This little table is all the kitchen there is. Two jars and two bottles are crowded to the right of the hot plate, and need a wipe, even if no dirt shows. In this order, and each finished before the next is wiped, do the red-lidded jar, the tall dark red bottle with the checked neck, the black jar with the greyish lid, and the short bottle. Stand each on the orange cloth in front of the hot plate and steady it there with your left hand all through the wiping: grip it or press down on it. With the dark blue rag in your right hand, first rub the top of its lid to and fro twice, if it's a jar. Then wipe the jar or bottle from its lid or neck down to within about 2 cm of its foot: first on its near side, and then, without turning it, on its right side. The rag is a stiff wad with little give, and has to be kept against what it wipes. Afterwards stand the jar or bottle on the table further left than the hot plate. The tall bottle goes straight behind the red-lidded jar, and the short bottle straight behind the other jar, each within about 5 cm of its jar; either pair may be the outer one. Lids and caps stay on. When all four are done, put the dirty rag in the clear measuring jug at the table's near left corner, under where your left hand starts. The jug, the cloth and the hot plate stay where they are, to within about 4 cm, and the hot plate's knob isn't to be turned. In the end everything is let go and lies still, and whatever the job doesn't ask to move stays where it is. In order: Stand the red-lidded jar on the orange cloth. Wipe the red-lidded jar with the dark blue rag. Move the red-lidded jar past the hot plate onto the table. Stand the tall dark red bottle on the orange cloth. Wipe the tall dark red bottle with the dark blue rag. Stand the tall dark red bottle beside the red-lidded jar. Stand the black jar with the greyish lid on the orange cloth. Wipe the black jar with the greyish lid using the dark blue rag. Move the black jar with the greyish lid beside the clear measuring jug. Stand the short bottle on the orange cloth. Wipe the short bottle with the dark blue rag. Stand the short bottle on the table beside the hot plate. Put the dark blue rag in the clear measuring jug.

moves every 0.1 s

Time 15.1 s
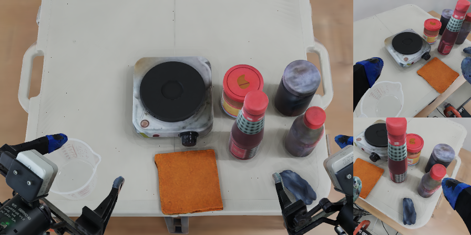C567 R539665306459543580587492548094e562625214 L469657304559530575579497439093e428623216

R502502506497500499491 L500501501498503501460
R503503512494501498491 L498502502497506503460
R505503523490501495495 L497504505496511507460
R506505530487501494500 L495504507494514509469e468491529
R508502537487502493500 L494504509495515510482e464486536
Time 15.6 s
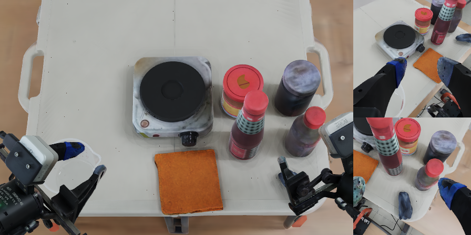C567 R542669313464562570588496548085e565629224 L468659305568541561568496427034e420620224

R509504538486502492500 L495506508495516511493
R508504539485502493500 L496507506494516511500
R509503539485503493500 L495505508495516511500e478485538
R509502539486503493500 L495504508496516510500e481484538
R508501535488503494500 L494505507497514510500
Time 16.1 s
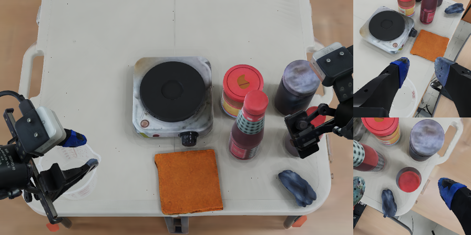C567 R547674328477584549589498545085e568635249 L467662307573558536545498411031e409614241

R505500527492502496500 L495503506498509507500
R501500521493502497500 L497501505499505504500e495492515
R501502518493502497500 L498501504500503503500e494489513
R501501517494501498500 L497501503500503503500
R502501514495501498500 L498500503500502502500
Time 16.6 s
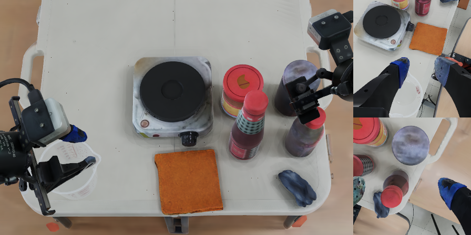C567 R550675337483591538591499542085e565635264 L467663308573563528537499407031e408612248

R501500511497501499500 L498500503500501502500
R499500508498500499500e502493511 L498500502e496491508
R500501507497500499500e503492512 L499500502e495488508
R501500508497500498500 L497500502
R505499509497502498500 L498500502
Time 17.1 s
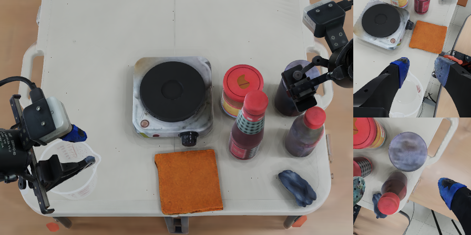C567 R550676340485593533591500542085e565632270 L466663308572564527536499407031e407610250

R502500508497501499500
R500500505
R498499503 Le498493504
R498499501 Le498494504
hold
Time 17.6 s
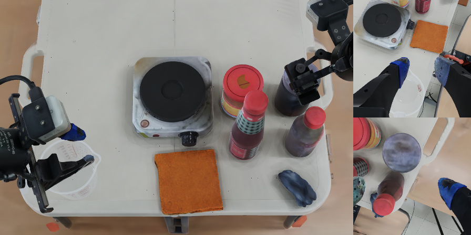C567 R551676341486594531591500541085e564631272 L466663308572564527536499407031e406609251

hold
hold
hold
hold
hold
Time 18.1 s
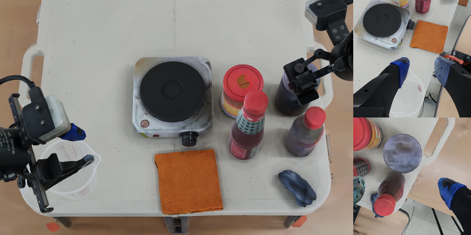C567 R551676342486594531591500541085e564632272 L466663309572564527536499407031e406608251

hold
R498509503
R497517506
R494527507
R494531509
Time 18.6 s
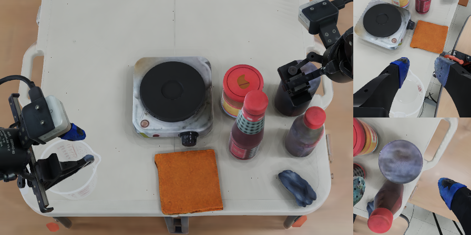C567 R550682344487594531591499541085e562632274 L466663309572564527536499407031e406608251

R494528508
R495523506
R496518506
R497517505
R499509503500500500460
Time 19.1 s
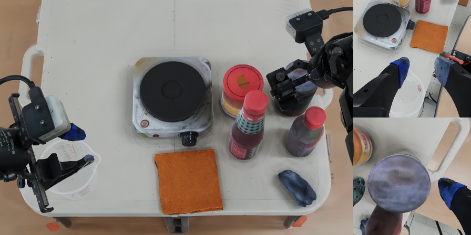C567 R548694347486594531591500541078e556632279 L466663309572564527536499407031e406608251

R500503501500500500460
R500500501500500500469
R499499501501500500480
R499499501501500500480
R500500500500500500480
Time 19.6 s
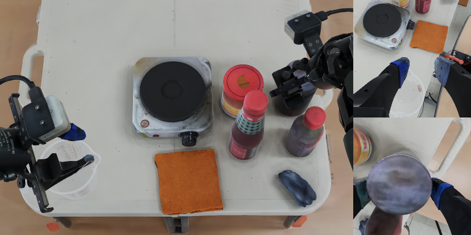C567 R548694347487594530591500541061e556632279 L466663309572564527536499407031e406608251

R500489500
R500479501
R499472504
R504471505503502501490
R504482504
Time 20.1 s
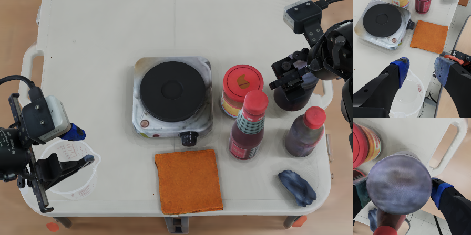C567 R546686347486595529591500542061e558632278 L466663309572564527536499407031e406608251

R502492503
R502498501
R502497501
R502497502
R502497502
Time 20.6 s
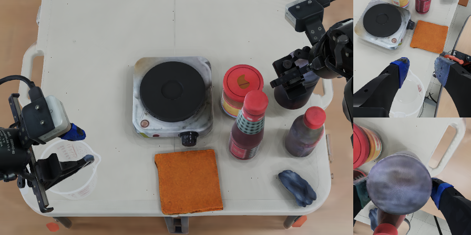C567 R546685347486594530591500542061e558632278 L466663309572564527536499407031e406608251

R501498502
R501498502
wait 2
R500500503500503500490
R501501504500507500490
R502503507500513500490
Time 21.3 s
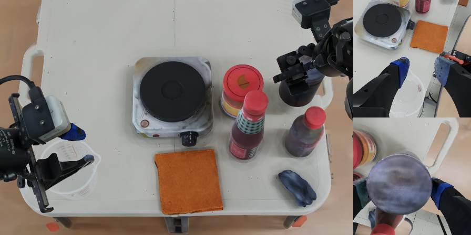C567 R548685348488594531593500537061e558631278 L466663309572564527536499407031e406608251

R501505509500517500490
R499505511500518500490
R499505511500518501490
R500504511500519501490
R501505511500519500490
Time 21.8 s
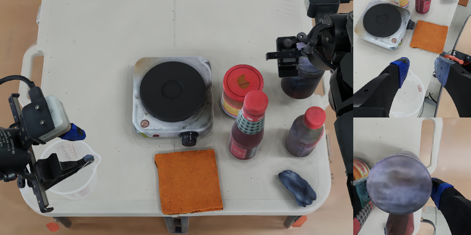C567 R551688353500594533600499500061e552631282 L466663309572564527536499407031e406608251

R500504510500517500490
R499504509500515500490
R499507507500509500490
R498510504500504500490
R498513501
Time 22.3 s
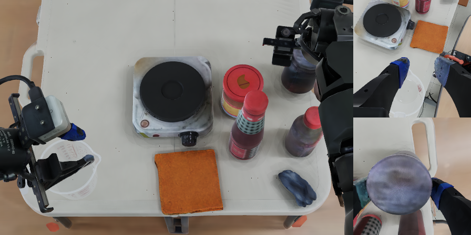C567 R552691356507594533598499481061e548629287 L466663309572564527536499407031e406608251

R497514500
R497508500499499500524
R496502500499499500524
R497499500500499500518
R497503497
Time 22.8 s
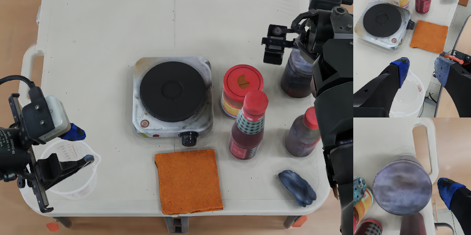C567 R551692358507593535598500481084e546627288 L466663309572564527536499407031e406608251

R498504496
R499505495
R498503497
R498493494
R497483491
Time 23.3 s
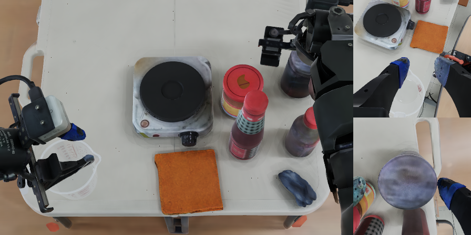C567 R549691356506594533598500482084e547629287 L466663309572564527536499407031e406608251

R499470492501498500500
R504464491500497499500
R497477496499491499500
R489493501497484500500
R477501495495483500500
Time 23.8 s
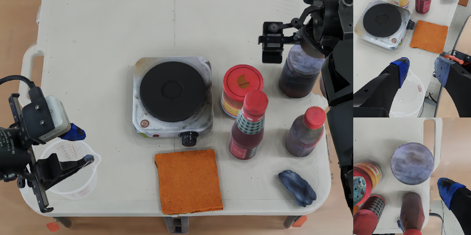C567 R547682353501596529600500496084e551630284 L466663309572564527536499407031e406608251

R470500491495486499500
R463498491497486500500
R468499491497487500500
R475500492498489499500
R480501492498490499500
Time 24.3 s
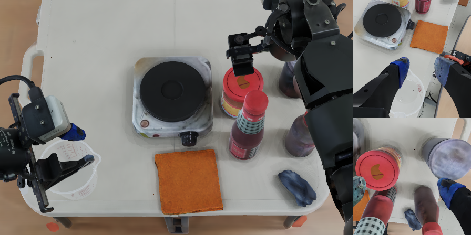C567 R534681350496597524599500515084e548631284 L466663309572564527536499407031e406608251

R483501493498492499500
R486501495498494499500
R491501497499496499500
R493501497499494499500
R495502497498492499500e505495504
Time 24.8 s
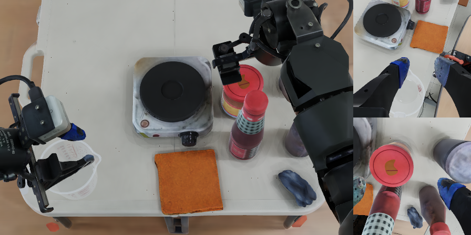C567 R527682347494598520597501526084e546631285 L466663309572564527536499407031e406608251

R493503497498491499500e504494505
R496502499499491498500
R500501500499494498500
R500502499499494499500
R501503500498493499500
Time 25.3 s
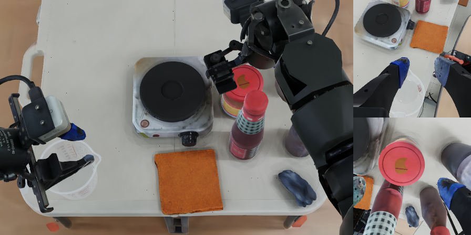C567 R525683346493598517593500537084e546630286 L466663309572564527536499407031e406608251

R501502500499495499500
hold
hold
hold
hold
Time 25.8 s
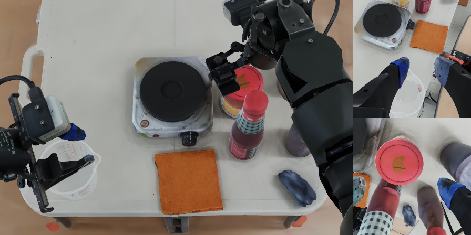C567 R525684345493599515591500541084e546629287 L466663309572564527536499407031e406608251

hold
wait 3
R499510501
R499521502
R500530499
R498531498
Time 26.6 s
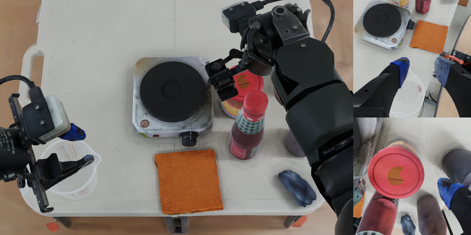C567 R525690347493598517591500541084e544629287 L466663309572564527536499407031e406608251

R499526499
R500521500
R500512500499501499460
R500504499499501499460
R500500500500500500473
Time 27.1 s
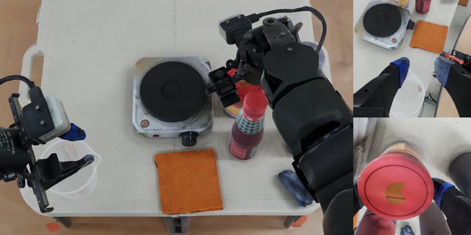C567 R525699346493599515591500541064e539628290 L466663309572564527536499407031e406608251

R500500500500500500479
R501500500500500500479
R501500500500500500480
R501490500
R500479500
R498472503
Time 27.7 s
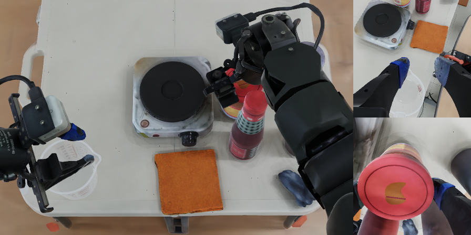C567 R524696345494599513590500543064e540629288 L466663309572564527536499407031e406608251

R500471506
R499482505
R500492504
R501497502
R501497502
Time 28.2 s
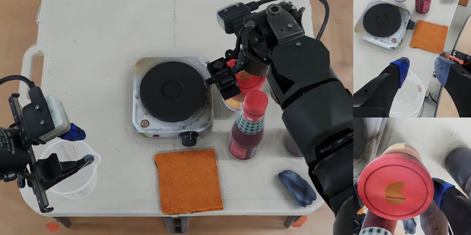C567 R524690345494599514590500543064e543629288 L466663309572564527536499407031e406608251

R500497503
R500497503
R500497503
R500497503
R500498502
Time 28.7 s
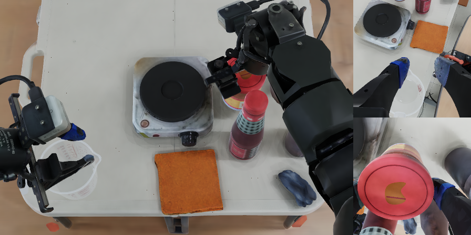C567 R524689346493599515591500542064e543629288 L466663309572564527536499407031e406608251

hold
hold
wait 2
R498490501
R496481502
R493470503
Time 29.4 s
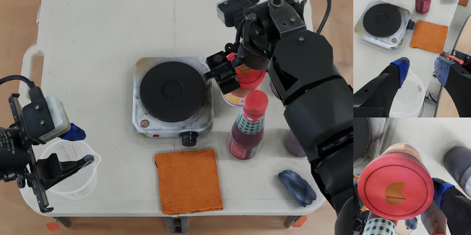C567 R523684346493599514591500542064e544628288 L466663309572564527536499407031e406608251

R491464502
R491464502
R487469495501498500490 Le498493505
R484472487501496500490e513491504 Le498492505
R481475483500495500490e523482508
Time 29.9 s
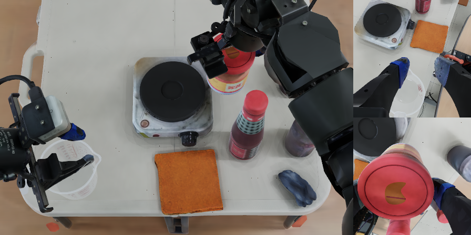C567 R516668343490598514590503543064e547626289 L466663309572564527536499407031e406607252

R484484478501494497490
R484490475501494497490
R480495470500493499490
R480496470500493498490
R480497470500493498490
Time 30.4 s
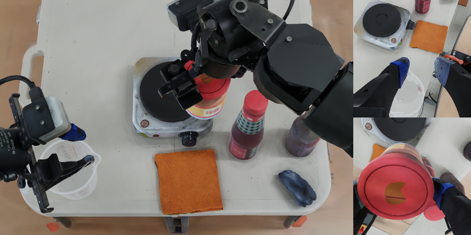C567 R506664330491599514586501551064e553620291 L466663308572564527536499407031e406606252

R480497470500493499490
R480500469500493499490 Le499494504
R481503468500493499490 Le499494504
R482505468500493499490
R488516472500494499490
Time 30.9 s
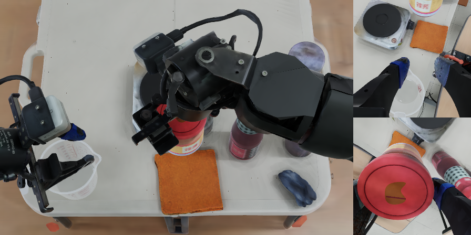C567 R497664316490599514581500559064e553620292 L466663309572564527536499407031e406605253

R494528476500495500490
R500534478499496499490
R505536481498497499490
R510538489
R513538493e505522476
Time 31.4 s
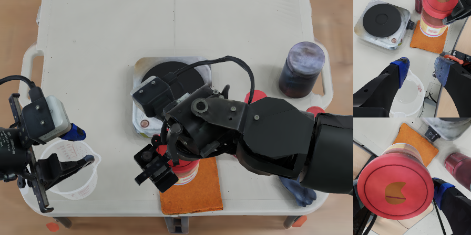C567 R497679309489598515577499563064e554626286 L466663309572564527536499407031e406605253

R513536491e503522475
R510533491
R507526494
R505519496 Le499495504
R502516497e495511487 Le499495504
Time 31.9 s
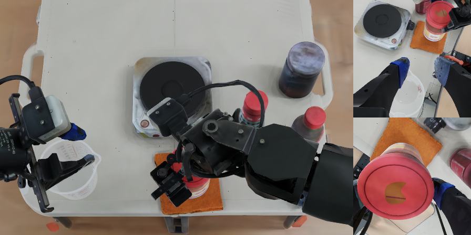C567 R501690308489599513578500563064e556632279 L466663309572564527536499407031e405604254

R501517497e494512486
R500517495
R496515494
R497509497499499500526
R498504497499499500526
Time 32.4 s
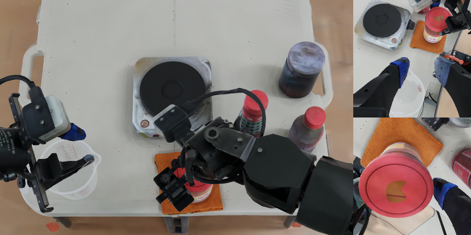C567 R503697308490599514578499562078e554635275 L466663309572564527536499407031e405604254

R498502496499499500519
R499503496
R499503495
R500503495
R500503496
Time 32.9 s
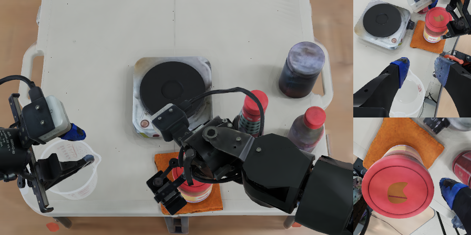C567 R502696308490599514578499563088e554635275 L466663309572564527536499407031e405604254

R502492496
R503481495
R503470495501500501500
R508465497503501502500e515494498
R506472499503501502500e512496497
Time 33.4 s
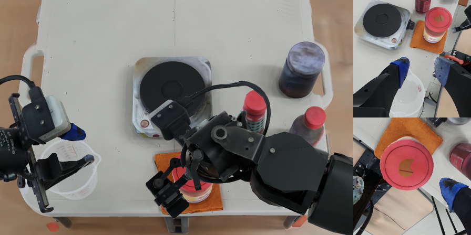C567 R502686305488598514577500564088e557634276 L466663309572564527536499407031e405604254

R508484497507502506500 L507504500499503501482
R511491494512502510500 L514508501499505502482
R515494490513502511469 L525514502499508503489
R514495489511502510469 L531518502499511504500e513526521
R512497491508502507481 L528515502499509503500e512519521
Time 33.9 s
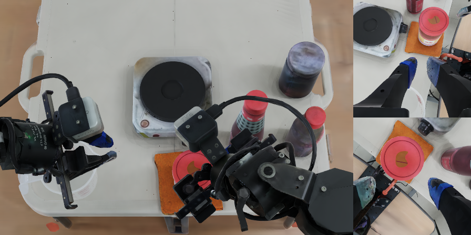C567 R506679303472590535578500563060e570631264 L475669309571568518526499403013e409613260

R512497492508502506500 L526515502499509504500
R512495493510501508500 L528518502499510505500
R512496493509501507500e516490470 L529517502499510504500
R523497498508502506500e519483472 L528516502500510504500
R531495504508502508500 L528518503500510504500
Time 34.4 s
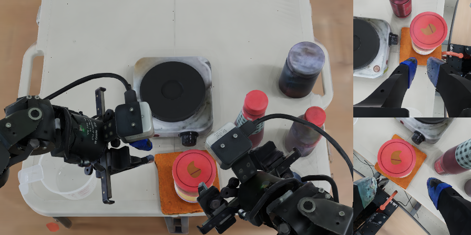C567 R512675303460576551579501561058e578625252 L488677310568573506510500400013e418622269

R535496506507502504500 L526515502499509503500e519507525
R535504505507501504500 L517511502499506503500e513500520
R536511503508501506500 L511507502501504503500
R543518502507502504500 L510507501501503502500
R538523497507502504500 L508504499500503501500
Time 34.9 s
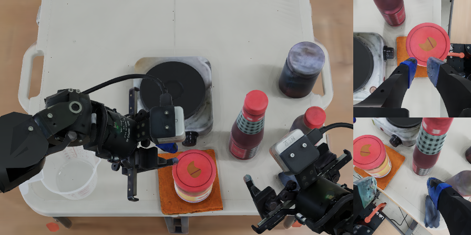C567 R526676306452563562580501560058e586613246 L495682310566576501502499400013e424625276

R534527494508502505500 L503502500
R531531489508502505500
R521523491504501503500
R516522490502501503500
R516518494506501505500
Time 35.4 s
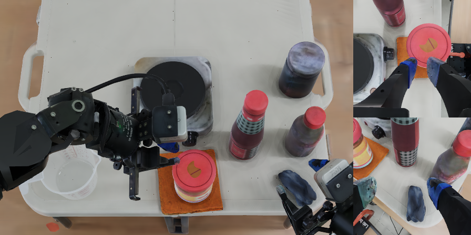C567 R540686305449547572581499558058e584617243 L496682311565576500501499400013e425625277

R519521492505501504500
R515519492503500503500
R512515494502501502500
R508510496501501501500
R506507497502500501500
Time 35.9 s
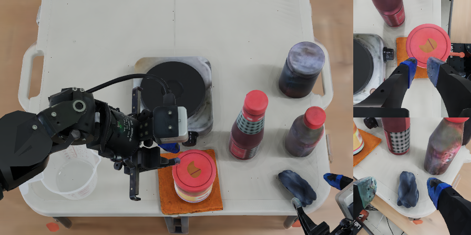C567 R546693302448540575582499557058e580623242 L496682311565576500500499400013e425625277

R505506498502500502500
R505507498501500501500
R505507498502500501500
R505506498
R505507497501500501500
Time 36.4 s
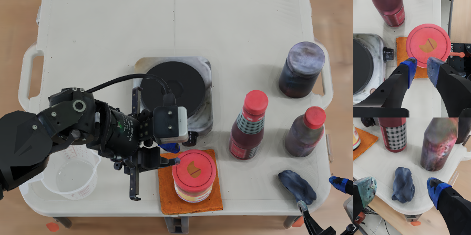C567 R549695301447536577582499557058e578626243 L496682311565576500500499400013e425625277

R503504498
R501503499
hold
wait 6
R497509504 L502505503500498500500
R494517507500501500500 L504510506500496500500
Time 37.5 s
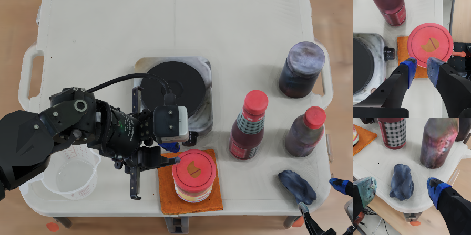C567 R549698302447535577582499557058e575629244 L496683312564577501502500400013e426625277

R494514507 L504508505500496500500
R496511506 L502507499
R497510506 L500508496
R497510506 L499508495499499499500
R496508505500501500500 L500506495
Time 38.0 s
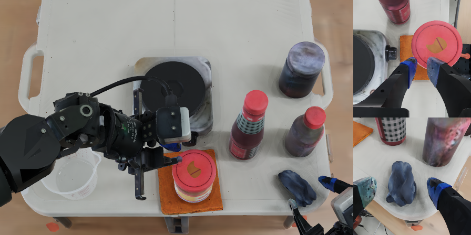C567 R546704304447535577583500556058e569635247 L497686312564576503504501400013e427627277

R498507504 L499505495
R498507504 L498506495
R498507504 L498506495
R498506504 L498506494
R498505503 L497506494
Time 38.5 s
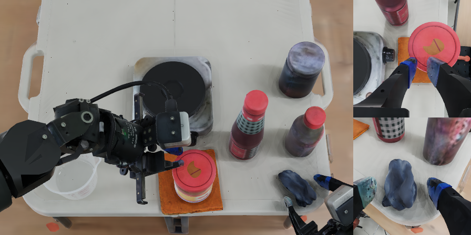C567 R545707306448535578583500556058e565638250 L497687311566575504505501400013e427627276

R499503502500500500460 L497505494
R500501501500500500460 L497505494
R501500500500500500462 L497505494
R501500500500500500474 L497505495
R500500500500500500475 L497505495
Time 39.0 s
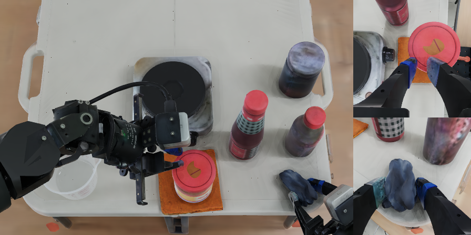C567 R545708306448535578583500556032e564638251 L497687311566575504505501400012e427627276

R500500500500500500475 L497505495
R500500500500500500476 L497505496
L498504496
L498504496
L498504496
L498504496
L498504496
L498504496
L498504496
L498504497
L498504497
L498504497
L498504496
L498504496
L498504497
R500491500 L497506494
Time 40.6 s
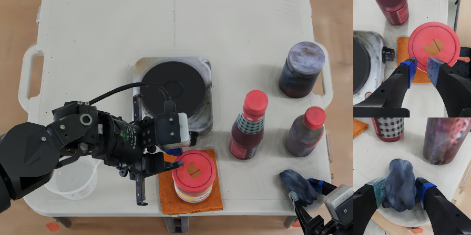C567 R545707306447535577583500556031e565637250 L497687311567574505506501400012e426627275

R499483500 L496508492
R495472499498496498490 L495510491
R494467497495493495490 L495511490498500503500
R493469499497493497490 L495511489498501503500
R488471499497492497490 L494511489497501504500
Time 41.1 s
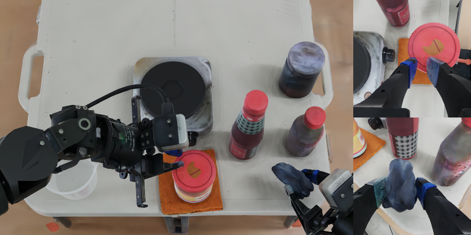C567 R540695306442542570577500564031e578626246 L497687311568573507507502400012e426627275

R484472499494491494490 L494511489497502504500
R483471501496492496490 L494511490497502504500
R480475502497492496490 L494511490497502504500
R474480502496491495490 L494511490497502504500
R471478505498492496490 L494511490497502504500
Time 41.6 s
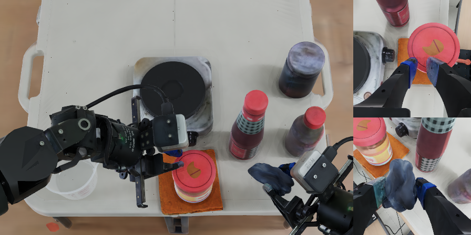C567 R529686304436554555566502575031e584617247 L497687311568573506507502400011e426628275

R470479505498492495490 L494511490497502504500
R471481504498492495490 L494511490498502504500
R472482505498493496490 L494511490498502504500
R482488504499496498490 L494511490497502504500
R483493505500496499490 L494511490497501504500
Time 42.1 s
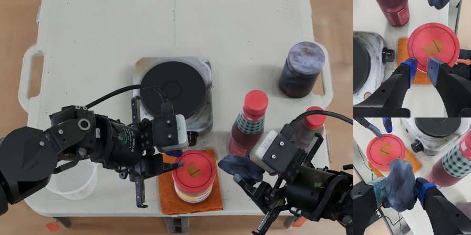C567 R518679306436562545558500582031e583618250 L497687311568573507507502400011e426628275

R484499504499496497490 L494511490497501504500
R482498505499496498490e491514503 L494511490497502504500
R485498503499496499490e492512502 L494511490497502504500
R490497505 L494511490497502504500
R494499503500499499490 L494511490498502505500
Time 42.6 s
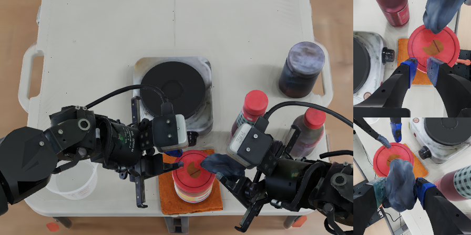C567 R511680307436566540553500585031e580623252 L497687311568573507507502400011e426628275

R496502503 L494511490498502505500
R496504503500499500490 L494511490497502504500
R497506502 L494511490497502504500
R498507502500499499490 L494511490497502504500
R498504501 L494511490497502504500
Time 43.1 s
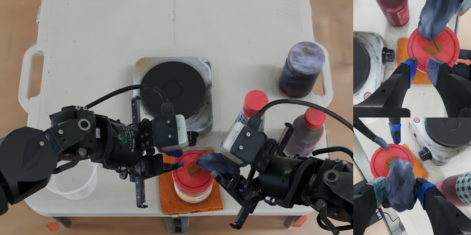C567 R510682308436566539552500586031e578625253 L497687311568573507507502400011e426628275

L494511490497502504500
L494511490497502504500
L494511490497502504500
L494511490497502504500
L494511490497502504500
L494511490497502504500
L494511490498502504500
L494511490498501505500
L494511490497501505500
L494511490497502504500
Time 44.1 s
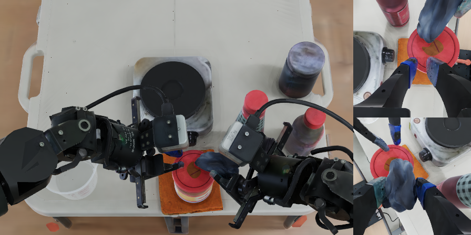C567 R509682308436566539551500586031e578625253 L498687311568573507508502400011e426628274

L494511490497502504500
L494511490497502504500
R499507493 L494511491497502504500
R498514486 L494511491497502504500
R492511478 L494511490498502505500
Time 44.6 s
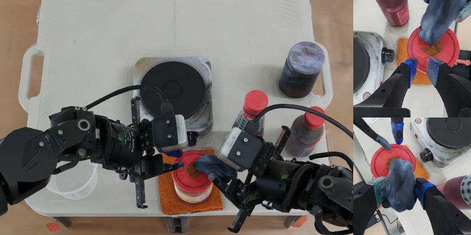C567 R509683307435564541552497586030e578626253 L497687311569572507508502400011e426628274

R487507473 L494511491498502505500
R488506474496499499490 L494511491498502505500
R493506481496499499490 L494511491497502504500
R507506501 L494511491497502504500
R516505514 L494511491497502505500
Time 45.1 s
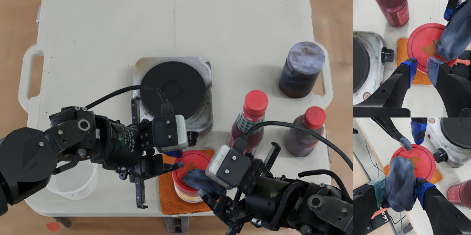C567 R505684301434564538550501587030e577627251 L497687311569572506508502400011e426628274

R520504519 L493511491498502505500
R519503520 L493511491498502505500
R516504514501502497490 L494511491498502505500
R511503508 L494511491498502505500
R500504492 L494511491498502505500
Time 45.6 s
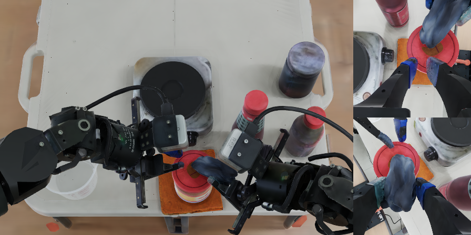C567 R509684307434564538550500586029e577626253 L498687311568573506508502400011e426628274

R492504481 L494511491498502504500
R489503477 L494511491498502504500
R488503476 L494511491498502505500
R493503484 L494511491497502505500
R497503490 L494511491497502504500
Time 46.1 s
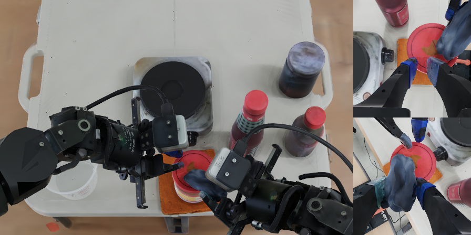C567 R505684301435565540551498586029e577627251 L498687311569573506507502400011e426628274

R507503505 L493511491498502505500
R516503517 L493511491498502505500
R519503520 L494511491498502505500
R519503521 L494511491498502505500
R515503513 L494511491498502505500
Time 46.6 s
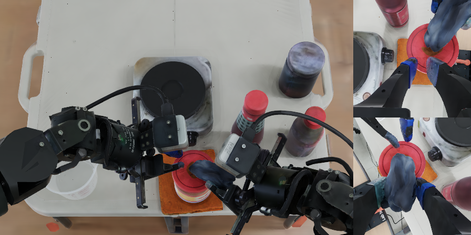C567 R508685305433564537550502587029e577626252 L498687311569573506507502400011e426628274

R511503508 L494511491498502505500
R501503494 L494511491498502504500
R495503485 L494511491497502505500
R493503483e498504489 L494511491497502505500
R491503481e497504489 L493511491498502505500
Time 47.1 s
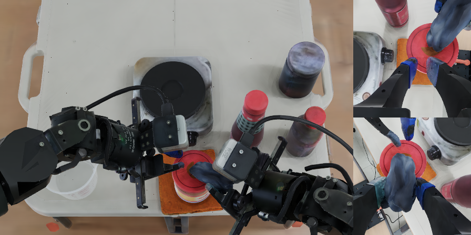C567 R507685303435565540551498586029e577626251 L498687311569573506507502400011e426628274

R493503484 L493511491498502505500
R494502487 L494511491498502504500
R496503491 L494511491498502504500
R498503492 L494511491498502505500
R500495498 L494511491497501505500
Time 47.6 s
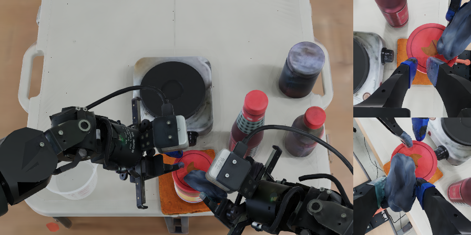C567 R505685300436566539551499586029e577627249 L498687311568573506507502400011e426628274

R501488502 L494511491497501504500
R501489504 L494511491498502504500
R502494503 L494511491498502504500
R502499502 L494511492498502504500
R502499501 L494511491498502505500
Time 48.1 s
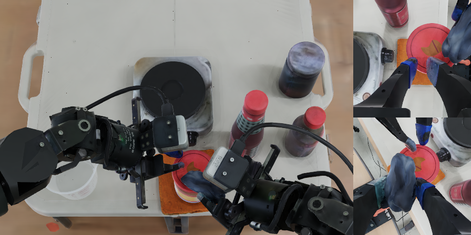C567 R504682300435566538551500586029e577627249 L498687311569572506507502400011e426628274

R502499501 L494511491498501505500
R502499501 L494511491497502505500
L494511491497502504500
L493511492497502504500
L493511492498502505500
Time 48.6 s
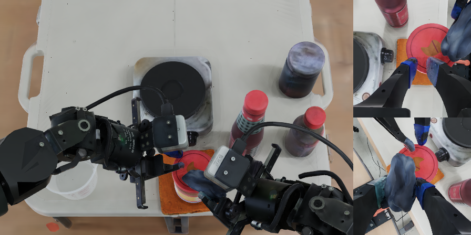C567 R505682300435566538551500586029e577626249 L498687311569572506507501400011e426628274

L493511492498502505500
L493511492498502505500
L493511492498502505500
L493511492498502505500
R502501494499503499490 L494511492498502505500
R505502489498505498490 L494511492498502505500
R502503475497509497490 L493511492498502505500
R499504465497512496490 L493511492498502505500
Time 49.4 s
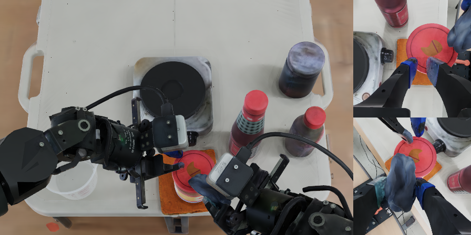C567 R507682296443568545560498580028e578626246 L498687311569572506507501400011e426628274

R495503467496509498490 L493511492498502505500
R497515485496503500490 L493511492498502505500
R501525505498501500490 L493511492498502505500
R501520515 L494511492498502505500
R498507519 L494511492498502505500
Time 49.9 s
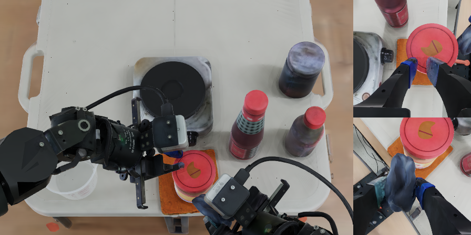C567 R508690293447573544565500576028e576628244 L498687311569572506507501400011e426628274

R496500513 L493511492498502505500
R498499508 L493511492498502505500
R498505505 L493511492498502505500
R498512505 L493511492498502505500
R499519505 L493511491498502505500
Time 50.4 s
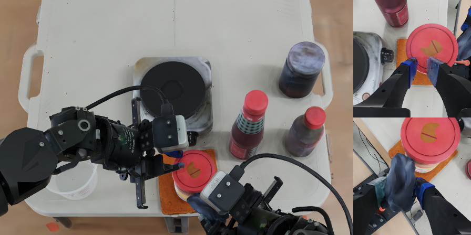C567 R506693293445572543563503577028e574630245 L498687311569572506507501400011e426628274

R502522506502502499490 L494511491498502505500
R502523506502502499490 L494511492498502505500
R501523506 L494511492498502505500
R501522507 L493511492498502505500
R501521507 L493511492498502505500
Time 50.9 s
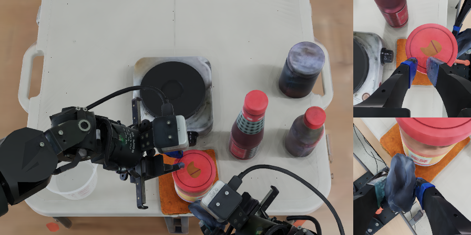C567 R506704293446572543564502577028e570634245 L498687310569572506507501400011e426628274

R500517507 L493511492498502505500
R501513507 L493511492498502505500
R501508507 L493511492498502505500
R502503507e495504498 L493511492498501505500
R505495499 L493511492498501505500
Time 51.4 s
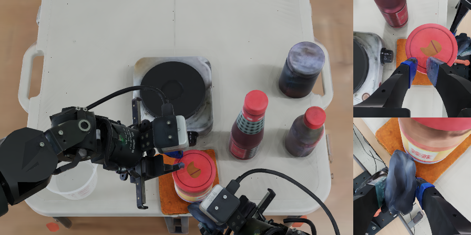C567 R506709293446572543564502577028e567636245 L498687310569572506507501400011e426628274

R508488490 L493511492498502505500
R520478494502503500490 L493511492498502505500
R532474500501504500490 L493511492498501505500
R533469517500505499490 L493511492498501505500
R526466529500504499490 L493511492498502505500
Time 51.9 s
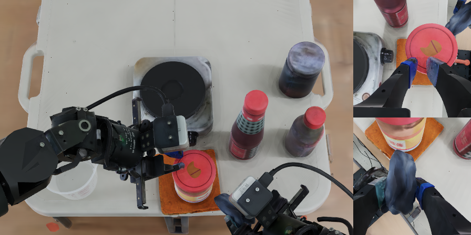C567 R517698295450572547570501572027e576628242 L498687310569573506507502400011e426628274

R511470529502503500490 L493511492498502504500
R503477526503502500490 L493511492498501505500
R498489512 L493511492498501505500
R499495506 L493511492498501505500
L493511492498501504500
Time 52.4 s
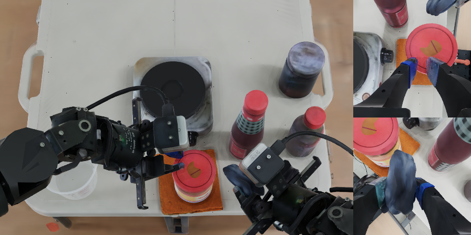C567 R520690303451571550571500570027e578625244 L498687310568573506507502400011e426628274

L493511492498501504500
L493511492498501505500
L493511492498502505500
L493511492498502505500
L493511492498501504500
L493511492497501504500
L493511492497502505500
L493511492498502505500
L493511492498502505500
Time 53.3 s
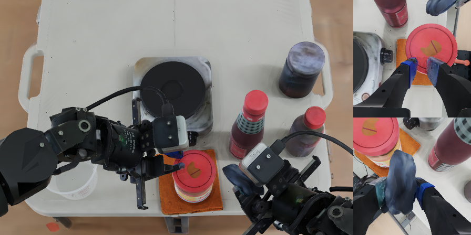C567 R520690303451571550571500570027e578625245 L498687310569572506507501400011e426628274

L493511492498502505500
R497501500498499499490 L493511492498502505500
R495501501497498497490 L493511492498502505500
R492501502495496495490 L493511492498502505500
R487500502494494495490 L493511492498502505500
R487500501496494496490 L493511492498502505500
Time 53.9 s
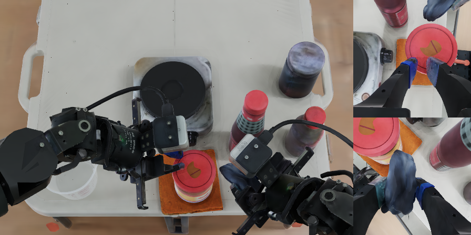C567 R518691304455579542568499574027e577627248 L498687310569572506507501400011e426628274

R490500501497496497490 L493511492498502505500
R494500499498498498490 L493511492498502505500
R495499499 L493511492498502505500
R497507498 L493511492498502505500
R499514498 L493511492498502505500
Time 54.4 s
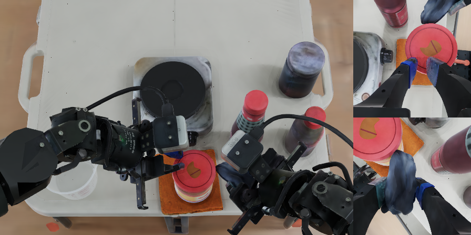C567 R517692305456581540566499575027e575629250 L498687310569572506507501400011e426628274

R498520497 L493511492498502505500
R498524495 L493511492498502505500
R496525495 L493511492498502505500
R495522495 L493511492498502505500
R495515496 L493511492498502505500
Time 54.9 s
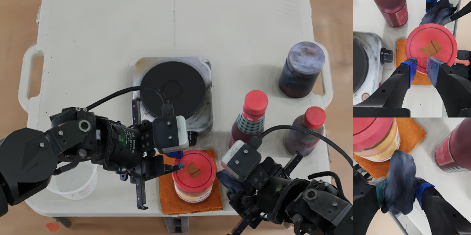C567 R518702305457581540566499575027e572632250 L498687310569572506507501400011e426628274

R496512496 L493511492498502505500
R496512496 L493511492498502505500
R495511495 L493511492498502505500
R495509495 L493511492498502505500
R495508496 L493511492498502505500
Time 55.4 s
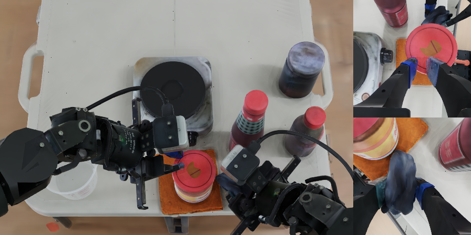C567 R518707305457581540567499575027e570634251 L498687310569572506507501400011e426628274

R494509496 L493511492498502505500
R494509496 L493511492498502505500
R494507496 L493511492498502505500
R495503495 L493511492498502505500
R495501495 L493511492498502505500
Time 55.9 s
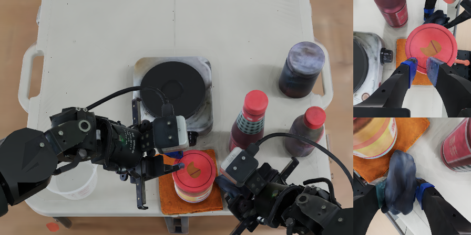C567 R518710305457581540567499575027e568635251 L498687310569572506507501400011e426628274

R495501495 L493511493498502505500
R496502495 L493511492498502505500
R496502495 L493511492498502505500
R495501496 L493511492498502505500
R496500497 L493511492498502505500
R497500498 L493511492498502505500
R497500499 L493511492498502505500
R497500499 L493511493498502505500
R497500499 L493511492498502505500
R497499499 L493511492498502505500
R498499499 L493511492498502505500
R498500499 L493511492498502505500
R498500499 L493511492498502505500
R498499499 L493511492498502505500
R498499499 L493511493498502505500
R498500499 L493511493498502505500
R498500499 L493511492498502505500
L493511493498501505500
L493511493498502505500
R506494497 L493511493498502505500
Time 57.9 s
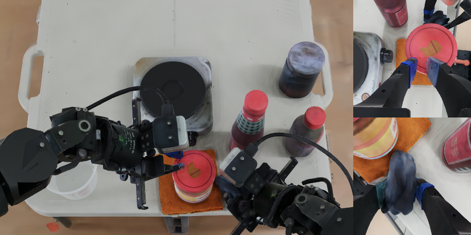C567 R518710305457581540566498575027e568635251 L498687310569572506507501400011e426628274

R513489495 L493511492498502505500
R519486496502503502490 L495506498498501505500
R524487502504507503490 L497501504498501505500
R526494510506512503490 L498496507499500505500
R527499516508516502490 L500490511500498503500
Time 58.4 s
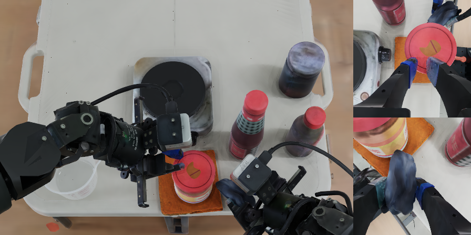C567 R518704301448574542568505574027e572632247 L498687310566575503506498400011e427627276

R525505515507514499490 L499487506501492501540
R523510511505511497490 L499484502503486499540
R517512510503507497490 L501484497502488497540
R516514509502505495490 L504484499502491496540
R517509509502504494525 L504487505502494496534
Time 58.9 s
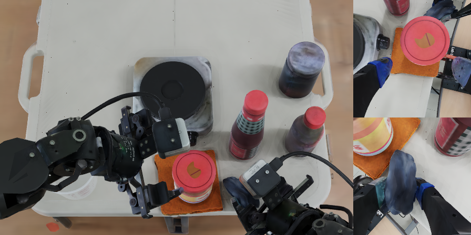C567 R520708303451570552576505565029e570634245 L495685307561578512521499402078e423627271

R516504509502503495525 L504490507502497496518
R517502509502503495520 L504491508502499497505
R518502509502503495500 L504491509502499497500
R517502509502503495500 L505491509502498497500
R518502509502503495500 L505490509503498497500
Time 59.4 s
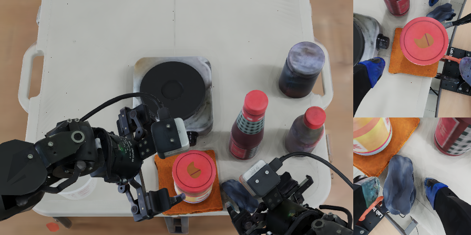C567 R520708303452570552576504565051e569634245 L495685307561578513522498403089e422627271

R514501507502503496500 L504493507502499498500
R510493504501502497500 L502496504
R507486501 L501497503
R504480500 L501498502
R504483497 L501498502
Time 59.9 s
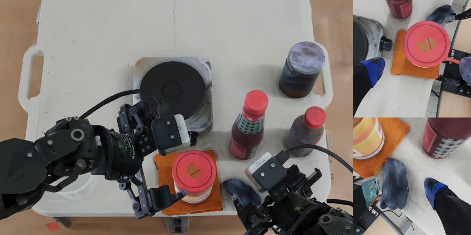C567 R523703305455571554577500564051e573632245 L496684308562577514523499403089e422627271

R504485497
R504488498
R503490498
R503495499
R503496499
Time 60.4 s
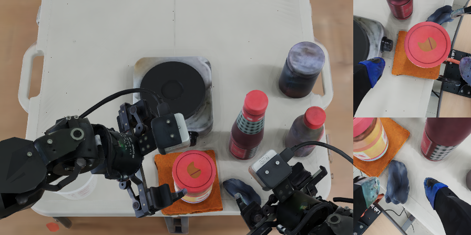C567 R524698304455571554577500564051e576628244 L496683309562577514523499403089e422627271

R503494499
R503492499
R504492499
R503495499
R503498500
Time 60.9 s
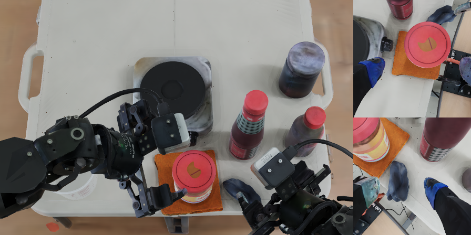C567 R524695304455571554577500564051e577627243 L496683309562577514523499403089e422627271

R502500500
R503500500
R502500499
R503500499
R502501500
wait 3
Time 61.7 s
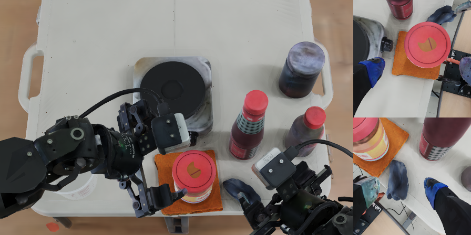C567 R525695304455571554577500563051e578626243 L496683309562577514523499403089e423627271

R502492500500497500518 L503508498500497500500
R505485499499495499518 L506515497500494500500
R509474503499491498510 L509524492499492500500
R509468507499488498500 L510530489498490500500
R508472510500491498500 L508526488498493500500
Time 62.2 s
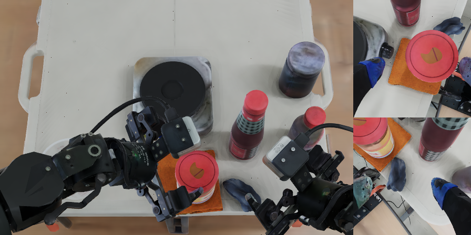C567 R528686304451574546569501572069e582619245 L502687310564573524535500406089e426631269

R504476519501493498500 L503526490498495503500e512514489
R500477524499491499500 L496530492497495506500e512513489
R501476528501492499500 L504519495498496501500
R504476530502492498500 L508513500
R503477528500491498500 L506514500
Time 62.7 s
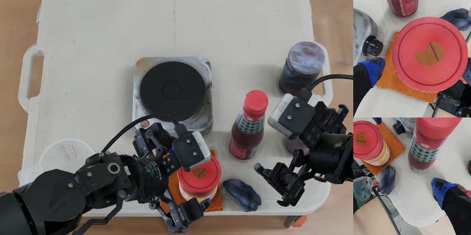C567 R529676313447577536558502582069e584617251 L503697308559576526541500409089e432636267

R503480526501494498500 L505512499
R502484521502495499500 L502507498499500501460
R502487515500494499500 L501504497499500501460
R502492510500497500500 L500503497499501500467
R499496505 L499502498500500500481
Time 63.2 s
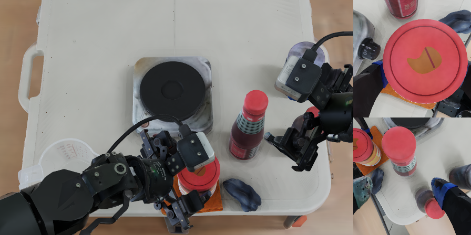C567 R531669321446577533551500586069e583617257 L504699308560576526541499409064e433637267

L498503498500500501481
L499503497499500501481
L499495499
L499489499
L501486499
L504487500
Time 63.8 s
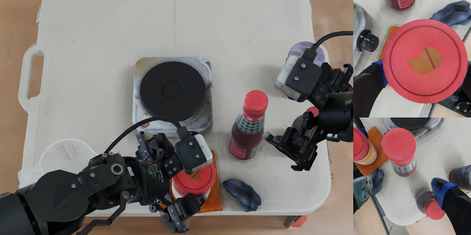C567 R531669321446577533551500586069e583617257 L502698306556579524541499409064e432636267

L506486502502500497490
Re503494503 L506485503502500497490
Re503493504 L505485503501500497490
R502501501 L505485504501500497490
R503500502 L506484505502500497490
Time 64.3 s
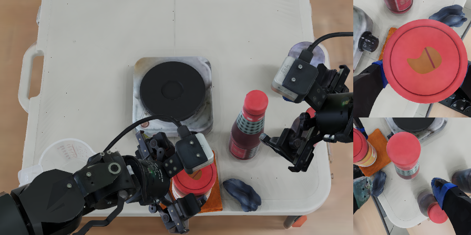C567 R530670321444577532551501586069e583617258 L502695305556579523540499408064e431635266

R502500501 L506485506502500497490
L506488506502500497490
L505491506502500497490e501502497
L504492505502500497490e501502497
L506493503502500496490
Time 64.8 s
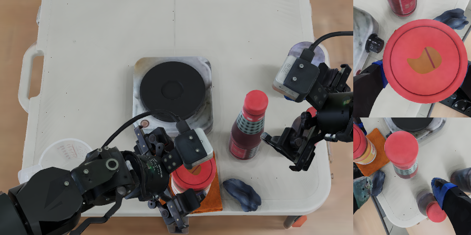C567 R530669321444577532551500586069e583616258 L502693307556579525541500409064e431635266

L507493501501500497490
L505495501
L503497501
L501498501
L500498502
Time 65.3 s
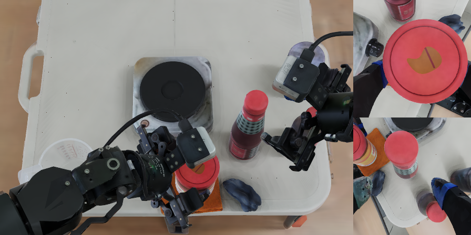C567 R530669321445577532551500586069e583616258 L503692307558578525541499409064e431636266

L501499501
hold
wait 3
R495507503 L492495505500496500490
R489514506 L484489510500493500490
R485517506 L476484516501489500490
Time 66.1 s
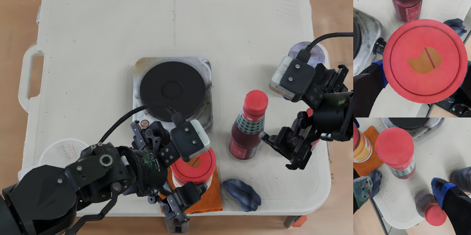C567 R529673323446577533552500586069e582618259 L501689310557577529546499411064e429635265

R484515505 L470483519501487501490
R487514505 L470482518500487501490
R491508503 L482489511500493500490
R493506502 L481493512500492500490
R493507504e497501508 L475494514499490500490
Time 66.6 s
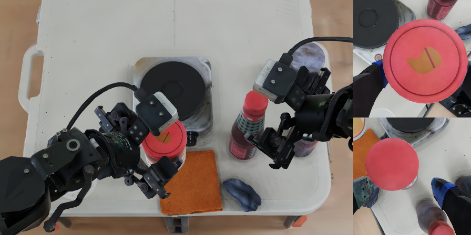C567 R525678325445577533552500586069e578623262 L490683317552577538562498421064e424631264

R491508504e496501509 L465492521501487501490
R494505502 L475495515501491502490
R496501501501499500460 L478500513500491501490
R497500500501499500460 L474503515499490500490
R497500500500500500464 L464504521500487501490
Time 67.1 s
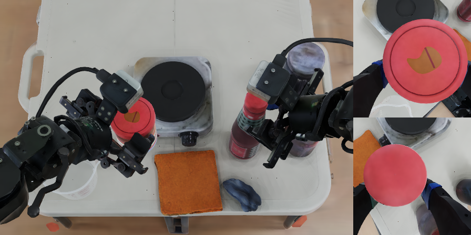C567 R524680326445577533551500586040e577623264 L478682325544577547575498434064e421629262

R498500500500500500480 L471502516501490502490
R498500500500500500480 L473503514500491501490
R498500500500499500480 L471505516500489500490
L464507521500487501490e502503498
Re502495504 L473505515500490501490e503503499
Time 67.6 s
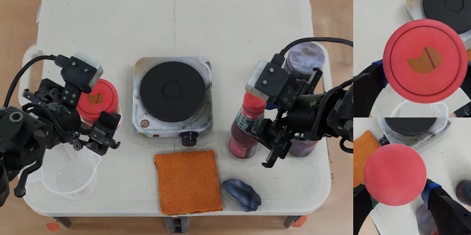C567 R523680326446577533551499586040e577623264 L463684334533577555586499449064e420628262

Re503494504 L475507514500490501490
L474510515500490500490
L466511520500488501490
L474505517500491501490
R500494499 L478504517501491500490
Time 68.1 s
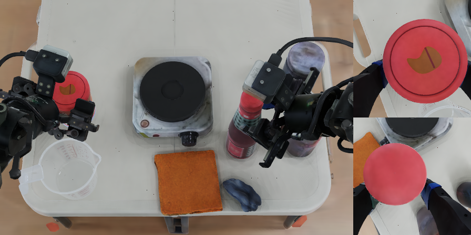C567 R523680326445577532551500586040e577622265 L452689340523578558593499463064e422630263

R500489499 L479506516501491500490
R500486501 L476507515501491501490
R499485504 L479504514501493501490
R497484507503501502490 L484502513501495501490
R497486507503501503490 L489500510501496500490
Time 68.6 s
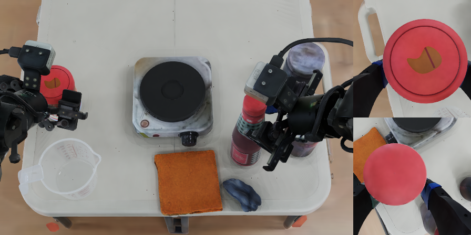C567 R523678323447579529550502586040e579620265 L444693345516578560597499474064e424631266

R497484507503501503490 L490499509501497500490
R498483508503501502490 L490499508501497501490
R497482509504500502490 L490498508501497501490
R497482509504500502490 L490498508501497501490
R497482508503501502490 L490499509501497501490
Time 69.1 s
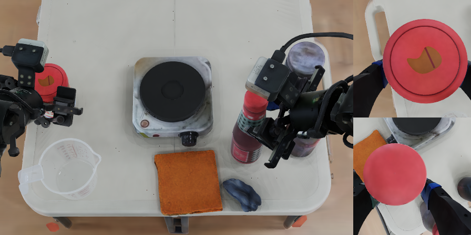C567 R523675323446579529550502586040e580619265 L441695347514578561598500479064e426631267

R497482507503501502490 L490499509502497500490
R497484508504501502490e503492503 L493497507
R498488508504501502490e503493503 L494496505
R498491507503500502490 L496496504
R497492505502500502490 L496496504
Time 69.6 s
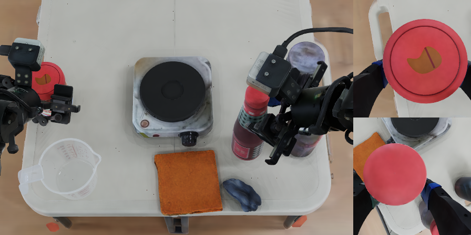C567 R524673324447579530551501586040e581617265 L440696348513578562598499480064e426632268

R497492506503500502490 L496496504
R497492506503500502490 L496496504
R498494504 L497496504
R499496502 L499498502
R499498501
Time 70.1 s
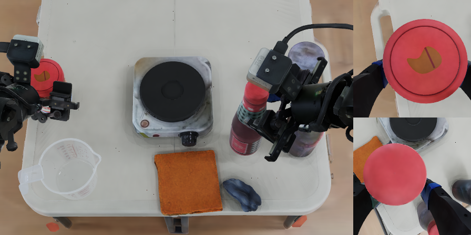C567 R523671325446578532551500586040e581617265 L439695349513577562598499480064e426631269

R499498501
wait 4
R492498495500502500490 L500504501
R484495489500503500490 L500509501
R475496479499502501490 L500511501
R471499474498502501490 L502511500
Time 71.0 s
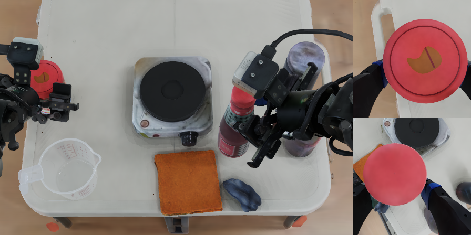C567 R517668322447577536555499583040e580618264 L439697349512577563598500481064e428632270

R471502473498502500490 L502509501
R471506470499503500490 L501508501
R472509468499505500490 L501508501
R476511469498504500490 L502508500
R481512474498503500490 L501505500499500501523
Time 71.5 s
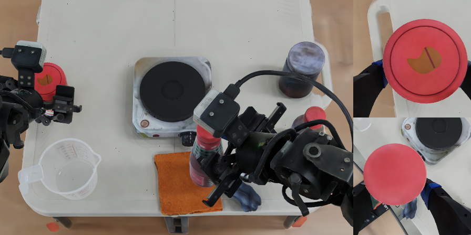C567 R505671310451577540563500578040e577623263 L439700351512576563598500481066e430633272

R486513480499504500490 L501503499499500501523
R492515487 L501504497498500500517
R494516490 L500508492497500501500
R498516496 L500509492496501501500
R499516497 L500509491496501501500
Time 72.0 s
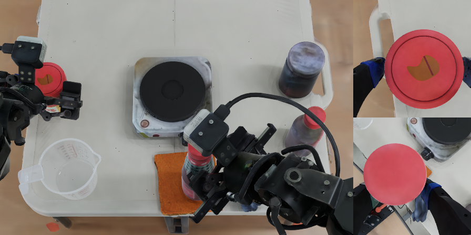C567 R503676307452577542566500575040e575627261 L439699352512575565598500482085e431633272

R498511496499499499527e496507494 L499497489
R497505495499499500527e497505495 L498485486
R499504495499500499520 L497474484
R502508492498499497500 L497469484500502500500
R502509492497499498500 L499475488500503499500
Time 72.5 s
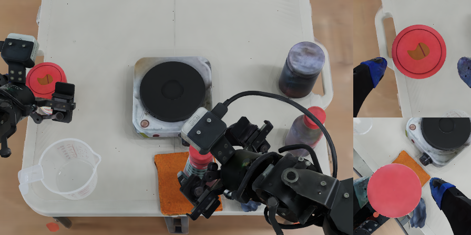C567 R502676309451575544566499575065e574628261 L439689347513576564598500479085e422629265

R502509492497499498500 L500475490501507500500
R502506494 L499470490501511500500
R501504496 L498468492501512500500
R504498495 L499467493501513500500
R507492493 L502467491501514500500
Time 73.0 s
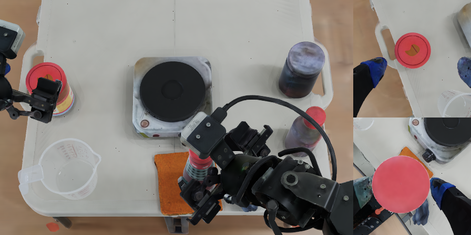C567 R502677306451576542565500576065e575627260 L439673343527574561592499461085e414621261

R508489493 L501469493501512500500
R515482489 L509472490501515500460
R521474487501502500500 L518473486502518500460
R522491491505503504500 L526479484502518499460
R520511495508504508500 L530488483502517499460
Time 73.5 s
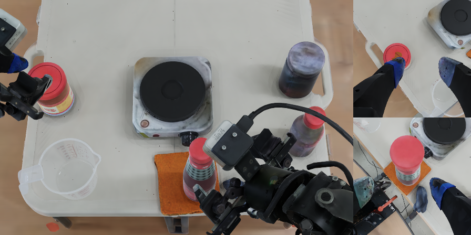C567 R507668302448572545565500576065e582620255 L446661338542572555579500439040e409614259

R520523494504505505500 L527495485501513499467e501503497
R518525494504504505492 L528498484500512499482e502505498
R516525496506504507492 L531501483500513499500
R518528495505504506495 L533501482500514499500
R517528495506504506500 L533502481500514499500
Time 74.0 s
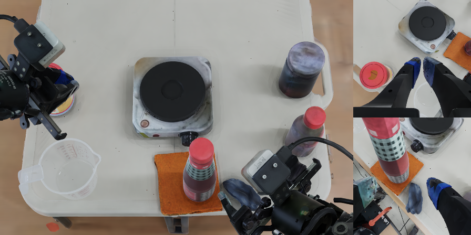C567 R516680301443557559572499569058e583619248 L462658330557569545562500421004e410616259

R516527495507505506500 L534502481500514499500
R514527494506505506500 L534501481500514499500
R514526495506504506500 L534500482500514499500
R514525496507504506500 L534499483501514498500
R513524496507504506500 L533500483501514498500
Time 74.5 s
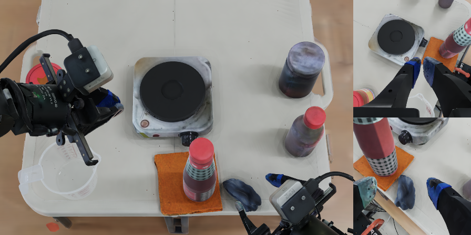C567 R523690300442542570577499564058e579625245 L477658322567567532544500410004e413620260

R510518497504503504500 L533500483500514499500
R507513499503502503500 L534500483500514499500e508505514
R506509500503501503500e490510495 L533499483500514499500e508504515
R504506500e493507495 L529499483500512499500
R503502502 L526497485501510499500
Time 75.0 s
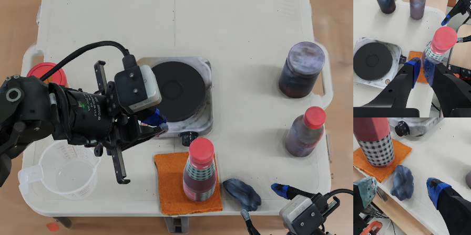C567 R526697299442535573578500562058e574630243 L494657313575564516521499402004e418624266

R501499502 L521498486500509500500
L517499488500507500500
R501499501 L513499491500505500500e502497509
R501499501 L508500494500504500500e499494508
L505499495
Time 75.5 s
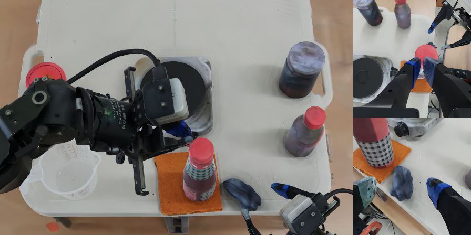C567 R526697299442535573578500562058e573630243 L501656308577564509512500401004e420624270

L503499494
L504499493
L504499493
L504499492e498495504
L504499492e497494504
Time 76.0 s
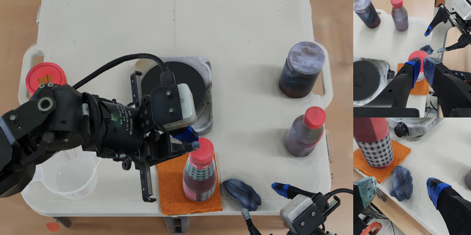C567 R526697299442535574578500562058e573630243 L503655306577564509512500401004e420624271

L502500495
L500501498
L499501498
hold
hold
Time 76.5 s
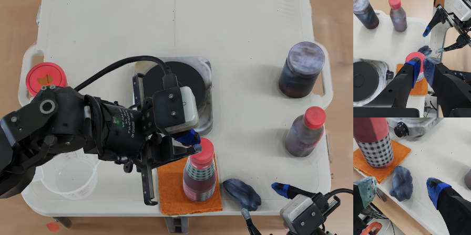C567 R526697299442535574578500562058e573631243 L504655305576564509511500401004e420623271

L499502499
hold
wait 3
R497509504500502500500 L503505503
R494516506 L506509506
R492513505 L506507505
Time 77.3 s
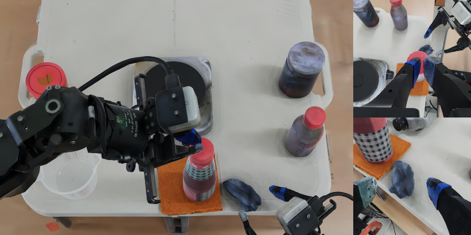C567 R525700299443536574580501561058e571633243 L504657306576564509512500401004e420624272

R493509507501501500500 L503506502
R494510507 L500506501
R493510506 L499508499
R494508505 L499507499
R495507504 L498507498e497495502
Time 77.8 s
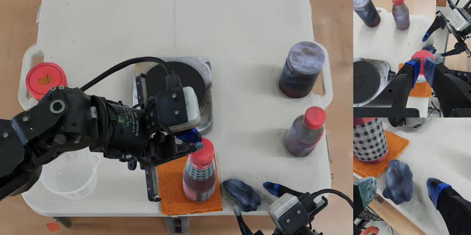C567 R524705302445535576581500559058e566637245 L504659307576564509512501401004e421625272

R495506504 L498507497e496494503
R495506504 L496507499
R495506504 L495507500
R495505503 L494508500
R496502502500500500460 L495507500
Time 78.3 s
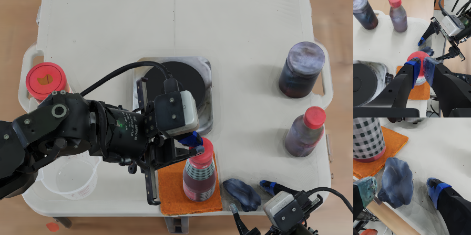C567 R523708304445535576581500559051e562639247 L505660306578561508511500401004e420623272

R497500501500500500460 L496507500
R497499500500500500462 L496506500
R498500500500500500477 L496506500
R498500500501500500479 L496506500
R499500500500500500479 L496506500
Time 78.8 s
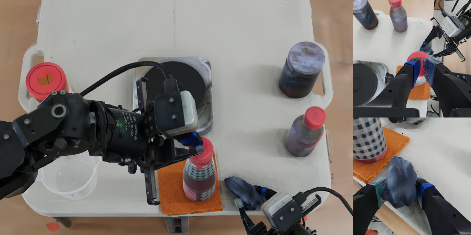C567 R522708304445535576581500559028e562640247 L505660306578561508511500401004e420623272

R499500500500500500480 L496506500
L496506500
L496506500
L497505500
L496505500
L496505500
L497505500
L497505500
L497505500
L497505500
L497505500
L497505500
L497505500
L497505500
R500491500 L495507499
R500482499 L493510499
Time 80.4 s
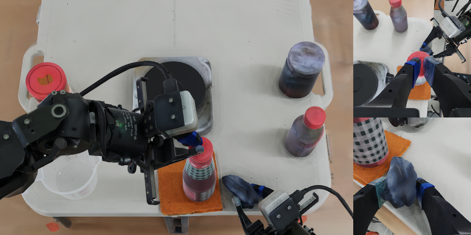C567 R521707304445535576581500559027e562639247 L505660307579561508510500401004e420623272

R500471494499497500490 L492511498
R503469487497494498490 L492513497499500503500
R503470489498495499490 L491514497499500504500
R501470487498495499490 L491513498498500504500
R500468483498495499490 L492513498498499505500e497494503
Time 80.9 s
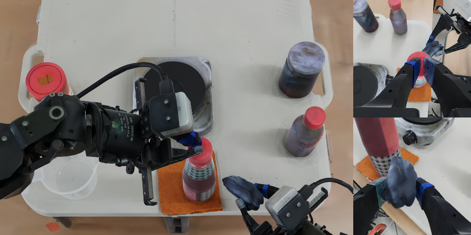C567 R520691299439538570575500566027e576628244 L505660306581558508510500400004e419623271

R500469483499495498490 L492513498498499506500e497494503
R493472484498495498490 L491513498499500506500
R486471485498494498490 L491513498499500506500
R485474487498494499490 L491513498499500506500
R483474495497493498490 L491513498499500506500
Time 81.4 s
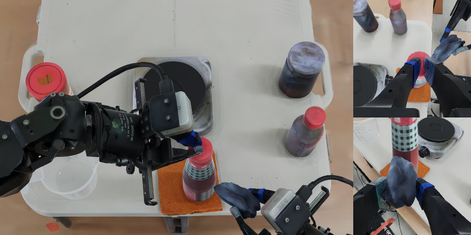C567 R516678293435543563569500572027e583617243 L505660306581559508510500400004e419621272

R480473501496491496490 L491513498499499506500
R480471506499490498490 L491513498499499506500
R483474509500491498490 L492513498499500506500
R486478511500493497490 L492513498499500506500
R490483516501496499490e498505502 L492513498499500506500
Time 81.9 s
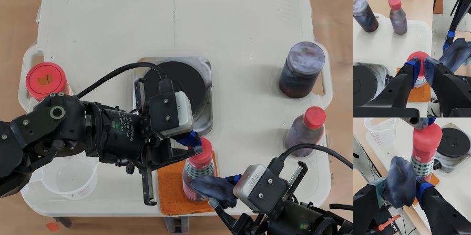C567 R508668295430550551559501581027e585614246 L505660306581559508510500400004e419621272

R495492518e496508501 L492513498499500506500
R499498513 L492513498499500506500
R500500506 L492513498499500506500
R502507505 L492513498499500506500
R502515504 L492513498499500506500
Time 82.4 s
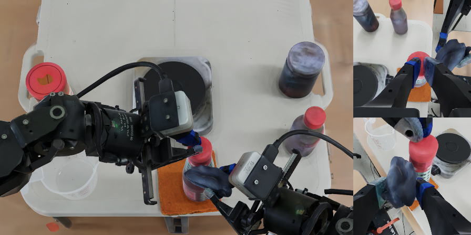C567 R506668298428549549557501582027e584617247 L504660307580559509510500401004e419621272

R503523503 L492513497499500506500
R504527501 L492513496499500505500
R504528501 L493513495498500505500
R504528501 L493513495498500505500
R504529501 L493514495498501505500
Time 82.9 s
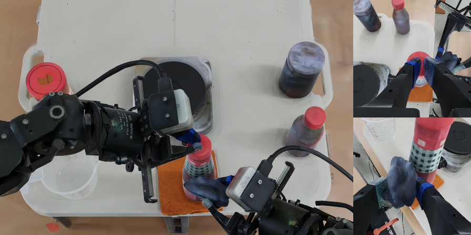C567 R506678297427548549557501582027e580622246 L504660308580559510511501401004e419621273

R505529502 L493514494498501506500
R505528502 L493513495498500506500
R505528503 L493513495498500506500
R505528504 L493513495498500505500
R505527505 L493513495498501505500
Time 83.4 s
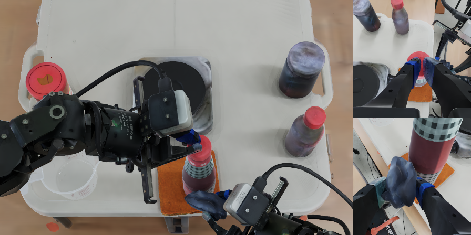C567 R506693295428549549557502582027e574630246 L504660307580559509511501401004e419621273

R504526506 L493513495498500505500
R503526506 L493513496498500505500
R503525506 L493513496498500505500
R503524506 L493513496498500505500
R503520506 L493513496498500505500
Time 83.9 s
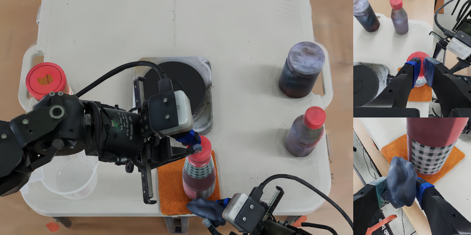C567 R507705295428549549557501582027e568636248 L504660307580559509510501401004e419621273

R503516506 L493513496498500505500
R502509506 L493513496498500505500
R504507506500501497490 L493513496498500505500
R508500497499501497490 L493513496498500505500
R511495490499502497490e510493486 L493513496498500505500
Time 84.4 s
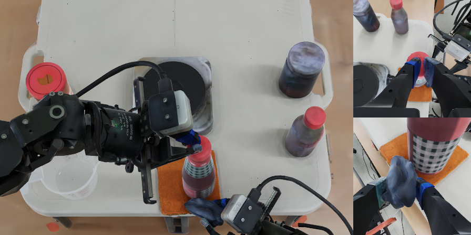C567 R506706295428548550557501582027e566636248 L504660307580559509510501401004e419621273

R514482488499505497490e519485480 L493513496498500505500
R518472490498508497490 L493513496498500505500
R512478494499505499490 L493513496498500505500
R511477499499506499490 L493513496498500505500
R514472503497509497490 L493513496498500505500
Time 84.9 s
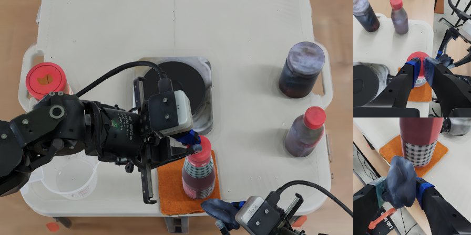C567 R513696293436552557566501575027e575629242 L504660307580559509510501401004e419621273

R514465504498510497490 L493513496498500505500
R512465507498510497490 L493513496498500505500
R509464508497510498490 L493513496498500505500
R508464509498510498490 L493513497498499505500
R505479505499505499490 L493513497498499505500
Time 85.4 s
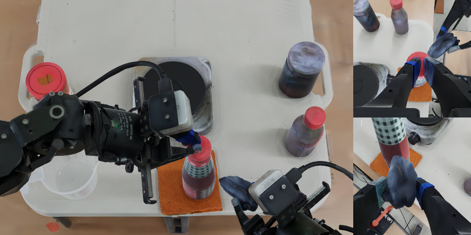C567 R518679297449557565579500562027e582619240 L504660307580559509510501401004e419621273

R500483505499504499490 L493513496498500505500
R500483507498506498490 L493513496498500505500
R497478509499506500490 L493513496498500505500
R498483507499505499490e499501496 L493513496498500505500
R499486506500504499490e498502495 L493513496498500505500
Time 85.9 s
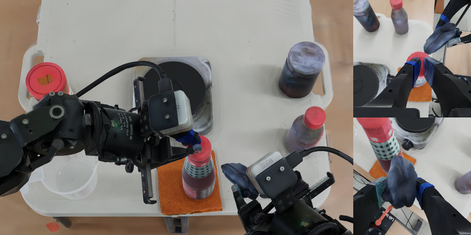C567 R518673299456561566583500555027e583618240 L504660307580559509510501401004e419621273

R500491504 L493513496498500505500
R498494502499502500490 L493513496498500505500
R499494503 L493513496498500505500
R497491504500502500490 L493513496498500505500
R499491506501503500490 L493513496498500505500
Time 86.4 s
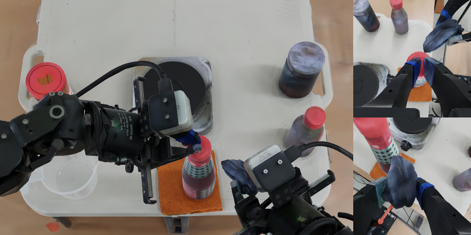C567 R518669300460563567586500552027e582618239 L504660307580559509510501401004e419621273

R498490506501503500490 L493513496498500505500
R498492505 L493513496498499505500
R498494504e497504495 L493513496498500505500
R500497502e497503494 L493513496498500505500
L493513496498500505500
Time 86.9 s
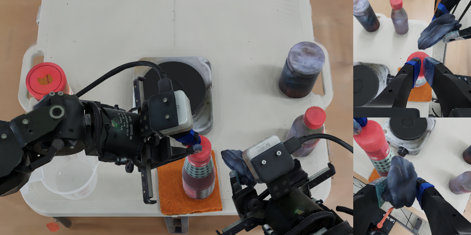C567 R517667302462562569587499549027e581620239 L504660307580559509510501401004e419621273

L493513496498500505500
L493513496498500505500
L493513496498500505500
L493513496498500505500
L493513496498500505500
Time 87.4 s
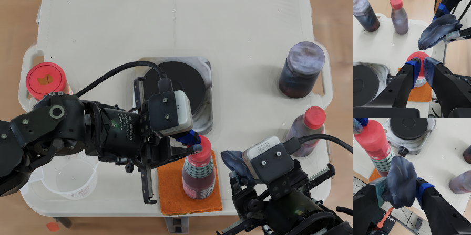C567 R517667302462562569587499549027e581620238 L504660307580559509510501401004e419621273

L493513497498500505500
L493513496498500505500
L493513496498499506500
L493513496498500506500
L493513496498500505500
R494500501 L493513496498500505500
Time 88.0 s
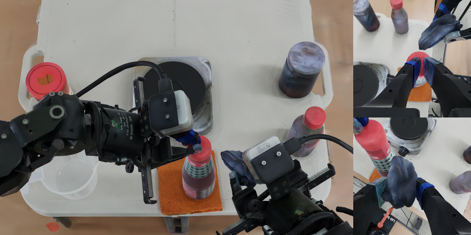C567 R517667302462562568587499549027e581620238 L504660307580559509510500401004e419621273

R488501502 L493513496499500505500
R485500503 L493513496499500505500
R486500503 L493513496498500505500
R491501502 L493513496498500505500
R493500499e494506496 L493513496498500505500
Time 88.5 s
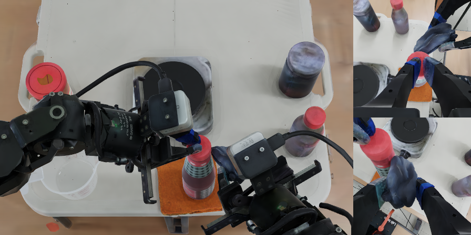C567 R514667304464562570588497548027e577626239 L504660307580559509510501401004e419621272

R494508497e494506493 L493513496498500505500
R494515497 L493513496498500505500
R496523495498499502490 L493513496498500505500
R497527493497498501490 L493513496498500505500
R497530492496498501490 L493513496498500505500
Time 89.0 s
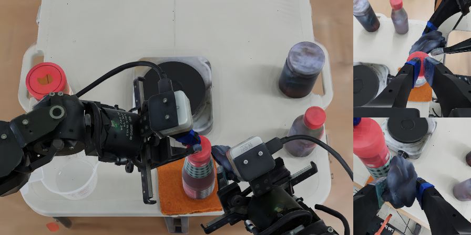C567 R514673306464559572588496547027e574628237 L504660307580559509510501401004e419621272

R497530492496498501490 L493513496498500505500
R497530491496498501490 L493513496498500505500
R497530491497498501490 L493513496498500505500
R496530492497498501490 L493513496498500505500
R496529492497498501490 L493513496498500505500
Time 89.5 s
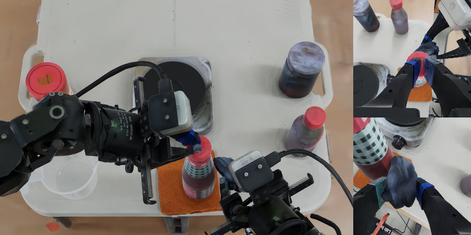C567 R515685305465560572588496547027e571631236 L504660307580559509510501401004e419621272

R495528493497497502490 L493513496498500505500
R494529492497497502490 L493513496498500505500
R493528492497498501490e486510498 L493513496498499505500
R493525493498498501490e486510498 L493513496498499505500
R493517495498498502490 L493513496498500505500
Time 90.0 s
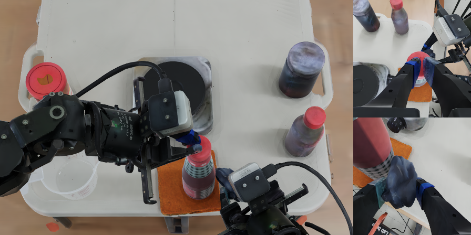C567 R516698305465561571588497547027e566635236 L504660307580559509510501401004e419621272

R493515494498498502490 L493513496498500505500
R492513496499498502490 L493513496498500505500
R492512495498498502490 L493513496498500505500
R492510495498498501490 L493513496498500505500
R493507495 L493513496498500505500
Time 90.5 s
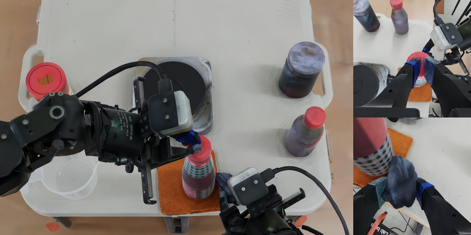C567 R516704304465562570588497547027e563637237 L504660307580559509510501401004e419621272

R492506496499497502490 L493513496498500505500
R492508495499497502490 L493513496498500505500
R492509495499498502490 L493513496498500505500
R492507495 L493513497498500505500
R492505495499498501490 L493513496498500505500
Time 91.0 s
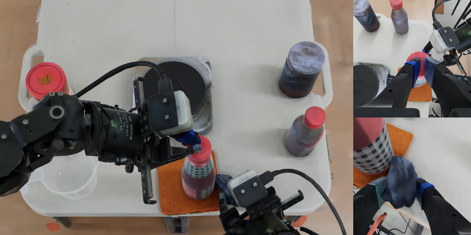C567 R516706305465561570588498547027e562638238 L504660307581559509510501401004e419621272

R492502495499497501490 L493513496498499506500
R492501495499497502490 L493513496498500506500
R493501495499498502490 L493513496498500505500
R493501495499498501490 L493513496498500505500
R493501495 L493513496498500505500
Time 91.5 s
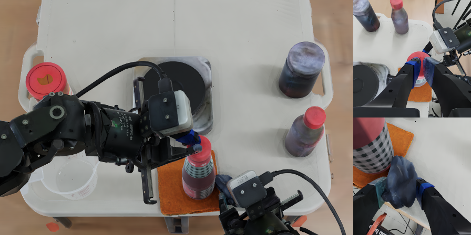C567 R516707304464561571588497547027e562639238 L504660307580559509510501401004e419621272

R494501496 L493513496498500505500
R494501496 L493513496498500505500
R495501496 L493513496498500505500
R495501496 L493513497498500505500
R496501497 L493513497498500506500
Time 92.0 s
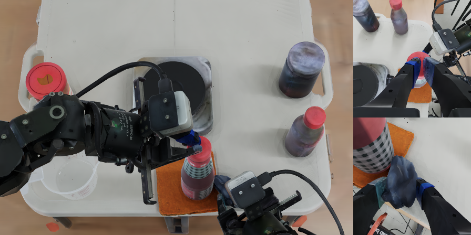C567 R516707304464561570588497547027e561639238 L504660307581559508510501401004e419621272

R497501497 L493513497498500506500
R497501498 L493513497499500506500
R498500498 L493513497499500505500
R498500498 L493513497499500505500
R498501498 L493513497499500505500
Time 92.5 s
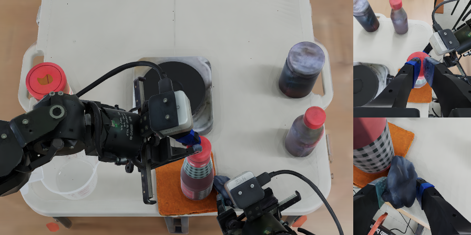C567 R515707304464561570588498547027e561639238 L504660307580559508510501400004e419621273

R498500498 L493513497498499505500
R499500498 L493513496498499505500
R498500498 L493513496498499505500
R499500498 L493513496498500505500
R499500498 L493513496498500505500
R499500498 L493513496498500505500
R499500498 L493513496498500505500
L493513497498499505500
L493513497498499505500
R505496496 L493513497498500505500
R511491494 L493513496498500505500
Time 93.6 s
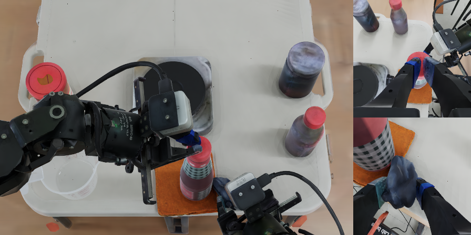C567 R516706302463562569587499548027e562638238 L504660307581559508510501400004e419621273

R519488497501498502490 L496508498498499506500
R525487504504497502490 L500502499498499506500
R531491519509497501490 L504496500499500505500
R536497528511497500490 L508489500500499503500
R534503529510500498490 L505487500500496504540
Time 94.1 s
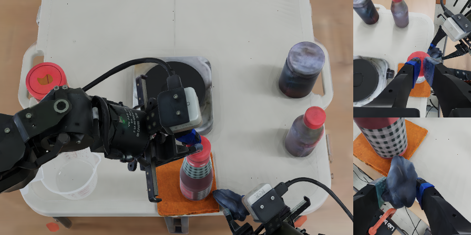C567 R518705299446556563579507561027e567635238 L504660307574567510514499401010e420621274

R530505528508502496490 L503484499500493504540
R521506522506504496490 L503484498500494502540
R516506520506505496490 L506482498500496499531
R513502516505505496525 L507485499500499497519
R516499516505505495525 L508487500501501495507
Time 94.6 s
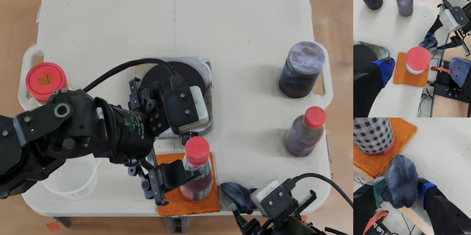C567 R520708301445554564578505562040e566636241 L502659306566574514522499402066e420620275

R518498515504505495520 L508489501502501495500
R518497516505505496500 L507489501502501495500
R518497517505505496500 L507490500501501495500
R518497517505505496500 L508490500501501495500
R513497513504504497500 L506492500501501497500
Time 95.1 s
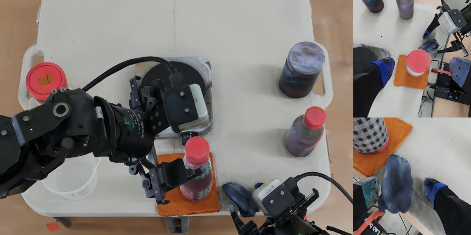C567 R522708303448554566579503561051e566636241 L503657306568572515522499402066e420620275

R510491508502503498500 L504494500
R507485503 L502496500
R505480500 L501498500
R505483496
R505485497
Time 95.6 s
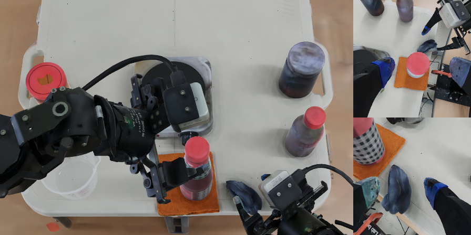C567 R524701304449553568580501560051e570633239 L504656307569571515522499402066e420620275

R505488498
R504491498
R503495499
R503495500
R504494500
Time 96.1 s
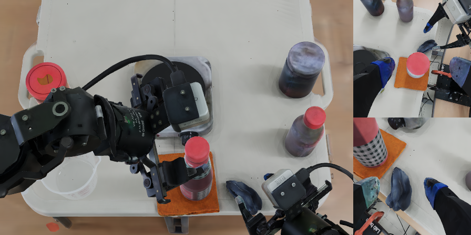C567 R524697303449553568580501560051e572631238 L504656307569571515522499402066e420620275

R504493500
R504493499
R503495499
R503498500
R503500501
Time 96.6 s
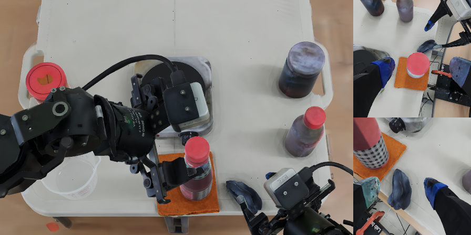C567 R524694303449553568580501560051e574629237 L504656307569571515521499402066e420620275

R503500501
R503500501
R503500501
R502500500
R501500500
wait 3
R500493507499501499540 L499510500499498501500
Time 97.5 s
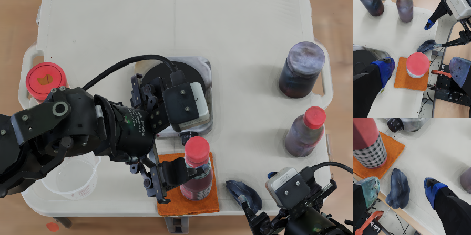C567 R525694303450554568581501559058e574628237 L504656307569571515522500402066e420621275

R500485513498503498540 L498520499499496502500
R499474521497505498528 L496529498498495504500
R498470524496505497508 L496534494496496504500
R497467527498505497500 L496533495497496504500
R499469528497506497500 L497530496497496504500
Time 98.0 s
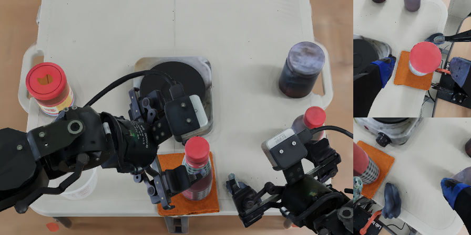C567 R525684312460564566586501551092e576627240 L502667308564574520529501404066e421624273

R502471530496506497500 L499526496497496503500
R504470533497506497500 L499524496498497503500e507513492
R502480523499504499500 L499517495498498502500e505511492
R506487524499505499500 L502513497
R513493527494507497500 L504512501
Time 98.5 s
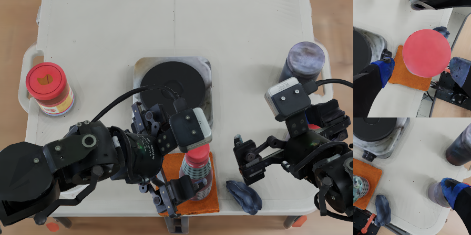C567 R529676323470572563590500543092e576628247 L503675307562576521533500405066e424628271

R516489536495508497500 L505514500
R510489526499505499500 L503510498
R512496523498505499500 L500507496499500501460
R518503525493506498500 L500504496499500501460
R523503531493508498500 L500504496498500501467
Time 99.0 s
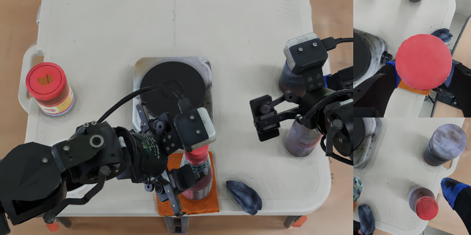C567 R539675335481579559595499531092e574630257 L504677308562576522533500406038e425629272

R513499522497505499500 L499504497499500501482
R514504518496505499500 L499503497499500501483
R519509520493506499500 L500503497499500501483
R525511523492508498500 L500503497
R519508519494507498500 L499503497
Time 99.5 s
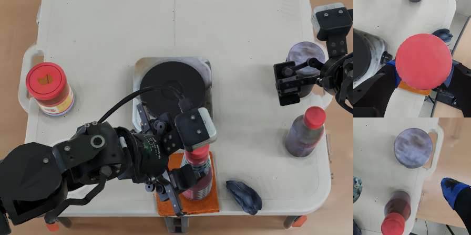C567 R550678345491585552598499519092e570630266 L504677308562576522533500406038e426629272

R514509514495505499500 L499503497
R506506508497502500500 L499503498e501504495
R501503503 L499495498e500502496
R497501501 L498490498
R496501500 L500486499
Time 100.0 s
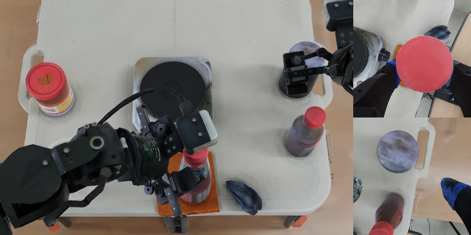C567 R554680348493587550599500514092e569629269 L503677306559578520533499405038e426630271

R496500500 L502486502
R496501500 L503485505502500497490
R497501500 L504483507503500496490
R498500501 L505480508503500496490
L506479509504500496490
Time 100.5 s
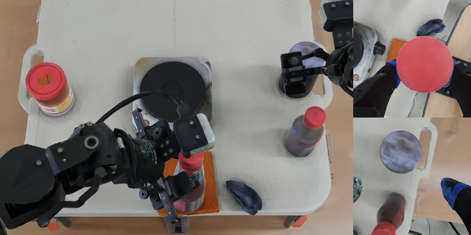C567 R553680348492587549599500515092e569629270 L502676304557580517532497405038e425629271

L507478510504500496490
L506479511505499496490
L506482511505499496490
L506485510505500496490
L505487510504500496490
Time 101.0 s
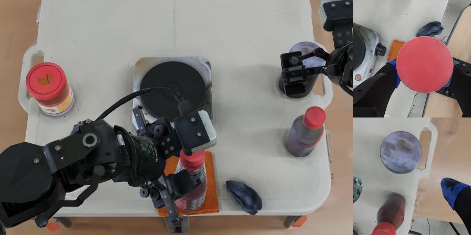C567 R553680348492587549599500515092e569629270 L502674304557580517532497405038e425629271

L505486510504500496490
L505486511504500496490
L505486511504500496490
L504490508504499497490
L503494503
L502498501
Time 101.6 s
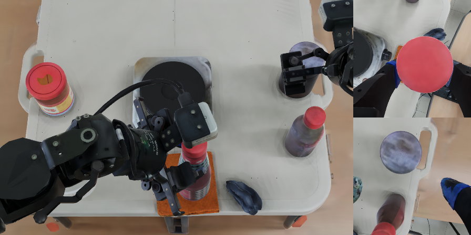C567 R553680348492587549599500515092e569629270 L503671306560578520533499405038e425628272

L501499500
hold
R499508504 L500490506
R498515508 L498482512
R496520510 L493476523501497500490
R497520511 L488476528501494500490
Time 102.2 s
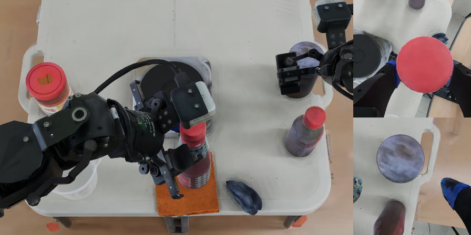C567 R552686351492587549599500516092e565630273 L502664312560577521535498406038e424626274

R497520511 L484480529501493500490
R498516509 L479488530501491501490
R498513507 L474496531501488501490
R499511507 L471499531500487502490
R500507504 L482500520500492501490
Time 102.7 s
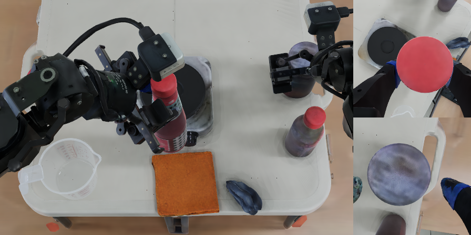C567 R551693355492587549599500515092e559631278 L493660325555577531549499413038e422623276

R500506504 L482500520500491501490
R500507505 L478502523500489500490
R499509506 L471502531501486500490
R499505504 L479501522501490501490
R500501502500500500460 L480501521500491501490
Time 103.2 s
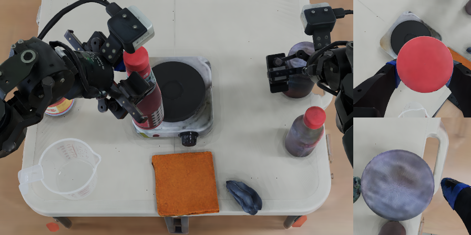C567 R551696356492587549599500515086e556630281 L484661335549578539563499422038e421622276

R501500501500500499460 L477501524500490500490
R501500500500500499462 L471501531501487500490
R500500500500500500481 L480499522501491500490e503503502
R501500500500500500480 L481500521500491500490e505503503
R501501499500500500480 L480502523500489499490
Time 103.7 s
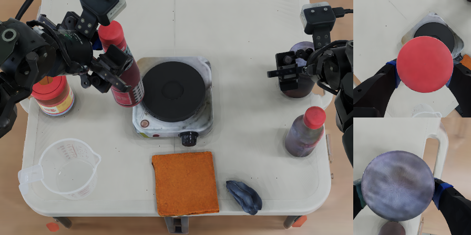C567 R551696357492587549599500516061e556630281 L474662346543577547575499433038e423622277

L472504527500486501490
L480500521501491501490
L481498522501491500490
L479499525500489499490
L472500530500487500490
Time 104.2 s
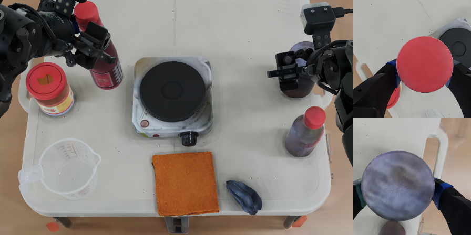C567 R551696357492587549599500516061e556630281 L464664357533578553585499448038e425622280

L479498521501491501490
R500493501 L479499520501491501490
R500486501 L477502523501489500490
R499481501 L470502529501486500490
R502485504 L479499519501491500490
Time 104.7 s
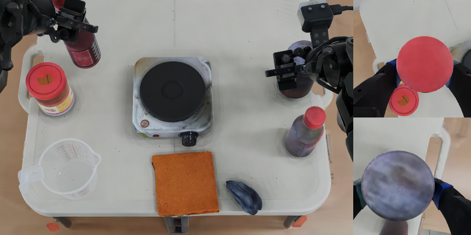C567 R549693356492588547598500517061e558630280 L453665368523578559593500464038e429621285

R502486503 L481504511500492500490
R501486502 L481509508500492500490
R501485504 L478511507500492501490
R501487504 L480508506500493501490
R501489503 L484505506501494500490
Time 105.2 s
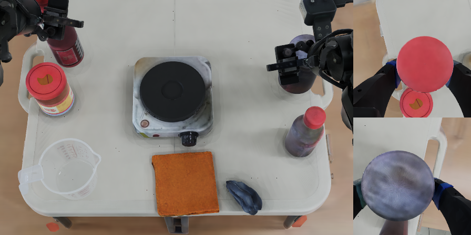C567 R549689356492588547598500518061e560630279 L445670371515578561597500475038e431621287

R502491503 L491501505501496500490
R502494502 L492501503
R502496502 L493501502501498501490
R501497502 L491502501
R501496503 L492504500500498500490
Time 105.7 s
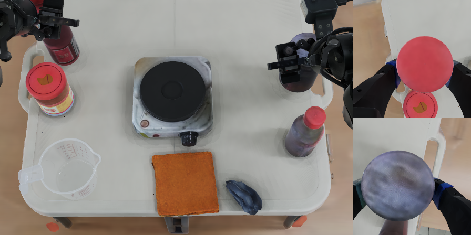C567 R549688356492588548598500518061e560630279 L442672372514577562598500478038e432621287

R501496503 L491506499499497500490
R501497502 L491507498499497500490
R501497502 L495503500
R501498502 L497502500
R500499501 L498500500
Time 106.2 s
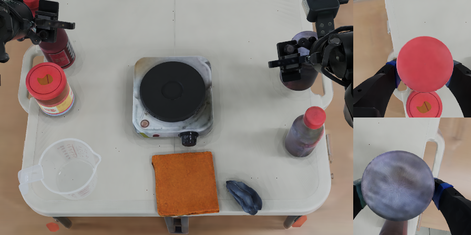C567 R549687356492587548599500517061e560630279 L440674371512578562598500481038e432621287

R500499501 L498499500
L498499500
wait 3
R493498493500497500490 L499504500
R486497486500494500490 L498509501
R477496478500491500490 L496511501
R474497473499490500490 L497510500
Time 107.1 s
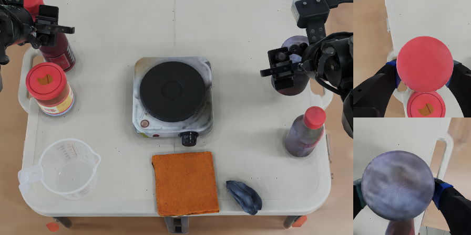C567 R545685352489587548597500523061e562631275 L440677371512578562598499481038e433622288

R472497472499489500490 L498506502
R474499471499490499490 L498505503
R475500468499491499490 L498506502
R474500467499491500490 L498507501
R484502478499494500490 L498507499
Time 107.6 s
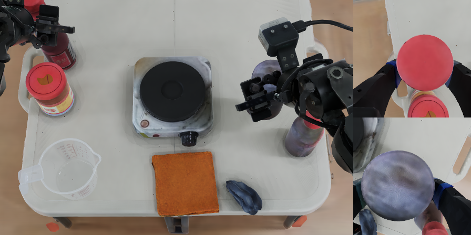C567 R531682339480587546592501538061e566633267 L439678373513576564598499482038e436621290

R485503477499495499490 L498506497498500502533
R483503471499496499490 L498506495498500502533
R477502464499494500490 L498507494497500502524
R484504474499495500490 L497509493497500502506
R484506476499496499490 L496511492496500502500
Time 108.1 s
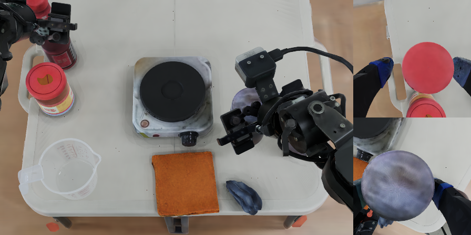C567 R524682328478587545590500544061e567634262 L440677374513575565598499481069e437621290

R481505474500496499490 L497508494497500501500
R473506467499494501490 L498505496
R481506476498495501490 L500503497
R481507478498496500490 L500503498
R474507478500496500490e487510491 L500502498
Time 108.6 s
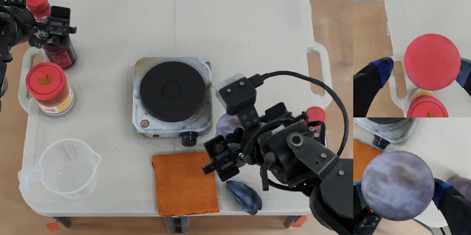C567 R516684319478587545588498548061e566636258 L440679373513576564598499481069e436621290

R465508472499494501490e484512489
R475508476497495502490
R477508479498495501490 L498491496
R474508480500495500490 L498482491
R475506481499496501490 L499484494
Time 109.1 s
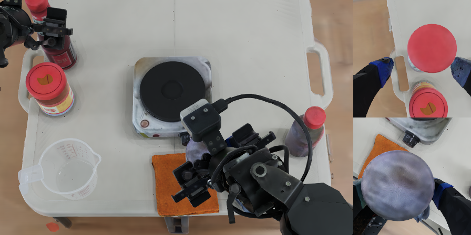C567 R505687310474587542584498555061e561639256 L438676371512577563598501481069e432622286

R482508485499497501490 L502479491501503499500
R489510489 L501474483500505499500
R492506493 L499478489502504500500
R493509493 L502494488502509500500
R495513494 L509507481500516500500
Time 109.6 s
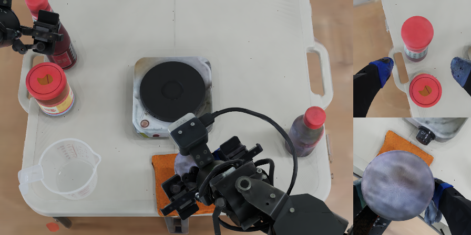C567 R502691308474587542584498555061e559641255 L440669364520577561595500469069e424621280

R495515494 L507511476500519500500
R496515494 L506509477500519500500
R496510494499498501526 L508510476500520500500
R496504494499498501526 L509510477500520500500
R496503494498498500520 L514509474500519500460
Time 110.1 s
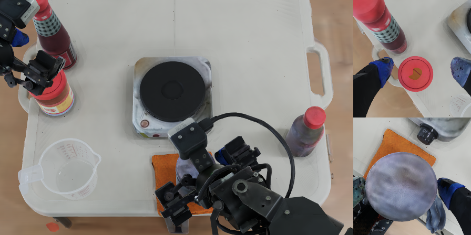C567 R501694308473586543583498555084e558641254 L444674352540576551579500438063e419620274

R497503494 L520506471500518500460
R497503494 L516503480500512500460
R498503493 L519501482500511500473
R498502494 L524499479500512500485
R499502496 L529500474500514500495
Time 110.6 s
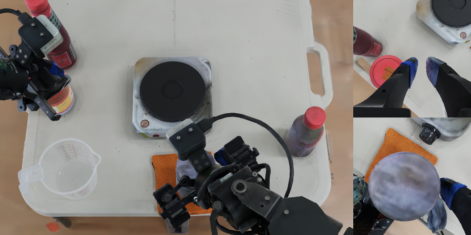C567 R501694308473587542583499556085e558641254 L454675341550576540563500422011e416620270

R501496496 L529500474500514500500
R503490494 L529500474500514499500e494493497
R504487493 L530499474500514499500e495493499
R506493495 L519499483500509501500
R508489493 L521496487502509500500
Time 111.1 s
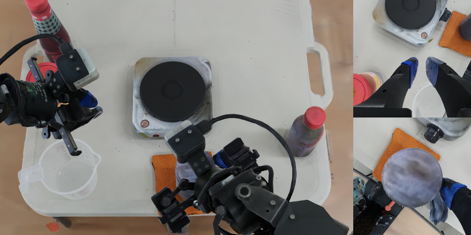C567 R500690305471587541582500557086e560640253 L466676329558577528545499411010e415618268

R510483490 L524498482501511500500
R512479489502501500500 L530499476500513499500
R508487493 L519499485500509500500
R513503493504501503500 L521502484500510499500e501498506
R519514491508501505500 L526503482501512500500e503499509
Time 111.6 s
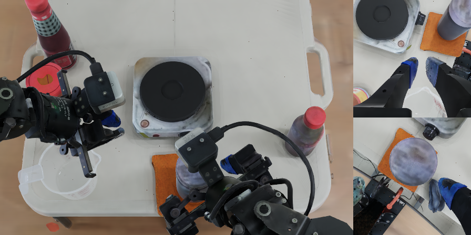C567 R503685301467582547582500557086e565637248 L476677319561577517529499404010e415619269

R525521485507501504500 L531502479501514499500
R524520487507501505500 L533501481501514499500
R524516493509501506500 L532503480500514499500
R522514495508501504500e508489482 L529502483500513499500
R523511497510501505472e506491484 L522502487501510500500
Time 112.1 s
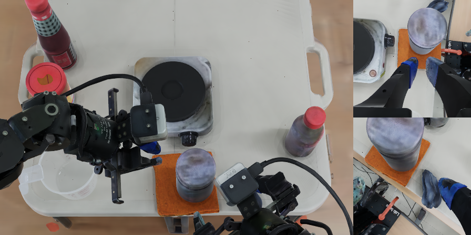C567 R511691297459571558582501557086e572631239 L489679310564576504508498400010e419622272

R524508501513501508472 L519501490501509500500
R527510500512502507483 L512499494501506499500
R524510500511502506500 L505498500
R517508499508501504500 L501498503e499495505
R514507500507501503500 L501498502e499495505
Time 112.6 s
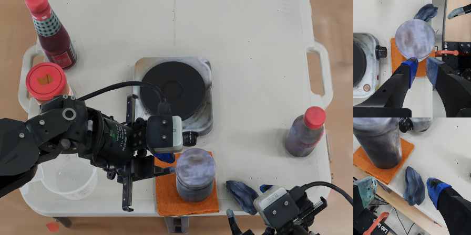C567 R521694298451549572583500556058e573629235 L494679306565576498499499400010e422623274

R511505500507501504500 L499498503
R510506500506501504500 L500498503
R509505500505500503500 L500499502
R507503501504500502500
R507502502505501502500
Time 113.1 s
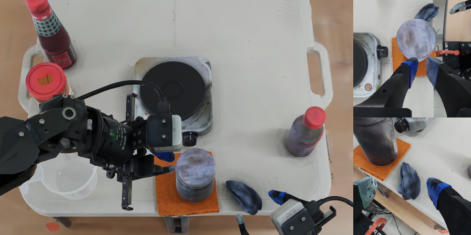C567 R524696297448539576583501556058e571631234 L494679307565576499499499400010e421623275

R507502503506501503500
R506503502504501501500
R504501502
R502499503
R502498503
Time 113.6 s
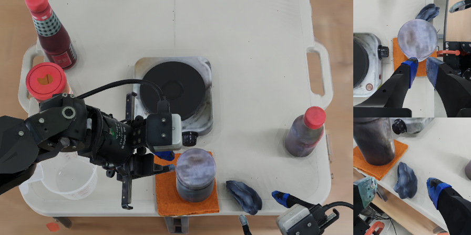C567 R526697296448536578583501555058e569632234 L494679307565576499499500400010e421622275

R502498503
R502498502
R502499501
R501500501
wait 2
R497508505 L503503503
R494517508 L507506506
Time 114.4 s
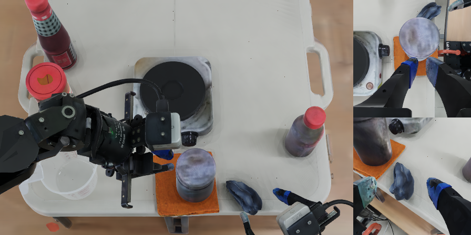C567 R526699299449535579584499555058e568633235 L494680308565576500500499400010e422623275

R494514506 L507505504
R493513505499501501500 L506505503
R493514505 L505507503
R492513504 L506506503
R493511504 L502506499
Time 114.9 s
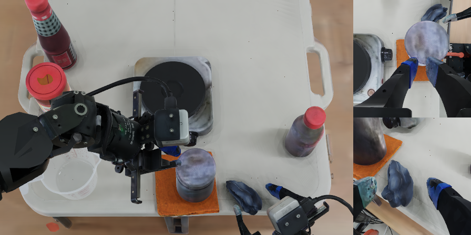C567 R524704302450535580585499553058e562638239 L497682310565576500501499400010e425625277

R494510503 L499505497
R494509503 L498506495
R495507502 L499505496
R496504500499499500460 L497507494
R497502499499499500460 L497508493
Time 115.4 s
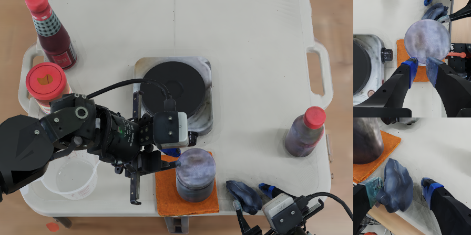C567 R523708304451535580585499553037e559641242 L496684310566575501500501400010e425625277

R497502498500499500463 L496508493
R497502498500499500479 L497507494
R497502498499500500479 L497506495
R497502497499500500479 L497506495
R498502497 L498506495
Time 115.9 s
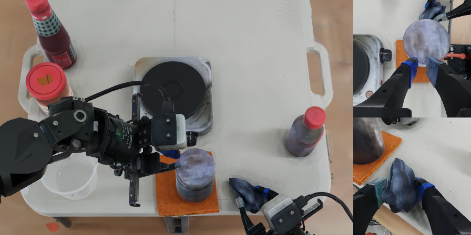C567 R523708304450534580585499553028e559640242 L496684309567574501500501400010e424625276

R498501498 L498506495
L497506495
L498505495
L498505496
L498505496
L498505496
L497505496
L497505496
L497505496
L498505496
L498505496
L497505496
L497505496
R500491501499499500490 L496507495
R501482501 L495509494
R504471508499493499490 L493510493
R509468514497488496490 L492512492498500503500
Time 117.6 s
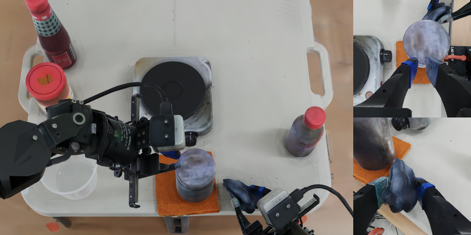C567 R520704303446539575582502557028e564638240 L496684309568573501501501400010e424625276

R509475515500492498490 L492512492498500504500
R506474517500491498490 L492512492498501505500
R505472517496487496490 L492511492498501505500
R503466519497484494490 L492511492498501505500
R501465520499484494490 L492512492498501505500
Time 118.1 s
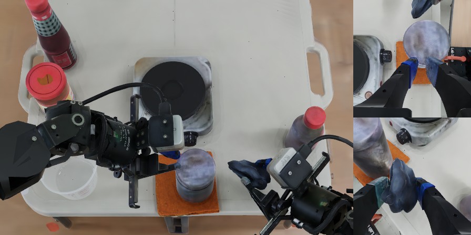C567 R522691309434551555565502576028e576628246 L496684309569573502501501400010e424625275

R493468513499484495490 L492512492498501505500
R491471511499484494490 L492511492498501505500
R487473508499484494490 L492511492498501505500
R486473507499484494490 L493511492498501505500
R484475505499484494490 L493511492498501505500
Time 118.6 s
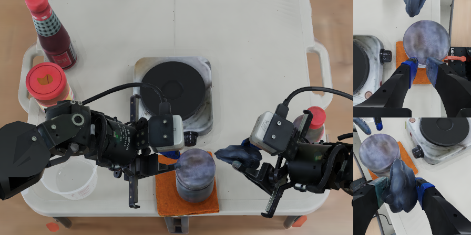C567 R516680311428562531541502591028e579624253 L496684309569573502501501400010e424625275

R485478504500486494490 L492511492498501505500
R489484504501491497490 L492511492498501505500
R488490502501492498490 L493512492498501505500
R488496500500492498490e499496516 L493511492498501505500
R487495500500493499490e499494517 L492511492498501505500
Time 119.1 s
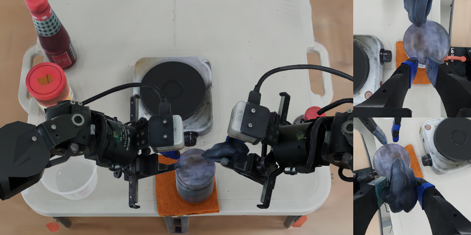C567 R511676310429568517525501597028e578623260 L496684309569573502501501400010e424625275

R491496502501494498490 L492511492498501505500
R495496504501497499490 L492512492498501505500
R495499502501498500490 L492511492499501505500
R497503501501498500490 L492511492499501505500
R496505500500498500490e500495510 L493511492498502505500
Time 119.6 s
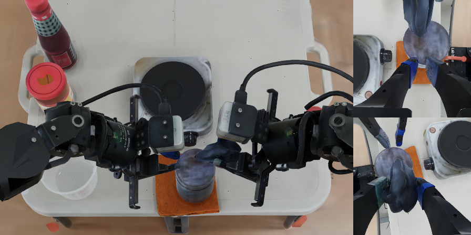C567 R509677310430570514520501598028e577623263 L496684309569573502502502400010e424625275

R497503501e501492511 L493512492498502505500
R500499504 L492511493498502505500
R501497505 L492512493498501505500
R500497504 L492512493498501505500
R500498503 L492511493498501505500
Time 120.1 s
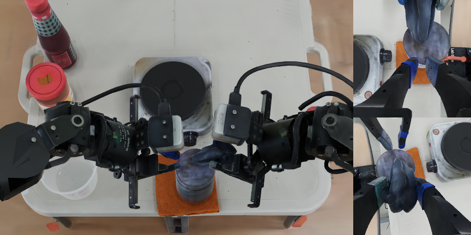C567 R507678310430570512518501598028e577622266 L496684309569572502502501400010e424625275

R501498503 L492511493498502505500
R501498502 L493511492498502505500
R500498502 L492511493498501505500
L492512493498501505500
L493511493498502505500
L493511493498502505500
L492512493499501506500
L492511493499501506500
L492511493498501505500
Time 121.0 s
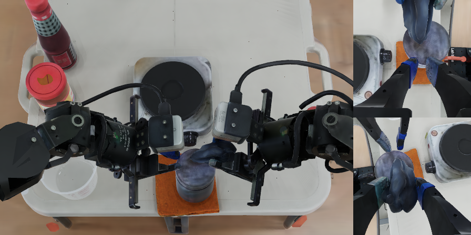C567 R507677310429570513519501598028e577622266 L496684309569572502502501400010e424625275

L492511492498502505500
L492511492498502505500
R502508494 L492511493498501505500
R504515489 L492511493498501505500
R500513479 L493511492498502505500
R495508472 L492511493498502505500
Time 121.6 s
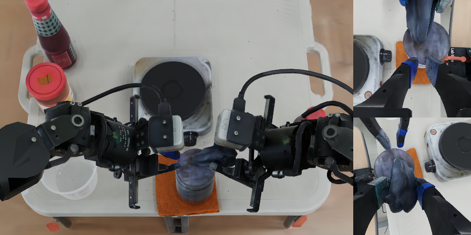C567 R507679309429568517521498598028e578622264 L496684309569572502502501400010e424625275

R496506474498497498490 L492511493498501505500
R498506480498497498490 L492511493498501505500
R506506502 L493511493499502505500
R511506517 L493511493499501505500
R512506523 L492511493498501505500
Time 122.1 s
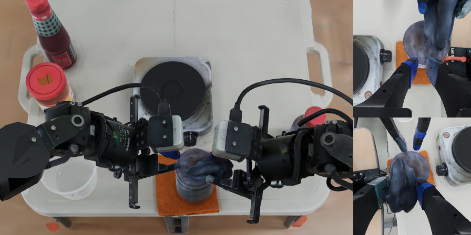C567 R506679306426567511517502599028e578622264 L496684309569572502502501400010e424625275

R513506524501502496490 L493511492498502505500
R511507515501501496490 L492512492498502505500
R507506507500501497490e500496507 L492511492498502505500
R500506489e503496500 L492511492498502505500
R496507474500499497490 L492511492498502506500
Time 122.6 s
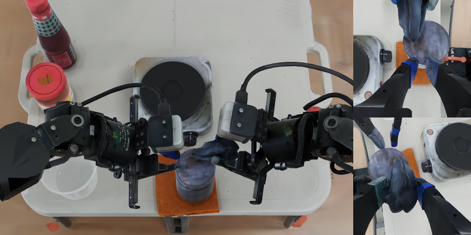C567 R508679311428568516520498598028e578621266 L496684309569572502502501400010e424625275

R495506469499498498490 L492511492498502506500
R495507470497498498490 L492511493499501506500
R498506480497499498490 L492511493499502505500
R500506487498499498490 L492511493498502505500
R506506504 L492511493498501505500
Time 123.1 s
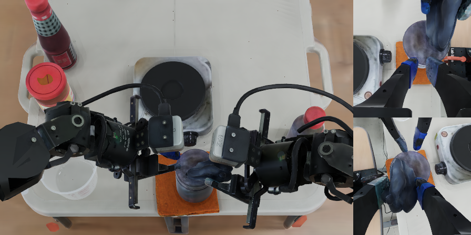C567 R506679304428567515520499598028e579621264 L496684309569572502501501400010e424625275

R511506517498498498490 L492511493498501505500
R513506523499499497490 L492511493498501505500
R513507524501501496490 L492511493498501505500
R511508515501501496490 L492511493498501505500
R507507507501501496490 L492511492498501505500
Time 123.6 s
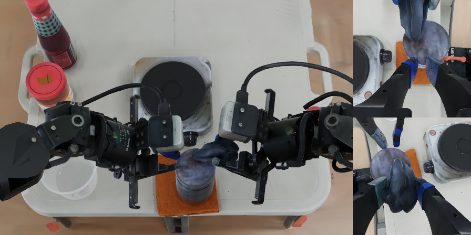C567 R508679312427567513518501598028e578621267 L496684309569572502502501400010e424625275

R501506491500500497490 L492511492498501505500
R498506481500500497490 L492511492498502505500
R497506476 L492511492498502505500
R497507475498498498490 L492511493498501505500
R498507477498498498490 L492511493498501505500
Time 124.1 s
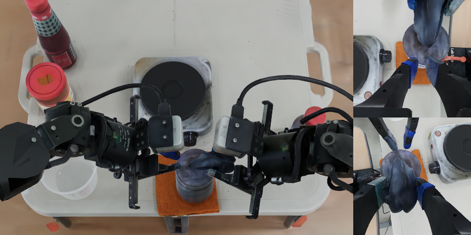C567 R507679307428567516520498598028e579621264 L496684309569572502502501400010e424625275

R499507481498498498490 L492511493498501505500
R500507485497499498490 L492511493498501505500
R501507489498499498490 L492511493498501505500
R501499494498498498490 L492511493498501505500
R501491498498498498490 L492511493498501505500
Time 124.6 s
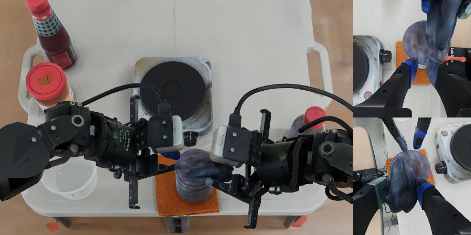C567 R506679303429568514520500598028e579620263 L496684309569572502502501400010e424625275

R502493500 L492511493498501505500
R500496501 L492511493498501505500
L492511493498501505500
L492511493498501505500
L492511493498501505500
L492511493498501505500
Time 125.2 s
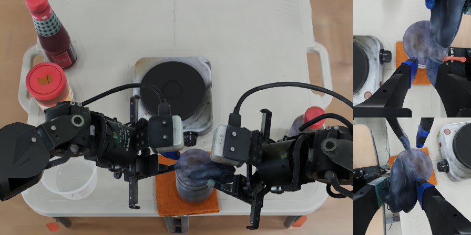C567 R506678303429570513518501598028e580620263 L496684309569572502502501400010e424625275

L492511493498501505500
L492511493498501505500
L492511493498501505500
L492511493498501505500
L492511493498501505500
L492511493498501505500
L492511493498501505500
R501500500500503501490 L492512493498501505500
R501499500500506502490 L492511493499501505500
R502500497501512505490 L492511493498501506500
R502501493501515507490 L492511493498501506500
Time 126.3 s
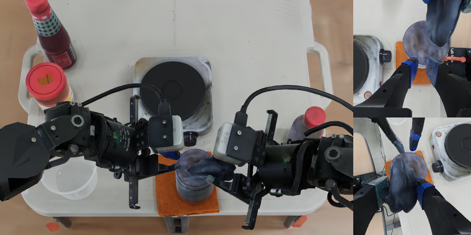C567 R507677304428565523530500596028e581619261 L496684309569572502502501400010e424625275

R503504486501516507490 L492511493499502505500
R502504484502517507490 L492511493499502505500
R501506478502516506490 L492512493498502505500
R501507475502516506490 L492511493498501505500
R500510474502516507490e497509474 L492511493498501506500
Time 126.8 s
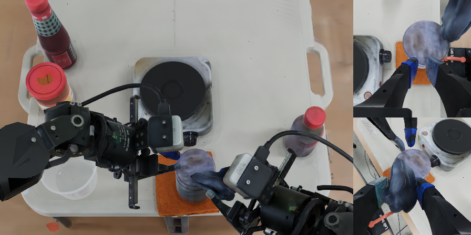C567 R508678298431554549557498582028e582620251 L496684309569572502502501400010e424625275

R499513474501516507490e493513473 L492511493499501506500
R495518485501514506490 L492511493499502505500
R492521495502512504490 L492511493499502505500
R494515507501507502490 L492511493498501505500
R495506512 L492512493498501505500
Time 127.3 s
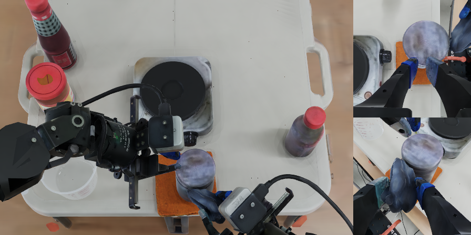C567 R506685294438548562571501571028e577627245 L497684309569572502502501400010e424625275

R498501510 L492512493498501505500
R500499507 L492511493498501505500
R501507506 L492511493498501505500
R501516505 L492511493498501505500
R502523506 L492511493498502505500
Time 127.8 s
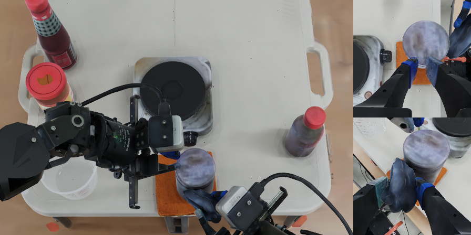C567 R504689295436548560570503572028e575629245 L496684309569572502502501400010e424625275

R504528506501502498490 L492511492498502505500
R504528506502502498490 L492512492498502506500
R503527506502502498490 L492511493498501506500
R503527506 L492511493498501506500
R503526506 L492511493499502506500
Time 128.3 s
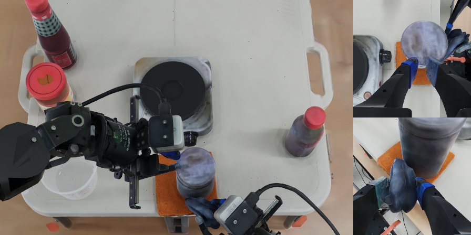C567 R505702295437548561570502571028e568635246 L497684309569572502502501400010e424625275

R503522506 L492511493499502505500
R503518506 L492511493499502505500
R502510505 L492511493498502505500
R504508504499502497490 L492512493498501505500
R508503497499502497490 L492511493498502506500
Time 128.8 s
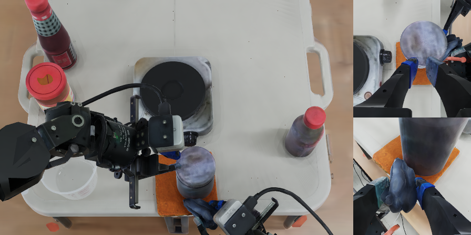C567 R504706296436545562570502571028e565638246 L497684309569572502502501400010e424625275

R511498491499502497490 L492511492498502506500
R517489488497503496490 L492511493498502506500
R525481489496504495490e525480484 L492511493499502505500
R526471500494506495490e528475487 L492511493499502505500
R527466511493509494490 L492511493498501505500
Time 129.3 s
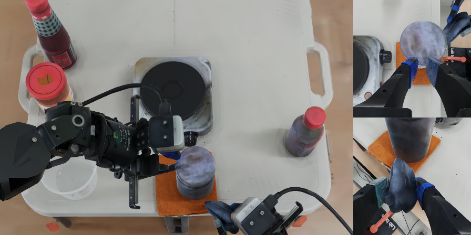C567 R514698294445556563576501565028e573631242 L497684309569572502501501400010e424625275

R519464519494509494490 L492511493498501505500
R511465523495507494490 L492511493498501505500
R503473519496505497490 L492511493498501505500
R501479518498504498490 L492511493498501505500
R501491509 L492511493498501505500
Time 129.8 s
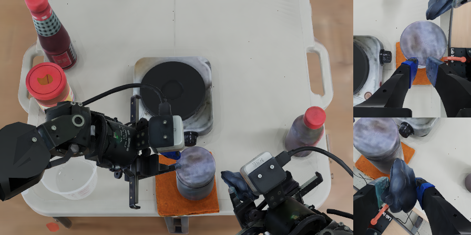C567 R518686302456565562582501557028e579624244 L497684309569572502502501400010e424625275

R500495505 L492511493498501505500
L492511493498501505500
L492511493498501505500
L492511493498501505500
L492511493498501505500
L492511493498501505500
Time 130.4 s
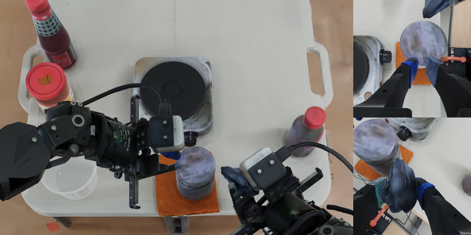C567 R518685303456565562582501557028e579624245 L497684309569572502502501400010e424625275

L492511493498501505500
L492511493498501505500
L492512493498501505500
L492511493498501505500
L492511493498501505500
L492511493498501506500
R496500501 L492511493498501505500
R491501502 L492511493499502505500
R488500503 L492511493499502505500
R486500502 L492511493498501505500
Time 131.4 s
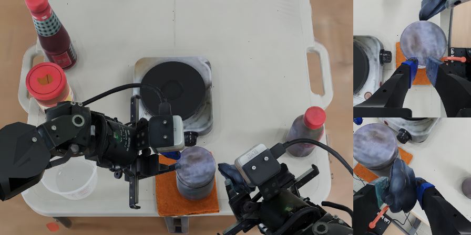C567 R517685304458565563583499556028e578625245 L497684309569572502502501400010e424625275

R491501501 L492511493498501505500
R495501500 L492511493498501505500
R496508499 L492511493498501505500
R496516499 L492511493498501505500
R496523498 L492511493498501505500
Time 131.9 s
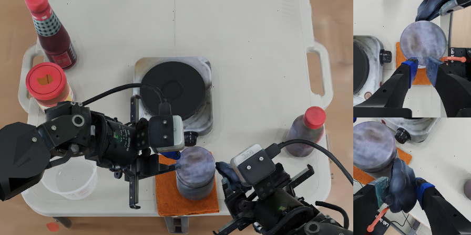C567 R516689306459565564583499555028e576628246 L497684309569572502502501400010e424625275

R495526497 L492511492498501505500
R495526497 L492511493498501505500
R495524497 L492511493498501505500
R495516497 L492511493498501505500
R494513497 L492511493498501505500
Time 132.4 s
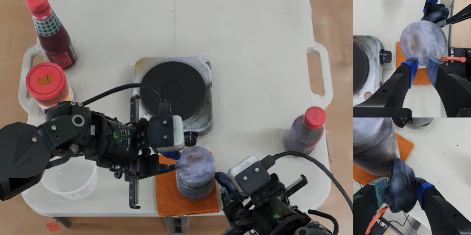C567 R516700305459566563583499555028e572633246 L497684309569572502502501400010e424625275

R495512499 L492511493498501505500
R494512498 L492511493498501505500
R494510497 L492511493498501505500
R494507497 L492511492498501505500
R494506497 L492511493498501505500
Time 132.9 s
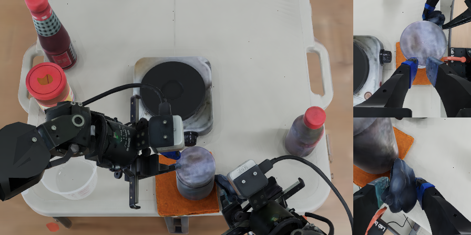C567 R516704305459566564583499555028e569635247 L497684309569572502502501400010e424625275

R494506498 L492511493498501505500
R494507498 L492511493498501505500
R494507497 L492511493498501505500
R494504497 L492511493498501505500
R494502497 L492512492498501505500
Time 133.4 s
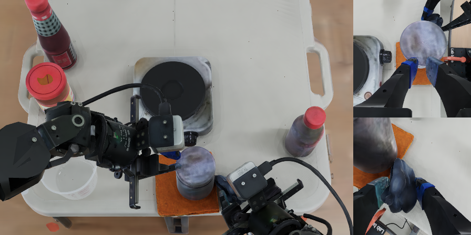C567 R516706306459565564583498555028e568636247 L497684309569572502502501400010e424625275

R494502497 L492511493498501505500
R494502497 L492511493498502505500
R494502496 L492511493498501505500
R494501496 L492511493499501506500
R495501496 L492511493499501506500
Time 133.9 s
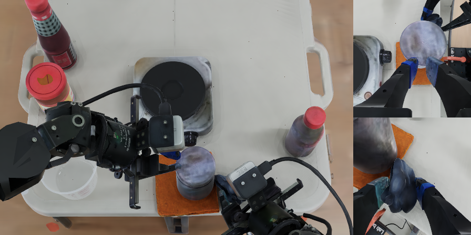C567 R516706306459565564583498555028e568636247 L497684309569572502502501400010e424625275

R495501496 L491511493498501505500
R495501496 L491511493498501505500
R495501497 L492511493498502505500
R496501497 L492511493498502505500
R496501496 L492511493498501505500
R496501496 L492511493498501505500
R496501497 L492511493498501505500
R496501497 L492511493499501505500
R496501497 L492511493499501505500
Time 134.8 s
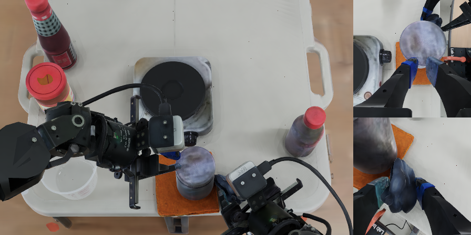C567 R516707306459565564583498555028e568636247 L497684309569572502502501400010e424625275

R496501497 L492511493498501505500
R496501497 L492511493498502505500
R496501496 L492511493498502505500
R503495494 L492511493498501505500
R511489491 L492511493499501505500
R517487495502495502490 L495506496499501506500
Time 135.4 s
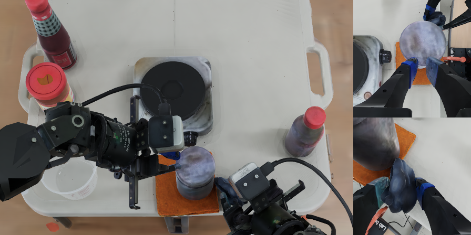C567 R516705304457565563583500556028e569635246 L497684309569572502502501400010e424625275

R519488501505492503490 L498502499498502506500
R522495510507490503490 L502496503499502505500
R521500515508488504490 L504491506500500504500
R518504517508491502490 L503490506500496505540
R513506513506494501490 L503489505501493506540
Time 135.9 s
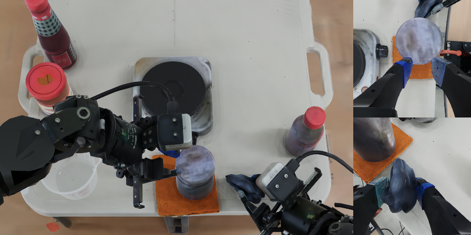C567 R522704306439555557569501572028e573632249 L496684308560580501505498400033e425625277

R506509507503497500490 L502488505501492508540
R501510505 L505485503500492507540
R502505504502501500525 L505486505501494505536
R504500504502501500525 L507487505501496502520e505505499
R505499503501501499519 L506490505502498500506e504505498
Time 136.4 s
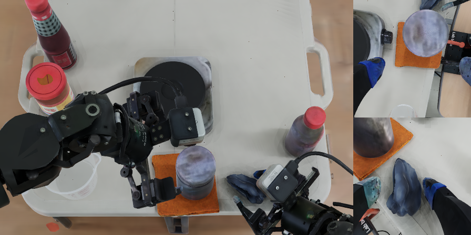C567 R522707306437554557568501574048e570634251 L494682309547588506515499401089e426625277

R505499503 L507492503501499497500
R505499504 L505495502
R505498504 L504494502
R505491502 L504494502
R505485501 L503496502
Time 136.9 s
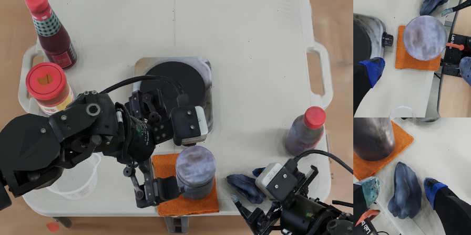C567 R521705307437553557567501574051e571633251 L496681309548587507516499401089e426626277

R506482499 L502497503
R507484498 L501498502
R505485498 L501498501
R504488499
R504490500
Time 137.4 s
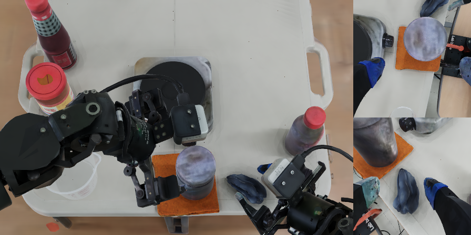C567 R522698306437553556567501574051e576628249 L496680309549587507516499401089e426626277

R504494500
R505495500
R505494500
R505493500
R504492500
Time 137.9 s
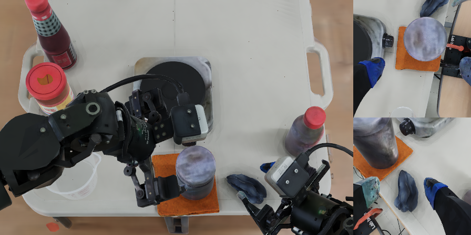C567 R523695305437553557567501574051e578626249 L496680309549587507516499401089e426626277

R504495500
R504498501
R503500501
R503500502
R503500501
R503500502
R502500501
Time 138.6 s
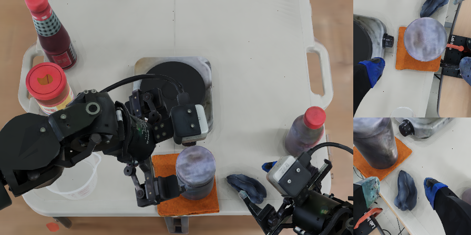C567 R524694305437553557567501574051e579625248 L496680309549587507516499401089e426626277

hold
hold
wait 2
R507500495499502499530 L503505499500498502500
R513499491498504498530 L505511498499495505500
R523495498496507496518 L508518496498493508500
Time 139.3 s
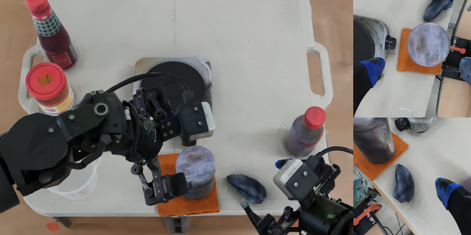C567 R526694304440554558570501572078e580624247 L498681311547587510520500402089e428627278

R529491508495509495500 L508523494497491510500
R525490511497507496500 L507520492496494508500e519516496
R524489513497506496500 L506518493496496505500e517515494
R526488515496508496500 L505517496497495504500
R527487516497508496500 L504516497498496504500
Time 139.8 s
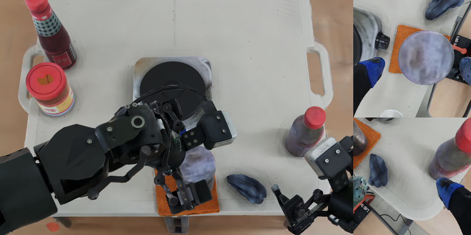C567 R541689308454565561581501559081e585615247 L502689310535593512531500405089e437633278

R527487518497507496500 L504517497498498503500
R528488520496508496500 L503518498
R523489518497506497500 L502516496
R515492515499503499500 L500510496499500501460
R512495513499503499500 L499505496499500501460e503505493
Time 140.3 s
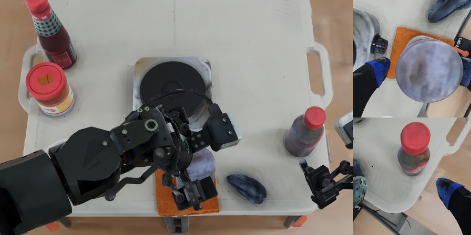C567 R551685315463570561586501551081e587611248 L503694310533594512533500406077e441635278

R509497509 L499504496499500501465e502505493
R503498505 L498503497499500501482
L498503497499500501481
L498503497499500501481
L498496497
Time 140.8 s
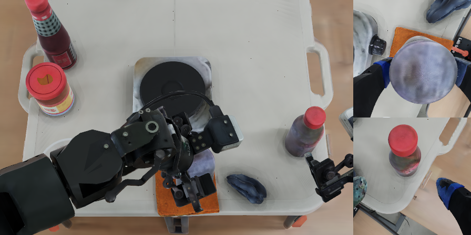C567 R554685317466571561587500549081e587611248 L503694310533594511532500405061e441636277

L498491497
L500487499
L503487503
L503489503
L502489504
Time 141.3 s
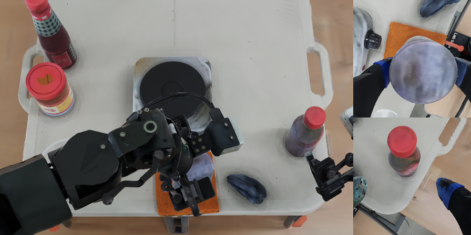C567 R554685317466571562587500549081e587611249 L502691307531595508532498405061e440636276

L502487505
L503486505
L503486506502500498490
L502489506
L501492506
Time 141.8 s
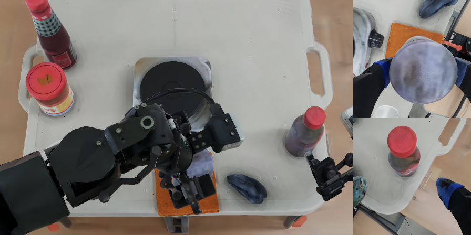C567 R554685317466571562587500549081e587611249 L502688307531595508532498405061e440635277

L502494505
L502495504
L502495504
L502495504
L502496504
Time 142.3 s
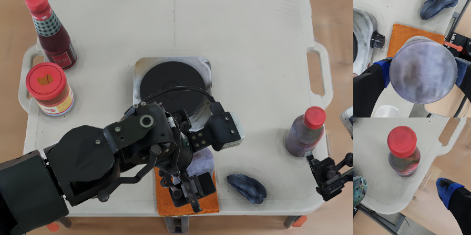C567 R554685317466571562587500549081e587611249 L503687308532594509532499405061e440635277

L501497503
L501499501
hold
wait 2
R497505504 L503492504
R494511509 L506484507500499500490
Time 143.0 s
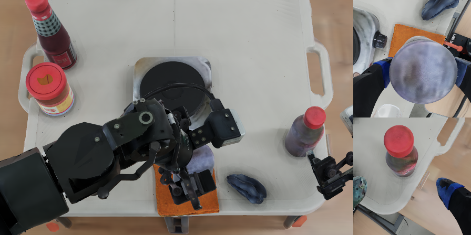C567 R554686318467571562587499549081e586612249 L503686309531595509533499405061e440634278

R491515513 L496478516501495500490
R489517515 L487477521501492499490
R491514511 L484483518501493500490
R492511508 L476491517501492501490
R495509508 L471496514500491500490
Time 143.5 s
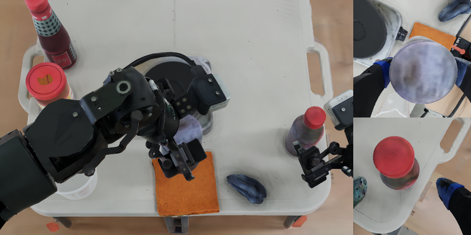C567 R551692324467571562588499548081e582620252 L497677317531594514543499410061e436631280

R494509507 L467497515500490501490e479488498
R494509506 L466498515500490501490e479487498
R494509505 L466497516500491500490
R495508505 L466499514500491501490
R496504503500499501460 L465498516500490501490
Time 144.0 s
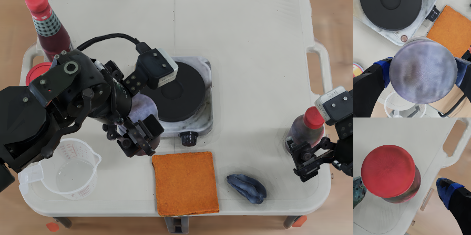C567 R550696327466571562588499548074e579624255 L480676325528594519558499418061e427626278

R498502500500499501460 L466498516500489500490
R499501499500500500464 L466498516500490500490
R499501500500500500481 L466502516500489501490
R499500500500500500481 L466505516500487500490
R499500500500500500481 L470506515500488500490
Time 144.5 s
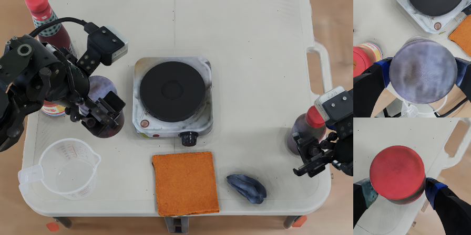C567 R549696327465571562587500549051e578624255 L465676333524594524572500431061e423624276

L482520508499489501490
L495531502499491500490
L502532498498493500490
R499493499 L504526494497496500490
R499486499 L504519495
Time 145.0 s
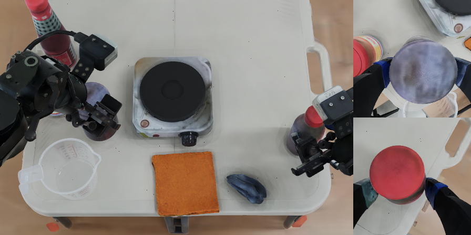C567 R549696327466571561587500548051e578624255 L462686335521594527580499440061e426627275

R498482501 L505514497
R503486503 L503510496
R503486505 L501507495
R502487504 L500505496
R502486505 L500504497
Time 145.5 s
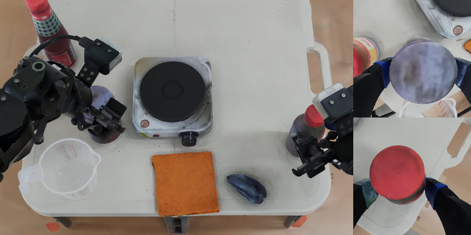C567 R548691325465572559587501550051e581621254 L464689334521594527580499441061e427628275

R502487505 L500503497
R502487505 L499503497
R502486504 L500503498
R502489504 L500502499
R502492505
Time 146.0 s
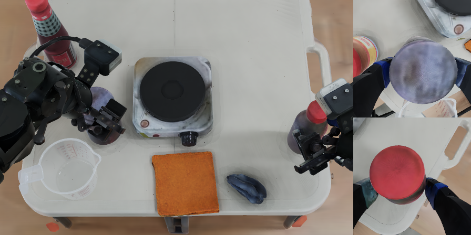C567 R548688326465572559587501550051e582619254 L464690334521594527581499441061e427628275

R501494504
R501494505
R502494505
R502494505
R502496504
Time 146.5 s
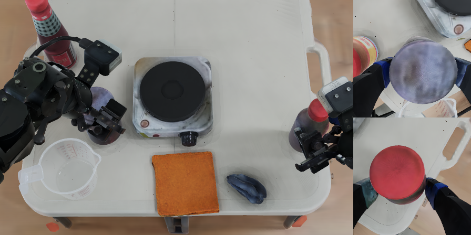C567 R548687326465572560587501549051e582619253 L464690334521594527581499441061e427628275

R500497502
R500498501
hold
hold
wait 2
R490498496 L500504500
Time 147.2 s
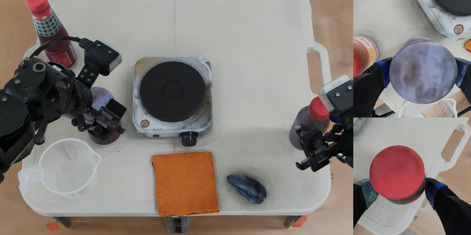C567 R548686327465571561587500549051e582619253 L464690334521594527581499441061e427628275

R481496491500499500490 L500509501
R470495485499497500490 L500511501
R467497482499497500490 L500510500
R464497480499497500490 L500509500
R476500486 L500505501
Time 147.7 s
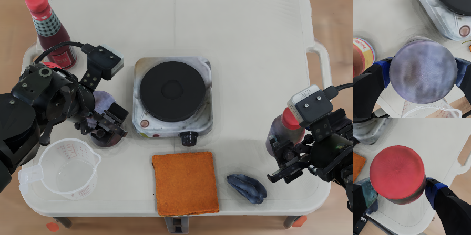C567 R537683322466571561586498550051e582619252 L464694335521594527581499441061e429629276

R473500486499497501490 L500504501
R471500484 L500505501
R461498480498498501490 L500506502
R470500484498497502490 L500504501
R472502485499497501490 L499503498499499501523
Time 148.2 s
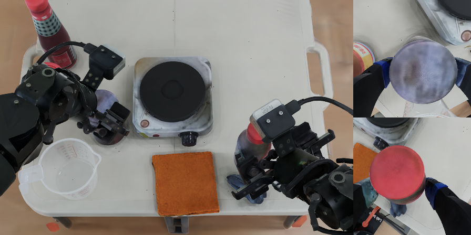C567 R524682316464572560585499553051e579624252 L465696336521594528581499441063e430630276

R470503484 L498502498499499501523
R460502480 L498502498499500501518
R469502484498497502490 L499502498
R473507485498497501490 L499502498
R471513485e480519494 L499501499
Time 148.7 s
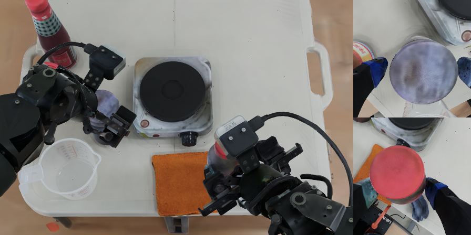C567 R511684311463571560584498554051e574630252 L465696336521594528581499441083e430630276

R468514485500497501490e478520492
R475516484498498502490
R484516488
R489514493499498500490 L498491498
R493515495 L497481496
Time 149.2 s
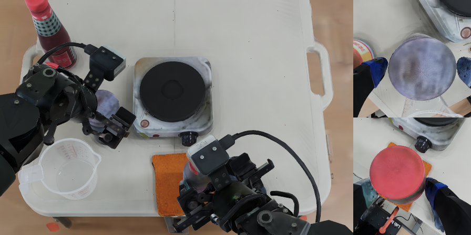C567 R503691307462571559583499555051e567636250 L464694335520594526581499441083e429629276

R496515496 L497470496
R495514496 L496464496502501499500
R495510495 L498472498503501498500
R495505495499499500527 L500482500505507496500
R496503494499499500527 L502488499506513495500
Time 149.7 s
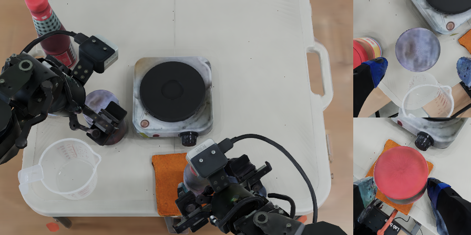C567 R503694308461571559583499555065e565637250 L463683333525593528576500435083e423625273

R496503494499499500521 L504490496507514494500
R497504494 L507491494507515493500
R497504494 L515492489507515492460
R498503496 L521491485507515492460
R502497493 L528492480505514492460
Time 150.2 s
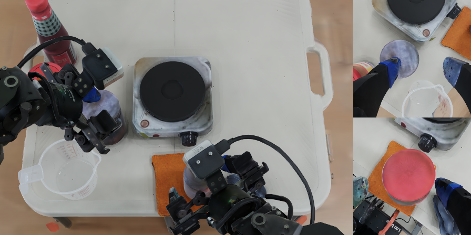C567 R501694307460570559583500556077e566637250 L471678328544584530556500417045e419623269

R506491490 L530493479504513493460
R506489489 L528494480503511494468
R513488486e513491486 L529494479503510494484
R515485484501499500500e516487483 L530494478503511494500
R517483484 L532494477502511493500
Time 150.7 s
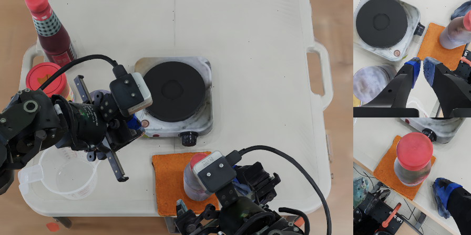C567 R504688301459570559582500557077e570634246 L482675320556578526542501409004e418624267

R519494492504498503500 L533494477502511493500
R521504500508496506500 L534493477502511493500
R528515502508496505500 L534493476502511493500
R532518503509496506480 L530494478502513492500
R532518504510495507480 L525496480501513491500
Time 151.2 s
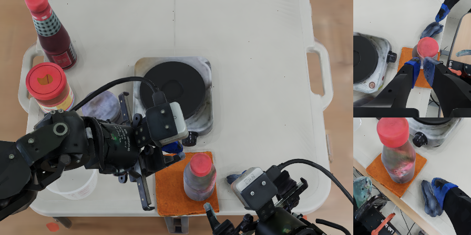C567 R514689300445553564577501564064e576627242 L499672308571569515521501402004e421628267

R527516504507497504488 L516498487500509494500
R522513504505498503500 L507501493500505497500
R517509504506497504500 L503500497500503497500
R518510504505498503500 L501500499500503498500
R513507505504499503500 L501501499
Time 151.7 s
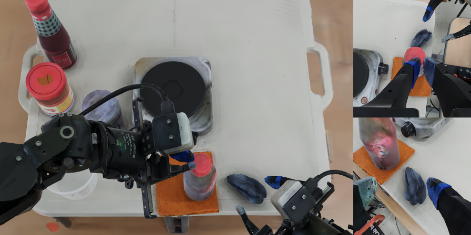C567 R524695300438543566573501568058e576628243 L502672305575565509512500401004e422628267

R510505504504499503500 L501500499500502499500e497494507
R506503503503499502500 L502499499e496492508
R506503503502499501500 L499499502
R506503503502499502500 L499499502
R507504503503499502500 L499498502
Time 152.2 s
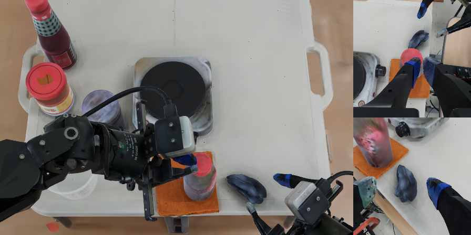C567 R527696302436538567572500569058e575629244 L503673304576565507510499400004e422627269

R507504502503499503500 L500499501
R504502501
R502502501 Le497494505
Le497494505
hold
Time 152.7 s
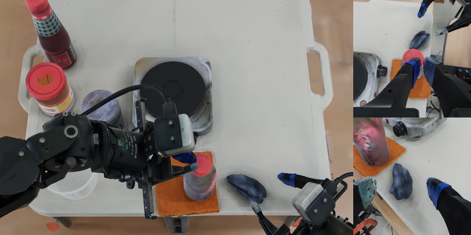C567 R529697302435535567572500570058e573631245 L503672304576564507510500401004e421626270

hold
hold
hold
hold
hold
hold
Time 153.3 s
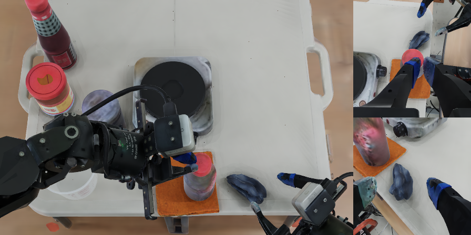C567 R529697302435535567572500570058e573631245 L503672304576564507510499401004e421626270

hold
hold
R495509503 L504503504
R491518506 L508505509
R493513505 L507503507
R495511505500499499500 L506506503
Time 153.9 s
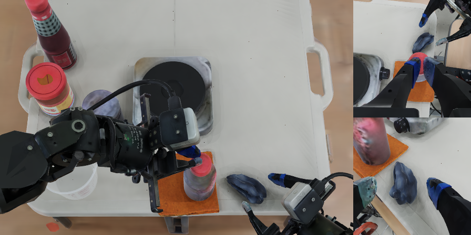C567 R526702304434534567571500570058e568635247 L504674307576564508511499401004e423627272

R495513505 L505510501
R496513506 L506509500
R494510505 L502508498
R497508504 L499507496
R498507504 L498507496
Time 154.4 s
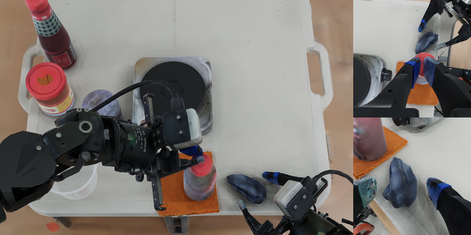C567 R524707306434535566571500571058e563639251 L505677308576564509511501401004e425628273

R497506503 L498507495
R498504502500501500460 L497508495
R500501501500500500460 L496509495
R501500500500500500462 L495510494
R501500501500500500479 L495510494
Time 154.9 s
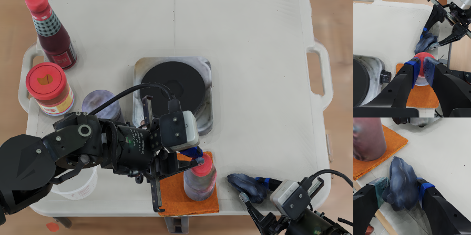C567 R524708306434535566571500571028e561640252 L505677308578561509511501401004e425628272

R501500500500500500479 L495510494
R501500500500500500479 L495510494499501503500
L495510494499501503500
L495510494498500503500
L495510494498500503500
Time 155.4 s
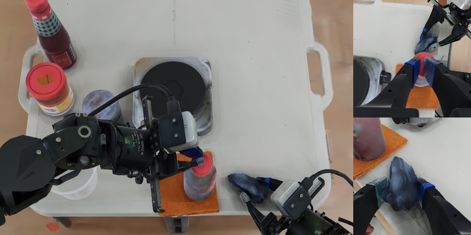C567 R524708306434535566571500571028e561640252 L505677308579561509511501401004e425628272

L495509495498500503500
L495509495498501504500
L495509495499501504500
L495509495499501504500
L495509496499501504500
L495509496499501504500
L495509496499501504500
L495509495499501504500
L495509496499501503500
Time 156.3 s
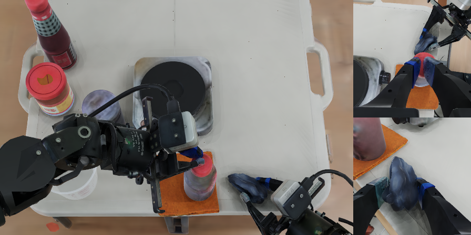C567 R524708306434535566571500571028e561640252 L506677308579560509511500401004e425628272

L495509496499501504500
L495509495499501504500
R500491500 L492511496499501504500
R499482500 L490513496499500504500
R499470498500500499490 L490513496499500504500
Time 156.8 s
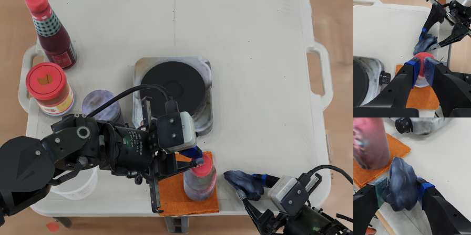C567 R522704306433535565570500572028e565637250 L505677308580559509511501401004e425628272

R501466495498500498490 L491513496498500505500
R499465495499499499490 L491513496498500505500
R496468488499498498490 L491513496499501505500
R494470481497498497490 L491513496499501506500
R493472479497498497490 L492512496499500506500
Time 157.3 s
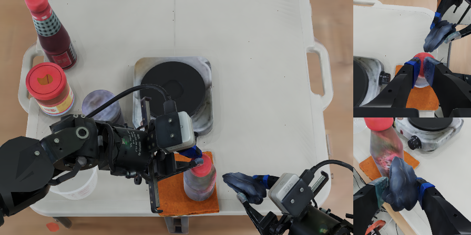C567 R520688301433541562568500574028e578626244 L505677308581559509511500401004e424628271

R486476480497498497490 L491513496499500506500
R480479479496498496490 L491513496499500506500
R479483482497498497490 L492512496499501506500
R478489495498498498490 L491513496499501506500
R475495506497499498490 L491513496499500506500
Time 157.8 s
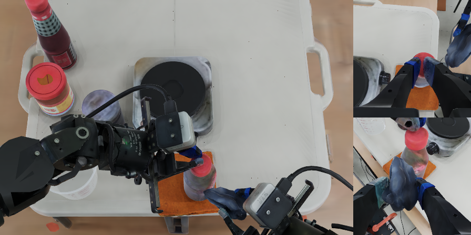C567 R512682294434550556565500576028e581621242 L505677308580559509511500401004e424628271

R482495515 L492512496499500506500
R489493520 L491513496499501506500
R498498513e495506500 L491513496499501506500
R500499506e497504497 L491513496499500505500
R502507504 L492512496499500505500
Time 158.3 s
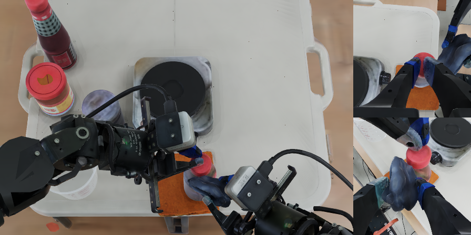C567 R507681298432549555564501577028e578625243 L505677308580559509511501401004e424628271

R503517503 L491513496499501506500
R504524500 L492513496498501506500
R506528496500502497490 L492512496498501506500
R507530499500502497490 L491512496499501506500
R507531501500503497490 L491513496499501506500
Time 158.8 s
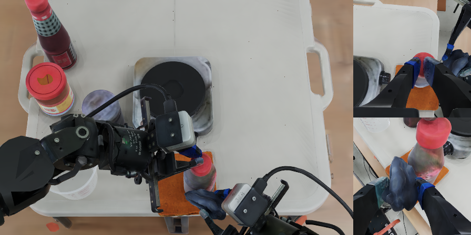C567 R506690295431547554562502578028e574630242 L505677308580559509511500401004e425628271

R507531505500503497490 L492512496499501506500
R504527506 L492512496499501506500
R503525507 L491512496499501506500
R503525507 L491513496499501506500
R503521507 L492512496499501506500
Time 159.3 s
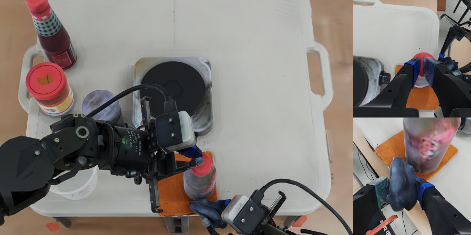C567 R507704295432550554563502578028e567636244 L505677308580559509511500401004e425628271

R503517507 L491512496499501506500
R502509507 L491513496499501506500
R504507507500502497490 L491513496499501506500
R508501499500502497490 L492513495499501506500
R512496492499503497490 L492513495499501506500
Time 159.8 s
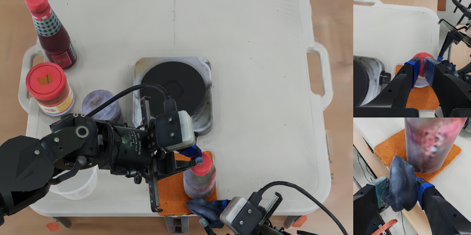C567 R506707295431547555563502578028e564638245 L505677308580559509511500401004e425628272

R518484490498506497490 L492513495499501506500
R524475492498509497490 L492513495499501506500
R523470500498512497490e522478480 L492512495499501506500
R520469506497513497490e518479483 L492512495499501506500
R517471509498512498490 L492513495499501506500
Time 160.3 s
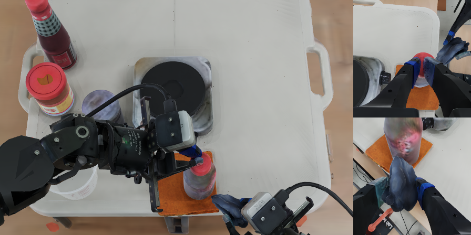C567 R516694295445553564576501565028e574629237 L505677308580559509511500401004e425628272

R510475510499510498490 L492513495499501506500
R504479511498509498490 L492513495499501506500
R500481511499507500490 L492512495499501506500
R501484509500506500490 L492512495499501505500
R503489507499505499490 L492513495499501506500
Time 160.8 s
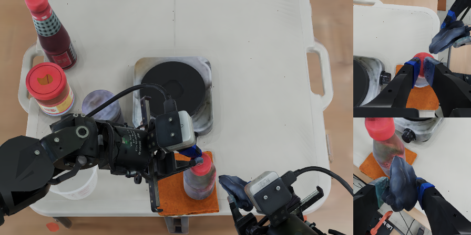C567 R517686299454556569583501555028e577626236 L505677308580559509511500401004e425628272

R502493504499503499490 L492513495499501506500
R501494505500503499490 L492513495499500506500
R500494505500503499490 L492513495499500505500
R499492506500503500490 L492512495499501505500
R499492506500503500490 L492512495498501505500
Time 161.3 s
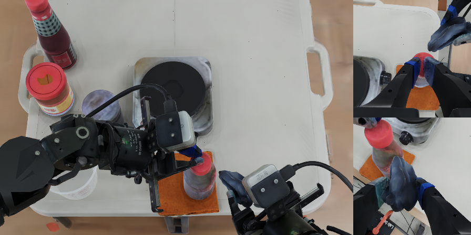C567 R517683300457558569585501552028e577625236 L505677308580559510511501401004e425628271

R500493506500504499490 L492513495498501506500
R500494506500503499490 L492513495499501506500
R500495505 L492512495499501506500
R501497504 L492512495499501506500
R501498503 L491513495499501506500
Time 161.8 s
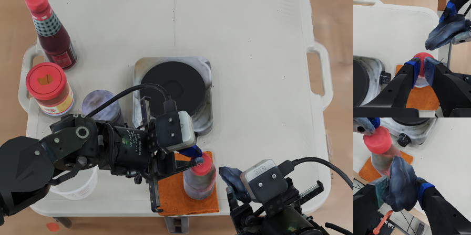C567 R517682301459559570586500550028e577626237 L505677308580559510512500401004e425628271

R501499502 L492513495499501506500
R501499502 L492512495499501506500
R501499502 L492512495499501506500
L492512495499501506500
L491513495499501506500
L491513495499501506500
L492513495499501505500
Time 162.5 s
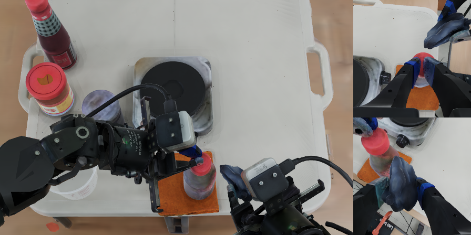C567 R518682302460558571587500550028e576626236 L505677308580559510511501401004e425628271

L492512495499501505500
L492512495498501506500
L492513495498501506500
R494500501 L492513495499501506500
R489500502 L492513495499501506500
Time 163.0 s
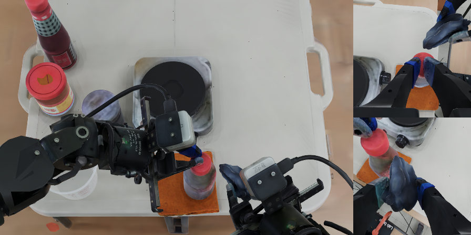C567 R517682302460559571587499549028e576626236 L505677308580559509512500401004e425628271

R485500503 L492512495499501506500
R485501502 L492512495499501506500
R490501500 L492513495499501506500
R494500499 L492512495499501505500
R495509497 L492512495499501505500
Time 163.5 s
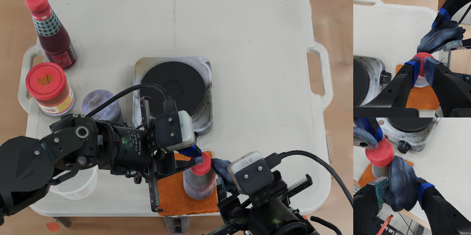C567 R514682304462558572588498548028e573630237 L505677309580559510512500401004e424628271

R495517497 L492513495499501506500
R498523496 L492512495499501506500
R502526494 L492512495499501505500
R503529493497498501490 L492512495499501505500
R502529493497498500490 L492513495498501506500
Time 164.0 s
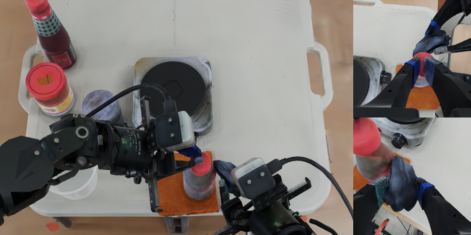C567 R516691306462556573588498548028e570633238 L505677308580559509511501401004e424628271

R498530493497498500490 L492513495498501506500
R496527494 L492512495499501505500
R495518495 L492512495499501506500
R495514496 L492513495499501506500
R495512497 L492513495499501506500
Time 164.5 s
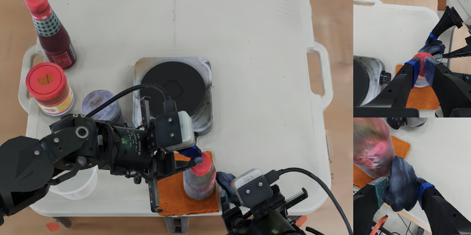C567 R517701304462558572588498548028e566636238 L505677308580559509511500401004e424628271

R494513496 L492512495499501505500
R494511495 L492512495499501505500
R494507495 L492512495498500506500
R494507496 L492513495498500506500
R494508496 L492513495499501505500
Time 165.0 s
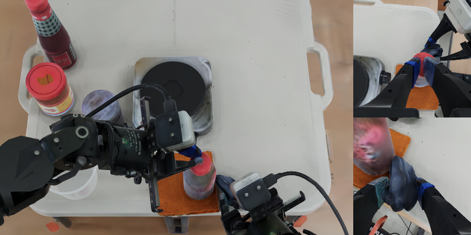C567 R517705304462558572588498547028e564638239 L505677308580559509512500401004e424628271

R494508496 L492512495499501505500
R494507496 L492512495499501506500
R494505496 L492512495499501506500
R494502496 L492513495498501506500
R494502495 L492513495498500505500
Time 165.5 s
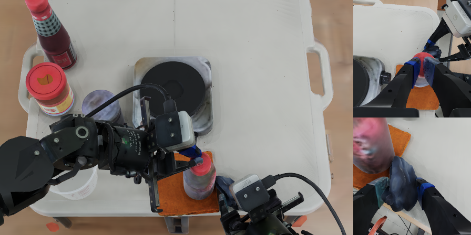C567 R516707304462558572588498547028e562638240 L505677308580559509511500401004e424628271

R495502495 L492512495499501505500
R495501495 L492512495499501506500
R495501495 L492513495499501506500
R495501496 L492513496499500505500
R496502496 L492513495498500505500
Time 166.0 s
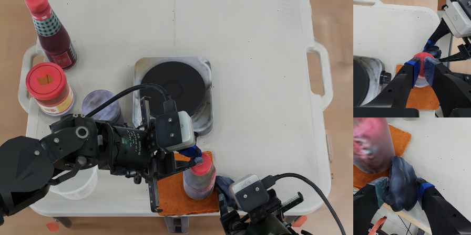C567 R516707304462558572588498548028e562639240 L505677308580559509511501401004e424628271

R496501496 L492513495498501506500
R497501497 L492512495499501506500
R497500498 L492512495499501506500
R497500498 L492513495499501506500
R497500498 L492513496499501506500
R498500499 L492512495499501506500
R498500499 L492512495499501506500
R498500499 L492513495499501506500
R498500499 L492513496499501506500
R498500499 L492512496499501505500
L492512495499501505500
L492513496499501506500
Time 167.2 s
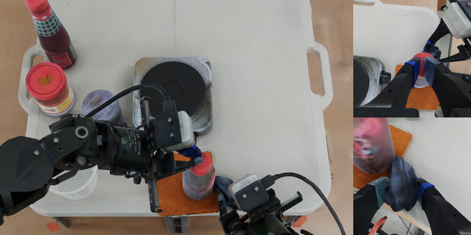C567 R516707304461558572587498548028e563638240 L505677308580559509511500401004e424628271

L492513496499500506500
L492512496499501506500
R506495497 L492513495499501506500
R513489494 L492512495499501506500
R518487494501497500490 L497507496499500506500
R522487501503495500490 L502501497499500506500
R522491510504490499490 L504497498499500507540
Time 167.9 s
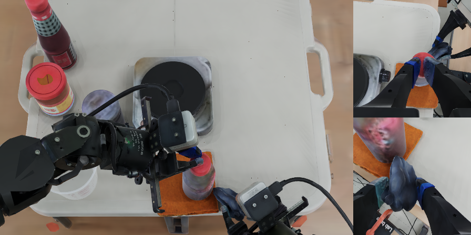C567 R516704298450558564581505559028e568635239 L505677308577563509512500401010e425628272

R520496516505487498490 L505493499499499507540
R521498521506486497490 L502491500499495509540
R523499522506487496490 L501488502499492510540
R522499522506487496490 L501488503500494508531
R520498523506487497490 L503487504501496505515
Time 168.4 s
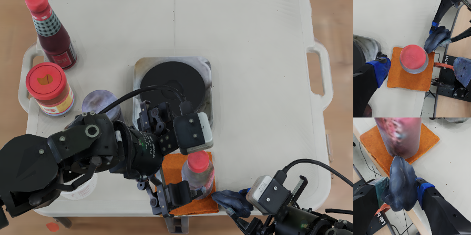C567 R517704299430555545557506582028e571633247 L503677306562578512521498402077e425628273

R520498524506487497490 L506488504
R520498525506487498490 L508489503502500497500
R519497525506487498490 L506492503501500497500
R518497526506487498490 L506492503501500497500
R513496525506487500490 L506492504501500497500
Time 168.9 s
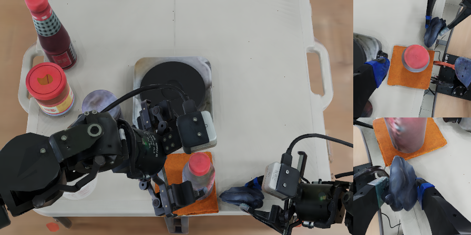C567 R521705301419554520527506596028e570633259 L503676306561578512522498402078e426628273

R513496525506488500490 L506492504502500497500
R511499523506493499490 L505494503502500497500
R509502521507497499490 L503496502
R506505516506500500490 L501498501
R505507514505503500490
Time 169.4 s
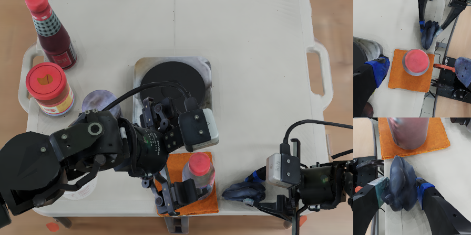C567 R521707303416553508513506599028e563634268 L505675306563577513522499402078e426628274

R505503514506504500525
R506499514506504499525
R508498513506503498519
R508496513506503500500
R508496514505504500500
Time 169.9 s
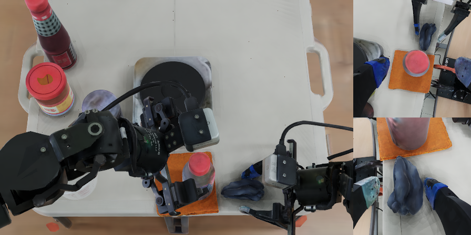C567 R521708303416554508513505599051e561635269 L505675306563577513522499402078e426628274

R509497513505504499500
R506497510504503500500
R505490507503502500500
R505485504
R505480501
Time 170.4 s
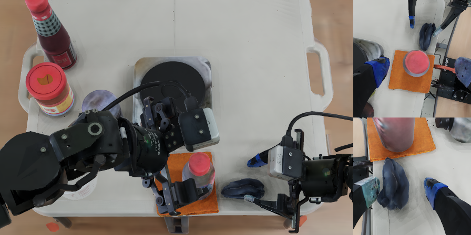C567 R523704307417554513515500599051e565633268 L505675306563577513522499402078e426628274

R504483498
R504485498
R503488499
R503490499
R502495499
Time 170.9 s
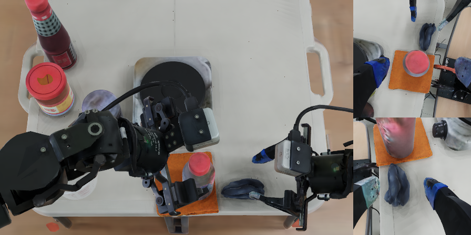C567 R524698307417554513515500599051e572629265 L505675306563577513522499402078e426628274

R502495499
R502494499
R502492499
R502493499
R502495499e505494503
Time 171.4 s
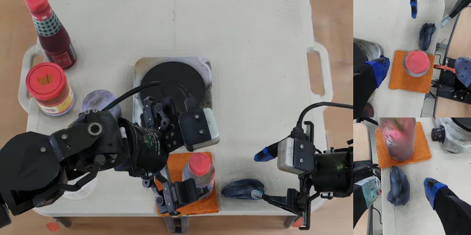C567 R524695306416553513515500599051e574627263 L505675306563577513522499402078e426628274

R502498499e503495504
R502502498
hold
hold
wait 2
R507494500500503499500 L499509500499499503500
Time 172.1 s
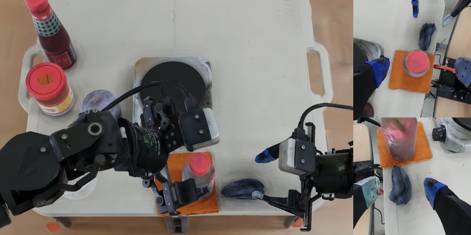C567 R525694306417554513516501599051e575625263 L505675307563577514522500402078e426628274

R513489500500505498500 L498518500498497506500
R524483499500508496500 L497527499497495508500
R529480498499511495500 L495532497496495509500
R527481498499509495500 L495530495496496508500
R526481497499509495500 L498525496497497506500e512512494
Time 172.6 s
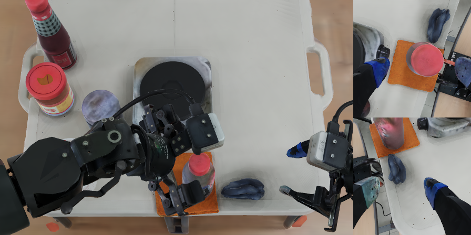C567 R536686306423559524531500595051e583616257 L503686308552584517530501405078e430631274

R528479498498511495500 L500523496497497505500e513512494
R525483497498509496500 L501519496497497503500
R519487498499506497500 L502517500498498503500
R516489498499505497500 L504517500
R509492499500503498500 L504511499499500501460
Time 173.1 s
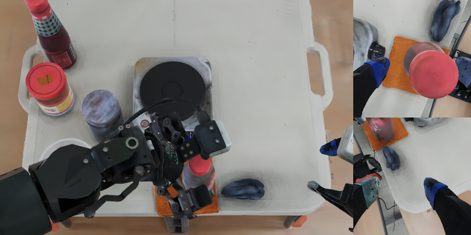C567 R545679305430563532542501591051e588607252 L504693309548586517533500406078e435635273

R505497500 L501506497499501501460
L500503497499501500467
L499503498499500500482
L499503498499500501482
L499503498499500501482
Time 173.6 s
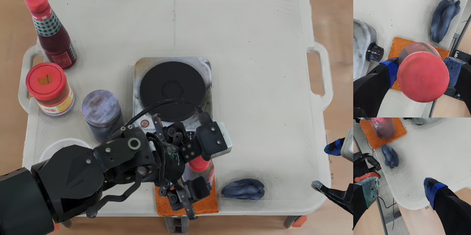C567 R546678305431564533543500590051e588605251 L505694309548586517533500406050e436635273

L499492498
L499480499
L498468504500495499490
L498459513502490498490e494498498
L497458517503489498490e496498499
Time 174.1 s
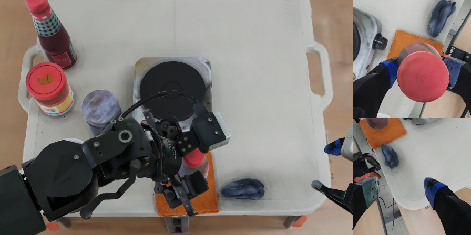C567 R546678305431564533543500590051e588605251 L502684309543588518541499409050e434634273

L496460516503487497490
L493463514502486498490
L494466516502488498490
L490469521503487498490
L484471525503485498490
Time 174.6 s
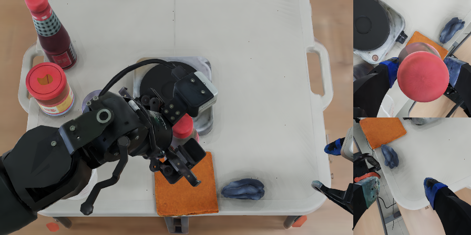C567 R546678305431564533543500590051e588605251 L497671315538588528561498421050e432633274

L484476523503487499490
L483481525503488499490
L479486527502487499490
L474488531502486499490
L472490532502486500490
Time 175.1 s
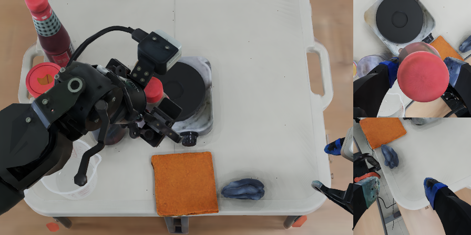C567 R546678305431564533543500590051e588605251 L487666327531588536577499437050e430630275

L473491531502487499490e493489507
L473492531502487499490e493489507
L480492524503491500490
L482493523503491500490
L478492528503489499490
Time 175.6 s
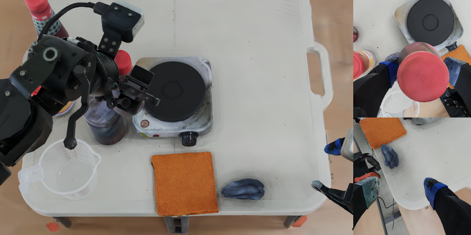C567 R546678305431564533543500590051e588605251 L476666338523588541588499452050e428627277

L473491533503487499490
L481490525503491499490
L483493524503490499490
L480496527503488499490
L475496532503486499490
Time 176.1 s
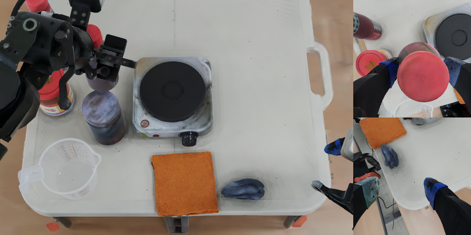C567 R546678305431564533543500590051e588605251 L464667349514588545595500470050e430626280

L481507529503486500490
L490518524502486500490
L497524517501488499490
L502524511501491499490
L506523506502494500490
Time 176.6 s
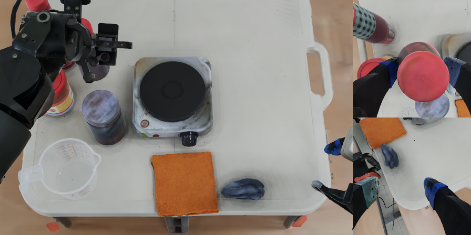C567 R546678305431564533543500590051e588605251 L460677358504587549600500491050e437628284

L508522501501496500490
L507517500
L505512502501498500490
L504505504
L504504503501498500490
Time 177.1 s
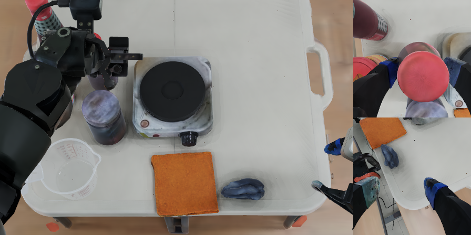C567 R546678305431564533543500590051e588605251 L462686357502588548600500496050e441631283

L503504503
L504504503
L504504503502499500490
L504504503
L505504503
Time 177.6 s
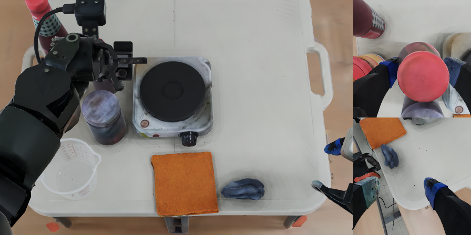C567 R546678305431564533543500590051e588605251 L463690357501588548600500498050e444632284

L503501503502499499490
L502498503
L502496504
L503495504
L503495504
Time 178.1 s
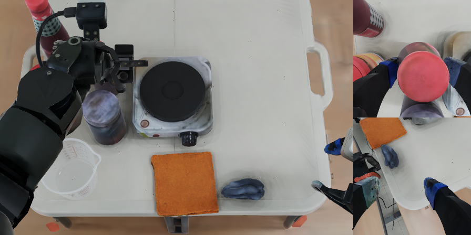C567 R546678305431564533543500590051e588605251 L464691357501588548600500499050e444632283

L503495504
L501497503
L501497503
L500498502
hold
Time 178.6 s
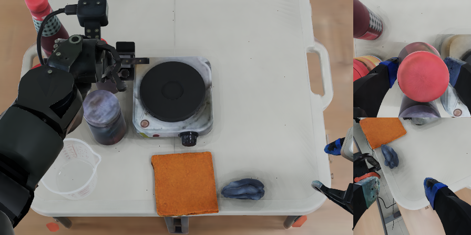C567 R546678305431564533543500590051e588605251 L464690358501587550600500498050e445632284

hold
hold
L500504501
L500509502
L500512501
L499513501
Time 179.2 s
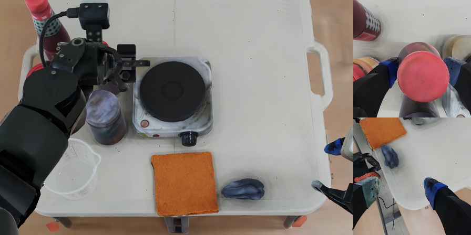C567 R546678305431564533543500590051e588605251 L464693358501587550600500498050e446632284

L499512502
L499511502
L499506501499500500522
L499505498498500501522
L498505496498500501516
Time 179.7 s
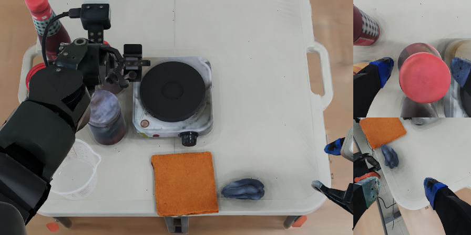C567 R546678305431564533543500590051e588605251 L464695360501586551600500498069e449631286

L499505496
L499504496
L499504496
L500504496
L500493494
L500483491
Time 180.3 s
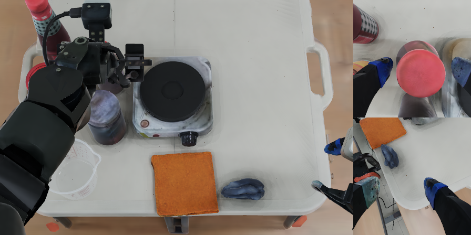C567 R546678305431564533543500590051e588605251 L465693359501587550600500498070e447631285

L500470488501502500500
L500466483501503500500
L505475479503510500500
L508488476505517499500
L508498471504519500494
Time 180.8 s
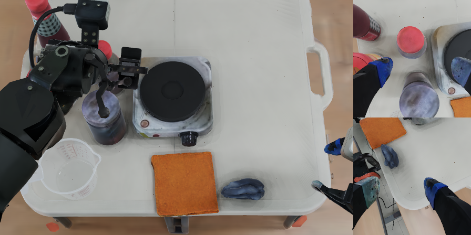C567 R546678305431564533543500590051e588605251 L466681351510584554599500483069e435632277

L507499471504519500494
L510497472504520499500
L508497471504519499500
L511499471504518498500
L515500471503519498500
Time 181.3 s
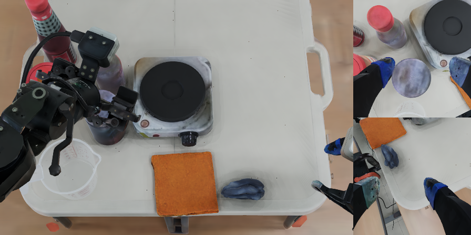C567 R546678305431564533543500590051e588605251 L470679340528579555589500455065e425631268

L521504470503518498500
L526505472503517497500e498503486
L521506477501513498500
L522507481501510498500
L528506482502511498500
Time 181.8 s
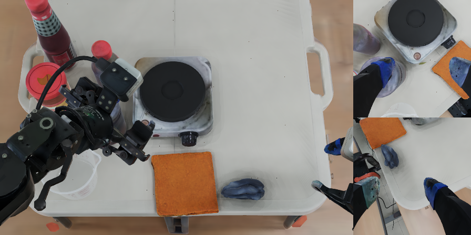C567 R546678305431564533543500590051e588605251 L481680328545574550574501432065e423631263

L535509475501513497500
L521507483500508499500
L520508484500508499500
L526509482501511498500
L533512477501513497500
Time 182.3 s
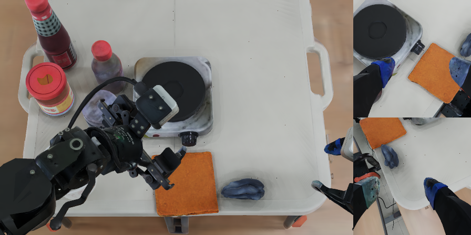C567 R546678305431564533543500590051e588605251 L493683321555571544562501421065e426634262

L531515476501513497500
L530517476500514497500
L526516478500513498500
L521515482500511498500
L517513485500509498500
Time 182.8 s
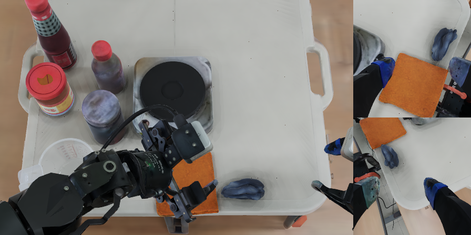C567 R546678305431564533543500590051e588605251 L507690310568567531542499409065e432637263

L513512487500508499500
L511509490501506499500
L509507493501505499500
L506505495500504499500
L504504496500503500500
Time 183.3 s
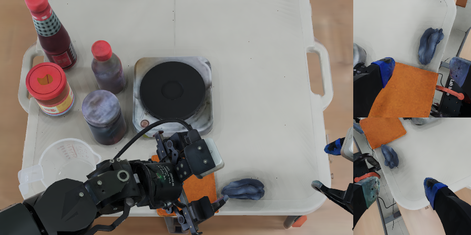C567 R546678305431564533543500590051e588605251 L512694306572565525534499406065e435639264

L505504497500503500500
L506504495500504499500
L506504496501503499500
L505505496501503500500
L504503496
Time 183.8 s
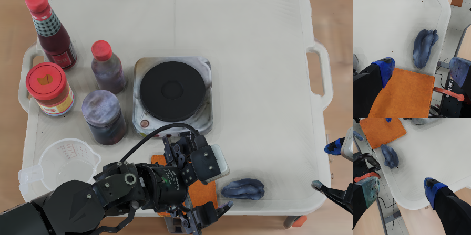C567 R546678305431564533543500590051e588605251 L514695304573564522529499404065e437639264

L501501498
hold
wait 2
L503507501
L505514502
L507521503
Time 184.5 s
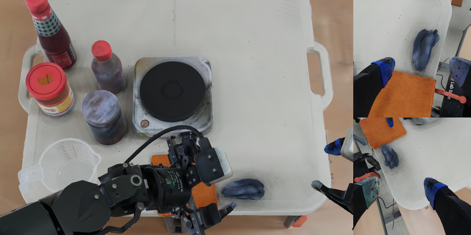C567 R546678305431564533543500590051e588605251 L516699304574564522528500404065e439640265

L508524503
L507522503
L505518502
L504515502
L504514501
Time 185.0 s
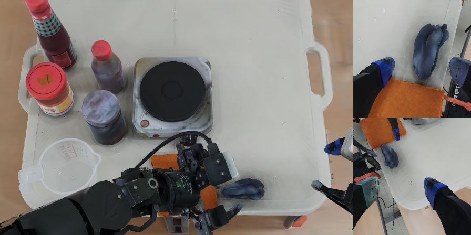C567 R546678305431564533543500590051e588605251 L519708306574564522529500404065e447642267

L503509500499500500460
L500504500499500500460
L500500501500500500460
L500500500500500500475
L500500500500500500479
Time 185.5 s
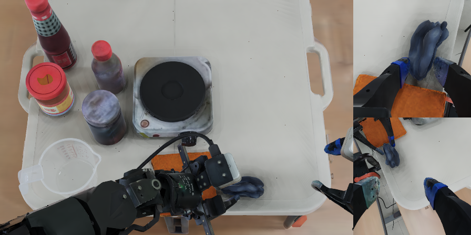C567 R546678305431564533543500590051e588605251 L520709306574564521529499404029e449642268

L500500500500500500479
L500500500500500500480
L500490500
L500481500
L493471503499501505490
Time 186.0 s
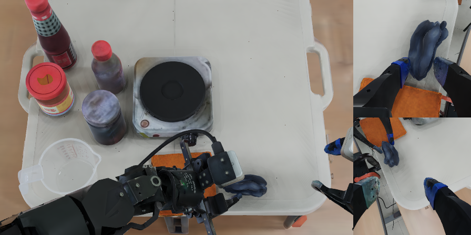C567 R546678305431564533543500590051e588605251 L520706305574564520527499404028e447642268

L484467507497502511490
L479467509497503513490
L478468513498503514490
L472473511497503516490e489491510
L469473510497504516490e490490510
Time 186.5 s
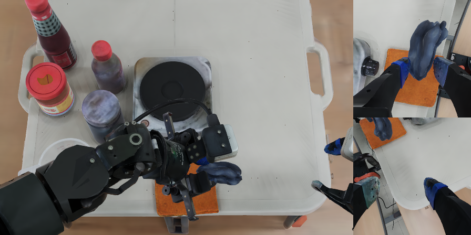C567 R546678305431564533543500590051e588605251 L507692308552585510522498402028e438637271

L467476508498503515490
L467479506499503513490
L472485503499502510490
L471486503499502510490
L467485501498502511490
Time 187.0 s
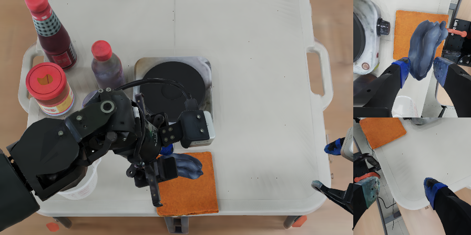C567 R546678305431564533543500590051e588605251 L493685309534594504517498401028e433632275

L466485502499502511490
L466486502499502512490e482479509
L465486501499502512490e481476509
L463487501500503513490
L463490500499503512490
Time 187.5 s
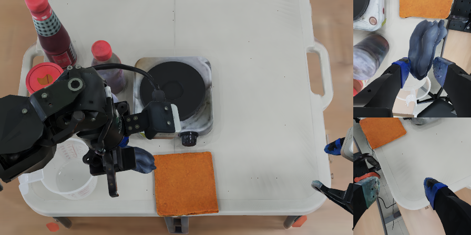C567 R546678305431564533543500590051e588605251 L476678310514599501514499401027e425624278

L463492500498503512490
L463493501499502512482e487479504
L467496501499502511482e488479504
L472497501500502510482
L477499500499501508490
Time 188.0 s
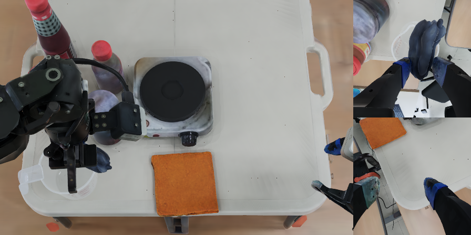C567 R546678305431564533543500590051e588605251 L459676310494600499509499400025e419616279

L480499500499501506490
L484499501499501505490
L489499501500500504490
L491500500e497492502
L491500500500500503490e497492502
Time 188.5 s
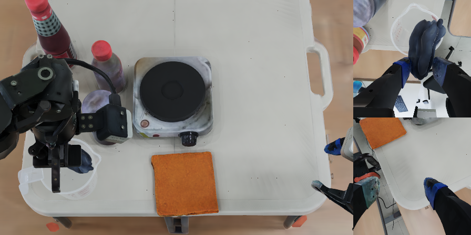C567 R546678305431564533543500590051e588605251 L452675310488599498508499400025e418613279

L489499501500500504490
L491500501
L490500500499500503490
L492500500
L495500501
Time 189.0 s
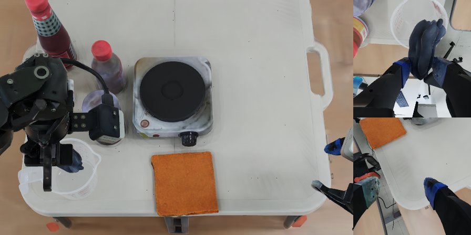C567 R546678305431564533543500590051e588605251 L449675311484599498507499400025e417612279

L498500500
hold
hold
L499508500
L500515500
L501523499
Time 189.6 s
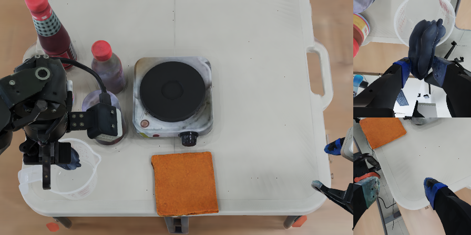C567 R546678305431564533543500590051e588605251 L448678312483599499508501400025e418613279

L503528496
L502526495
L501522496
L501520497
L501520497e507515495
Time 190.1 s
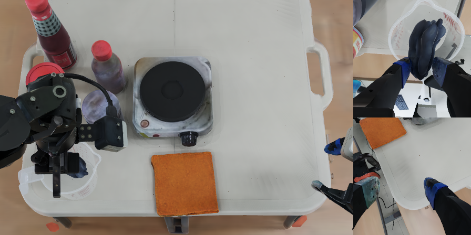C567 R546678305431564533543500590051e588605251 L449689312483598499507500400025e421618279

L501520496e507516494
L502519496
L501517498
L501516498
L502511497499500500514
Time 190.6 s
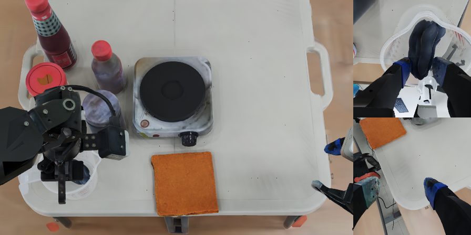C567 R546678305431564533543500590051e588605251 L449696312483599499508500400025e423622278

L501505497499500500510
L501502498500500500507
L501502498
L501502497
L501502497
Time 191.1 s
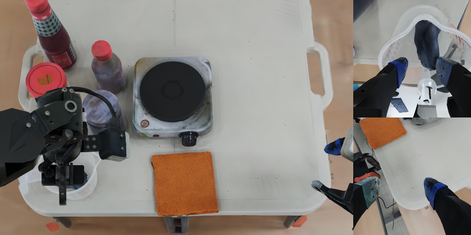C567 R546678305431564533543500590051e588605251 L449697311483598498508500400034e424623278

L501501498
hold
L501491500
L501482500
L500473501
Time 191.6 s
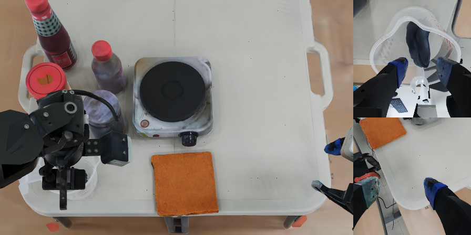C567 R546678305431564533543500590051e588605251 L450694309483598496507497400034e422622277

L498466505
L500466506502498495500
L501469506503496491500
L499473505504494488526
L500475504504493485526
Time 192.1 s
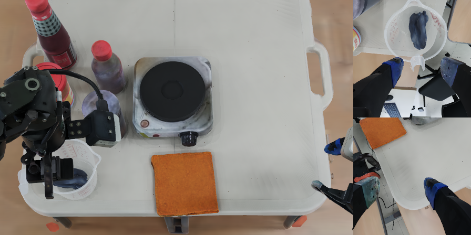C567 R546678305431564533543500590051e588605251 L450681309497600497514498401051e416615274

L499476504504492485515
L499477504504492486500
L499483503503494489500
L499488502503496492500
L500494500502498496500
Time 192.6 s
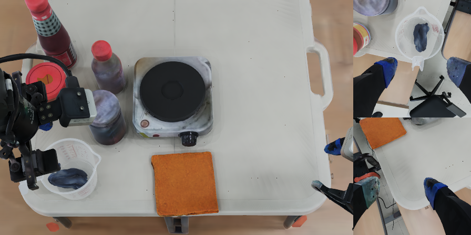C567 R546678305431564533543500590051e588605251 L450672311516599504524499403059e410609268

L500498499
hold
hold
hold
hold
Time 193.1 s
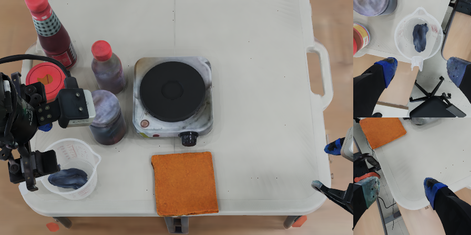C567 R546678305431564533543500590051e588605251 L450672311517598504524499403059e410608268

hold
hold
hold
hold
hold
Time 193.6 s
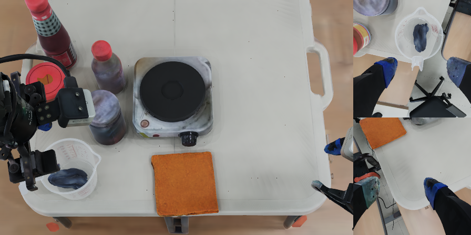C567 R546678305431564533543500590051e588605251 L450672311517598504524500403059e410608267

hold
hold
hold
hold
hold
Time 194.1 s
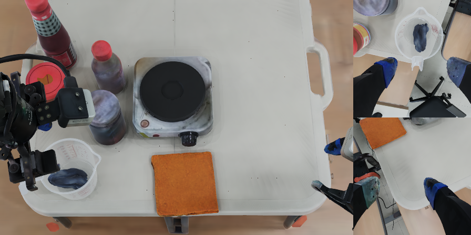C567 R546678305431564533543500590051e588605251 L450672311517598504524500403059e410608267

done
